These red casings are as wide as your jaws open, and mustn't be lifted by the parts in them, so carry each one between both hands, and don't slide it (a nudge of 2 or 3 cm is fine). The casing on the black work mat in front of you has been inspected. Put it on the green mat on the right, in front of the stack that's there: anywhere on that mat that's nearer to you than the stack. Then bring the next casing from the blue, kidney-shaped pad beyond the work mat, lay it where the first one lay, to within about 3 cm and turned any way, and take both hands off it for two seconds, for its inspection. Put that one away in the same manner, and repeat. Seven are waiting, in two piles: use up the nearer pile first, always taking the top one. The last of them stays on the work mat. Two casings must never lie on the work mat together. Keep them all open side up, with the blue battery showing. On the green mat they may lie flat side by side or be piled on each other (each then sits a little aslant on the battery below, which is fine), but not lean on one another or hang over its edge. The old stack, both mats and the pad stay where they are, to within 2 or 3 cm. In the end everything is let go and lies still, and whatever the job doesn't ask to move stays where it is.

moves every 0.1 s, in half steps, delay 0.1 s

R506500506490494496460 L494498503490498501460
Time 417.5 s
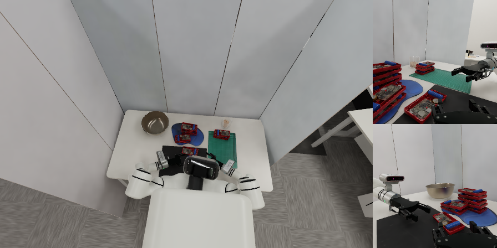C558 R535818377420515558559504581060e582760312 L502823375591522534536493407060e439761320

R510500513482486490460 L489496506480496503460
R503494517479482487460 L484498504477494506460
R503496517473484487473 L484500504475492508472
R506498520472490486486 L484500510476490510486
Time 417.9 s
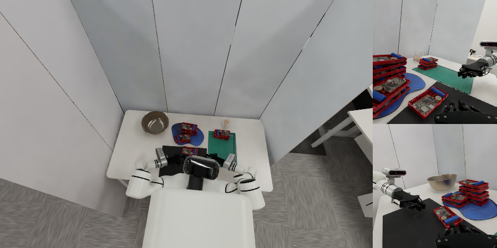C558 R538819379417529547553514584007e576760316 L500822377590529533540480410007e440763312

R501500518470492487500 L486502508477490511500e490502465
R496502516470500487500 L486504511479488513500e485500467
R496504516472508486500 L479504515480484511500
R486506508475516489500 L480506514480484514500
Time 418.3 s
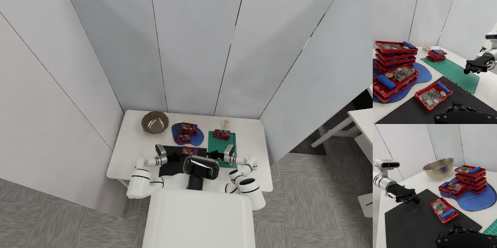C558 R539819383420547536553529580000e572759319 L497821379584542534549468419000e440764305

R491508508477526489500e530536394 L484506513480486514500
R483506503476534493500e523528395 L487504515483486514500e477496483
R483502503480536494500e512516418 L487506515484484515500e469494486
R497506506486536491500 L480508517486482520500
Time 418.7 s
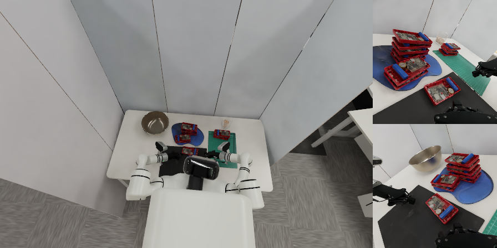C558 R535821384430560539568538563000e574763304 L495822383576555536561461431000e438763302

R499510504487534490500 L482510518486482520500
R490510501489532491500 L489506517486484517500
R490510501492532491500 L491506517486484517500e480494514
R492510500492534491500 L496506518489486517500e477494523
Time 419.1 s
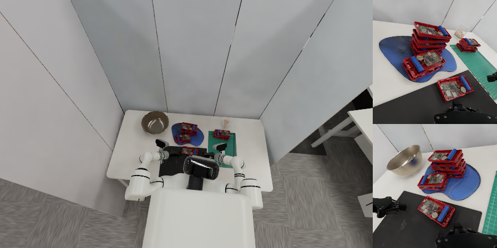C558 R532823385445569547583539540000e574764293 L492824386562568538575461447000e437763301

R493510501492532491500e507498479 L487506521491486520500
R497504503496518493500e513498493 L493502513496492513500
R503504503499514493500 L504500507497496508500e489496520
R499506501496518493500 L499506510493490510500e481494527
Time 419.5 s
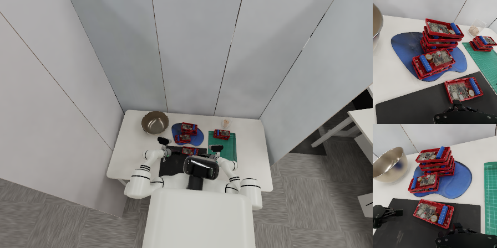C558 R530825384456573552590538523000e575764289 L490825389552576539583466455000e436763305

R487504499496518496500e503500503 L491502517494492514500
R494500503499512496500 L494500511497494511500
R500502503497512494500 L503500508497494508500
R492504500496518496500 L501504507494492508500e489492531
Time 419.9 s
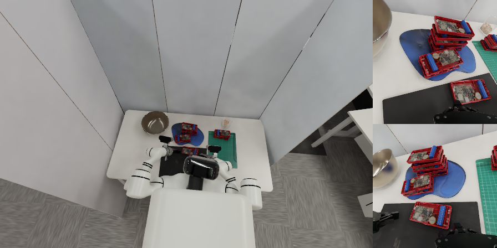C558 R529826384467577555593535508000e574764289 L489826391543582538589471464000e435762310

R490500499499508496500 L503500506497496506500e480490525
Re508500506 L493500507
L496500504
hold
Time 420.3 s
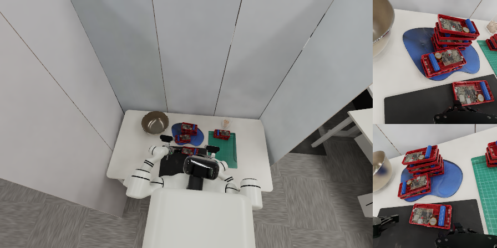C558 R528826384471578555594533502000e574764291 L489826392539584538590473467000e433761313

hold
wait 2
R500512511 L503512508
R500522523 L506524517
R498530530 L510530524
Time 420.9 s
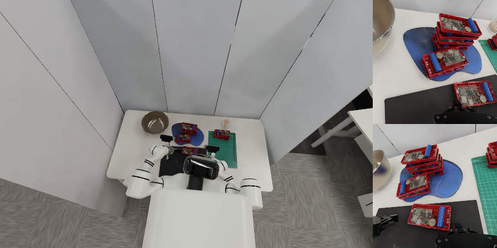C558 R528828385472579555595532502000e575764293 L489828393538584538591473467000e434761314

R494530531e522494543 L513530527e493488535
R487524524e524494541 L518524518e490488532
R489518523 L517516514
R479504513 L521506504
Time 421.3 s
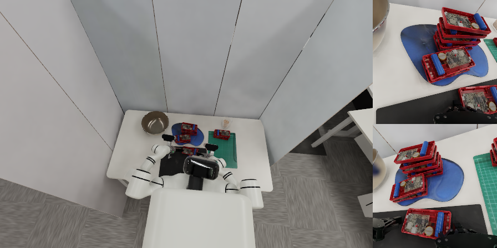C558 R527834391472579555594533502000e577764299 L492834397539584538591473467000e434760319

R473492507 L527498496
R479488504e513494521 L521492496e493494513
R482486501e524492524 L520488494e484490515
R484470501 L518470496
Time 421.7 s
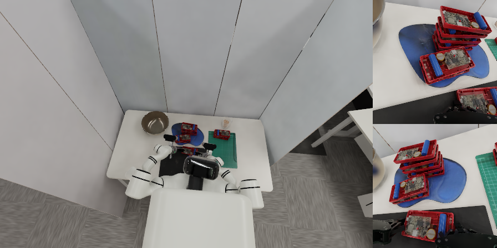C558 R525834392473579555595532500000e577763303 L493835397537585538591474469000e434759321

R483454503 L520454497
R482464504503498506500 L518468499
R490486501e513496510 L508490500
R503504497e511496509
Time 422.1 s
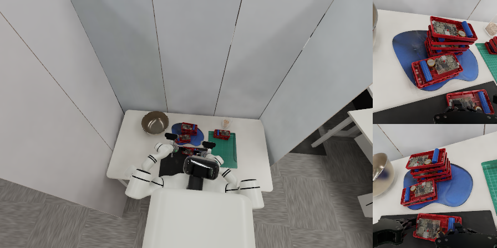C558 R522828392471578556594533502000e579763305 L497829397539584538590473467000e433758323

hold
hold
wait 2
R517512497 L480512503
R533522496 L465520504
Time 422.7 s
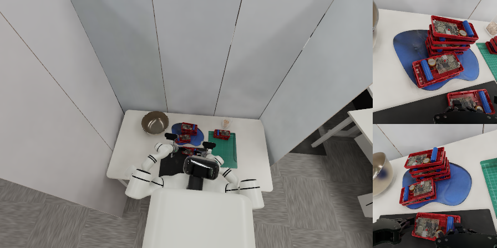C558 R523828392471578556594534502000e581762305 L496829397539584538590473467000e432758323

R537526495 L460520505
R511524497e521492513 L487518501
R492520500e510492521 L507518499
R490514507 L517516494
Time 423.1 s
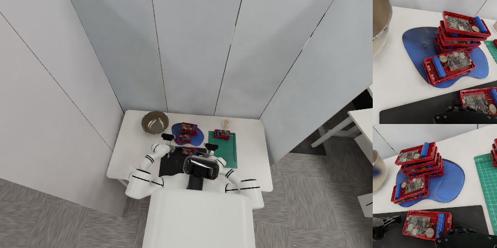C558 R527833391471578555594534501000e585761305 L491833398539584538591473467000e430758322

R489504506 L517508497
R483498500 L517500497e496494510
R482494501e503494517 L517496497e493494513
R486496500e508492523 L510494501
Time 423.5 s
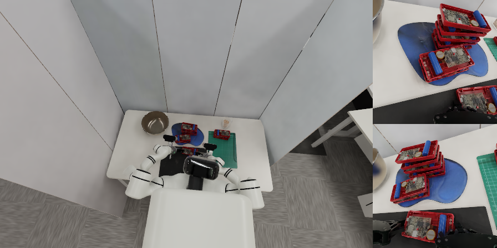C558 R525835392472578555594533501000e584761307 L493835396538584538591473468000e431758323

R486492503 L514492500
R483488503 L520490497
R482490501 L521490499
R482490501 L518492499
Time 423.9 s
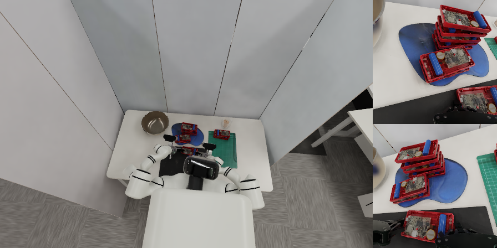C558 R525834392473579555595531501000e585760310 L493835397537585538591474468000e431757323

R482490501e506494511 L518494499e496496507
R482490501e506494511 L518494499e496496507
R483490503503496503500 L518492499
R482490501 L520492497
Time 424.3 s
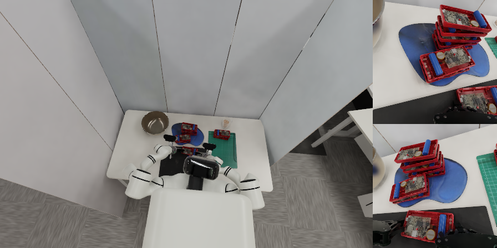C558 R525834392474579555595531501000e586759312 L493835397537585538591475468000e430757324

R482490501 L518492499
R482490501 L518492499
R482490501 L518492499
R489474500 L527476499
R497458500 L535458499500500494500
R518464504501496501500 L555462502501500493500
R535478507 L574476500501502493500
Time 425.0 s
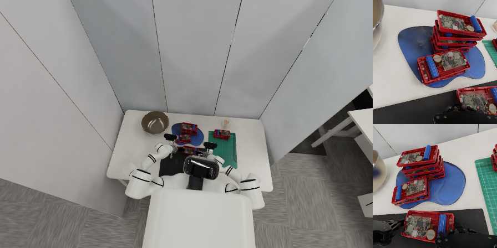C558 R527830392473579555595531501000e589758312 L495831397537585538592474469000e431757325

R545490509501498499500 L585484500500502492500
R545492509 L583488502500502492500
R542492506500498500500 L582490500500502492500e532496527
R544492507 L583488502501502490500e531492531
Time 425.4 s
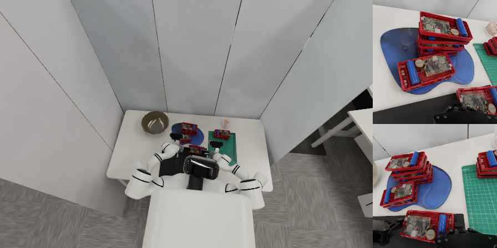C558 R539830393476580554596528502000e597754312 L507831397538584538591472471000e439758328

R541492510500498500500 L581486505503502492500
R544492510 L582486503503502492500
R545492512503498500500e526486489 L585488500501502490500
R545492512501498499500e521488487 L585486500501502490500e538484533
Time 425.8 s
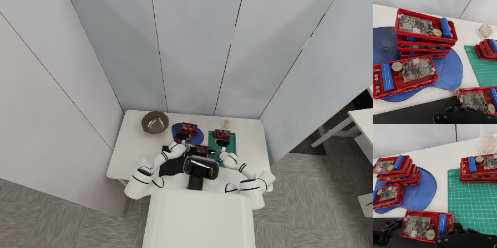C558 R551829395478581554597525503000e604750312 L519831399540583538591469471000e446757333

R542498506 L583488499500502492500e537480537
R542496509501498501500 L581484505503504492500
R545494509 L585484500501504490500
R545496506500500500500 L585486498501504490500
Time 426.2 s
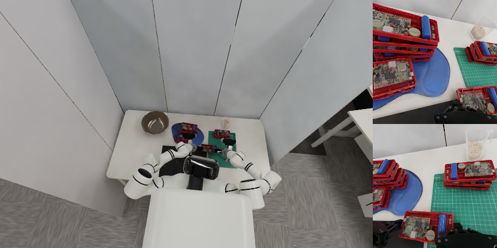C558 R563829397479582554597523503000e609746311 L531831400542582538590467472000e453754338

R523496506 L562484497501502493500
R514494506 L555486496501502493500e523478526
R511494506501496501500e507494496 L554490497501502493500e522474528
R516494507e504496496 L555482502504504493500
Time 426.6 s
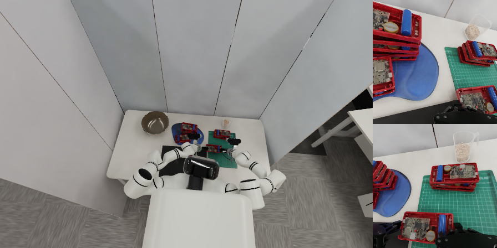C558 R572829397481583553598520503000e613742311 L540831400543582538590465473000e460751341

R506496503 L547484499501504493500
R504498501 L544486493500504494500
R500496506 L541486493500502494500e517480517
R499496504501500501500 L540488492501502493500e514480517
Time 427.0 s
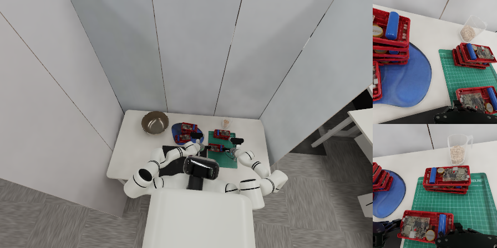C558 R577830398481583553598520503000e614741310 L544831400544581538590464473000e464748343

R494494506 L537484500503504494500
R494494503 L535486499501504493500
R496496501 L538488493501504493500
R494496503 L534488492500502494500
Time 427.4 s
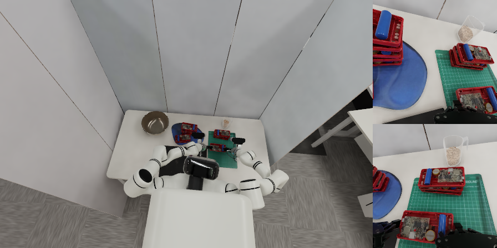C558 R580829398482583553598519503000e615740311 L547830401544581539589464473000e467746345

R489496503 L530488490500502494500e508486511
R483496503 L524488490500504494500e503488511
R480494503 L520486497503504494500
R480496503 L521488496503502494500
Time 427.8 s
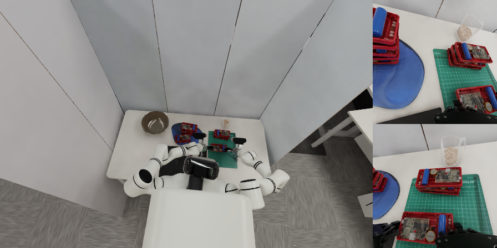C558 R581830399483583553598519503000e616739311 L548830401545581539589464473000e468744347

R482496501 L521490493
R482496501 L521492490500504494500
R480496500 L521492490499504496500
R479496501 L521490490
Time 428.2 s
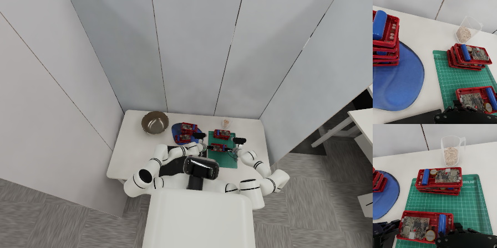C558 R581830399483583553598519503000e616739311 L549830401545581539589464473000e468744346

R480496503 L521488493
R482496501 L521490493500502494500
R480496500 L521490493500502494500
R480504500500496503500 L524496490
R482510501 L527504487500500494500
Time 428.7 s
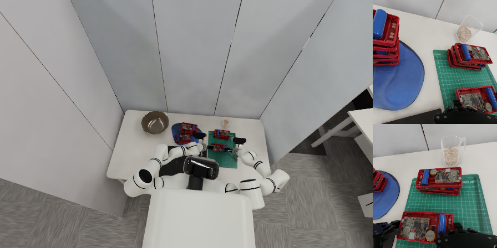C558 R581830398483583553598519503000e616739311 L549831401544581539589464473000e468744347

R480514503 L527508487
R477514503 L523508489501504496500
R482510501501498504500 L518504493501504496500
R486506500 L514500494500504494500
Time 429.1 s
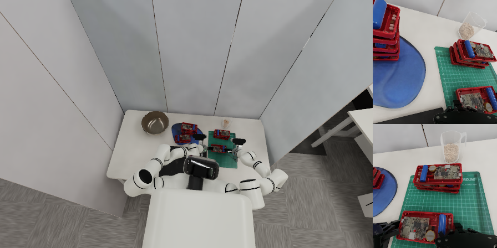C558 R581833398483583553598518504000e615740311 L549834400544581539590464474000e470743346

R496506499 L504502496500502494500
R504504499 L493504501
R516486496 L486486497
R525468494 L476470496e448488527
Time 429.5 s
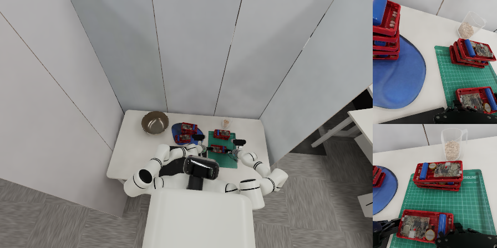C558 R582834398480582553598520505000e615739311 L549834400547579539588461473000e468743347

R511460492 L465462498e445482529
R493456493500498500500 L460458505
R463472503 L450474510503496503500
R452490511501496499500e476530504 L436492515503494503500
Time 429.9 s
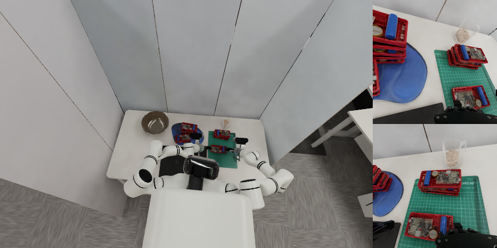C558 R581826397480582553598521505000e618736310 L543826399547579539588461473000e457741351

R435496514500492500500e467538510 L432498517501494504500
R429496511500494503500 L433498515500492503500
R432496514501494501500 L438496514501494501500
R432494517501494501500 L435498514501494501500
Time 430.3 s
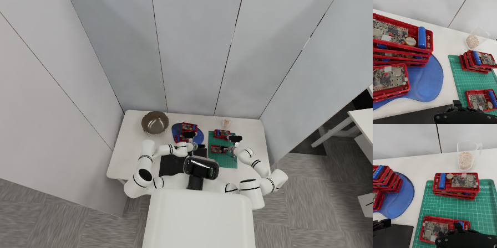C558 R570824400478582553598520509000e613741312 L531825402544579541590462476000e447741352

R435492517500494500500 L435498514500494503500
R435492517500494500500 L435498514500494503500
R436492518501494501500e459526518 L438496514501494501500e453506481
R436494518503494500500e456528515 L436498512501494501500e455508477
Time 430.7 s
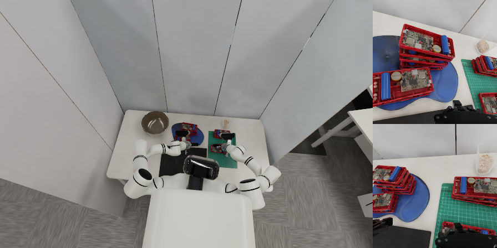C558 R558822404476581553597520513000e607744318 L518824405542580544591464479000e437740351

R432498511 L436500510500492503500
R432494514501494501500 L436498512500494503500
R433494515501492501500 L439496512501494501500
R436496515 L436498512501494501500
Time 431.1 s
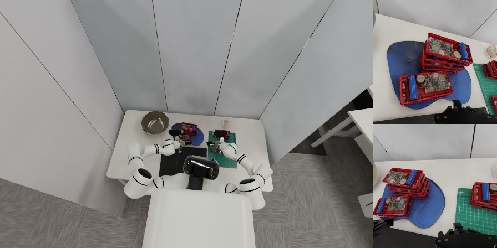C558 R545821408474580553597520517000e599748322 L506823407539580546592465483000e429739348

R433498515500494500500 L439498512501494501500
R432498514500492500500 L438500514500494503500e466500477
R435498514501494501500e449510520 L439502510500494503500e469504474
R436500512501494501500e449510517 L441506505499492501500
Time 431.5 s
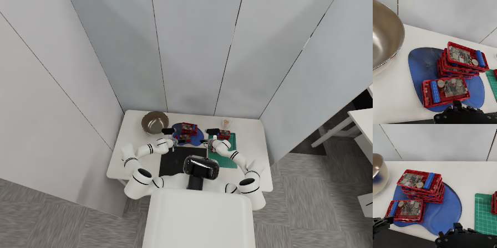C558 R533820412472580553596520521000e591748328 L493822410535580548593467486000e422738345

R458504505 L465504504
R463502505 L472502506
R465502510500498500500 L470504504500498500500
R460500508 L462506507
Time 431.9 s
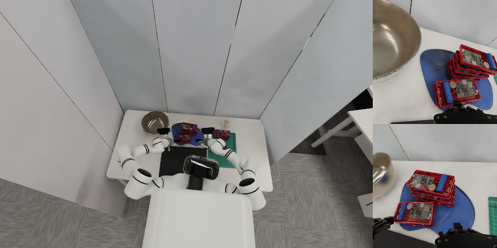C558 R525821414471580552595520523000e584749331 L485823411534580549594467489000e418737342

R469498506 L475504503500498500500
R475500503501498501500 L480502503e493506487
R479502504e493488516 L483504503500498500500e494508489
R483502503e496484518 L486506500
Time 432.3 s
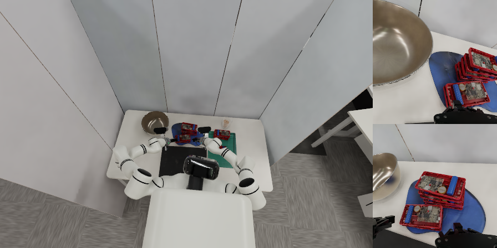C558 R520821415470580552595520524000e580749333 L480823413533580550594468490000e415736341

R487498507501498499500 L490504499
R489500506 L489504500500498500500
R486502503 L486504500
R484502501500498500500 L487502501
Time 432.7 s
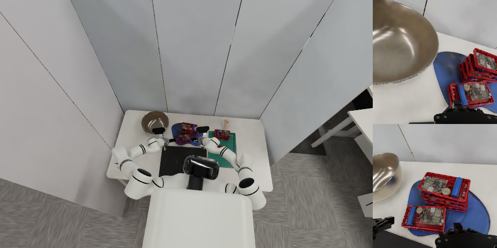C558 R517821416470580553595519525000e579746336 L477824413532580550594468492000e414736340

R489500500 L493502501
R492500497e503494506
R494500497e504494504
hold
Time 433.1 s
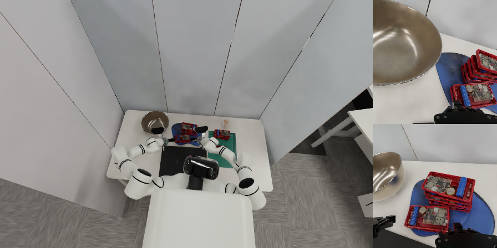C558 R515822416470580552595520525000e578746337 L476824413532580550594468492000e414736340

hold
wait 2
R499510510 L501510507
R496522518 L503522514
R490528521 L507526521
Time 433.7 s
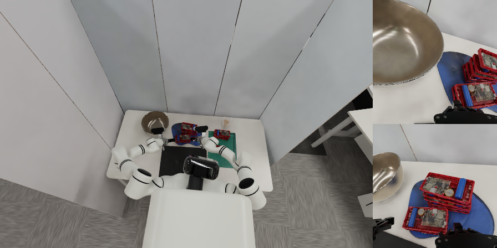C558 R516823418470580553595519525000e576745338 L475826414531581550594468492000e415736340

R483528523 L514526526
R477524517 L518518521
R472518508 L527510513
R465506498 L534498506
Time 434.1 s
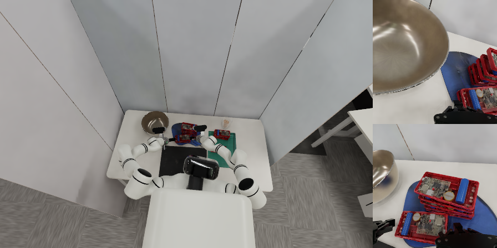C558 R514828422470580553595519525000e569743340 L477831418531581550594468493000e419738343

R465496493e482488510 L537492503
R475492494e494486511 L528486503e514512500
R475486497 L533482502e510510499
R479472484 L534468486
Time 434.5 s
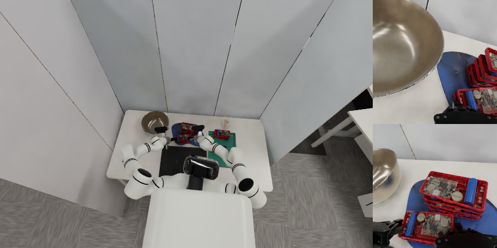C558 R511829422472580552595518524000e566741342 L479832419529582550595470493000e422739344

R479460470500498506500 L533456476501504496500
R489470458501500507500 L541462468503508497500
R499486448501502510500 L550476459501512496500
R505498442501504510500 L554488455501514493500
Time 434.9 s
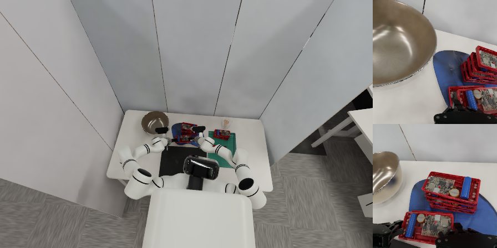C558 R513824416473580553596519521000e574743339 L480827413528583549596473492000e420740341

R505502442501504510500 L555492456503514494500
R502506442500502508500e538524462 L555498454501512496500
R505506445500504508500e534520463 L557498455500512494500e509526477
R495500466501502507500 L547494471501508493500e507520482
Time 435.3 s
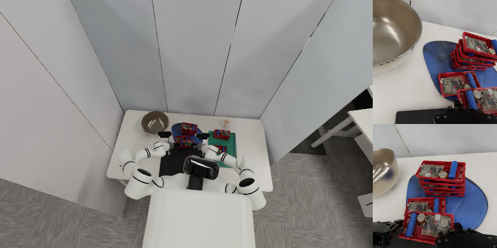C558 R518826405473579555596522516000e583749331 L486828405530583547595474485000e419742338

R490500470501500507500 L543492475501508493500
R489498466501500507500 L541492473500510494500
R490500467500500508500 L543494472500508494500
R487498476501500507500e514502489 L538492479500506494500e509516489
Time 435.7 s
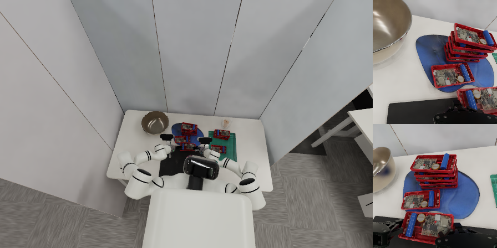C558 R521828400474579556596523513000e587752326 L489829400532583546595474481000e419745336

R485496479501498507500e513500493 L537492480500506494500
R483492483503496506500 L535492485501506493500
R483494483501498507500 L534490486501506493500
R480494483501498507500 L534490486501504493500
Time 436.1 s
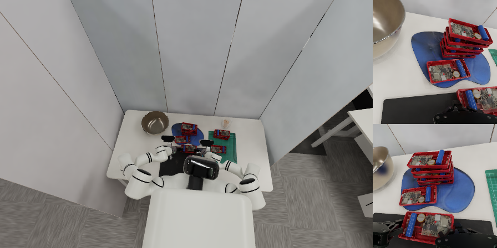C558 R523829396474578556596524511000e589753323 L491830397532583545594475479000e420747334

R482494484501498507500 L534490486500504494500
R480496483500498506500 L533492485500506494500
R479494487500498506500e504498501 L531490489501506493500
R477492491500496506500e504496504 L530488493501504493500
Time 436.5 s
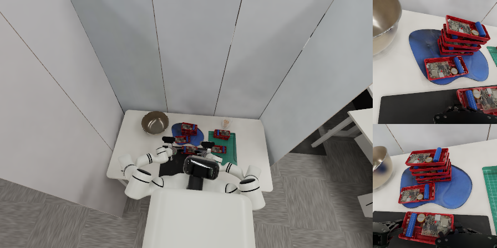C558 R524830394474578557596525509000e590753321 L492830395533583545594475478000e421747333

R477488497503494506500 L530488496501504493500
R476490496503496506500 L528488497501504493500
R475490497503496506500 L527488496500502494500
R473490496500496506500 L524488496500502494500
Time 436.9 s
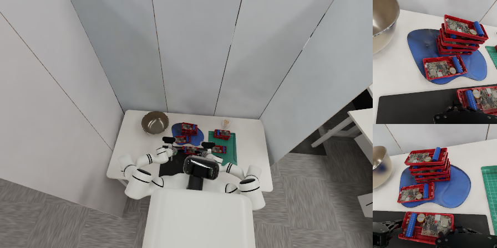C558 R525830394474578557596525510000e591753321 L493830395533583545594475477000e421747333

R473490496500496506500 L525488497501504493500
R473490496501496507500 L525488497501504493500
R473490496501496507500 L525488497500502494500
R473490496501496507500 L525488497500502494500
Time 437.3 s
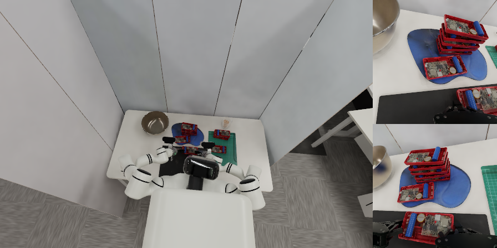C558 R525830393474578557596525509000e591753321 L492830395533583545594475477000e421748333

R475490497500496506500 L525488497501504493500
R475490497501496504500 L525488497501504493500
R472496497503496506500 L525496497501502493500
R470504496501496507500 L524502499500502494500
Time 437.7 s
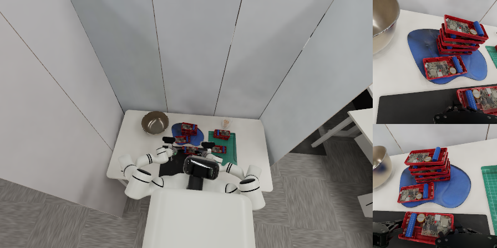C558 R525830394474578557596525509000e591753321 L492830395533583545594475477000e421748333

R470510493500496506500 L524508496500502494500
R472510494500496506500 L525506497501504493500
R476506496501496507500 L521504499501504493500
R480502497501496507500 L516502499500502494500
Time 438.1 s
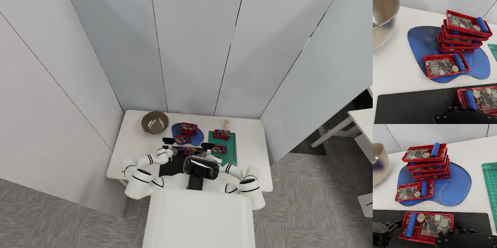C558 R525833394475578557596525509000e590754320 L492833395533583545594475477000e421749332

R493504496500496506500 L506502500
R504504496 L496502501
R514490489 L484486493e480496483
R523476477497500500500 L473472484e470492479
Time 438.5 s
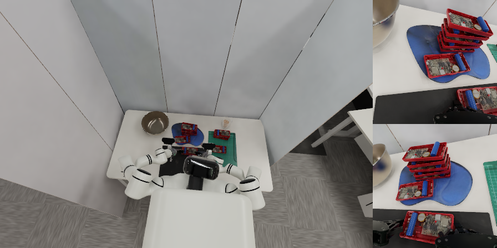C558 R525833393471577557595528511000e592754319 L492834395536582544593472476000e420748332

R520468469494502497500 L476466473496498501500
R511466463493502496500 L482464467496498504500
R502480476e504504487 L493476482
R504498493e499508487 L492496497
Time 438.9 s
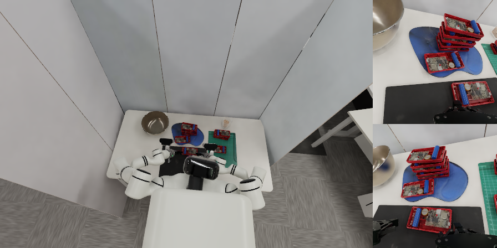C558 R527826388471579554596527510000e596752318 L490827389536583543593472476000e415746329

R503504494 L494500503
R499502496
hold
hold
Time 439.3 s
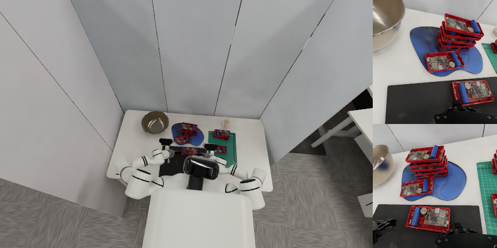C558 R528826387472579554596527509000e596753317 L489827389535583543593472476000e415746328

hold
hold
hold
hold
hold
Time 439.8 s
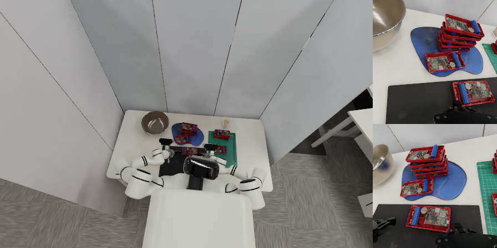C558 R527826387472579554596527509000e596753317 L489827389535583543593472477000e415746328

hold
hold
hold
hold
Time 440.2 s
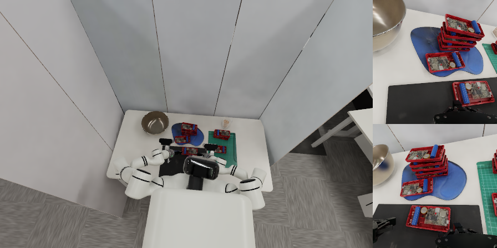C558 R527827387472579554596527509000e596753317 L489827389535583543593473477000e415746328

hold
hold
hold
hold
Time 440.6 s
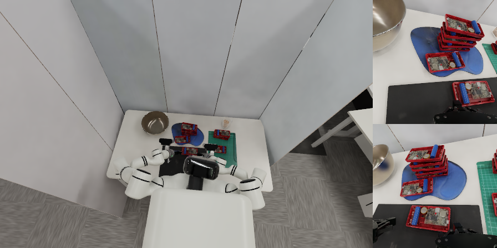C558 R527827387472579554596527509000e596753317 L489827389535583543593472477000e415746328

hold
hold
hold
R500510508 L501512510
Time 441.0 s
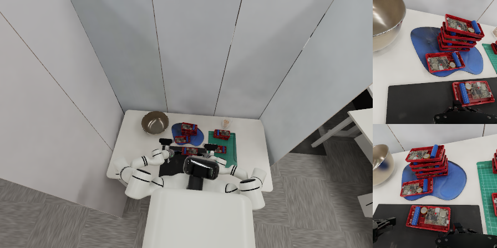C558 R527827387472579554596527509000e596753317 L489827389535583543593472477000e415746329

R498522518 L506524520497500500500
R496530524499502501500 L511530526
R493530527 L518530527500504500500
R486524520 L523526517
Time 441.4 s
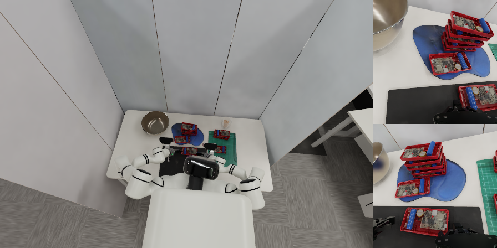C558 R528832390473580554596527508000e594753318 L488832394534584542594473478000e418746331

R479516515499500501500 L528516509
R469502508 L537504500
R466492503 L535494496
R473488498 L530488496
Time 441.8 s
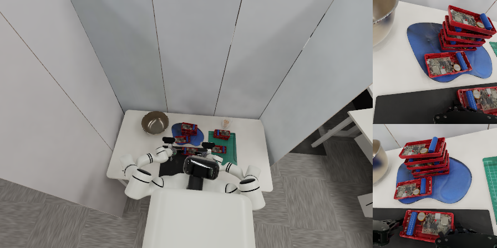C558 R525835393473580553596527508000e590754321 L492835395534584542594473477000e422748333

R472484500 L530484496
R484470501 L538470499500504494500
R493456501501498504500 L547456499500504492500
R516462504501498501500 L568460500500506489500e524510504
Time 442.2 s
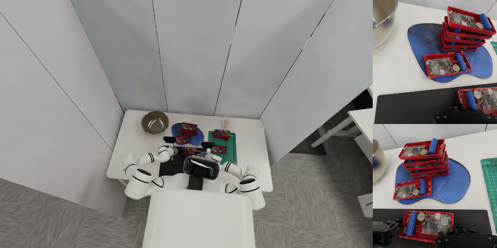C558 R525833392476581553597525506000e589754321 L492834395531585542595476478000e423748334

R530472504e537480506 L581474502500506489500e538518504
R540482506501500501500 L593484495499506487500
R541484507501500501500 L592484496500508486500
R537486506501500501500 L589484502500506486500
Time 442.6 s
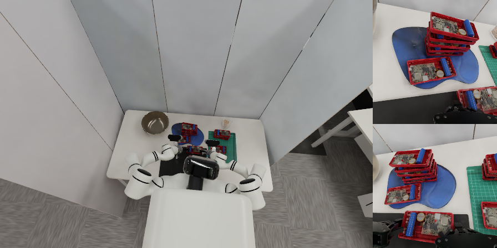C558 R536829394479582553597522505000e597750322 L503830396535584541593472477000e430750336

R538486507501500501500 L589482502501506487500
R538486507500498500500 L592482499500508489500
R538484507 L592482499500508486500
R537484509501500501500e526492480 L591482500500506486500
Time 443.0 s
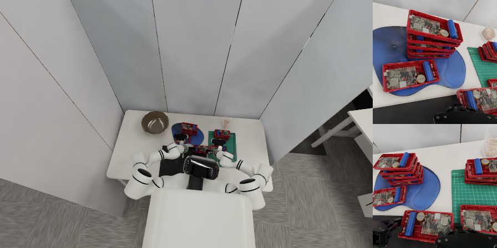C558 R546828394482583553598519504000e603746321 L514829398539583540592469475000e437751339

R538486507e521496476 L591482498500506489500
R538490502500502503500 L591482498500508489500
R540488506501500501500 L592480496500508486500
R538484510501498501500 L589480496500506486500
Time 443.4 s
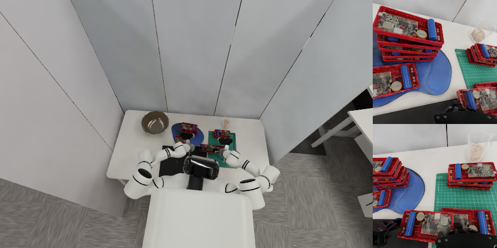C558 R560826395486584553599516502000e609743317 L528829399544581539590464474000e447750342

R537486509501500501500 L588482495501506487500
R517488509e510496490 L567482493501506490500
R508490509e507500490 L559482492500506492500e525482520
R507492504501500504500 L559484495500506492500e528478523
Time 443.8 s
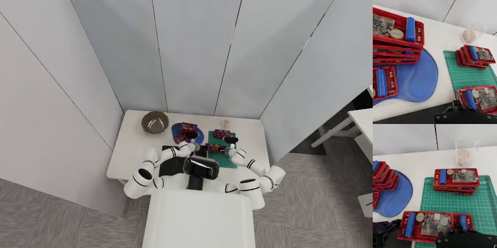C558 R570825397488584553599513501000e613740315 L538828400547580538588461473000e454749344

R508490506 L561480499501508490500
R501490507 L552482496501506490500
R497492506501500504500 L548482492501504490500
R494492506 L545484492500504492500
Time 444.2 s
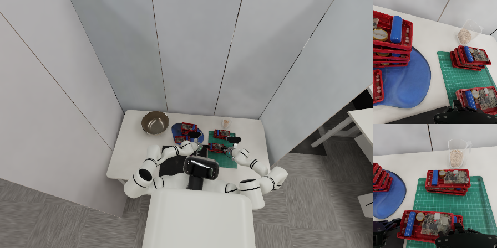C558 R575825397490584553599512500000e615738314 L543828401549579537587459471000e458746347

R494492506 L545484492500504492500e517482514
R493490507 L544482490500504492500e515480516
R490490507 L540480497503506492500
R489490506501498504500 L538482496503504492500
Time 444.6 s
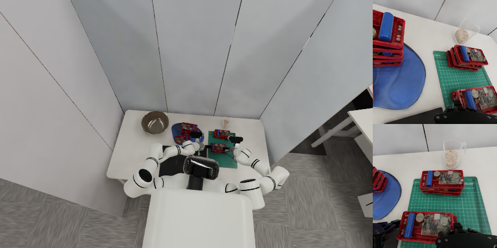C558 R578825397491585553599511499000e616737314 L546828401550579537586458472000e461744348

R487492504 L537486492501504493500
R483492506 L534486489500504494500e513488507
R479492504503496506500 L530486490500504494500e507490507
R476492504503496506500 L527482493501506493500
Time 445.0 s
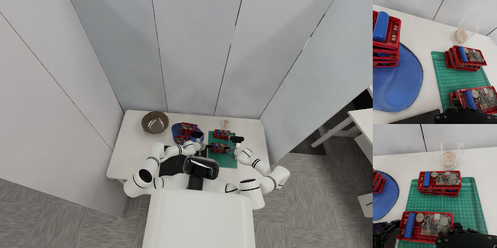C558 R580824397492585552599510499000e617736314 L548828401550578537586458471000e462743349

R476494504501498507500 L524484493501504493500
R476494504501498507500 L524486493501504493500
R475492506503496506500 L524488490500504494500
R475492506503496506500 L524488490500502494500
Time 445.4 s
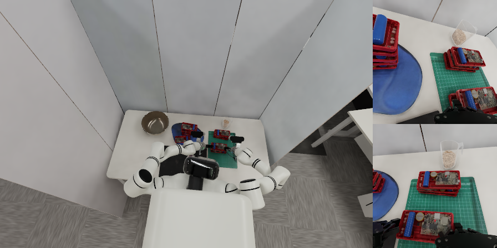C558 R580824397492585552599511499000e617736314 L548827402551578537586458471000e462743349

R475492506503496506500 L524486490500502494500
R475492506503496506500 L526488489500504494500
R475492506503498506500 L526488489500504494500
R475492506503498506500 L526488489500504494500
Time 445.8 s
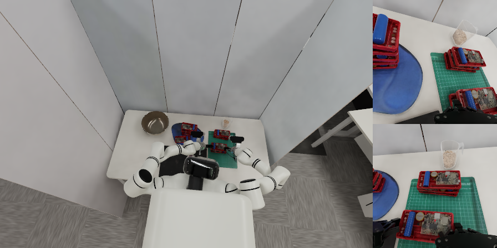C558 R580824397491585552599511499000e617736314 L548827402551578537586458471000e462743349

R475492506503496506500 L526488489500504494500
R476500504503496506500 L527494487500504494500
R477506506503496506500 L527502487501502493500
R477512503501496507500 L528506486501502493500
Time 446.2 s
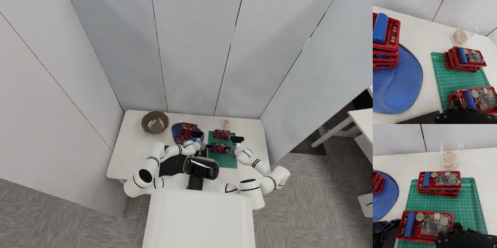C558 R581825398491585553599510499000e617736314 L548828402551578537586458471000e463743349

R476512504501496507500 L526508486500504494500
R479508504501498507500 L520504489500504494500e510492504
R483504503503498506500 L517500492500504494500e506490509
R493502501503498506500 L507496501501504496500
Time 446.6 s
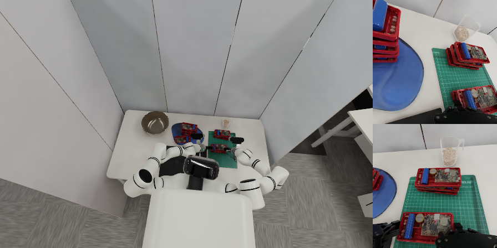C558 R581828398491585552599511500000e616737314 L549832401551577537586457471000e464743348

R506502500 L496500501
R516484496 L487486499
R524468493 L477474497
R511460494 L466466500
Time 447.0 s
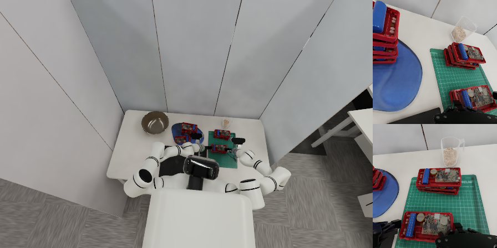C558 R582827397487584553599514502000e618735312 L548829400554576536584455469000e460743350

R494456497500498500500 L462462501500496503500
R467476507501494501500e493512499 L452478508501494504500
R455496517501496501500e476532507 L439498515503494506500
R436510512500496506500 L431508515501494507500
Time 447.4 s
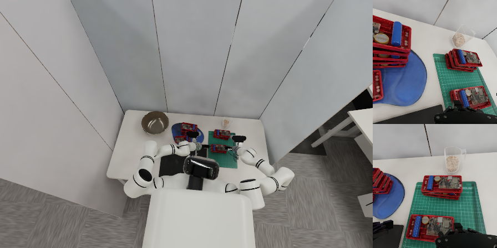C558 R579820397486583554599514504000e619734312 L540823400552576538585456471000e451742351

R435506517501494504500 L435506514501494507500
R438504519503494503500 L435506514501494507500
R438506517501494504500 L436506512503494506500
R438506517501494504500 L435506514501492504500
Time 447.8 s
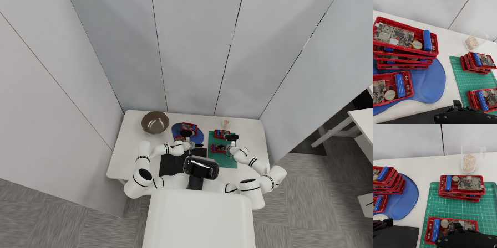C558 R566822401482582554598517508000e613739316 L528824403547578541588460474000e442742350

R438506517501494504500e460532514 L436506512500494506500
R436506518501494504500e458532514 L436506512501494507500
R436508515500496506500 L436504512500494506500e465506481
R435506517501494504500 L436506512500494506500e466506480
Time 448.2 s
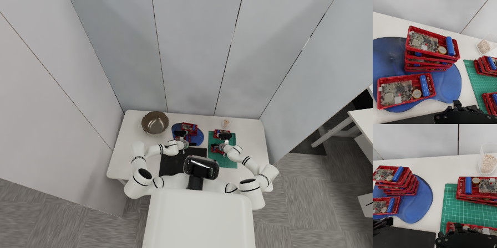C558 R554823404477581553597520512000e606744320 L515824406543579543590463478000e435741349

R436504518503494503500 L436508510500492506500
R435504517501494504500 L438506508500494506500
R435504519501494504500 L438504511500494506500
R435504519501494504500e453518515 L436504512500494506500
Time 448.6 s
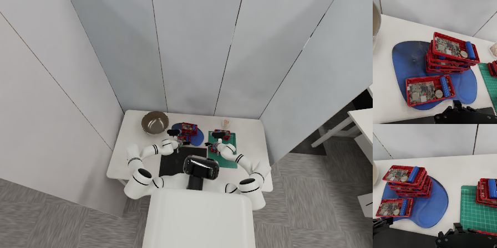C558 R544824407474581553597521515000e599747324 L504825407538581545592466482000e429741346

R432504517503494506500e452518511 L441504511501494504500e473502481
R432506514500494506500 L438504511503494506500e473504479
R438504517501494504500 L441506508500492506500
R460500511 L463504505
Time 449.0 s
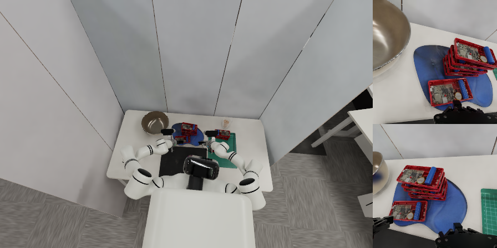C558 R531826411470580553595523519000e590749328 L492826410533581548594470486000e423741343

R466500508500496503500 L472502506500498503500
R466502511 L467502504500498503500
R460498511501496504500 L466502505
R470498507 L476504504500498503500
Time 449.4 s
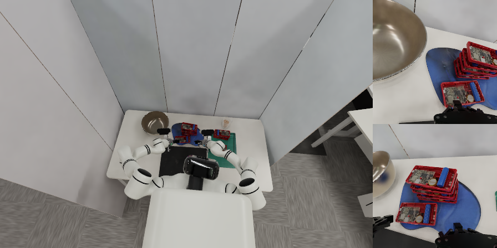C558 R524827413468579552595525521000e585749331 L484826412530582549595472489000e420739342

R482500507 L480504503e496506490
R482500507 L482502501e496506490
R482498507501498501500 L484504499499496501500
R483498506 L487504501
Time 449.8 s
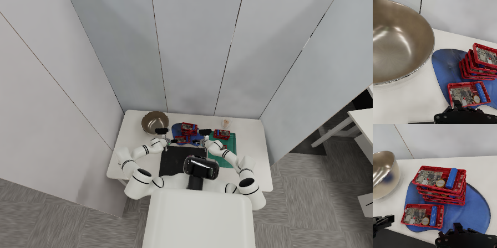C558 R519827414466578552594526523000e581748333 L479827412528582549596474490000e418739340

R486500506 L490502501
R483500506501500501500e497488514 L489502500
R486498506e500488514 L487502501
R497494508 L493502501
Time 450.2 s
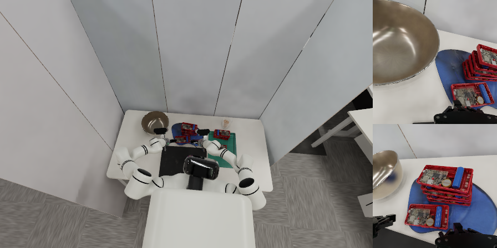C558 R516828414465578552594526523000e579747334 L477827413527582550596474491000e417739340

R503498506
R501498504
R501498504
R501498504
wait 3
R497514517 L500520514
R493532532 L501538527
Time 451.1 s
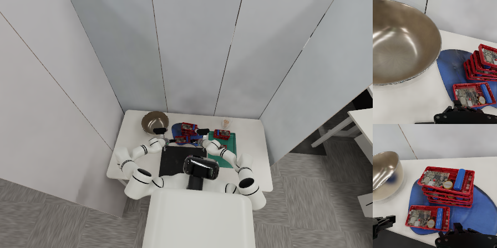C558 R515828416465578552594526524000e578746336 L475828414527583549596474491000e417739340

R480534528 L514536526
R465528521 L530528521
R460512508 L537512511
R460496497 L541496502
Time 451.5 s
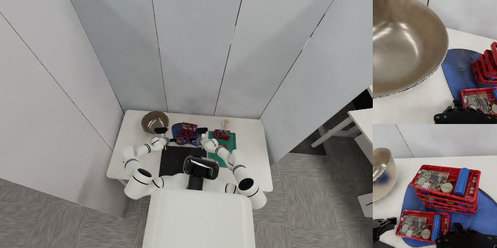C558 R514834421466578552594525524000e568744339 L476835418526583550596475491000e423741343

R472488497 L534488500
R479486498 L530484499
R482472487 L533472490
R486460477501500504500 L535458482501506496500
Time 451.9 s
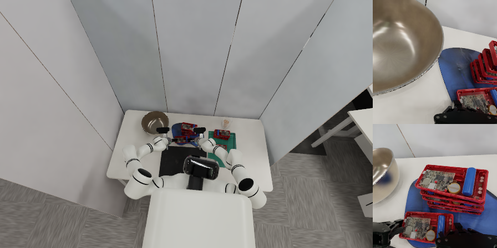C558 R511833421467579552594525522000e566744340 L478834418523584549597477493000e425741344

R495466463504500504500e562508489 L543466469501510493500
R502478453503502506500e558514479 L550478459503510492500e490520473
R506486449501502504500 L553486454501510490500e496528467
R507490448501504504500 L557492452500512492500
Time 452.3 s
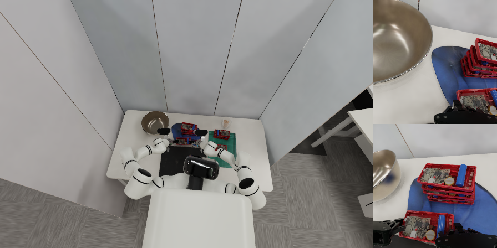C558 R514829413469579553595525518000e577746336 L481830412526584548597477488000e422742341

R506492446503504506500 L554494452500512492500
R505494448503502506500 L553492454500510492500
R495494466 L543492469500506492500
R493492473500500506500 L543490475501508493500
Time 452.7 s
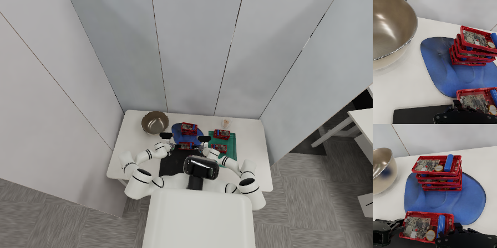C558 R519829403471578555596525515000e585751328 L487830403529584546596476483000e421745336

R493490470e516504485 L543490472501508493500
R494494469501500504500 L541492471500506492500
R490492479 L540490478500506492500
R487492482500500506500 L535490482500506494500
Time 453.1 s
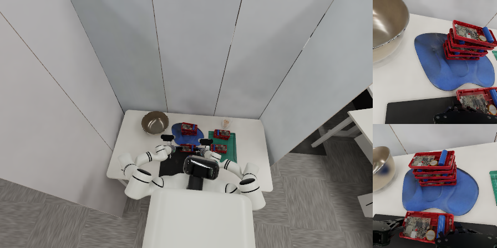C558 R522830398472578556596525512000e588753324 L489830399531583546595475480000e421747334

R486490483500500506500 L534490483500506494500e507512487
R485492484 L534490483501504493500e506514486
R485492484503498506500 L533492482500502492500
R485490484503498506500e510496499 L534490483500506492500
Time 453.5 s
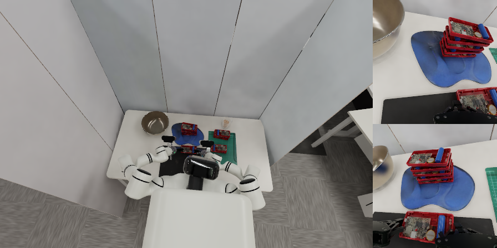C558 R523830395473578556596525511000e589754321 L491830397532583545595475479000e421748332

R485490484e508494503 L533490485501506493500
R484488493 L531488489501504493500
R482490496 L530488493500502494500
R479492496 L528490494499502493500
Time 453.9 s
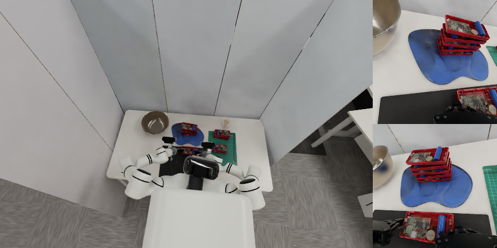C558 R524830393473578557596525510000e591753320 L492831395533583545594475477000e421748332

R479490498 L527488496501504493500
R477490497 L525488497501504493500
R477490497 L525488497501504493500
R477490497500498506500 L525488497500502494500
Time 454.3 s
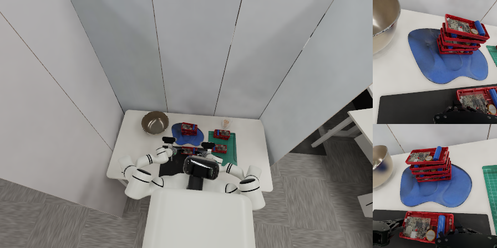C558 R525830393474578557596525510000e591753320 L492831395533583545594475477000e421748332

R477490497 L527490496500502494500
R476490498500498506500 L527490496500502494500
R476490498501496507500 L525488497501502493500
R476490498503496506500 L524488499501504493500
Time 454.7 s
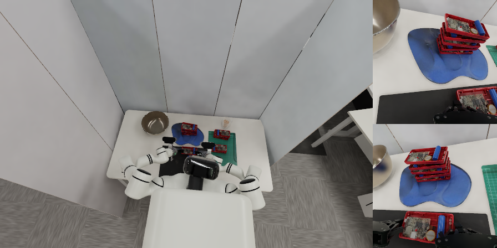C558 R525830393474578556596525510000e591753320 L492831395533583545594475478000e421749332

R476490498501498504500 L525488497501504493500
R475498497500496506500 L523496497500502494500
R472504497501496507500 L523504497
R473508496501496507500 L525508497500502494500
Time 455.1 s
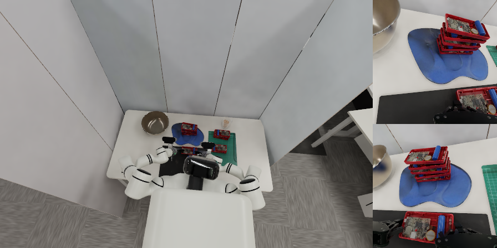C558 R525831393474578557596525510000e590754320 L492831395533583544594474478000e421749332

R473508496500496506500 L525508497503504494500
R479506498500496506500 L521504499503504494500
R482502498503496506500 L514502497500502494500
R494502497503496506500 L504502499500502494500
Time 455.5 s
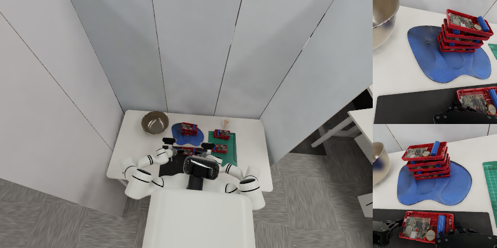C558 R525834393473578557596525510000e590754320 L492834395534583545594474477000e422749331

R506504497 L494504500
R516488490497500503500 L483488491
R526474480 L473474484497500500500
R520466472494502497500 L475466474
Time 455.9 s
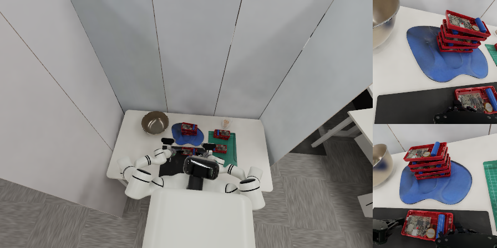C558 R525832392470577556595529511000e593753318 L491833394537582544593472475000e419748330

R514466463493502496500 L483462469497498503500e480500472
R503478477e504506484 L492478480e494508477
R504496493e499508484 L494498491
R503504497
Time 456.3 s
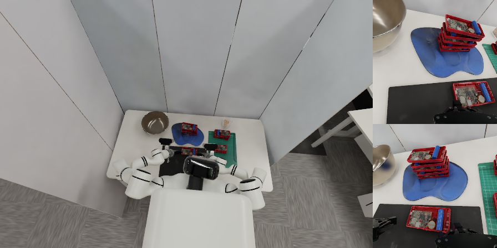C558 R528826387472579554596527511000e596752317 L488827390535583543593473476000e415747327

hold
hold
hold
hold
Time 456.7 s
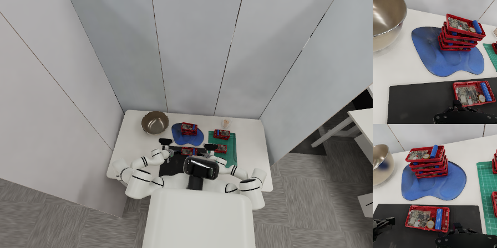C558 R528827387472579554596527510000e596753316 L488827389535583543593473477000e415747326

hold
hold
hold
hold
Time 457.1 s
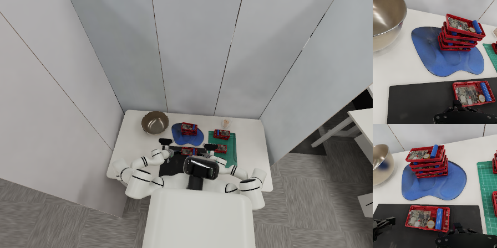C558 R528827387472579554596527510000e596753316 L488827389535583543593472477000e415747326

hold
hold
hold
hold
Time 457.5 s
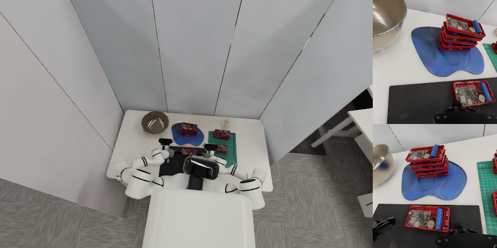C558 R528827387472579554596527510000e596753316 L488827389535583543593472477000e415747326

hold
hold
hold
hold
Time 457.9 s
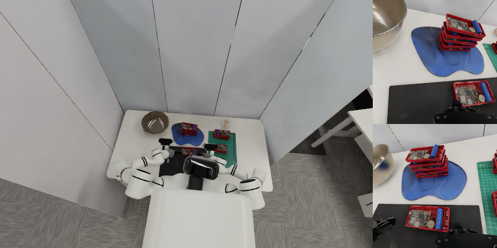C558 R528827387472579554596527510000e596753316 L488827389535583543593472477000e415747326

hold
R500512508 L503512508
R497524517499502499500 L504522518499500501500
R494528525 L507528524
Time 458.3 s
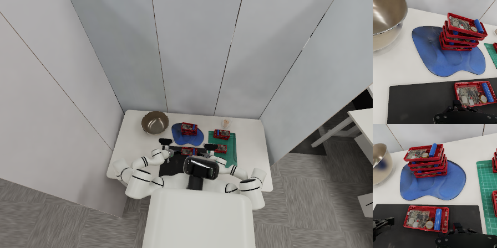C558 R528829388473580554596527509000e595753317 L488829390535583543594473477000e416748327

R489526528499500499500 L513528527
R486520520 L518522518
R476512513 L524514510
R467502507 L531502503
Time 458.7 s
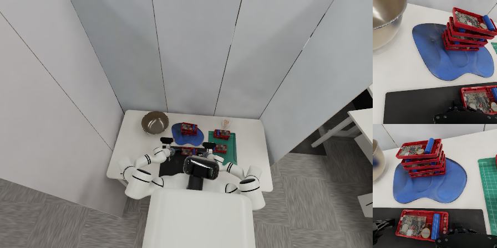C558 R527834392475581553596525507000e591754320 L490834395534584542594473478000e420749330

R466492503 L533494499
R472488500 L527488499
R472484500 L527484499
R483466500e511484520 L534468500499504496500
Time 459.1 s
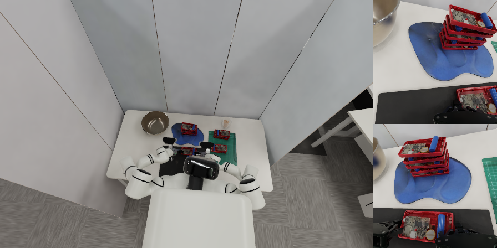C558 R524835393477582553597524506000e587754321 L492835394532585542594475478000e423750331

R493452501501498504500e527476521 L542452500500504494500
R516454507 L562452503501504490500e524508507
R528462506 L576462503501506490500e537514509
R540470506501500504500 L589468499500506489500
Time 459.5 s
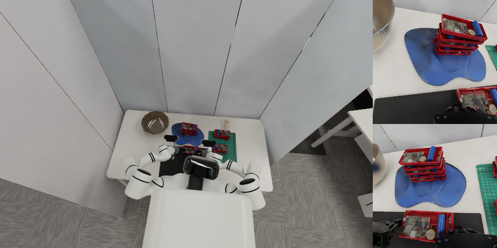C558 R529828393478582553597523505000e592750324 L496829395532585542594475478000e425750333

R541472504 L588470500501506490500
R538474504503498503500 L586470502501506490500
R538474507e535486482 L586472502499506490500
R538476507501498504500 L586474502499506490500
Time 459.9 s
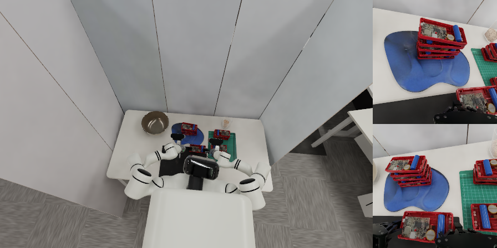C558 R540825394480582553598522504000e601746323 L507825396535584541593472476000e432751336

R538480504 L586474499501506490500
R538480504500498503500 L586476499501506490500
R540480506 L586478502501506490500
R538482507503500503500e527486476 L588480500500506489500
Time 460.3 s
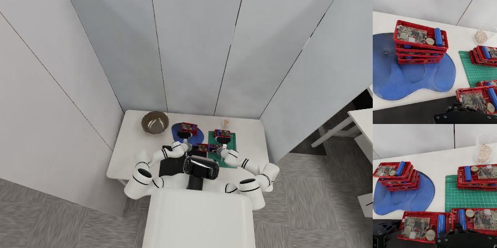C558 R553822395481583553598521503000e609741319 L521823398538583540592470475000e442751341

R541486507e524490473 L589482499500508489500
R540492503 L588484498500508492500
R541492507501500504500 L588484498500506492500e551478526
R518490507 L566482496501506490500e528478526
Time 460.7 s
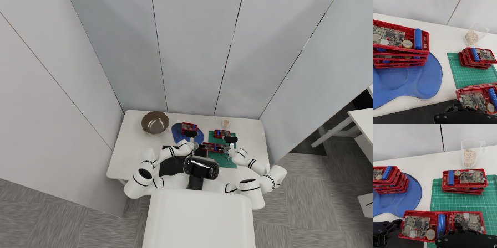C558 R566821396483583553598520502000e615738315 L533822399541583538591467473000e452749344

R510490507 L557482497503506492500
R507490507503496506500 L555486502500504492500
R514492506e509496489 L561484496500506492500
R506492503503498503500e504502490 L552484493500504492500
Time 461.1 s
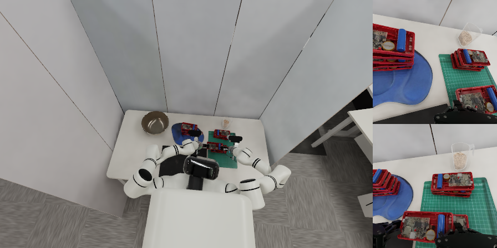C558 R573821397483583553598519501000e618734314 L541822400543582538590466472000e457746347

R500494503 L547486493501504493500e518478518
R496492504 L542488495501504493500e515474521
R493490507 L540482500501506493500
R490490507 L537484497501504493500
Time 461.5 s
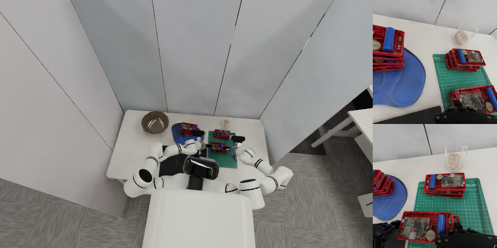C558 R577821397485583553598518500000e619733313 L545822400544581538589465471000e461743349

R490492504501498504500 L537486495501504493500
R491492506 L538486493501504493500
R490492504 L537486495501504493500e513480513
R484492504 L531486494500504492500e510482513
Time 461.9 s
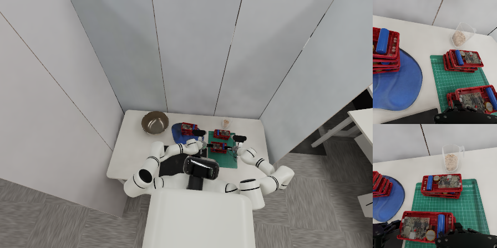C558 R580821397485584553598518500000e620732313 L548822400545581538589464471000e463742350

R477492506503498506500 L525482497501504493500
R476490507503498506500 L521486496500502494500
R477492506503496506500 L523486494500502494500
R476492504503496506500 L523486494500504494500
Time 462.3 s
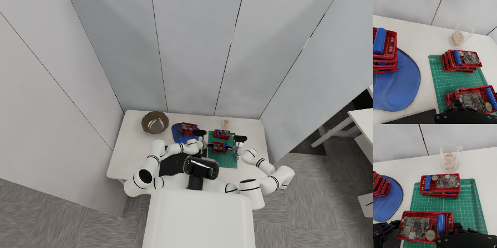C558 R581821397485584553598518499000e620732313 L548822401545581537589464471000e463740351

R476490504503498506500 L523488494500504494500
R476490504503496506500 L523488494500502494500
R476492504504496504500 L523486494503502494500
R476492504503498506500e497508497 L521486493503502494500
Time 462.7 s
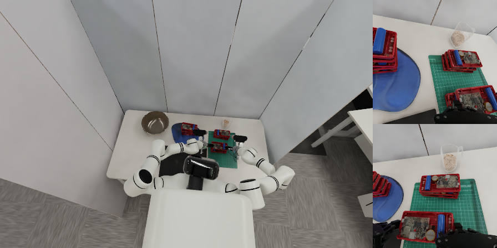C558 R581821398485583553598518500000e620732313 L548822401545581537589464471000e464740351

R475492503501496504500 L521490490500504494500
R475500503501496504500 L523498489499504496500
R476506504503496506500 L521504490
R477510506503496506500 L524506490500502494500
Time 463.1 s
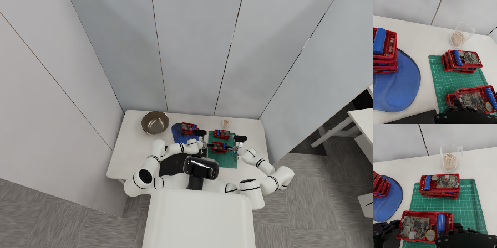C558 R581822398485583553598518500000e620733312 L548822401545581538589464471000e464740351

R477512503503496506500 L524508490500502494500
R479508501503498506500 L517506492500504494500e504492504
R483504500503498506500 L513502493500504494500e499488510
R494502503503496506500 L503496506503502494500
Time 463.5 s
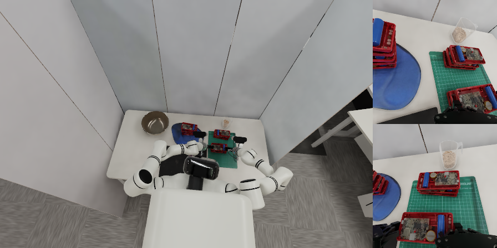C558 R581825397485583553598518500000e619734312 L549826400546581537588464471000e465740351

R506502500 L493500507
R518484499 L484486501
R525470494 L475472500
R514458494e516482485 L469460506
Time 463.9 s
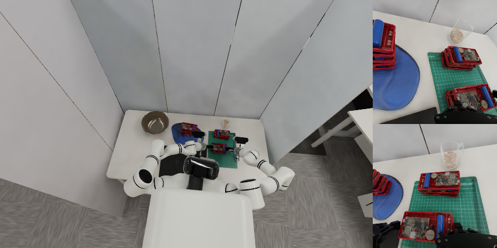C558 R582823397481582554598521502000e620732311 L548824399549579537587461469000e461739352

R499452496e510492484 L469454508e465472524
R473470507 L460466522500498503500e466470522
R463488520500502500500 L447482538503500506500
R448488529 L445488541
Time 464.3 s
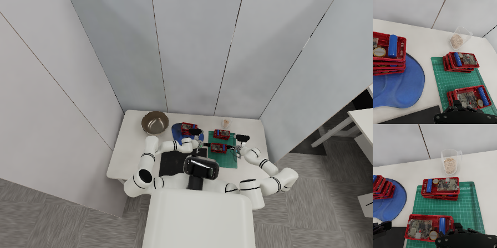C558 R580816398482582554598521501000e621730311 L541816401548580537587462469000e453735356

R442488529 L446490537501498504500
R445488529504498501500 L446490537
R446488531e467530524 L447488535503500503500
R449490528e463530525 L446490537
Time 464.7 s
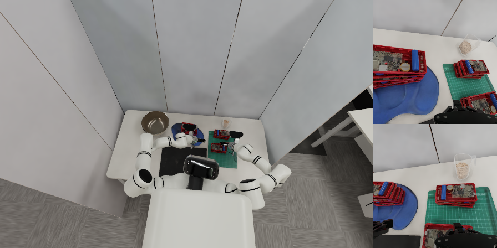C558 R571814403481581555597522501000e617734316 L532815407546580538588464469000e447732358

R445492527501500501500 L446490537501498504500
R445492527 L445490538e473494498
R448490529503500503500 L446488537501498504500e472496497
R446488531 L443494534
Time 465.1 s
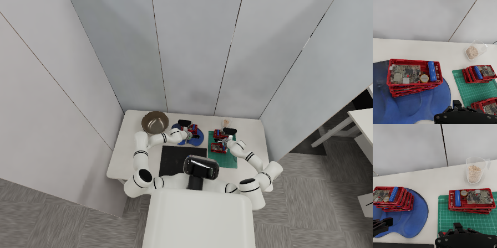C558 R559812409481580556597523500000e609739323 L521812415544581539589467467000e440729358

R448488529 L445492535501498504500
R445488529501500501500 L445488538
R446490531e453518524 L447488538503498503500
R446492528504500501500e450518521 L446492537
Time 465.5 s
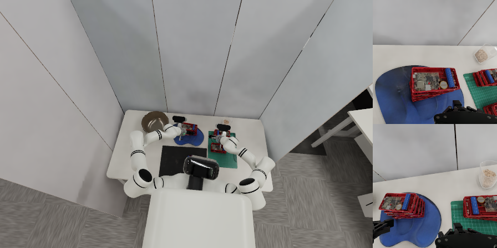C558 R549810416480580557597525499000e601740330 L510810421542582539589470467000e435726358

R442496524 L447492535500498503500
R445496527 L445494535500498503500
R446492528501498501500 L449494534503498503500e487502496
R465494518 L467496521
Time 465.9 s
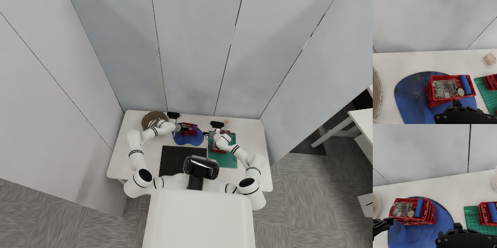C558 R539809421480579558597525499000e592742334 L500809428540582540590473466000e432724358

R470496515e470508507 L470500515
R472498517503500500500e467508507 L470498518
R466500514 L467500521500498503500
R474498511 L477500514
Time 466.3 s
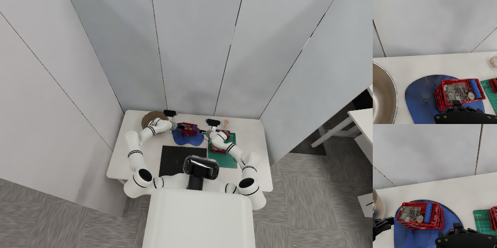C558 R533809425479578559597526499000e586743337 L494809432539582541590474466000e431725357

R482496510 L484498513
R484496510501500501500 L489496511
R487498510 L487498510
R487498510 L489498508
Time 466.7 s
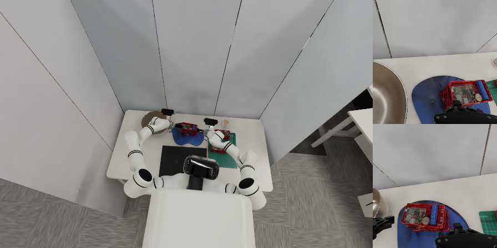C558 R529809426479578559596526500000e582742339 L490809434539583541591474466000e431725357

R486496508 L487498510
R486496508 L489498508501498501500
R490498507 L490500507
R494498506 L494498506
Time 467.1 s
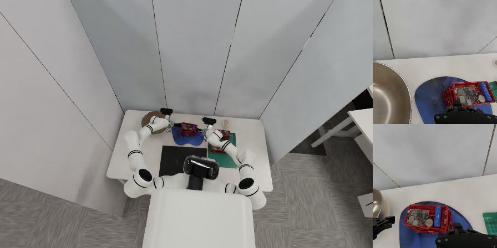C558 R527809428479578559596527500000e580741340 L488809435538583541591475467000e431725357

R497496503 L496498504
R499496501
hold
hold
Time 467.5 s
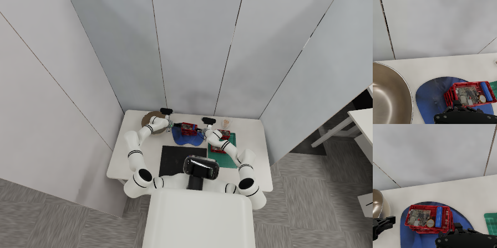C558 R526809428479578559596527500000e580741340 L488809436538583541591475467000e431725357

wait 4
R500510511 L503512508
R500522520 L507522518
R497528523 L517530517
R493528527 L524532519
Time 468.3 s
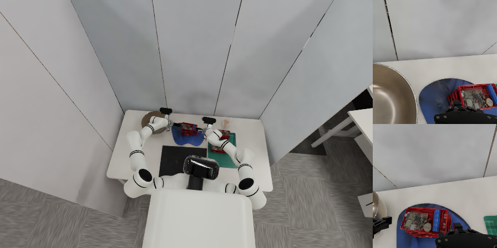C558 R527811431479578559597526500000e577741341 L487812439537583542591476467000e435726358

R484522521 L527528510
R476516513 L535520499
R467504507 L538508493
R466494503 L534500492
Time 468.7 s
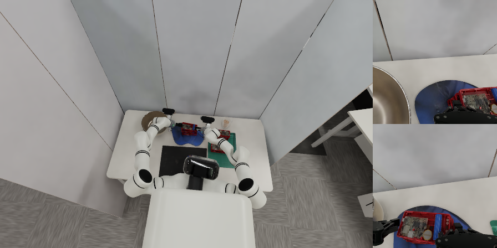C558 R525816435479578559597526500000e571739343 L491816441537583542591475468000e444729359

R470488501 L525494494
R472486500 L525488494
R473470490 L524472485
R475456483503496506500e534492503 L523456477
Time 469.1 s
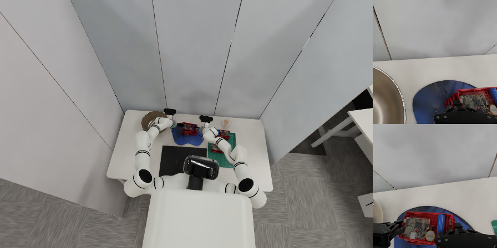C558 R524815435482579559597524498000e570738344 L492816440535584542592477469000e443728359

R475460466504494507500e547500496 L520462461
R476472453503492506500 L521474445500502494500
R475490446503490506500 L522492439500500494500
R475500446501492507500 L522502442
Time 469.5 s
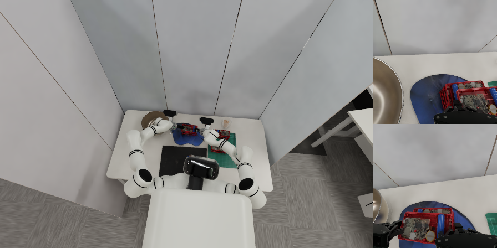C558 R525810427481579559597524499000e578739342 L492811432535584542593476471000e432725358

R476512445500492506500 L523512441501502496500
R476516448503492506500 L524516442503502494500e475532474
R476520448501492507500 L526520444501502493500e479540470
R475524446500492506500 L524524439500500494500
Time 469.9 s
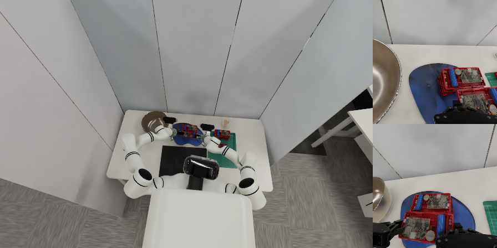C558 R525813419479578559597524502000e583744337 L492814422534583543593477472000e426727354

R473526448500492506500 L523524441
R473526448500492506500 L524526442500502494500
R473524448501492507500 L523528441499500493500
R472522449501492507500 L523526441499500493500
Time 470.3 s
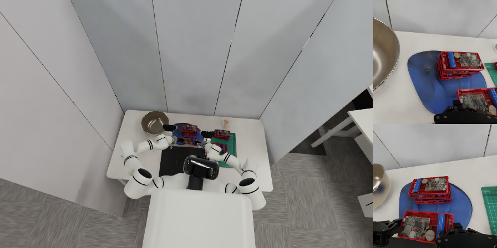C558 R525820408478578558597524505000e586749330 L493820412534583544593476474000e422734348

R473510467501494507500e511504489 L523514461e500534469
R473506473501494507500e509500494 L524510468e503532472
R476504476503492506500 L527508465500502494500
R475508472500494506500 L527512462
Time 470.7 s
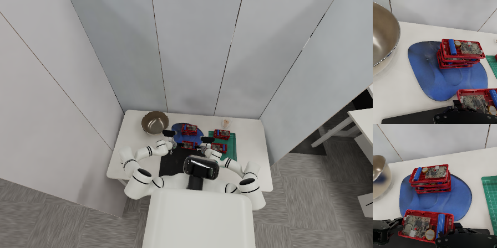C558 R525825401476578558597525507000e589751326 L492825404534583545594475476000e421741341

R476502479501494507500 L526506472500502494500
R473500481501494507500 L524502476500500494500
R473500481500494506500 L526500477500502494500
R475498483500494506500 L526500480500504494500
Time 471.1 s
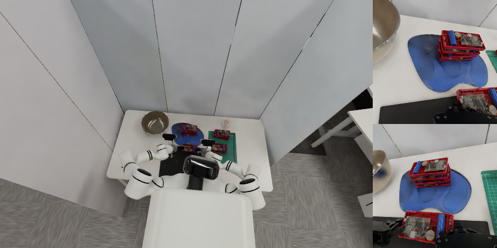C558 R525828397475578557596525508000e590753322 L492828399533583545594475477000e421745337

R473498484501494507500 L524500482501502493500
R475498486503496506500 L526498483501502493500
R476500484501496504500e503498503 L527498482499502493500
R475498486500494506500e503496506 L524496485500502494500
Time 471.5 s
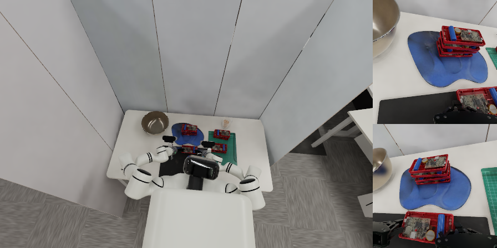C558 R525829395474578557596525509000e590754320 L492830396533583545594475477000e421746335

R476492496501494504500 L527494487500504494500
R476490496501496507500 L527492490500504494500
R475492494501496507500 L525492494500504494500
R473492496500496506500 L525492494501504493500
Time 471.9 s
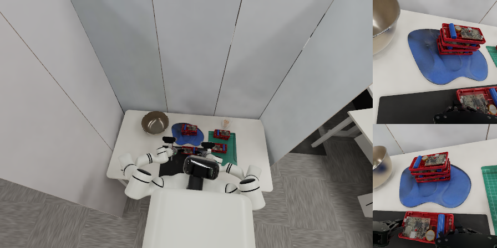C558 R525830393474578557596525509000e591753321 L492830395533583545594475478000e421747334

R475490497500496506500 L525490494501504493500e504506493
R473492496500496506500 L524490496500504494500
R476492496500496506500 L525490494500502494500
R476492496500496506500 L527492496500502494500
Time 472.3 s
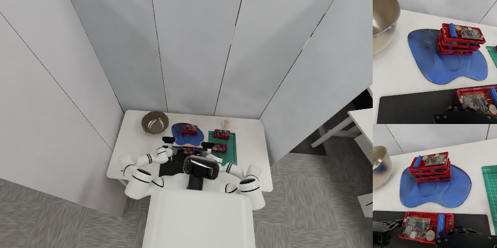C558 R525830393474578557596525509000e591753321 L492830395533583545594475477000e420747333

R476492496500496506500 L527490496500504494500
R476492496501496507500 L527490496500504494500
R475498497503496506500 L527496496501504493500
R473504496501496504500 L527504496501502493500
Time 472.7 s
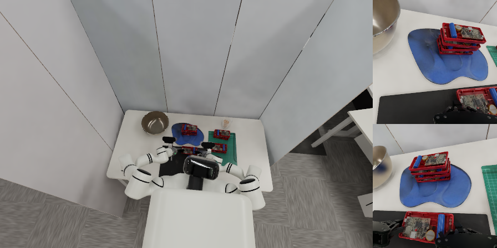C558 R525830394474578557596525509000e591753321 L492831395533583545594475478000e421747333

R470510493500496506500 L525510494500502494500
R470510493500494506500 L525510494500504494500
R477508494500494506500 L521506496500504494500
R482504496501496507500 L517502497500504494500
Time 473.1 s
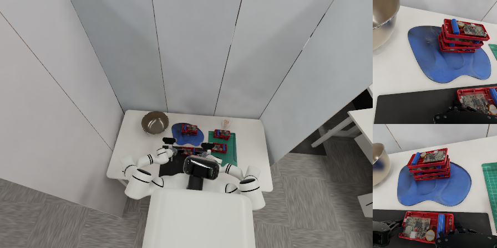C558 R525833394474578557596525510000e590754320 L492834395533583545594475478000e422748332

R493504496500496506500 L504502499500502494500
R506504497500496506500 L494502500e490504484
R514490489499498504500 L483488491e479498482
R526478477497500500500 L476476481
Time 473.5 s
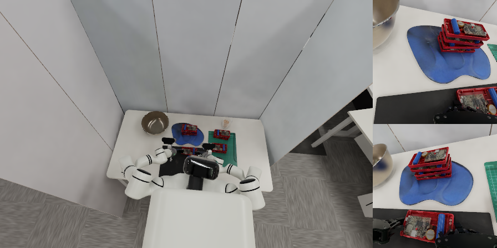C558 R525833393470577557595528512000e592754319 L492834395536582544593472476000e420748331

R520468469494502497500 L475468474497500503500
R511466463493504496500 L482466467496498504500
R503480477e503506486 L492478480
R504498493e497508486 L494496494
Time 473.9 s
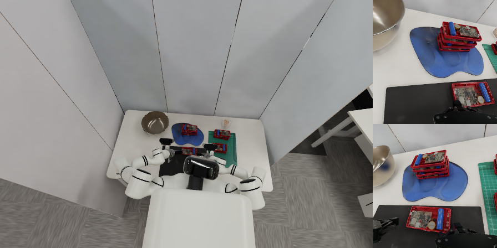C558 R527826388472579555596528510000e596752318 L489827390536583543593472477000e415746329

R503506494 L494502500
R499502496
hold
hold
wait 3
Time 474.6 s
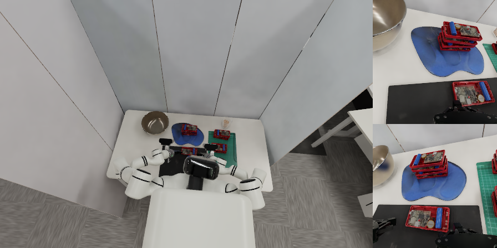C558 R528826387472579554596527509000e596753316 L489827389535583543593472477000e415746328

hold
hold
hold
hold
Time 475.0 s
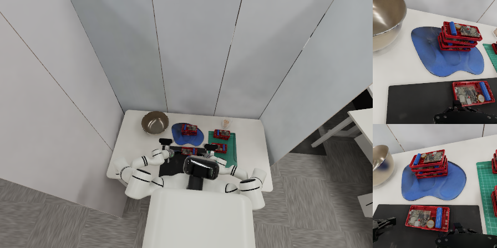C558 R528826387472579554596527509000e596753316 L488827389535583543593472477000e415746328

hold
hold
hold
hold
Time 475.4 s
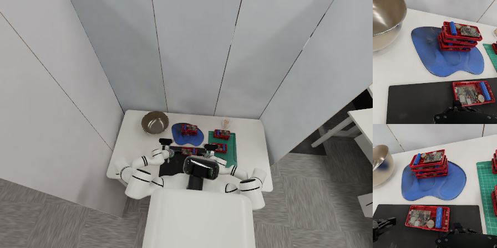C558 R528826387472579554596527509000e596753316 L488827389535583543593472477000e415746328

hold
hold
hold
hold
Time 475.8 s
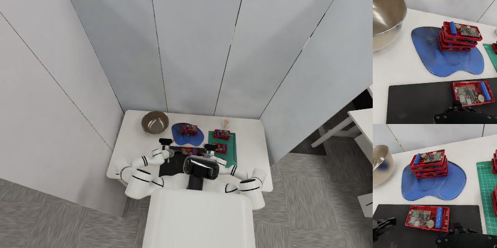C558 R528826387472579554596527509000e596753316 L488827389535583543593472477000e415746328

hold
hold
R499512510 L501510510
R496524518497500500500 L503522520499502501500
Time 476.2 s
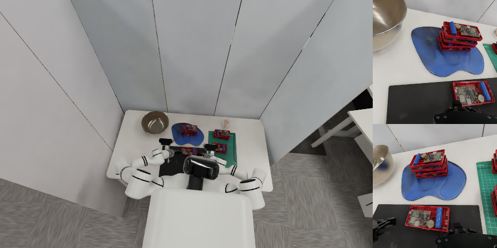C558 R528827387472579554596527509000e596753317 L488828390535583543593473477000e415746329

R494528525 L506528525
R490528530499502501500 L511528528499504499500
R484524521 L517522520
R474514514 L524512513
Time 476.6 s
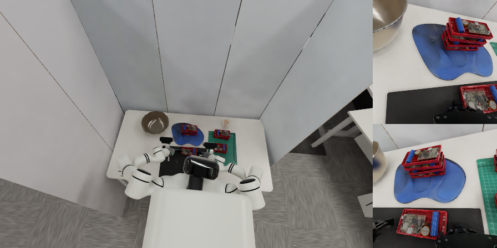C558 R528833392474581553596527507000e592753320 L488834395535584542593473477000e418746332

R465502507 L535502502
R465492504 L535494496
R470486501 L528488497
R473484501 L527484499
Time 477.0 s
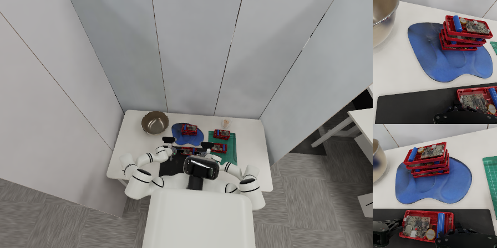C558 R524835393475581553596526506000e588754321 L492835395533585541594474477000e422748334

R483466500 L534466500e508504500
R492450500 L541452499500504494500e507502504
R513450504503498503500e535476516 L561452496500506492500
R528456506501498501500e541474513 L576458498500506489500
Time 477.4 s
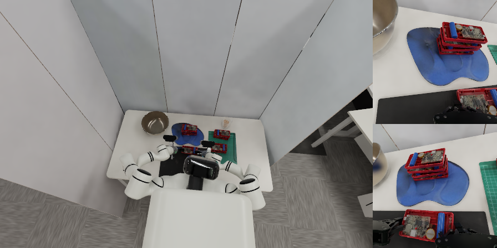C558 R526829393476581553597525505000e591752322 L494830396532585541594475478000e423748335

R538460507501498499500 L585460500500506486500
R540464506 L586460499501506487500
R538466504501500501500 L585462498500506489500
R540466506500500500500 L586462499500508489500
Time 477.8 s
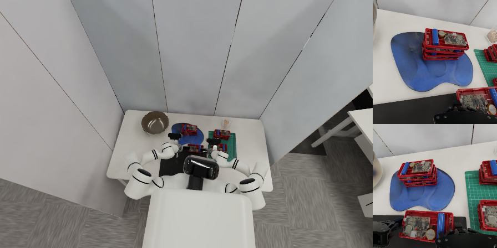C558 R536823394479582553597522505000e598748323 L503825397536584541593472477000e428748338

R538468504 L586466499499506487500e545510512
R540470506501498501500e533484485 L588468498499506487500e548512509
R541476507501500499500e528488480 L588474495499506487500
R540480503 L589476496500508489500
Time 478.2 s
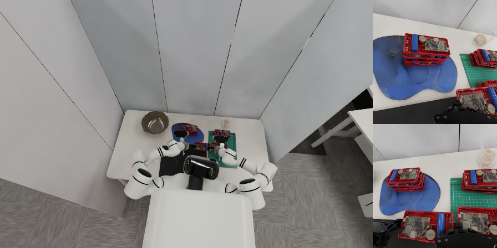C558 R549818395483583553598519503000e607742321 L517819398541582540591467475000e437749341

R542482503500500500500 L589478496500508489500
R544484507 L591478498501506487500
R542488509501498501500 L591482498501506487500
R542490509503500500500e520490477 L589484496500508486500
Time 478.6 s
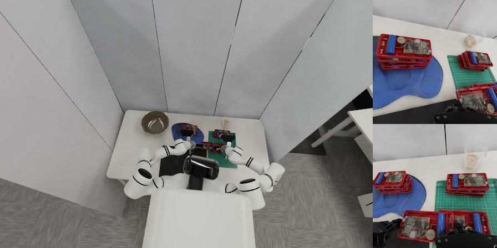C558 R562816396486584552599515502000e613738319 L530818399544581539589464473000e445749344

R520492506e509502483 L565484495500506489500e528484520
R510496501 L557486495500504492500e525482520
R511492506500498503500 L558484499501506493500
R516492507 L561484496501506490500
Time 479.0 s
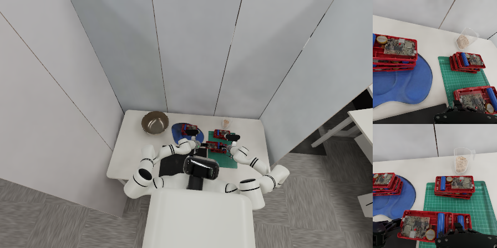C558 R571815396488584553599513501000e616736315 L538818400547580538588461472000e451747347

R506492506 L552486493500506492500
R499492507e503502492 L545486492500504492500
R496492507503498503500e501504493 L544484493500504492500e515482516
R492496503 L540486492500504492500e513478518
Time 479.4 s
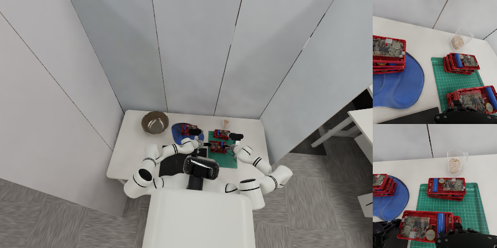C558 R576815397490584553599512500000e618734314 L544818401550579537587459472000e456745348

R490494504 L537484497501506493500
R491494506 L537484497501504493500
R491494506 L537484495501504493500
R491494506 L537484492501504493500
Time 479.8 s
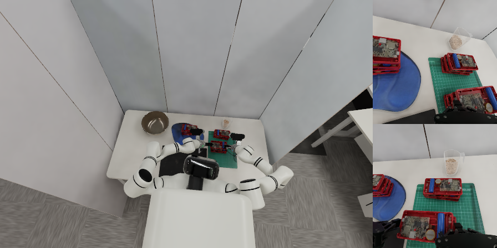C558 R579815397490585553599511500000e619733314 L547818401550578537586458471000e457743350

R487494504 L533486493501504493500e510486510
R482494504 L528486492501504493500e504488510
R476492504 L524482496501504493500
R476492504 L523484494500504494500
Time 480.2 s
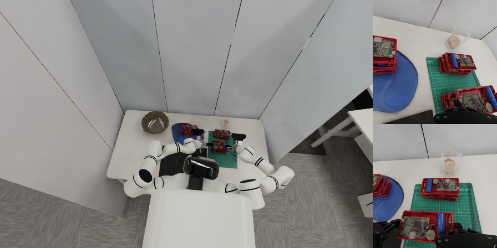C558 R580815397491585552599511500000e619732313 L548818401551578537586458471000e459741351

R476492504 L523486492500504494500
R476492504 L523486492500504494500
R476494504 L523486492500504494500
R476494504 L523486494501504493500
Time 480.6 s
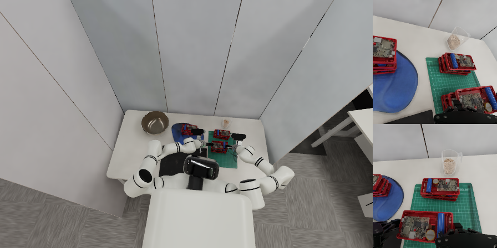C558 R580815397491585552599511500000e619732313 L548818401551578536586457471000e459741351

R476492504 L523486494503502494500
R476492504 L521486493501502496500
R476492504 L523488489500504494500
R479500504 L524494487500504494500
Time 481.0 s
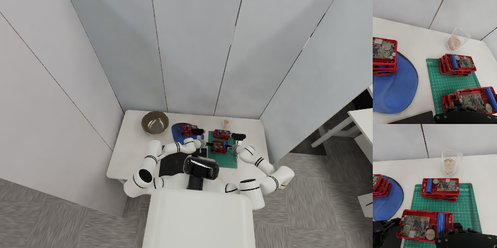C558 R580815397491585552599511500000e619733313 L548818402551578537586458471000e459741351

R479508504 L524500487500502494500
R477512503 L524506487500502494500
R476514504 L521508490500504494500
R479510504 L517506492500504494500e504492507
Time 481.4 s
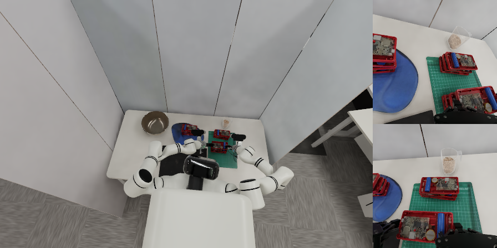C558 R581818397491585553599511500000e619733313 L549820401551578537586458471000e460742351

R483506503 L513502493500502494500e500488508
R496502501 L504496504501502496500
R507502501 L494500506
R517484497 L484486501
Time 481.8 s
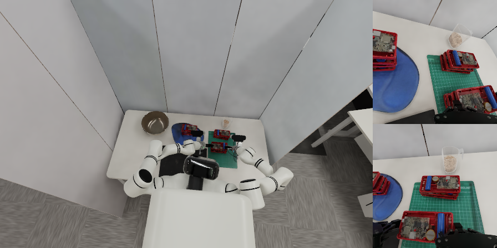C558 R581819397488584553599513501000e619734312 L549822401552577537585456470000e458741352

R525468492 L475472497
R511458497e511486489 L466464505
R493454501e503496497 L465460510
R463474514 L455472522503498503500
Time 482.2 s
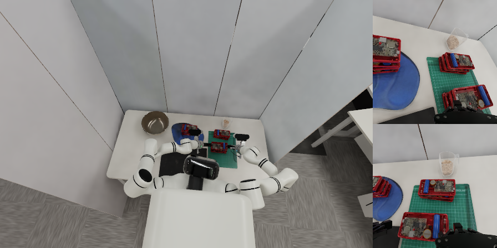C558 R583812397488584553599514501000e621731311 L545816400554576536584455469000e452739353

R452492525 L445490535
R442494535503500503500 L438498539503498506500
R440496534 L442496538503498506500
R442496532503498503500 L446496537
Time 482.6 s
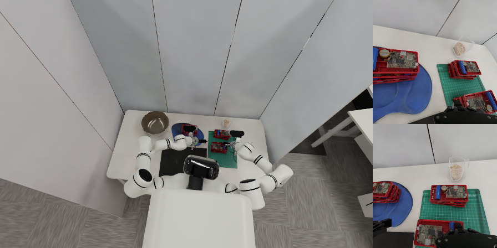C558 R574810402487583554599515501000e617734316 L534813406551577538585458469000e444736355

R440496534e459530532 L443496536503498503500
R442498532e455532531 L440498539504496504500
R438500531501500501500 L443498536
R439498532 L445498535501498504500e475496494
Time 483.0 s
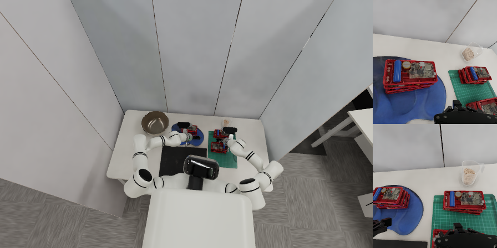C558 R563809408486583555599516501000e609738323 L523812413550577540586461469000e438732356

R442498532503500503500 L440500539503496506500e476498493
R440500534 L443504534
R439502532503498503500 L442504535501498504500
R439500532 L443502536
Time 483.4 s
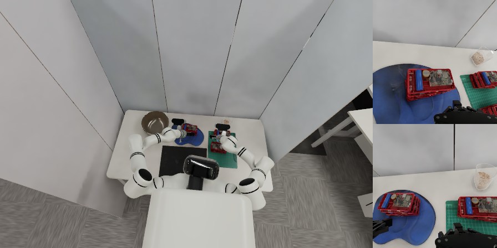C558 R552810415485582556599517501000e600741330 L512812420547578541588464468000e434731355

R439502532e443516522 L445502535503498503500
R438502534503500503500e439516521 L443504536503496503500
R438508525 L446504534503496503500
R460504517 L467500521
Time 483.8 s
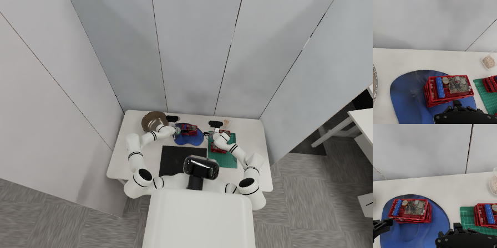C558 R540811421485581557598518501000e589742336 L501813427544579543589467468000e430729355

R467498518 L473502518e497508494
R469500520501500501500 L470502521501500501500e497510494
R463498520 L467506515
R472500514 L482504510499498501500
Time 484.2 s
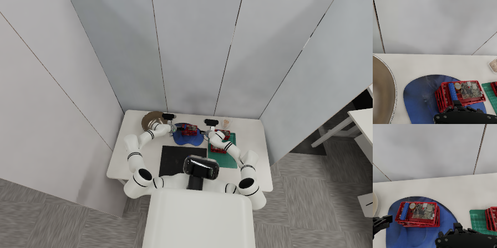C558 R534811425484581557598519501000e583742339 L494813432543578545590469469000e429730354

R479500513 L484502510
R483500511501498501500 L487502510
R483498508 L490500510501500501500
R484500507 L491500506
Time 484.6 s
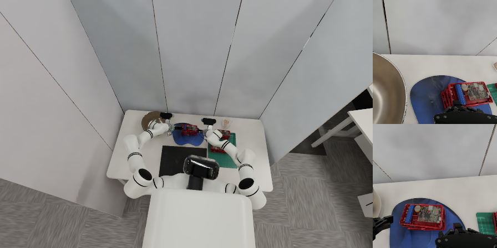C558 R531812427483580557598519502000e580741340 L491814434542579545590469469000e429730354

R483498508 L490500507
R484498507501500501500 L489500508
R484498507 L490500507
R491500506 L497500503
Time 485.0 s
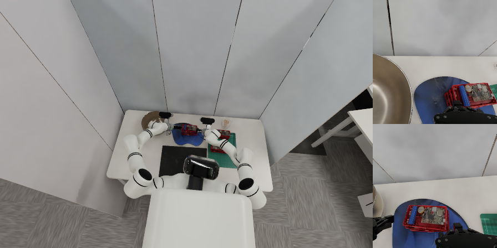C558 R528812428483580557598519502000e577740341 L488814435542579545590470469000e429730354

R496498504
hold
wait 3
R497510511 L503512508
R497522520 L507522516
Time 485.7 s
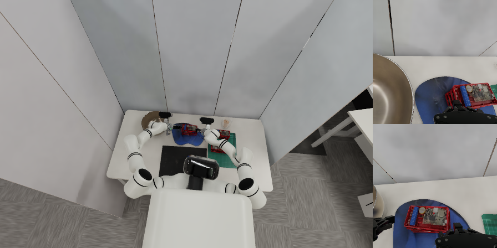C558 R527812429483580558598520502000e576740342 L488815436541579545590470469000e431731354

R496528524 L515530516499498499500
R493530527501498501500 L521532516
R486524520 L525524509
R477518511 L533516502496498499500
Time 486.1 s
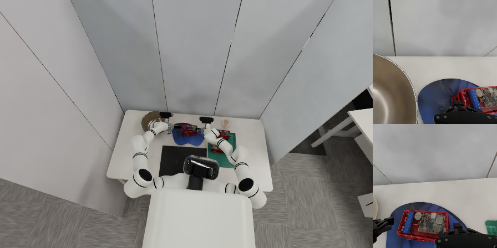C558 R528817434483580558598519503000e571739343 L488820440540579546591471470000e439734355

R467504507 L535504499
R466496503 L537496495
R473490501 L525490494
R472486500 L525486494
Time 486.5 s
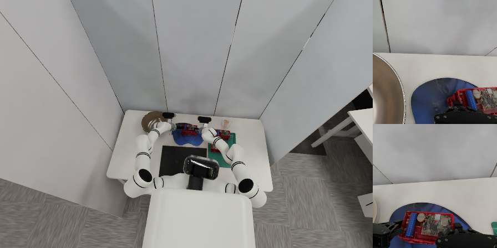C558 R525820436484580558598518502000e564737345 L492822440539580545592471472000e445734356

R469470489501496504500 L523472486
R469456477501496507500e547498502 L520458475
R472464460503494508500e558508493 L520462458503504497500
R472478446503494508500 L520476444503504497500
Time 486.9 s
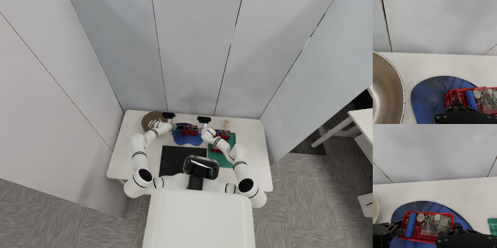C558 R525816433486581557599517501000e568736345 L492819437538581545592472473000e438731357

R472492440503494508500 L522486436504506496500
R471496439503494508500 L523490438504504496500
R473502439503494508500 L524496436
R473508439503492508500 L526502435e475538463
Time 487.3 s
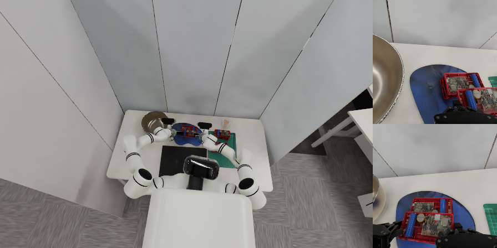C558 R524816420483580558598519502000e578743339 L492818423536581546593473474000e426730352

R475514440501492510500 L527508434501502496500e482548456
R478518440501492510500 L530516431
R479522442501492510500e528516469 L533518434500502494500
R478520446501492510500e527512473 L530518439
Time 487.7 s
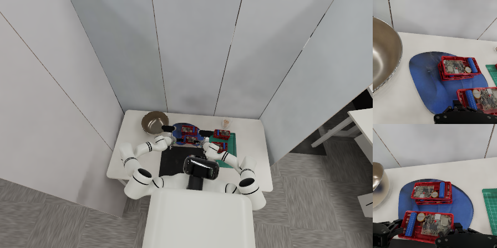C558 R524820410480579558598521505000e583748332 L492821413535581547593475474000e421737345

R479506470501494507500 L531506461501502493500
R476504473501494507500 L530504465500502494500
R475508469503492508500 L527506462
R475510466501494510500 L527508462500502494500e504532465
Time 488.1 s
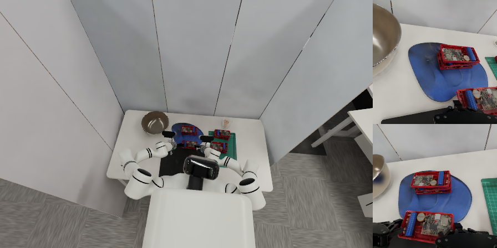C558 R524825401478579557597522507000e588750327 L492826404534581547594475475000e421743338

R476504476501494510500 L528502472501502493500e506528469
R475502480501494507500e507498499 L528500475499502493500
R475498483501494507500e506496503 L527498479500502494500
R475494486503494506500 L527496482501502493500
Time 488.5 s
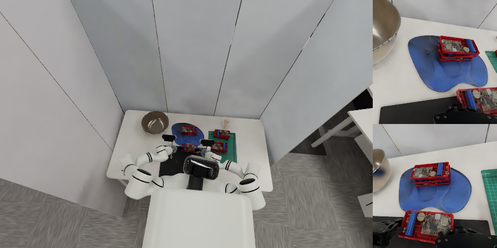C558 R525828396476579557597524508000e590752324 L492828399533582547594476476000e421747333

R475496486501494507500 L528498480501504493500
R473498484501494507500 L527496482500504494500
R475498486501496507500 L527494482500502494500
R475498486501496507500 L527496482501502493500e507516479
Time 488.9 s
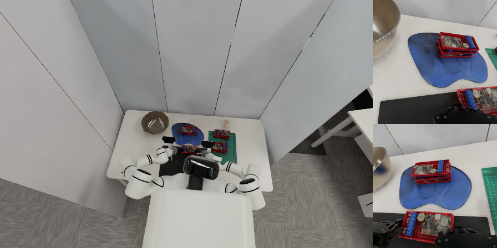C558 R525829395475578557597524509000e591752322 L492830396533582547594476476000e421749331

R472494489501494507500 L526496486500502494500e506514483
R470490493501494507500 L525492492499502493500
R473488496501496507500 L525490494501504493500
R473488496501496507500 L525490494501504493500
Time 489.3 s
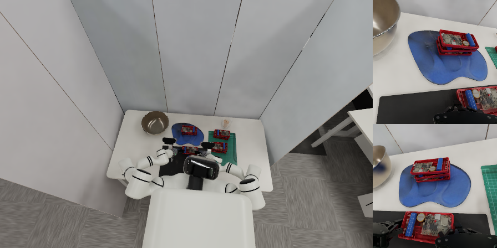C558 R525830393475578557596525509000e591753321 L492830395533582547594476477000e421750329

R472488497501496507500 L525488497501504493500
R472488497501496507500 L525488497500504494500
R473488496501494507500 L527490496500504494500
R473488496500494506500 L527490496501504493500
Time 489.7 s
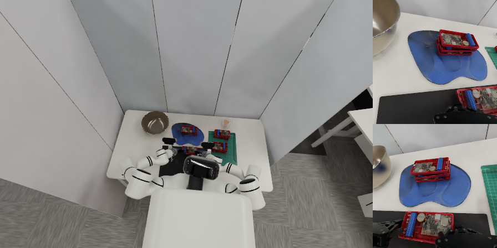C558 R525830393475578557596525509000e591753321 L492830395533582547594476477000e421750329

R472490497500496506500 L525490494501504493500
R472490497501496507500 L525488494501504493500
R473496496501496507500 L527496496501504493500
R472504494501496507500 L525502497501504493500
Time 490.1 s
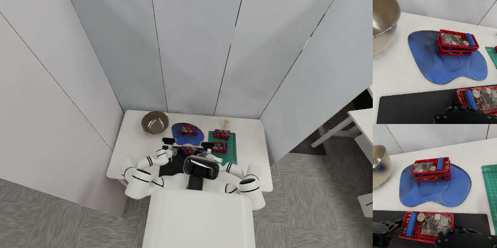C558 R525830393474578557596525509000e591753322 L492831395533582547594475477000e421750329

R469508494501496507500 L524508496500504494500
R469508494500496506500 L525508494500504494500
R476506496500496506500 L524504496500502494500
R483502497503496506500 L518500499501502493500e507510487
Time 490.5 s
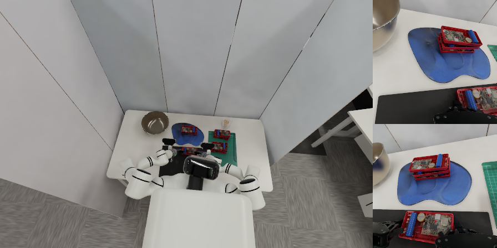C558 R525833393474578556596525509000e590754321 L492834395533582547594475477000e422751328

R494502497503496506500 L507500499501504493500e499506484
R506504497500496506500 L496504499500502494500
R514488489 L486486491499500496500
R524474479497500500500 L476472484497500500500
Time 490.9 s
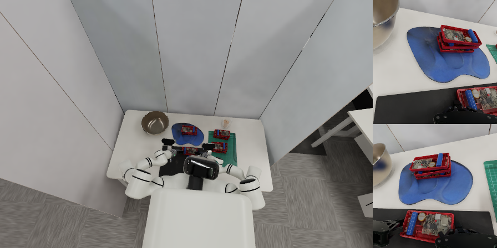C558 R524833393471577557595528511000e592753320 L492834395536580547593473475000e421751326

R523470469494502497500 L475468474494498503500
R516466465493502496500 L482464470492498503500
R506480477e504504487 L492478480
R506498494e499508487 L493496496e500504492
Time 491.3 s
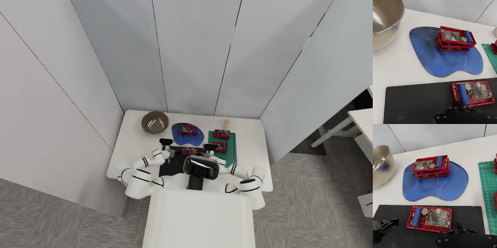C558 R527826387471579555596528510000e596752319 L489827389536583543593472476000e416749326

R503506494 Le504508490
R499502496
R501502496
R501502496
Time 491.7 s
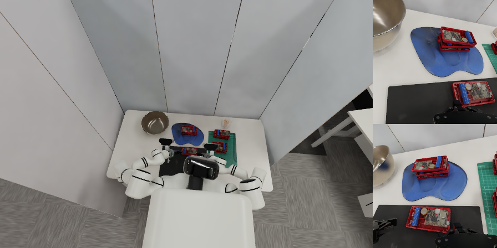C558 R527826387472579554596528510000e596752317 L489827389536583543593472476000e416749325

R501502496
R503502497
R501502499
R501502499
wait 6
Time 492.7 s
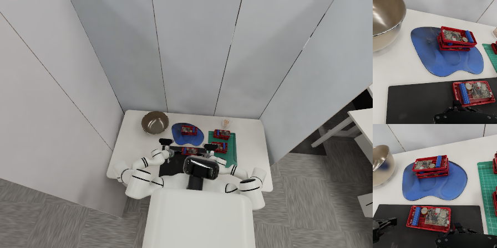C558 R527826387472579554596528510000e596752317 L489827389535583543593472476000e416749325

hold
hold
hold
hold
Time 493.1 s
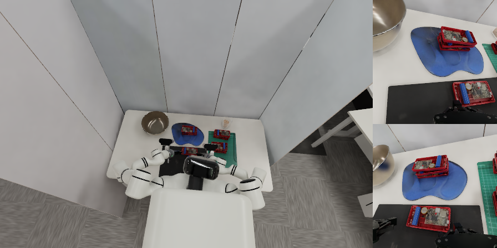C558 R527826387472579554596528510000e596752317 L489827389535583543593472476000e416749325

hold
hold
hold
hold
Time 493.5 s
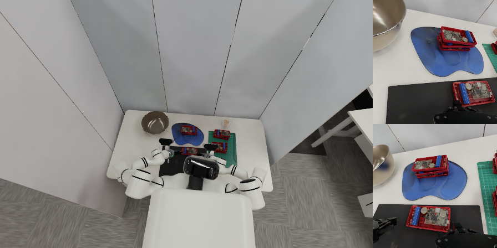C558 R527826387472579554596528510000e596752317 L489827389535583543593472476000e416749325

hold
hold
hold
R500512508 L501510510
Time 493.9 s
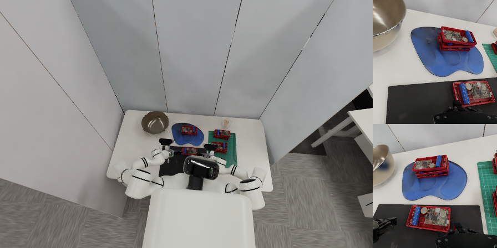C558 R527826387472579554596528510000e596752317 L489827389535583543593472476000e416749325

R497524517 L504522518
R493528524499502501500 L508528525499502501500
R487528527 L514530528
R482522521 L520522523499502501500
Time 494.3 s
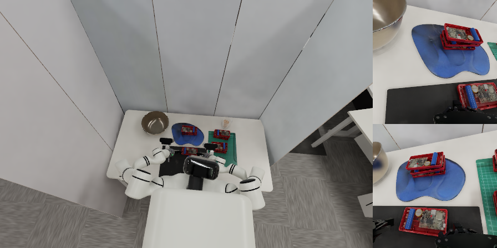C558 R528832390473580554596527508000e594753319 L489832393535584542593473477000e419749327

R474514514 L525516511
R465500507 L533502504
R460490503 L533494499
R467486501 L527488499
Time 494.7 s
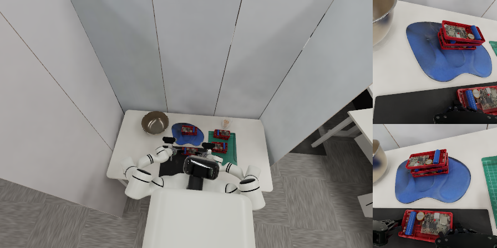C558 R525835393474580553596526507000e590754321 L492835395534585541594474477000e423751330

R469482500 L527484499e511508494
R480466494500498506500 L535468493500502494500e510508493
R490454487500496506500e524486507 L544458485500502492500
R510464482 L562466475501504490500
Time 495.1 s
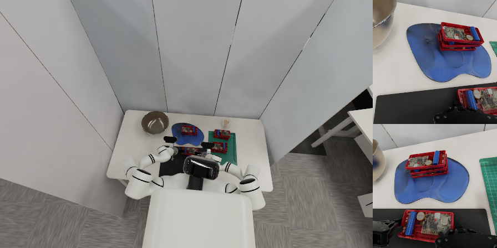C558 R526832392476582553597525505000e590753321 L494832394532585541594476478000e426752330

R524478473501496504500 L575480468501504490500
R533488468500498503500 L584486462499504490500
R531490469 L584488462499504490500
R533490470503498503500e534502449 L585488464500506489500
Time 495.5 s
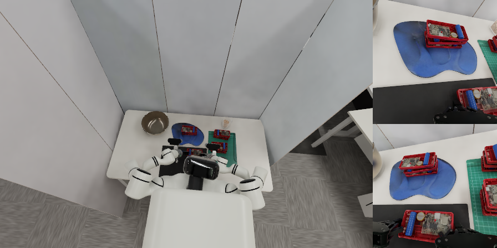C558 R536830386477582552597523505000e599751317 L503830389533585541594474477000e430755328

R533488473e531502444 L584486465501506490500
R531488475 L584488468501504490500
R533490479501500504500 L586488471500504489500
R534490483 L585488475500504489500e538500521
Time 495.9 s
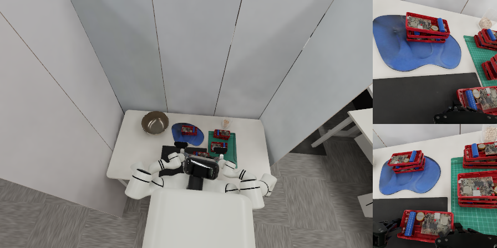C558 R548830381480582553598521504000e606749307 L515830383537584541593471476000e438758327

R534488489e526490455 L585486481501506490500e538494530
R535488493501496504500e523490455 L589484491503508492500
R537490495 L589486491500506489500
R538490502503500506500 L591484492500506489500
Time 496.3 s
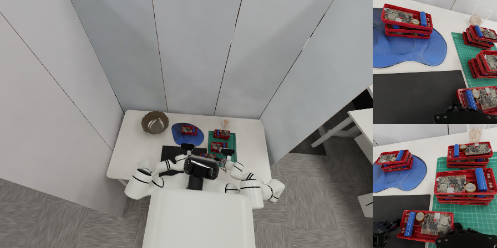C558 R560830378481583552598520504000e612746300 L528831381539583540592469475000e446758330

R538490507e521480482 L589482496500506489500e551484531
R516490504 L568482495501504490500e530480536
R507492504501500504500 L559482497503506492500
R506490509 L558486499501506493500
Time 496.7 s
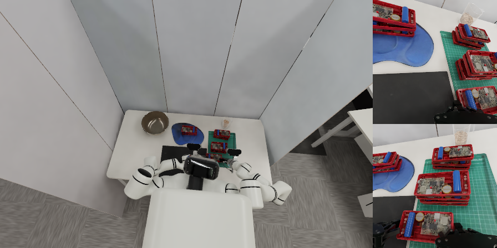C558 R570830378482583553598519503000e616742297 L538831380541582539591466475000e453756334

R510488510 L562484492500506492500
R503488508503498506500 L555484490500506492500e524482524
R496490507503498506500e504496496 L548486492500504492500e518478530
R489490508503496506500e501500496 L542484497501506493500
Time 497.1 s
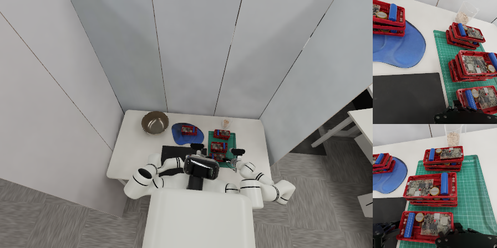C558 R576830378484584552598518502000e619739297 L544831381543582539590465475000e458754337

R486490506503498506500 L540484495501506493500
R486490506504498507500 L538486493501504493500
R487490507504498507500 L540486492501504493500e517478523
R489490508503498506500 L541486490500504492500e517474528
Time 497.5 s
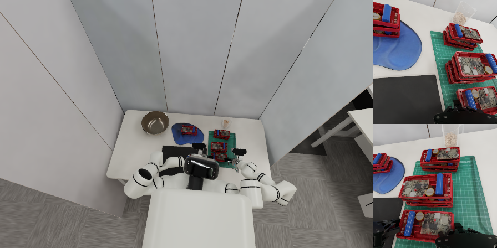C558 R579830378484584552598518502000e620738296 L547831382543581539590465474000e461752339

R484490507503496506500 L538484496501506493500
R477488508504496507500 L531486494501506493500
R475490506504498507500 L527486490500504494500
R473490507503498506500 L526486489500504494500
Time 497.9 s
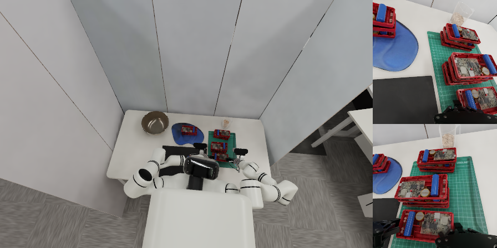C558 R582830378484584552598517502000e621737296 L549830382544581539590465473000e463749343

R472490508503496506500 L524488490500504494500
R470488510504496507500 L524488490500504494500
R470488507504496507500 L524488490499504493500
R470490507504496507500 L523488489499504493500
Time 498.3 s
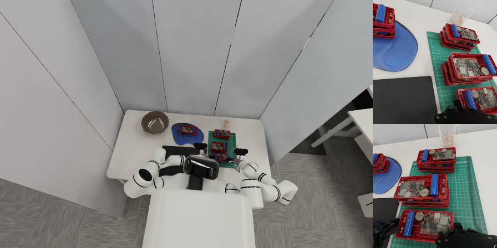C558 R582830378485584552599517502000e621737296 L550830382544581539590465473000e463749343

R470490507504496507500 L524488490500504494500
R470490507504498507500 L524488490500504494500
R470490507504498507500 L524488490500504494500
R470488507504496507500 L523488492500504494500
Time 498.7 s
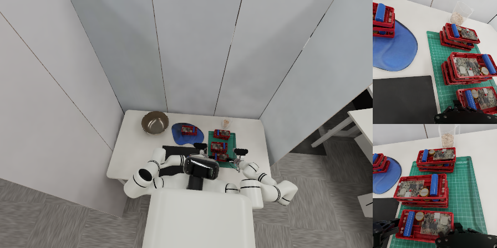C558 R582830378485584552599517502000e621737296 L550830382544581539590464473000e463749343

R472496508501494507500 L523496489500502494500
R475502508501494507500 L523504486500502494500
R477504511504496507500 L526506483499502493500
R474506511506498506500 L523506486499504493500e511488511
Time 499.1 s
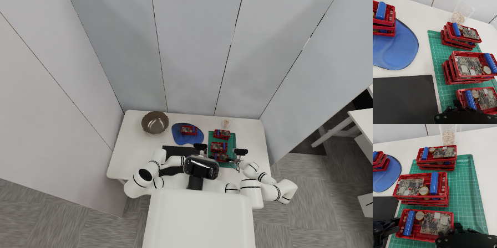C558 R582832379483584552598517503000e621736297 L550832381543581540590464474000e464749342

R476506507503498506500 L518504493500504494500e507484516
R480502506504496507500 L513500499501504496500
R490500504504496507500 L504500501501504496500
R503498503503498506500 L494500506500504494500
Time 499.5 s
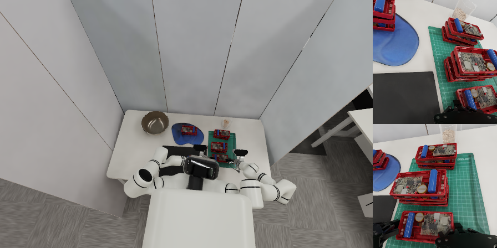C558 R582834379482583552598518504000e620737297 L550835381544581539589464474000e464747344

R513482499 L483486503e474482525
R523466497 L473470498e469476531
R511456497 L472456508
R494450497 L473450510
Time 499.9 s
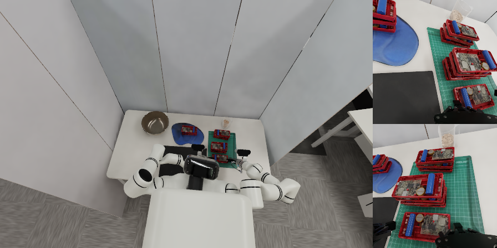C558 R584830378480582553598521505000e623733297 L547830379548579537588461472000e459745348

R472458511e496508490 L463460522503498503500
R463472522503500500500e484528501 L452470534504498504500
R445478524 L445476541503498506500
R443476528 L447476538504498504500
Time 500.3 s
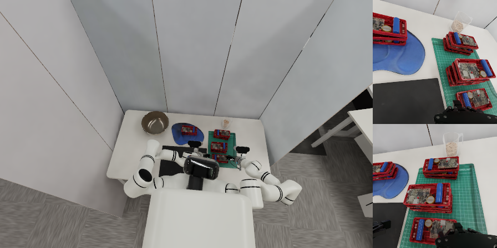C558 R579823380480582553598521504000e623733296 L540823383546580539588463472000e452740353

R446472534503498503500 L447474538
R446474531 L449476537503498503500
R448474532503500503500e473532524 L446476539501498504500
R443472534e469534522 L449476537501498504500
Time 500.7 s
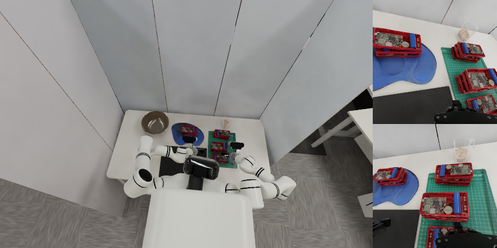C558 R570818386479582554598522504000e619737302 L530818389544580540589465472000e443735356

R442478529 L450476541504498504500e459482501
R443478534504498504500 L452478542e460486497
R446482539 L449490539500498503500
R450488541 L447492544501498504500
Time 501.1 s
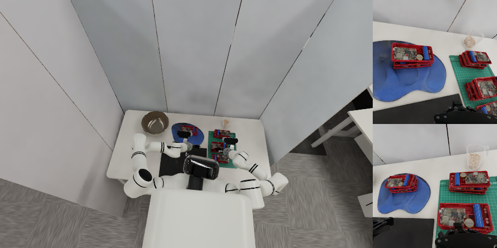C558 R559814393478581555597523505000e613743309 L520814396542581541590468471000e436730357

R449490545 L452492548
R450494546503500503500e456524535 L454494551503498503500
R453500546e453524529 L457500551e483488500
R452506542 L460502551503498503500e487492499
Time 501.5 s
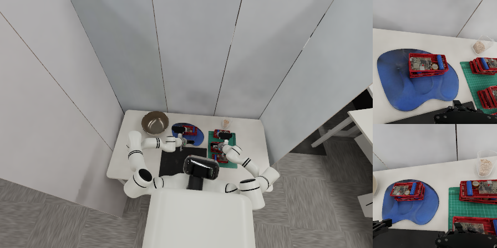C558 R551813402478580556597524505000e606746317 L511813405540581542591470471000e431725357

R453504546503500503500 L459506549
R455502548 L460506551503498503500
R453504546 L462504552
R453502549503498503500 L466504551
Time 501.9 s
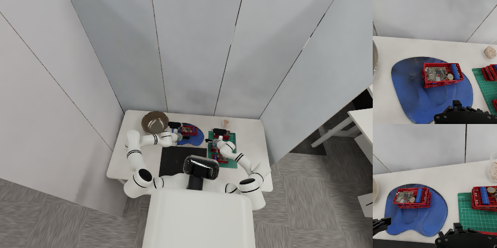C558 R543815411478580556597524504000e597747325 L502815415538582544592473472000e429723358

R452502548 L463504554501498501500
R452504545e450500529 L467500552
R465500527503498503500e467502515 L484496532e500508497
R469500520 L484498527503496500500e497514494
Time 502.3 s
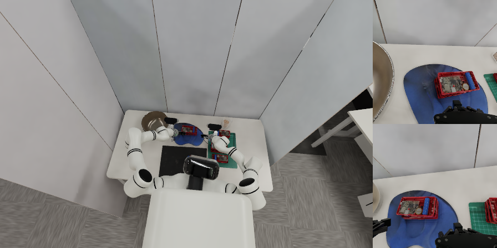C558 R536816420477579557597525505000e588747332 L495816425537582545592474471000e431720359

R474504525 L479510521
R470500527 L477508525
R473498518501500504500 L487502521
R480498514 L493500516
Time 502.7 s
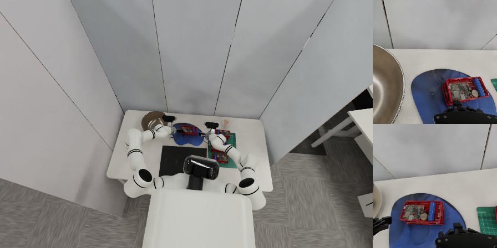C558 R532817425477578558597525505000e583745335 L491817430536582546593475472000e431722359

R483500511 L493498516500500500500
R483500511 L491500514
R483500511 L494502511
R484498510 L494502511
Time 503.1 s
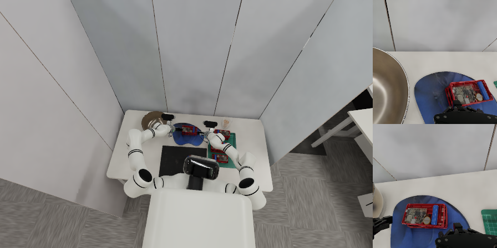C558 R530818427476578558596526504000e580744337 L489817433536582546593476471000e432723359

R484498510e494486514 L493502510501498501500
R484498510e496486513 L491502508
R494494511 L497500506
R497496506 L499498504
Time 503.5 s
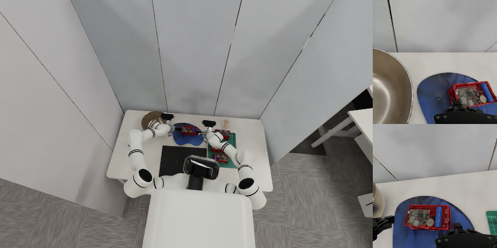C558 R527818428476578558596526505000e579743339 L488818434535582546593476472000e432723359

hold
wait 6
R499510510503498500500 L503510508
R500520520 L507522516499498499500
R497528523 L513534513
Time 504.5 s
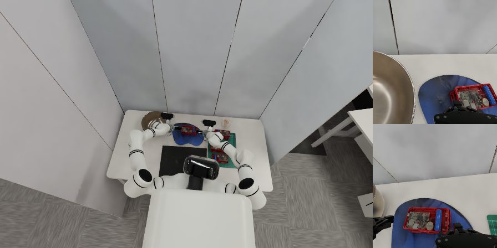C558 R528819431476577559596526506000e577742340 L487819436534581547593477472000e435725359

R491528528501498501500 L518538513496498499500
R482522521 L525532506496496499500
R474516511 L534522497
R465504504 L535510493
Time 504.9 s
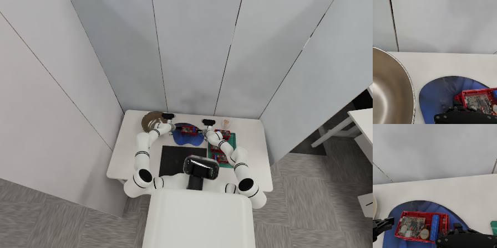C558 R527824436475577559596525507000e569740343 L490825439533582547594476474000e444731358

R466496500 L534502492
R472490500 L527494493
R476488498 L527490493
R476472490503496503500 L523474486
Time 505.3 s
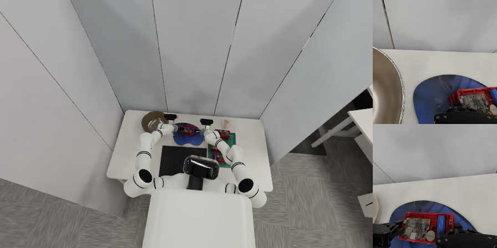C558 R525825436477578559597525505000e565738344 L492826439532583546594477476000e446731358

R475456483503494503500 L523458477
R479464465504494504500e561508490 L524464462501506496500
R476480448503494506500e558518479 L524478451501506496500
R479494442501494504500 L529490441501506496500
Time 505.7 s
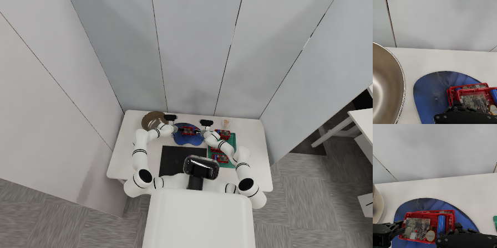C558 R524820430477578559597524506000e574740342 L492822433531583546595477477000e438725360

R476500442503496506500 L529496441503506494500e459516481
R476504439503494506500 L529502438503506494500e456538470
R475506438501494507500 L526510432500504492500
R475508438500494506500 L526510429500506494500
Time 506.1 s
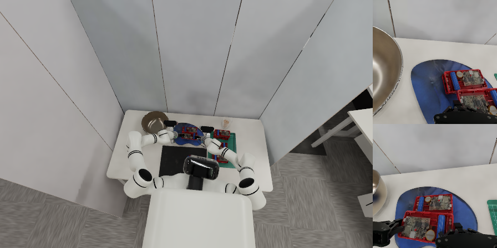C558 R525822419476577559597524507000e582746335 L492823421531583546595477477000e430726356

R473508439500494506500 L526508432499504493500
R473510439501494507500 L526510435500504492500
R473510439501494507500 L526512435500502492500e479548456
R475504460500496506500 L526506455499502493500e489536469
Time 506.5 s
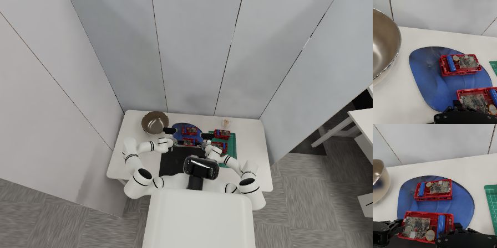C558 R525825409475577559597524509000e586751327 L492825411532582546594476476000e424732351

R475500466500496506500 L526504461499504493500
R475500463500496506500e510504487 L526500461500504494500
R473502462500496506500e510502487 L526504458499502493500
R479496476501494504500 L530498468500504492500
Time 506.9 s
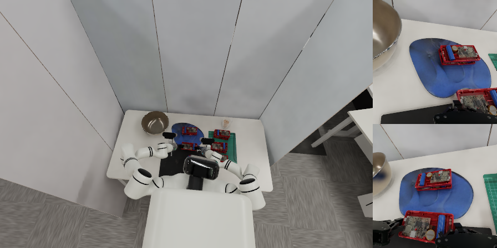C558 R524828400475577558596525509000e588754322 L492828402532583546594476477000e421738344

R479496479503496506500 L530496470499504493500
R477496480503496506500 L528496475499504493500
R475496480500496506500 L527498476500502494500e499520479
R472494483500496506500 L524496479500502494500e500522477
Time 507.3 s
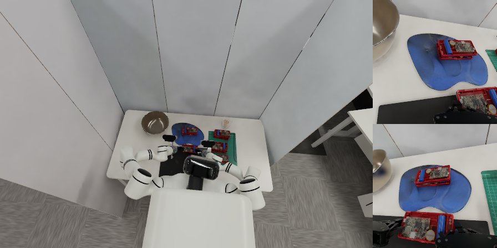C558 R525829396475577558596525510000e589754320 L493829398533582546594476477000e420740341

R473496481500496506500 L526496477499504493500
R473496481501496507500e504498499 L526496477499504493500
R475494483501496507500e504498501 L527496482501504493500
R476490493501494504500 L527492487501504493500
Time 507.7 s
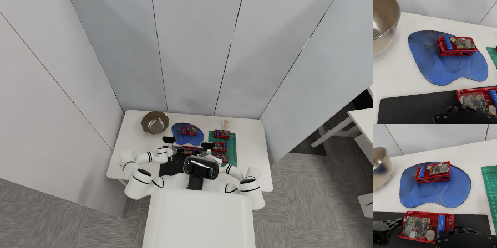C558 R525830393474577558596525509000e590755319 L492830396533582546594476477000e420743338

R475490497501494504500 L527492490499502493500
R476490496501496504500 L528490492499502493500
R476492496500496506500 L528490492500504494500
R476492496500496506500 L528490492500504494500
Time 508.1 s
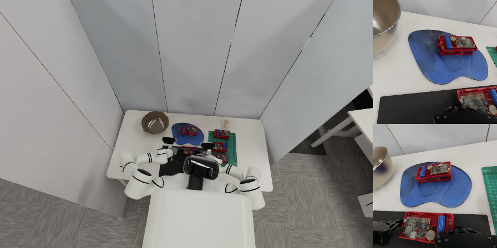C558 R525830393474577558596525510000e590754319 L492830395533582546594475477000e420744337

R476490496501496507500 L527490493501504493500
R476490496503496506500 L528488494501504493500
R476490496501496504500 L528490492499504493500
R476492496500496506500 L528490492499504493500
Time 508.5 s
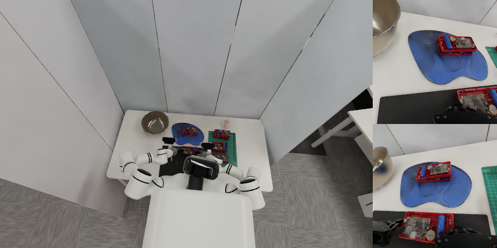C558 R525830393474577558596525510000e590754319 L492830395533582546594475477000e420744337

R473490496501496507500 L525490494500504494500
R473498496501496507500 L527498496500504494500
R472504494501496507500 L527504496501504493500
R472508494500496506500 L527508493501504493500
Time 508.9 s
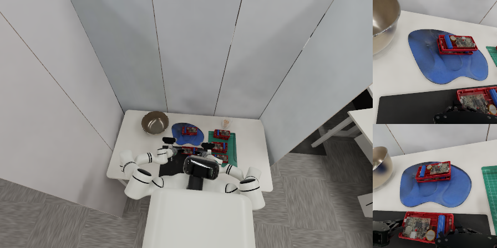C558 R525831393474577558596525510000e590755318 L492831395533582546594475477000e420744337

R472508494500496506500 L527508493500504494500
R476506496503496506500 L523506494500504494500
R483502497503498506500e485520467 L518502496500504494500e501514484
R493504496501500507500 L506502497500504494500e496510482
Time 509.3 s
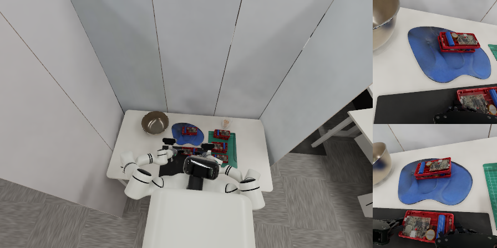C558 R525833394473577558596524512000e589757316 L492834395533582546594475476000e421745336

R501506493500500506500 L493506496499500493500
R513490487499500504500 L482490490499500496500
R523474480496500501500 L473476484497500500500
R520470469492502497500 L475468474494500503500
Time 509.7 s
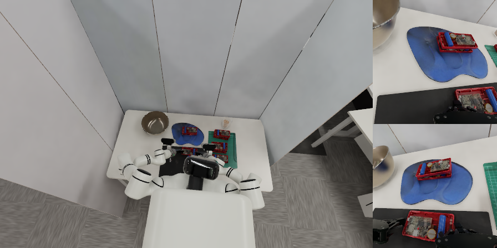C558 R525832392470576558595528512000e590758311 L491832394537581545593472475000e418745334

R511466463492502497500 L482464467493498504500
R502480476 L492478480e489500486
R504498490 L494496494e497510486
R504504496 L497504494
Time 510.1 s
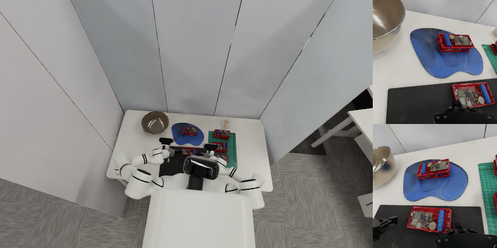C558 R527826387471578555596528510000e593757310 L488827390535583543593473476000e414742333

R503502497
R501502496
hold
hold
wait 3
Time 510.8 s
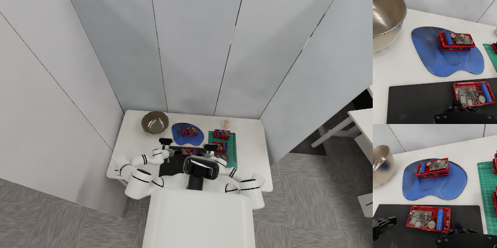C558 R527827387472579555596528510000e593757310 L488827390535583543593473477000e414743332

hold
hold
hold
hold
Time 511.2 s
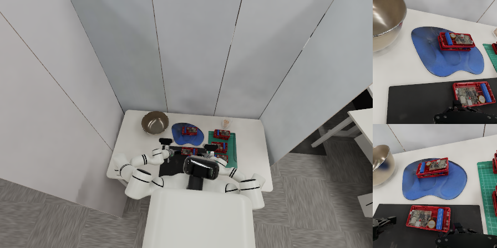C558 R527827387472579555596528510000e593757310 L488827390535583543593473477000e414743332

hold
hold
hold
hold
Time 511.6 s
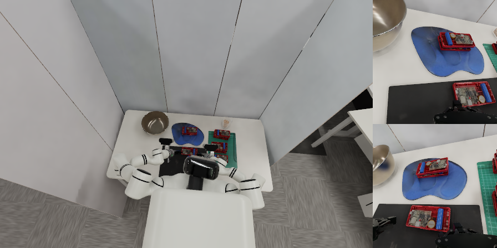C558 R527827387472579555596528510000e593757310 L488827390535583543593473477000e414743332

hold
hold
hold
hold
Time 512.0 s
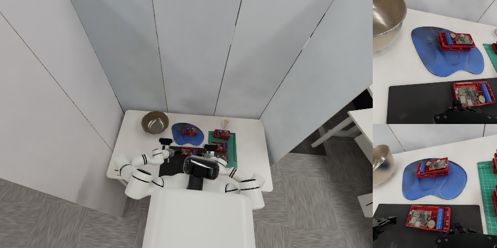C558 R527827387472579555596528510000e593757310 L488827390535583543593473477000e414743332

hold
hold
hold
hold
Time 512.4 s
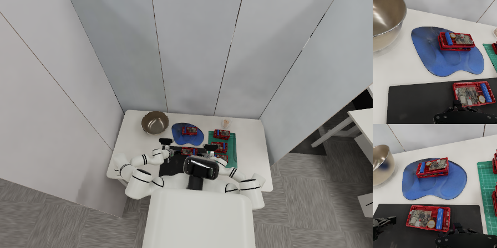C558 R527827387472579555596528510000e593757311 L488827390535583543593473477000e414743332

R499518516499502499500 L503518514
R498536530497502500500 L506536528499502501500
R486536531 L517536528
R474528525497500503500 L530528524
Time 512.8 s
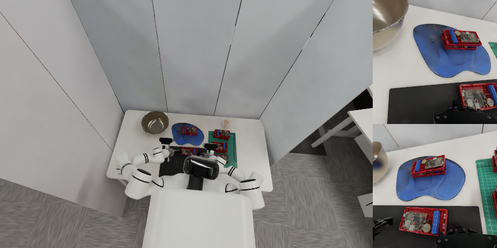C558 R528832390473580554596527508000e591757313 L488832393534584542594473477000e417743334

R463510514 L538512507
R459492507 L540496497
R469486503 L531486497
R473484501e498490521 L527482499
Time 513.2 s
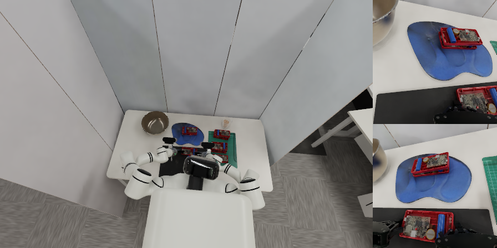C558 R525835392474581552596526507000e587757316 L492835394533585542594475478000e422746337

R483468494e518486518 L535468493500504494500
R497452492504496504500 L545454489500504494500
R516460482 L561458479501506493500e518518490
R526474472 L574470469501506493500e531532483
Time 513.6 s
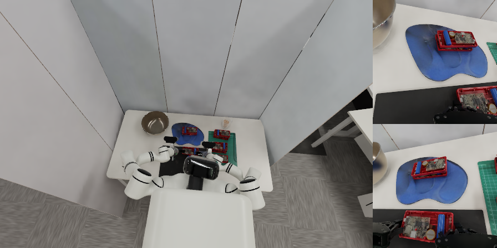C558 R527830391476581553597525506000e591755317 L495830393532585542594476478000e423746337

R536486468 L584480459499504490500
R537486469500500503500 L585480461500506492500
R534486469 L582480464500506492500
R536486470 L582480464500506492500
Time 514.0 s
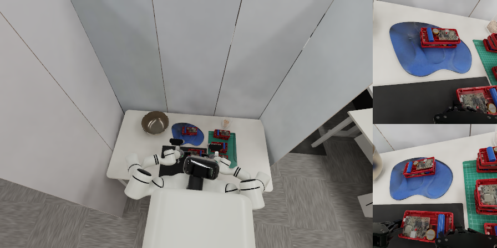C558 R538828385477581553597525505000e600753310 L506828387533585541594475477000e429751335

R538486473501498507500e536490445 L585480466501506493500
R540488478501498507500e530490442 L586482471501506493500
R540490480501500507500 L588482475500506492500
R540488486501500507500 L586484479500506492500
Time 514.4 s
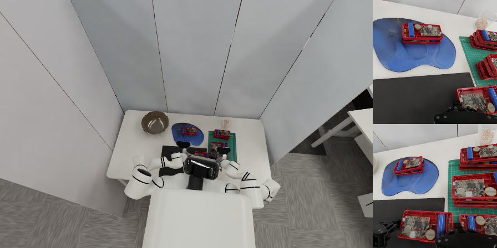C558 R550827379477582553597524505000e608750301 L518826382535585541593474475000e439754336

R542488495 L588484483500506492500e556492526
R544488499e527474473 L589484488501504493500e559486531
R544488504e524476476 L589482493501506493500
R541494502500502506500 L589484493501508493500
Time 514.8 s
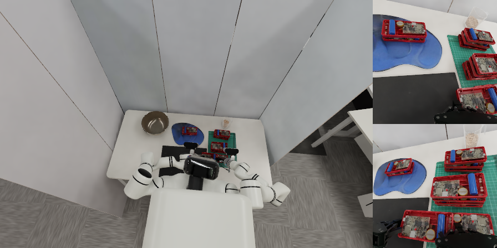C558 R563826378476581553597525505000e615744295 L531826380536584540593472475000e449753339

R517492506 L565486492501506493500
R514490509 L559486489500506492500e532478524
R513488510504498507500 L558488496499506493500e535472530
R513490510503498506500 L561484499501508493500
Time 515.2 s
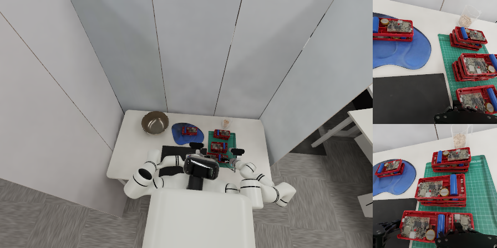C558 R572827378477582553597525503000e619739294 L540826380537584540592471475000e457750342

R504492507 L551486495501506493500
R500490508503500506500 L545488489500506494500e525478517
R496488510504500504500 L542488492500504494500e524472524
R491490508503498506500 L540486495501506493500
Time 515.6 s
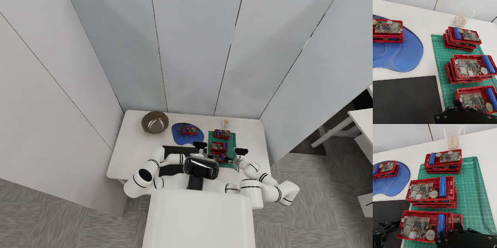C558 R578827378478582553597524502000e622735295 L545825381537584539592471474000e462747345

R491490508504498507500 L537488495501506493500
R491488508504498507500 L535490493500504494500e520478514
R491490508503498506500 L537490489500504494500e524472519
R490490510503498506500 L537486495500506494500
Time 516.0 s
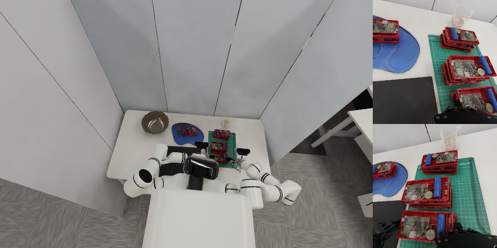C558 R581827378478582553597525502000e623733295 L548825381538584540592471474000e466744348

R483488508503498506500 L528488494500506494500
R479488507504498504500 L525490492500504494500
R477488508504498504500 L521490490500504494500
R476490507503498506500 L521490490500504494500
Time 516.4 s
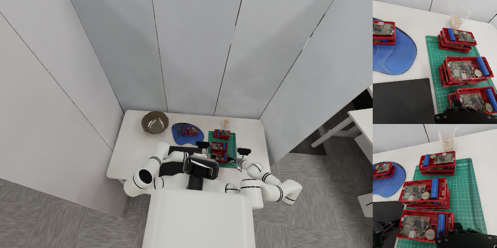C558 R582827378478582553597524503000e624732295 L550825381538583540592471473000e467742349

R475490508503498506500 L521490490500504494500
R475490508504498507500 L520492492500504494500
R473490507504498507500 L518492490500504494500
R473490507503498506500 L520492489499504496500
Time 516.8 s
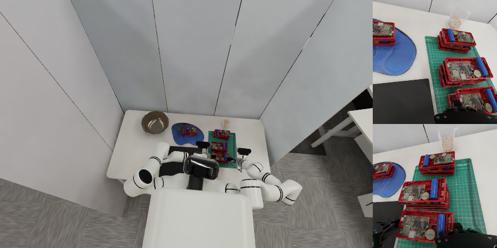C558 R582827378478582553597524502000e624732295 L550825381539583540592471473000e467742349

R475490508503498506500 L520492489499504496500
R475490508504496507500 L520492492500504494500
R475496508504496507500 L520500489
R476502510503494506500 L520508486500500494500
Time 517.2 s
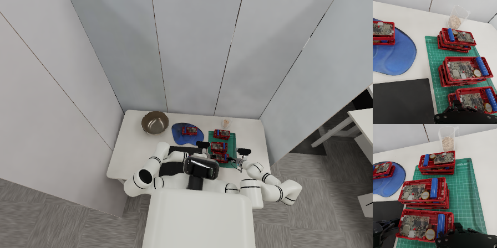C558 R582827378478582553597524503000e624732295 L550825381539583540592471473000e468742349

R476506510503496506500 L518512485
R477506511504498507500 L520510486499504496500e516486507
R480504508504498507500 L516508490499504496500e511478514
R484502507503498506500 L513498501501506496500
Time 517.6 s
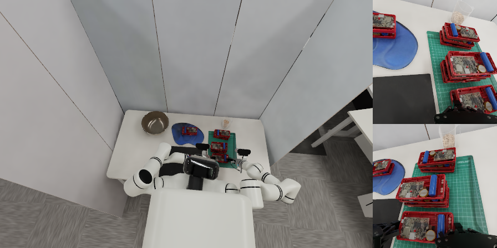C558 R582830378477582553597525504000e623732297 L550829380538583540592470474000e469742348

R493500507503498506500 L501500504
R504500504 L491502506
R516484501 L483486500
R525470497 L475470500e470480524
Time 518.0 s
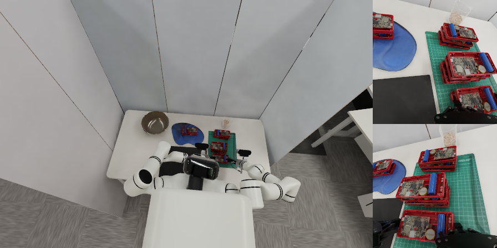C558 R582831378474581553596528505000e624730298 L549828380541582539590468472000e467740350

R513456499 L470460504e470474527
R496448501 L473452510
R472462514503500497500e493520476 L466462522503498500500
R463480522504500496500e479546484 L453478535
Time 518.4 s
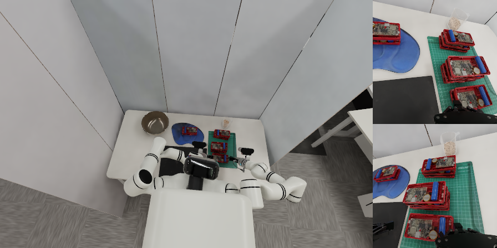C558 R583822379474580554596527505000e626726297 L544820380542582539590468471000e460736355

R443486522 L443486539504496501500
R443484528503498500500 L446486537504496501500
R443480534 L447486535
R442480532504498499500 L446486537504498501500e448500498
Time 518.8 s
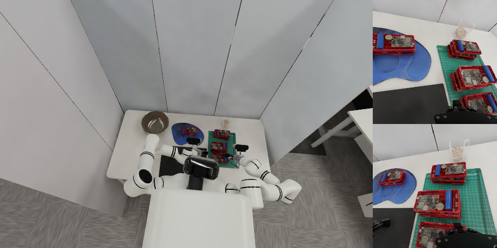C558 R574819383476580555597525506000e622734297 L534817386541581541591469472000e451733357

R445480535e465548518 L446488537e448504493
R443480534506498500500e462546521 L447490535503496500500
R440486531 L447492538503496500500
R443486536504498499500 L452494539504498501500
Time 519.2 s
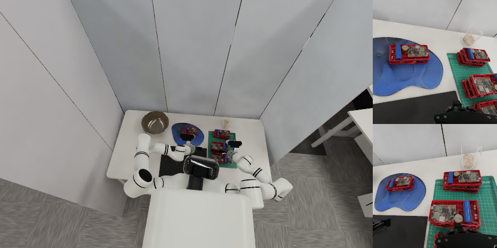C558 R564815390477579557597524507000e616742302 L524814393540581543591470473000e441732357

R446490542 L450496544504496501500
R447494544506498500500 L452500542
R452496545e453530532 L452506545503498500500
R452500545503500500500e450528535 L455508548e469500489
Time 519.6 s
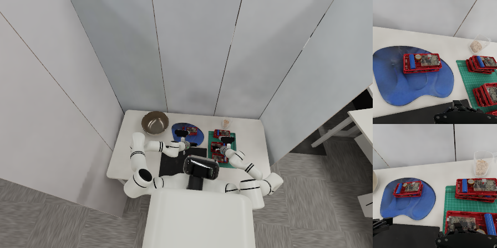C558 R555814398477577559597522509000e609747310 L515814401539580546592470473000e434729357

R450506544 L457510548503496500500e475504489
R452506545503498500500 L459514546
R456506546504498499500 L460516545503498500500
R455506548 L460514548
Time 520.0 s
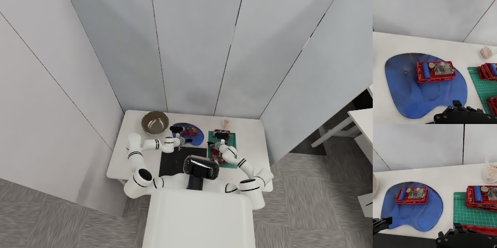C558 R547816407479577560598520509000e600750318 L507816411538579548592471474000e430728356

R453506549504498501500 L462514546503498500500
R453506549e452504534 L463510551
R453506546504498499500 L467510549503498500500
R453506544 L469508548e504502501
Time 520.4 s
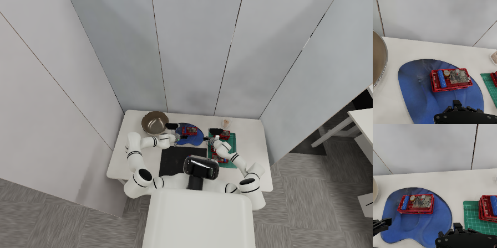C558 R540818417479576562598519510000e591750325 L498820420537578549593472475000e429727356

R466502525 L483504528e500508497
R472500522 L486506520
R474504525503500500500 L483510523501498499500
R470502527e480482528 L483504528
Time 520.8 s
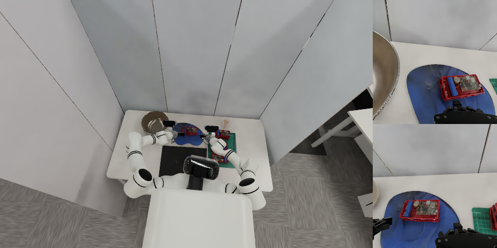C558 R534819423480575563598518510000e584749330 L493822427537578550593472476000e430726357

R476502518e490480527 L493504518
R486496520 L494500517
R490500516 L496498516e501510496
R486502511 L496498516e497516492
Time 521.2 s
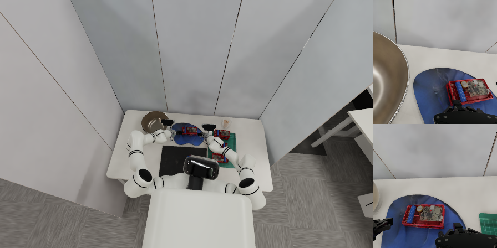C558 R531820427480575563598518510000e581747335 L491823430537578551593472476000e432725358

R484500510501498501500 L490510507
R484500510 L490508507500498500500
R484500510e491484517 L494502511
R486500508e494482520 L496500510
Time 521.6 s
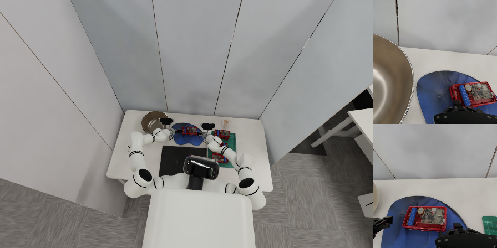C558 R529821429480574564598518511000e579746336 L489823433537577552593472476000e432727357

R493494510 L500500506
R499496504 L503498503e497510494
Le497510494
L497504497
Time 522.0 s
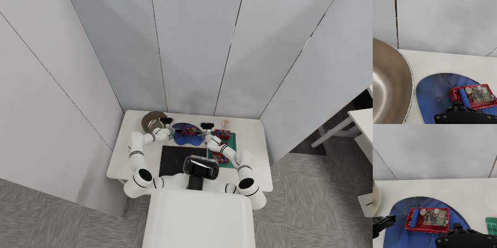C558 R528821430479574564598518511000e578744338 L489823434537577552593472476000e433728357

L499504499
hold
hold
hold
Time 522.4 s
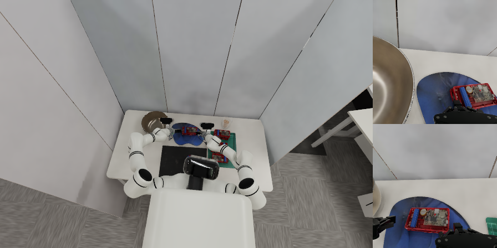C558 R528821430479574564598518511000e578744339 L489823434537577552593472476000e433729356

hold
R501518516501498499500 L504520510499498499500
R500536531504496499500 L510538521496496499500
R487538527504496499500 L525542514493492496500
R472532520503494500500 L538540502493494493500
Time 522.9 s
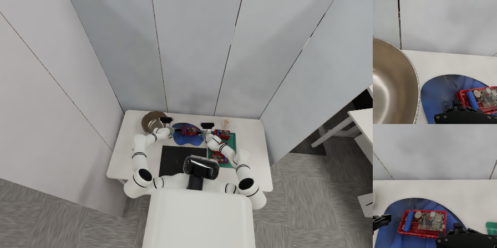C558 R529825434480573565598516513000e573743340 L488828438535578552594473477000e438733356

R462514510 L544522493
R459496501 L542508486
R465490498 L530494493
R470488498 L523486497
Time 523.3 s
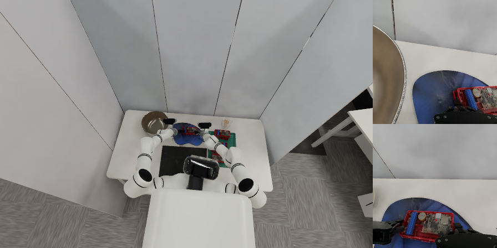C558 R526828437480573565598515514000e565741342 L493832437535578551594471481000e446737355

R470474487 L521472487
R470462476501496507500 L520458480
R476472462504494507500 L526462469506508500500
R479486448503496508500 L530470456506510500500
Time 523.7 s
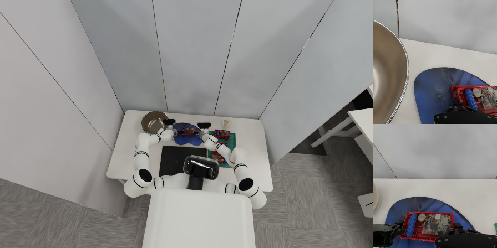C558 R525824433480574565598515513000e570742341 L492829433533580550594471484000e440731357

R478500438501494510500e548526469 L533482442506514500500e448522473
R473500439503494511500e541522468 L526490441504510499500e451538462
R472498440501494510500 L524498436500506494500
R472498440501494510500 L526498435500508494500
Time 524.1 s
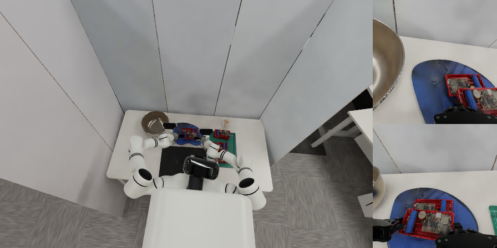C558 R525825421478573565597518513000e581748334 L493828423532580551595475480000e431733353

R472498438503494511500 L527496436500506494500
R473500436501494510500 L527496436500506494500
R475500438501494510500 L526496435501506493500e478540452
R476498442501496510500 L526496438501506493500e480540449
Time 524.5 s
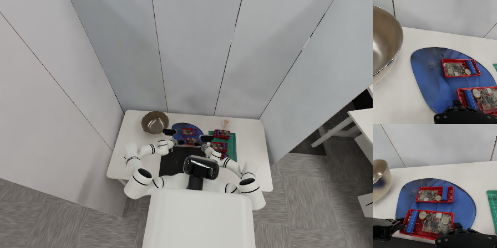C558 R525827409474572565597521515000e585754323 L492829411533580551594476477000e425738346

R475498460501498510500e440560388 L527498456500504494500
R469502460500502511500e431544402 L523496463
R466500457500502514500 L520494463
R470496464501500513500e479510453 L523496463500504494500
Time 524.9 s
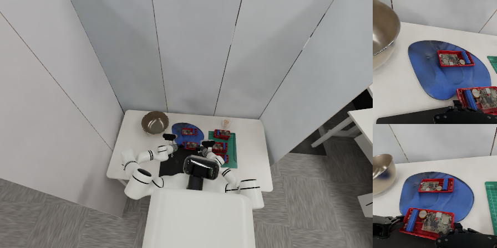C558 R525829401472571564596523517000e577763304 L493829403533580551594476477000e422744339

R476492479501500510500e494504475 L527492470499504493500
R479490484501498507500 L528492475499504493500
R477490486503498506500 L527490479500504494500e502520473
R479490487503496506500 L527490479500504494500e502522470
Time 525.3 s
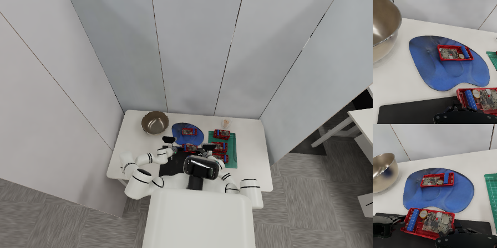C558 R524829396470570564595525516000e575764297 L492830399533580550594477476000e420745336

R479492487501498507500 L528494475499502493500
R480490489503498506500 L527492479501504493500
R480490489503498506500 L528490480501504493500
R480490491503498506500 L528490483500504492500
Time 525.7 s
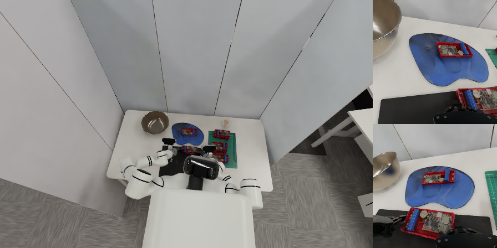C558 R524830393469570564595527517000e575764294 L492830396532580550594477476000e420748331

R480490497 L528490489500504492500
R482488501 L530488493501504493500e506508492
R483488503 L530486493501504493500e504508493
R482488501 L530488493499504493500
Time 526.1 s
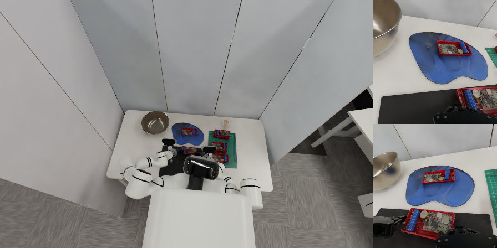C558 R524830392469570564595527517000e575764293 L492831395533580550594477476000e420749330

R480490503 L528488494499504493500
R480490503 L528486497501504493500
R480488503 L528486497501504493500
R482488501 L528486497501504493500
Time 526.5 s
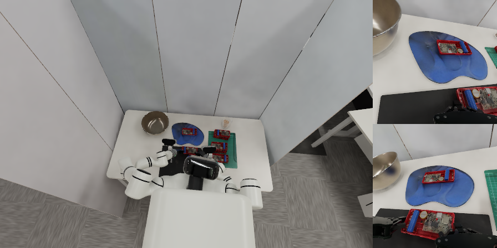C558 R524830392469570565595527517000e575764293 L492831394533580550594476476000e420749330

R480490500 L528488497501504493500
R480490500 L528488497501504493500
R482498501 L528494497501504493500
R483506503 L528500497501502493500
R483508503 L530504496501502493500
R483508503 L528506494501504493500
R486504503 L524504496501504493500
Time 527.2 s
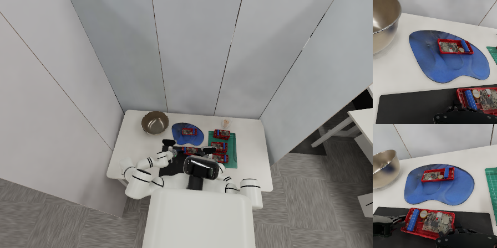C558 R524833392469570564595527517000e575764293 L492833395532580550594476477000e421750329

R489500503 L518502499501504493500e506514480
R497498503 L506500500500504494500e500512477
R507502501 L497504497499500493500
R517490492494500500500 L484488493496500496500
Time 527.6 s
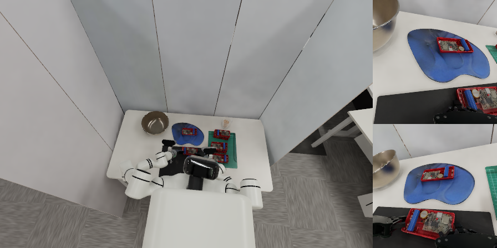C558 R524834392467569565594528517000e576764293 L492835395534580550594475475000e422752326

R523476483489502497500 L473474484494500500500
R517466477484504496500 L473466479493500504500e470482496
R510464470480506494500 L485464470490500504500
R502478482489504497500 L492478480493500501500
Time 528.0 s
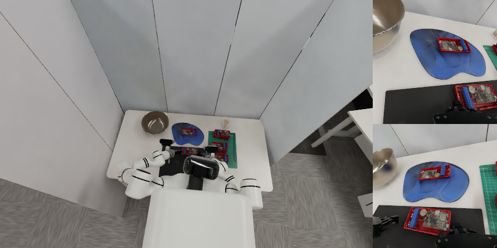C558 R528829388470575558595528513000e579764294 L489829391536581546593473475000e417749326

R497492497e508498509 L493496496
Re513498507 L494500503
R506502500
hold
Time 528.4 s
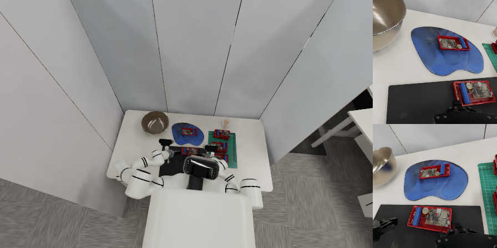C558 R527826387470577557595528511000e580764295 L488827389535583544593473476000e415748326

hold
hold
hold
hold
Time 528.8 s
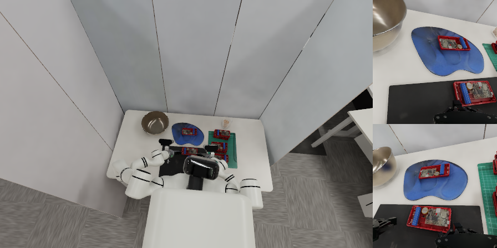C558 R527827387471577557595528511000e580764295 L488827389535583544593473476000e415747326

hold
hold
hold
hold
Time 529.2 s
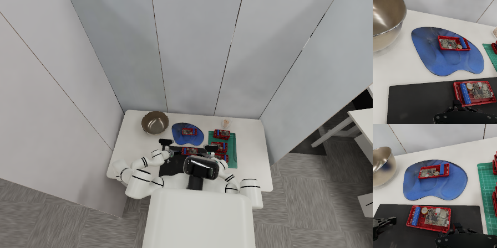C558 R528827387471577557595528511000e580764295 L488827389535583544593473476000e415747326

hold
hold
hold
hold
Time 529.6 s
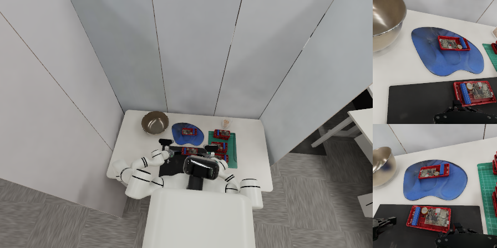C558 R528827387471577557595528511000e580764295 L488827389535583544593473476000e415747326

hold
hold
hold
hold
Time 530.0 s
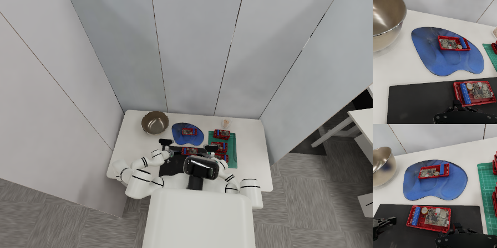C558 R528827387471577557595528511000e580764295 L488827389535583544593473476000e415747326

R500510508497502500500 L504510510
R500522517496502499500 L506520520497502500500
R494528525494504500500 L511528526
R490528527493504501500e508492554 L514528528497504500500
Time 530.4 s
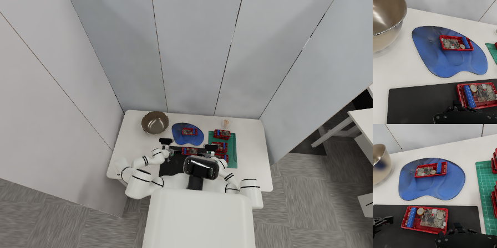C558 R529830389473579555596527509000e579763298 L488830392535583543593473476000e417747329

R482520518e514490551 L521524516
R483514517 L527514510
R479504510 L534504497
R469492506 L535496493
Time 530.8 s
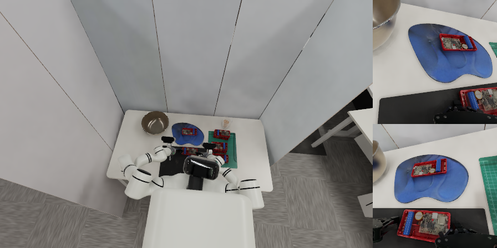C558 R527835392473580554596527507000e580762305 L491835396535584542593473475000e421748333

R475488503e506492528 L528490494
R477486500e517488531 L527486493
R487468499501498501500 L534470489
R494454494 L541454487499504493500
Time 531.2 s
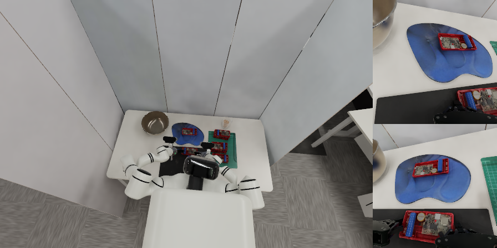C558 R525834392475581553596526506000e580761309 L492835396533585542594476476000e423749333

R509458486e542488503 L555458479499504493500
R521466476501498504500e555484499 L567466471500504492500e527524485
R533474473 L578470462499504490500e534532478
R533478470499498501500 L578476459499504490500
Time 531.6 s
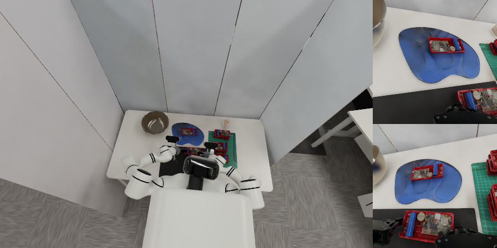C558 R531827389477581554597525505000e589759308 L499828392533585541594475476000e425750333

R531480469 L577476461499504490500
R530478470 L574476461499504490500
R531480472500498503500 L575476462499506490500
R534482475 L578476465499506490500
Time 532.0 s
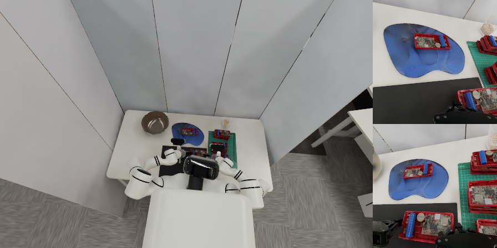C558 R542824383478582553597523504000e598756303 L509825386536584541593472475000e432754331

R535482476500500503500 L579478469500504492500
R538482482e527486462 L581478471501504490500
R538484487503498503500e526486463 L582480475500504489500e538496524
R535488487 L581484479499504490500e539488534
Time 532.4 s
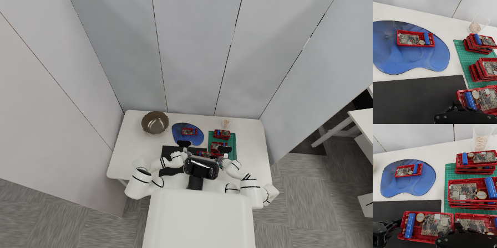C558 R553822379480582553598521504000e605753296 L521822382538583540592470475000e439756331

R537488495501500504500 L581482488501508493500
R541490499 L584482488500506492500
R541490502500498503500 L583484491500506489500
R540492503e520482486 L582486492500506489500e545484526
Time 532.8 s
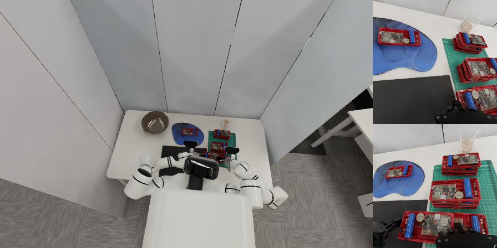C558 R565821378481583553598520503000e612747292 L533822381541582540591468474000e447755337

R517494503e504496487 L559486492500504492500e528478531
R508498500500502506500 L551486492500506494500
R510494504 L551490495500504494500
R514492506501500501500 L555488490500504492500
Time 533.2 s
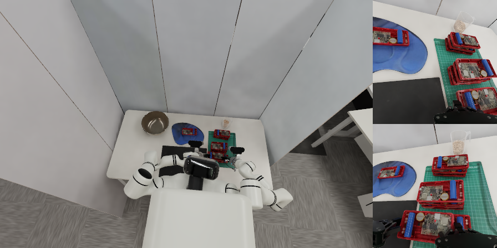C558 R573821378482583553598520503000e615744289 L541822381542582539590466473000e454752341

R507492504 L550488488500504492500e521478524
R500494503 L542488489500504492500e517472531
R497494503501498507500 L540484495501508493500
R493492504501498507500 L535486493500504494500
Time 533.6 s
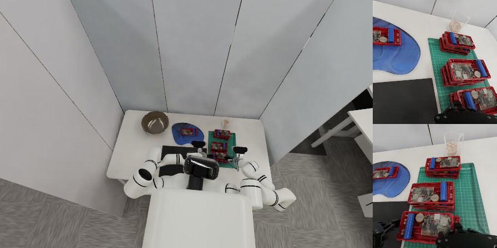C558 R578821378484583553598518502000e617742289 L546822381544581539590465473000e458749344

R493492504 L534488492500504494500
R493494504 L535490487499504493500e517476520
R493492507 L534490489499504493500e518470527
R490492507 L533486493501506496500
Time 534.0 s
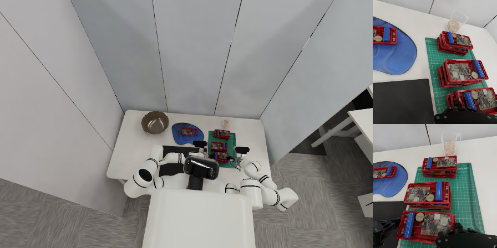C558 R581821378483583553598518502000e619740289 L549822381544581539589464473000e460746347

R483492506 L525488492500504494500
R480492506e493508499 L521490487499504493500
R479492504 L520492486499504493500
R476494501 L518492487
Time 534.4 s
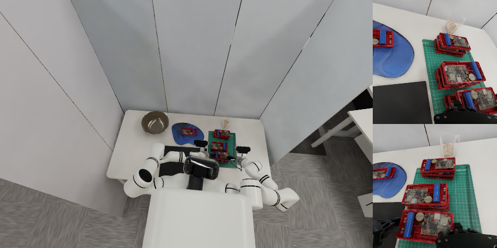C558 R582821378483583553598518503000e619739289 L550821382545580539589464472000e461744348

R477494503 L518492487e506494503
R477494503 L518492487
R477494503 L520490489
R477494503 L520490489
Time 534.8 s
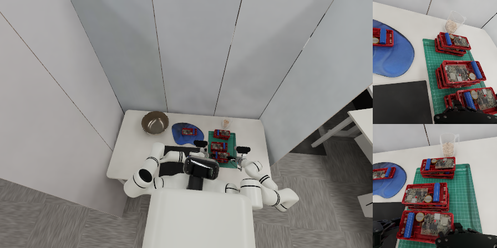C558 R582821378483583553598518503000e619739288 L550821382545580539589464472000e461744349

R477494503 L520490489
R479500504 L520498486
R477506506 L520506483499502496500
R476510504 L520512483
R476510504 L518512485e513488507
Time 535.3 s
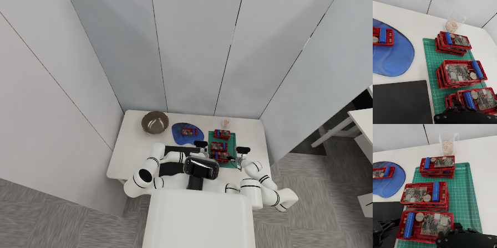C558 R582823378483583553598518502000e618740289 L550823382545580539589464473000e462744349

R480506506501496504500 L514508486499502496500e508482514
R484504504 L513500496501504496500
R494502503503498506500 L501500499500504494500
R504502501 L493502501
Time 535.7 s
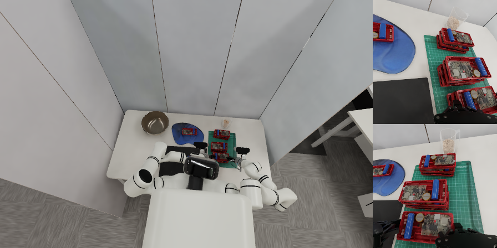C558 R582825379482583553598518504000e618740289 L550825381545580539589463472000e463742350

R516486496 L482488498e477484517
R524470493 L473474496e473476524
R513458496e509484486 L473460504
R496452501e501496487 L475454508
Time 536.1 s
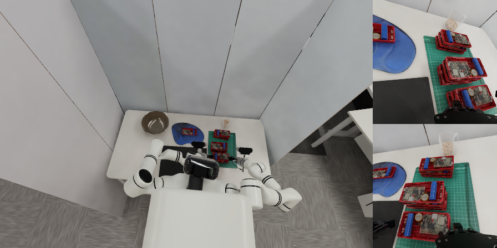C558 R585821378480582553598520504000e621737288 L547822380548579538587461471000e458739353

R469472514501500501500 L467468524503498503500
R459488529504500501500 L457484539504496504500
R452488542 L452490545504496504500
R450486544504498501500 L453492541504498504500
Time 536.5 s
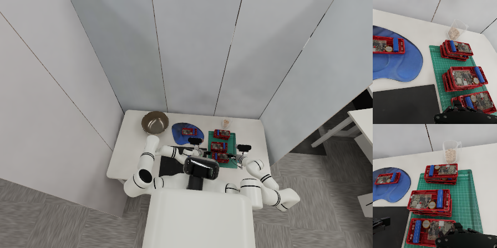C558 R580816382481581555598520504000e619739289 L540815385546579540588463471000e452735356

R450486544507498501500 L453492541504498504500
R453490541 L455492539503498503500
R450490541504498501500 L453492541501496504500e465494498
R450486544e463532534 L450492541503496506500e466496497
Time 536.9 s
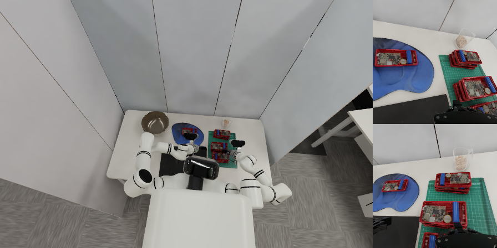C558 R571814390480579557598520506000e614745297 L532813394544579543590466471000e446731358

R450490541504500501500e459532532 L450496538
R446494539504500504500 L452498539503496503500
R447498538504498501500 L452500542504496504500
R450500541504498501500 L453504541
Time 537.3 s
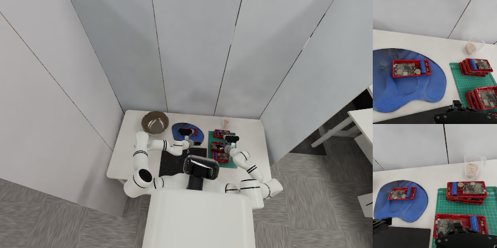C558 R562812399480577560598521507000e607750304 L522812403541579545591469472000e439729358

R447506538504498501500 L453508541503496503500
R449508539504498501500e450522527 L450512541504494504500e476506490
R447512538506498503500e449522525 L455518537e480510489
R447514538504500504500 L455520537501496501500
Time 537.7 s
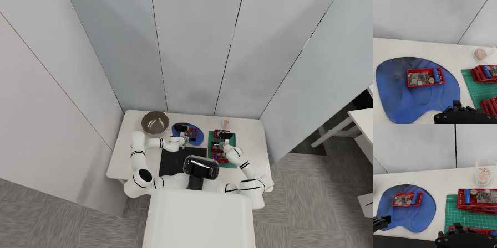C558 R553814407479575562598520508000e599753311 L513813411538579548592473472000e435728358

R449518537503498503500 L455522537503496503500
R449518539504498501500 L456524535
R450520538504498501500 L457526534503496503500
R449520537506498503500 L456524535503496503500e496512493
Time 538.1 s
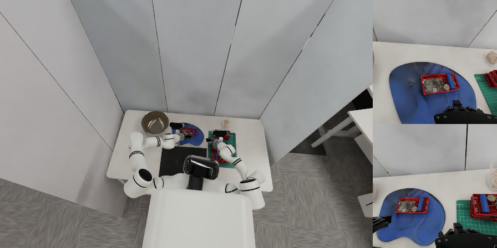C558 R545818415478574564597521509000e590755317 L504817420536578551593475474000e433728357

R450518538 L460528531501498504500
R450518535503500503500e464490538 L462526532
R465508521e484488530 L480516517
R473506518503496500500 L487510515503498500500e501508496
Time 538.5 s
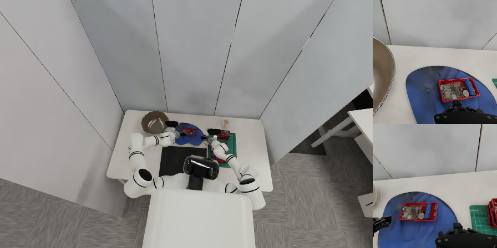C558 R536822422477572566597522509000e583755323 L495822427532579553594478475000e433729356

R477510523 L483512517e503512494
R473510521503500500500 L477518514
R473506515 L484514510
R477506508e493488521 L490510507500498500500
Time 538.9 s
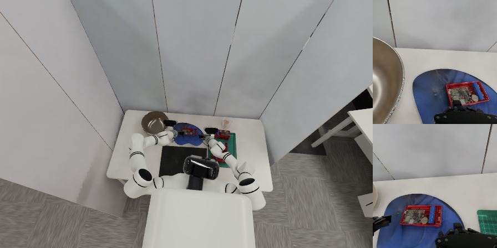C558 R533825426478571567597521510000e579753327 L491824431532578554595479475000e433730356

R482504510e498484521 L494506508
R490500516503498500500 L493508507
R491502511 L493506507501500501500
R487504507 L496504504e501510496
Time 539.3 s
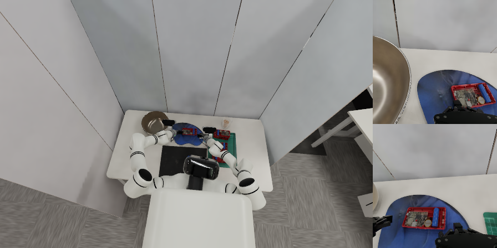C558 R530826428477570568597521511000e577751330 L489826433531578555595479476000e434730356

R483504506 L494508503
R484502504 L490512501
R489500503e500490511 L496506499
R493500501e504492510 L504500499
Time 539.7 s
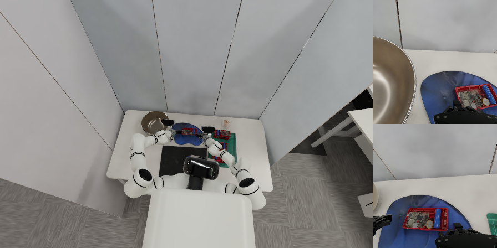C558 R528827429477570567597521511000e575750332 L488826434531578555595480476000e435730356

R501496504 L504502499
hold
L501502496
L501502496
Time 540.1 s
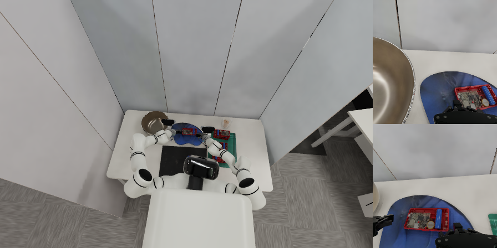C558 R528826430477570568597521511000e576749333 L488826434531577555595480476000e435730356

L501502496
hold
hold
L499504499
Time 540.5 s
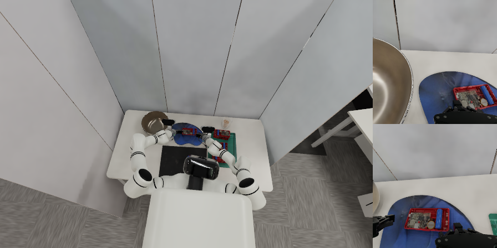C558 R528826430477570568597522511000e576749333 L489826434531577555595480475000e435730356

L499504499
L500502497
L503500497
hold
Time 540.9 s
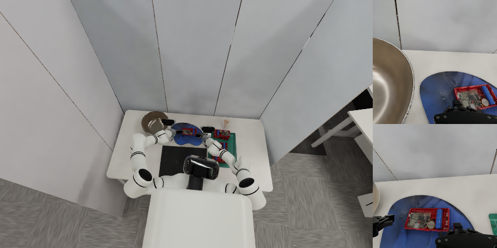C558 R528826429477570568597522511000e575749333 L488826434531577555595480475000e435730356

hold
hold
R499518507501498499500 L503522508497496500500
R497536514503496497500 L507542518496494499500
R483538511 L528538517496496496500
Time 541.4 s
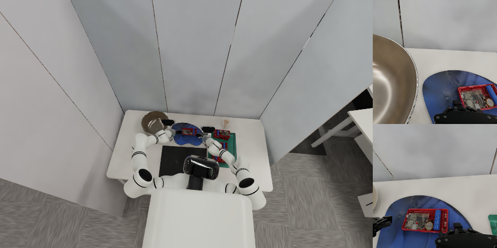C558 R529829431477570568597520512000e573749334 L487830436529578555595481477000e439732356

R470528510503496500500 L544530510496494493500e571550478
R460508505 L541524493494494494500
R456494501 L538518476494498497500
R465488501 L528498489
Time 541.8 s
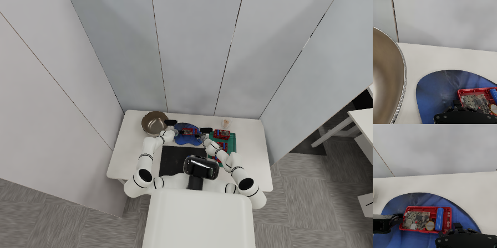C558 R525834433477569568597519513000e564747337 L492835438529579554596479481000e450737355

R472486500 L524490496
R473472487 L526474489
R475458480503496506500 L527460479501504496500
R479466465504494507500e564518479 L531460463503512497500
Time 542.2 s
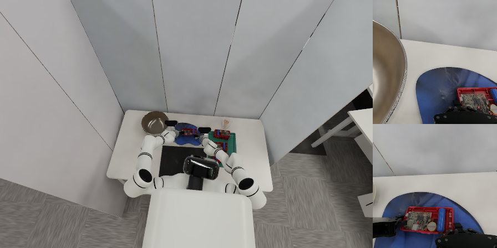C558 R524831431479571568598518512000e566748335 L492833435526580554596479484000e447735356

R478478449503494508500e560520472 L531476446504512496500
R479484442503492508500 L530488437501510493500e442532467
R475488440503494508500 L529494432500510494500e451536462
R475492440503494508500 L524498431499506490500
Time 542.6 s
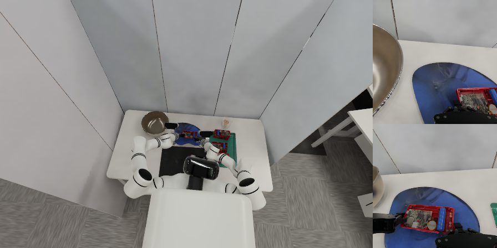C558 R525829421477570567597519513000e577753327 L493829426528579554596480479000e435735353

R476490442504494510500 L526498432499508490500
R473492436503496511500 L524496434500506492500
R469498432501500513500e460540397 L520494435500506494500
R469496435501500513500e481520421 L520496435499506493500
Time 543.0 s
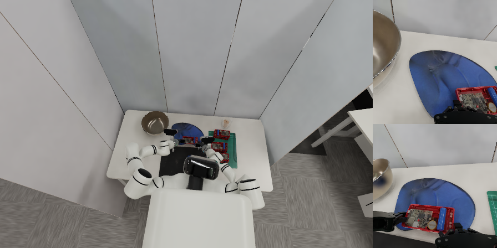C558 R526829411473569567596520518000e576761312 L493830415531578553595478477000e428740347

R475490443503498511500 L523494438500506492500e476534448
R478488469503500508500 L523494458500504492500e486530458
R480488474503500506500 L526498458497504492500
R479486470504498504500 L527494459499506493500
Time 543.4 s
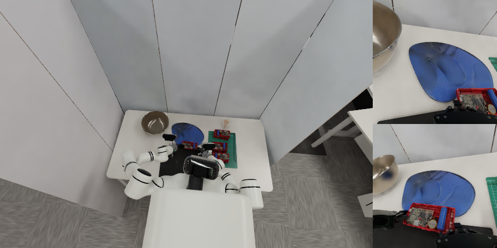C558 R524830399470569566595525517000e575764299 L493830405533578553594477476000e423745338

R479490470503498506500 L526492461499506493500
R480488480503500506500 L526492469500504492500e497522463
R480486486504498507500 L524492473500504492500e499526462
R480486489506498506500 L526496472499502493500
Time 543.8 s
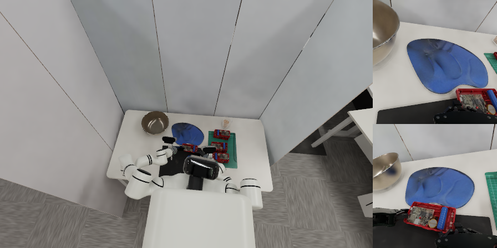C558 R524830393468568566595526518000e574764292 L492830399534578552594476474000e420747333

R482488490504498504500 L527492476499504493500
R482488490 L527490479499504493500
R479486490503498506500 L524492479500504494500e503516475
R479488490503498506500 L524492479500504494500e506520469
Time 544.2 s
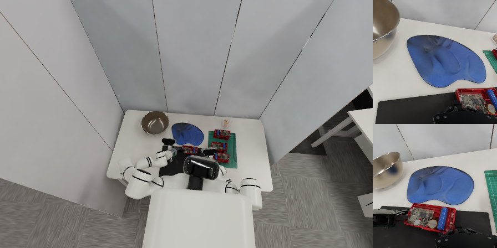C558 R524830390468568566595526519000e574764288 L492830396535578552593476474000e420749329

R482488493503498506500 L527492479499502493500
R483486500 L528490486500504492500
R483486503 L528490492500504492500
R482486504 L527490493501504493500
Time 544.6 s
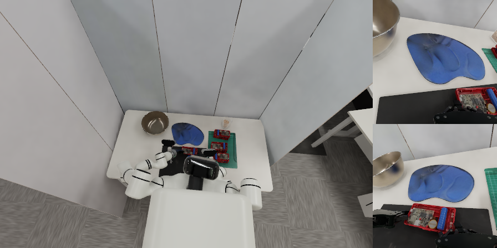C558 R524830388467568566594527519000e574764287 L492830394535578552593475474000e420751325

R482486504 L527490493500504494500
R482486504 L527490493500504494500
R482486504 L527490493500504494500
R482488504 L527490493500504494500
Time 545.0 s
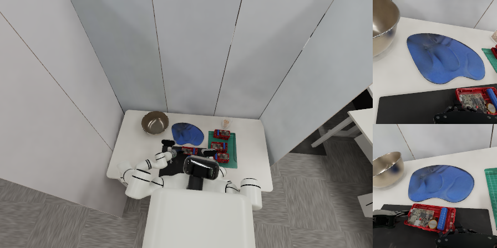C558 R524830388467567566594527519000e574764287 L492830394535578552593475474000e420752325

R482488504 L528490494501504493500
R482494504 L527496496501502493500
R483502506503496503500 L527504496499500493500
R483506506503496503500 L525508494499500493500
R484506507504496504500 L527506496501502493500e518518479
R489502506 L524504496501504493500e516518476
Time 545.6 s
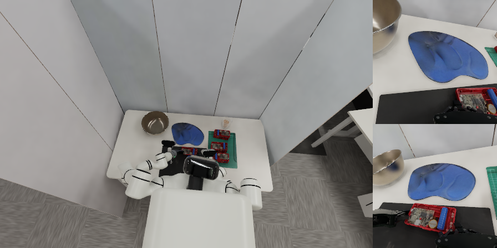C558 R524832388467568566594527520000e574764288 L492833394534578552594476475000e421752324

R493500504e493500499 L521502493500502492500
R500502500e496500496 L507500499499502493500
R507504499 L496502501500502494500
R517492494494502500500 L484488499497502497500e486496489
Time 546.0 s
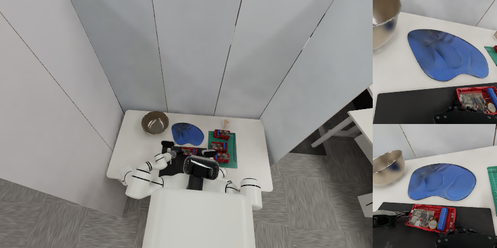C558 R524833389465566567593528522000e575764288 L492835394537577552593473474000e421754321

R527482490489504497500 L475480489494500500500e479492487
R518466487483506497500 L479470476490496501500
R511464480479506496500 L485464467487498504500
R500454480484502499540 L490456470492502500540
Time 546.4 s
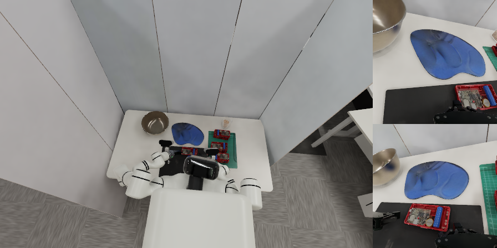C558 R528829386468573560594529516000e577764288 L489829391537580547593472476000e417751320

R500452477489500500540e524498519 L487454476496504496540
R503454475490500501540e538494519 L485454476497504494540
R509454475494498500530 L482456476497506494529e463476480
R509458475494498500517 L485458479499506493517e466476477
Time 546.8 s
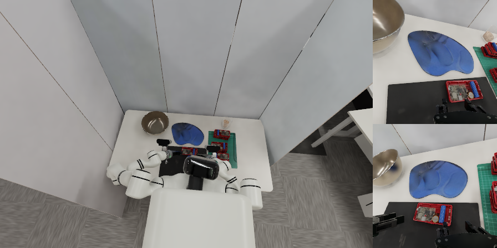C558 R528820382468577555594531512042e580764291 L488820386541580544591468474042e411747320

R506460477494500500507e532492516 L486462477497504492507
R506478489e530494516 L490478487
R504494499 L493494499
R503502497
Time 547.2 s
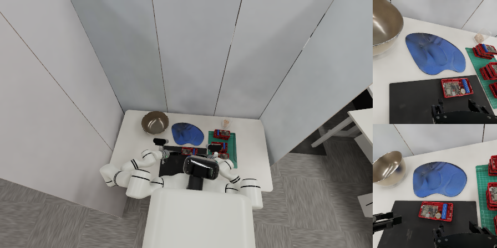C558 R529812378467579552594532512059e584763293 L486813382546579541588464471058e405742317

hold
hold
hold
hold
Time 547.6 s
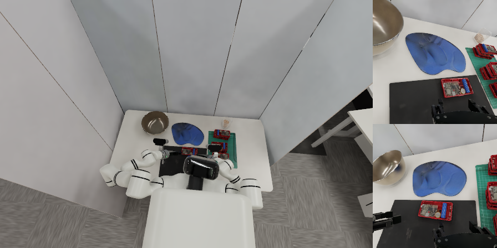C558 R529812378467579552594531512059e585763293 L486813382546579541588463471058e405742317

hold
hold
hold
hold
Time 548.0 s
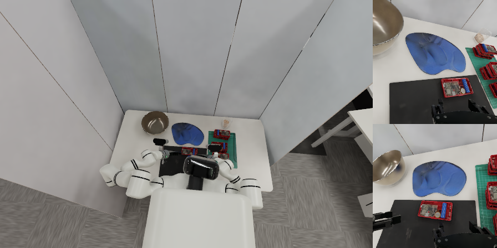C558 R529812377467579552594531512059e585763293 L486813382546579541588463471058e405742317

hold
hold
hold
hold
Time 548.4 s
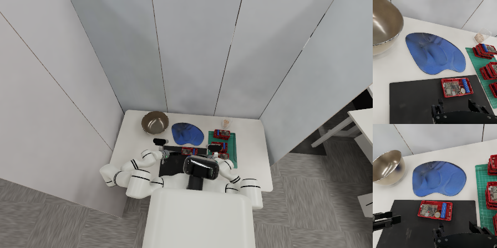C558 R529812377467579552594531512059e585763293 L486813382546579541588463471058e405742317

hold
hold
hold
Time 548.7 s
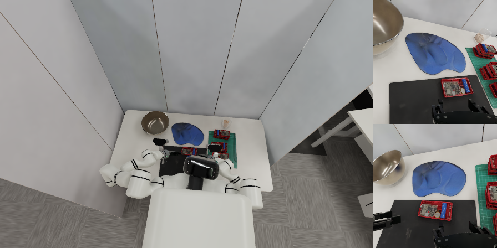C558 R529812377467579552594531512059e585763293 L486813382546579541588463471058e405742317

hold
hold
hold
hold
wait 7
done
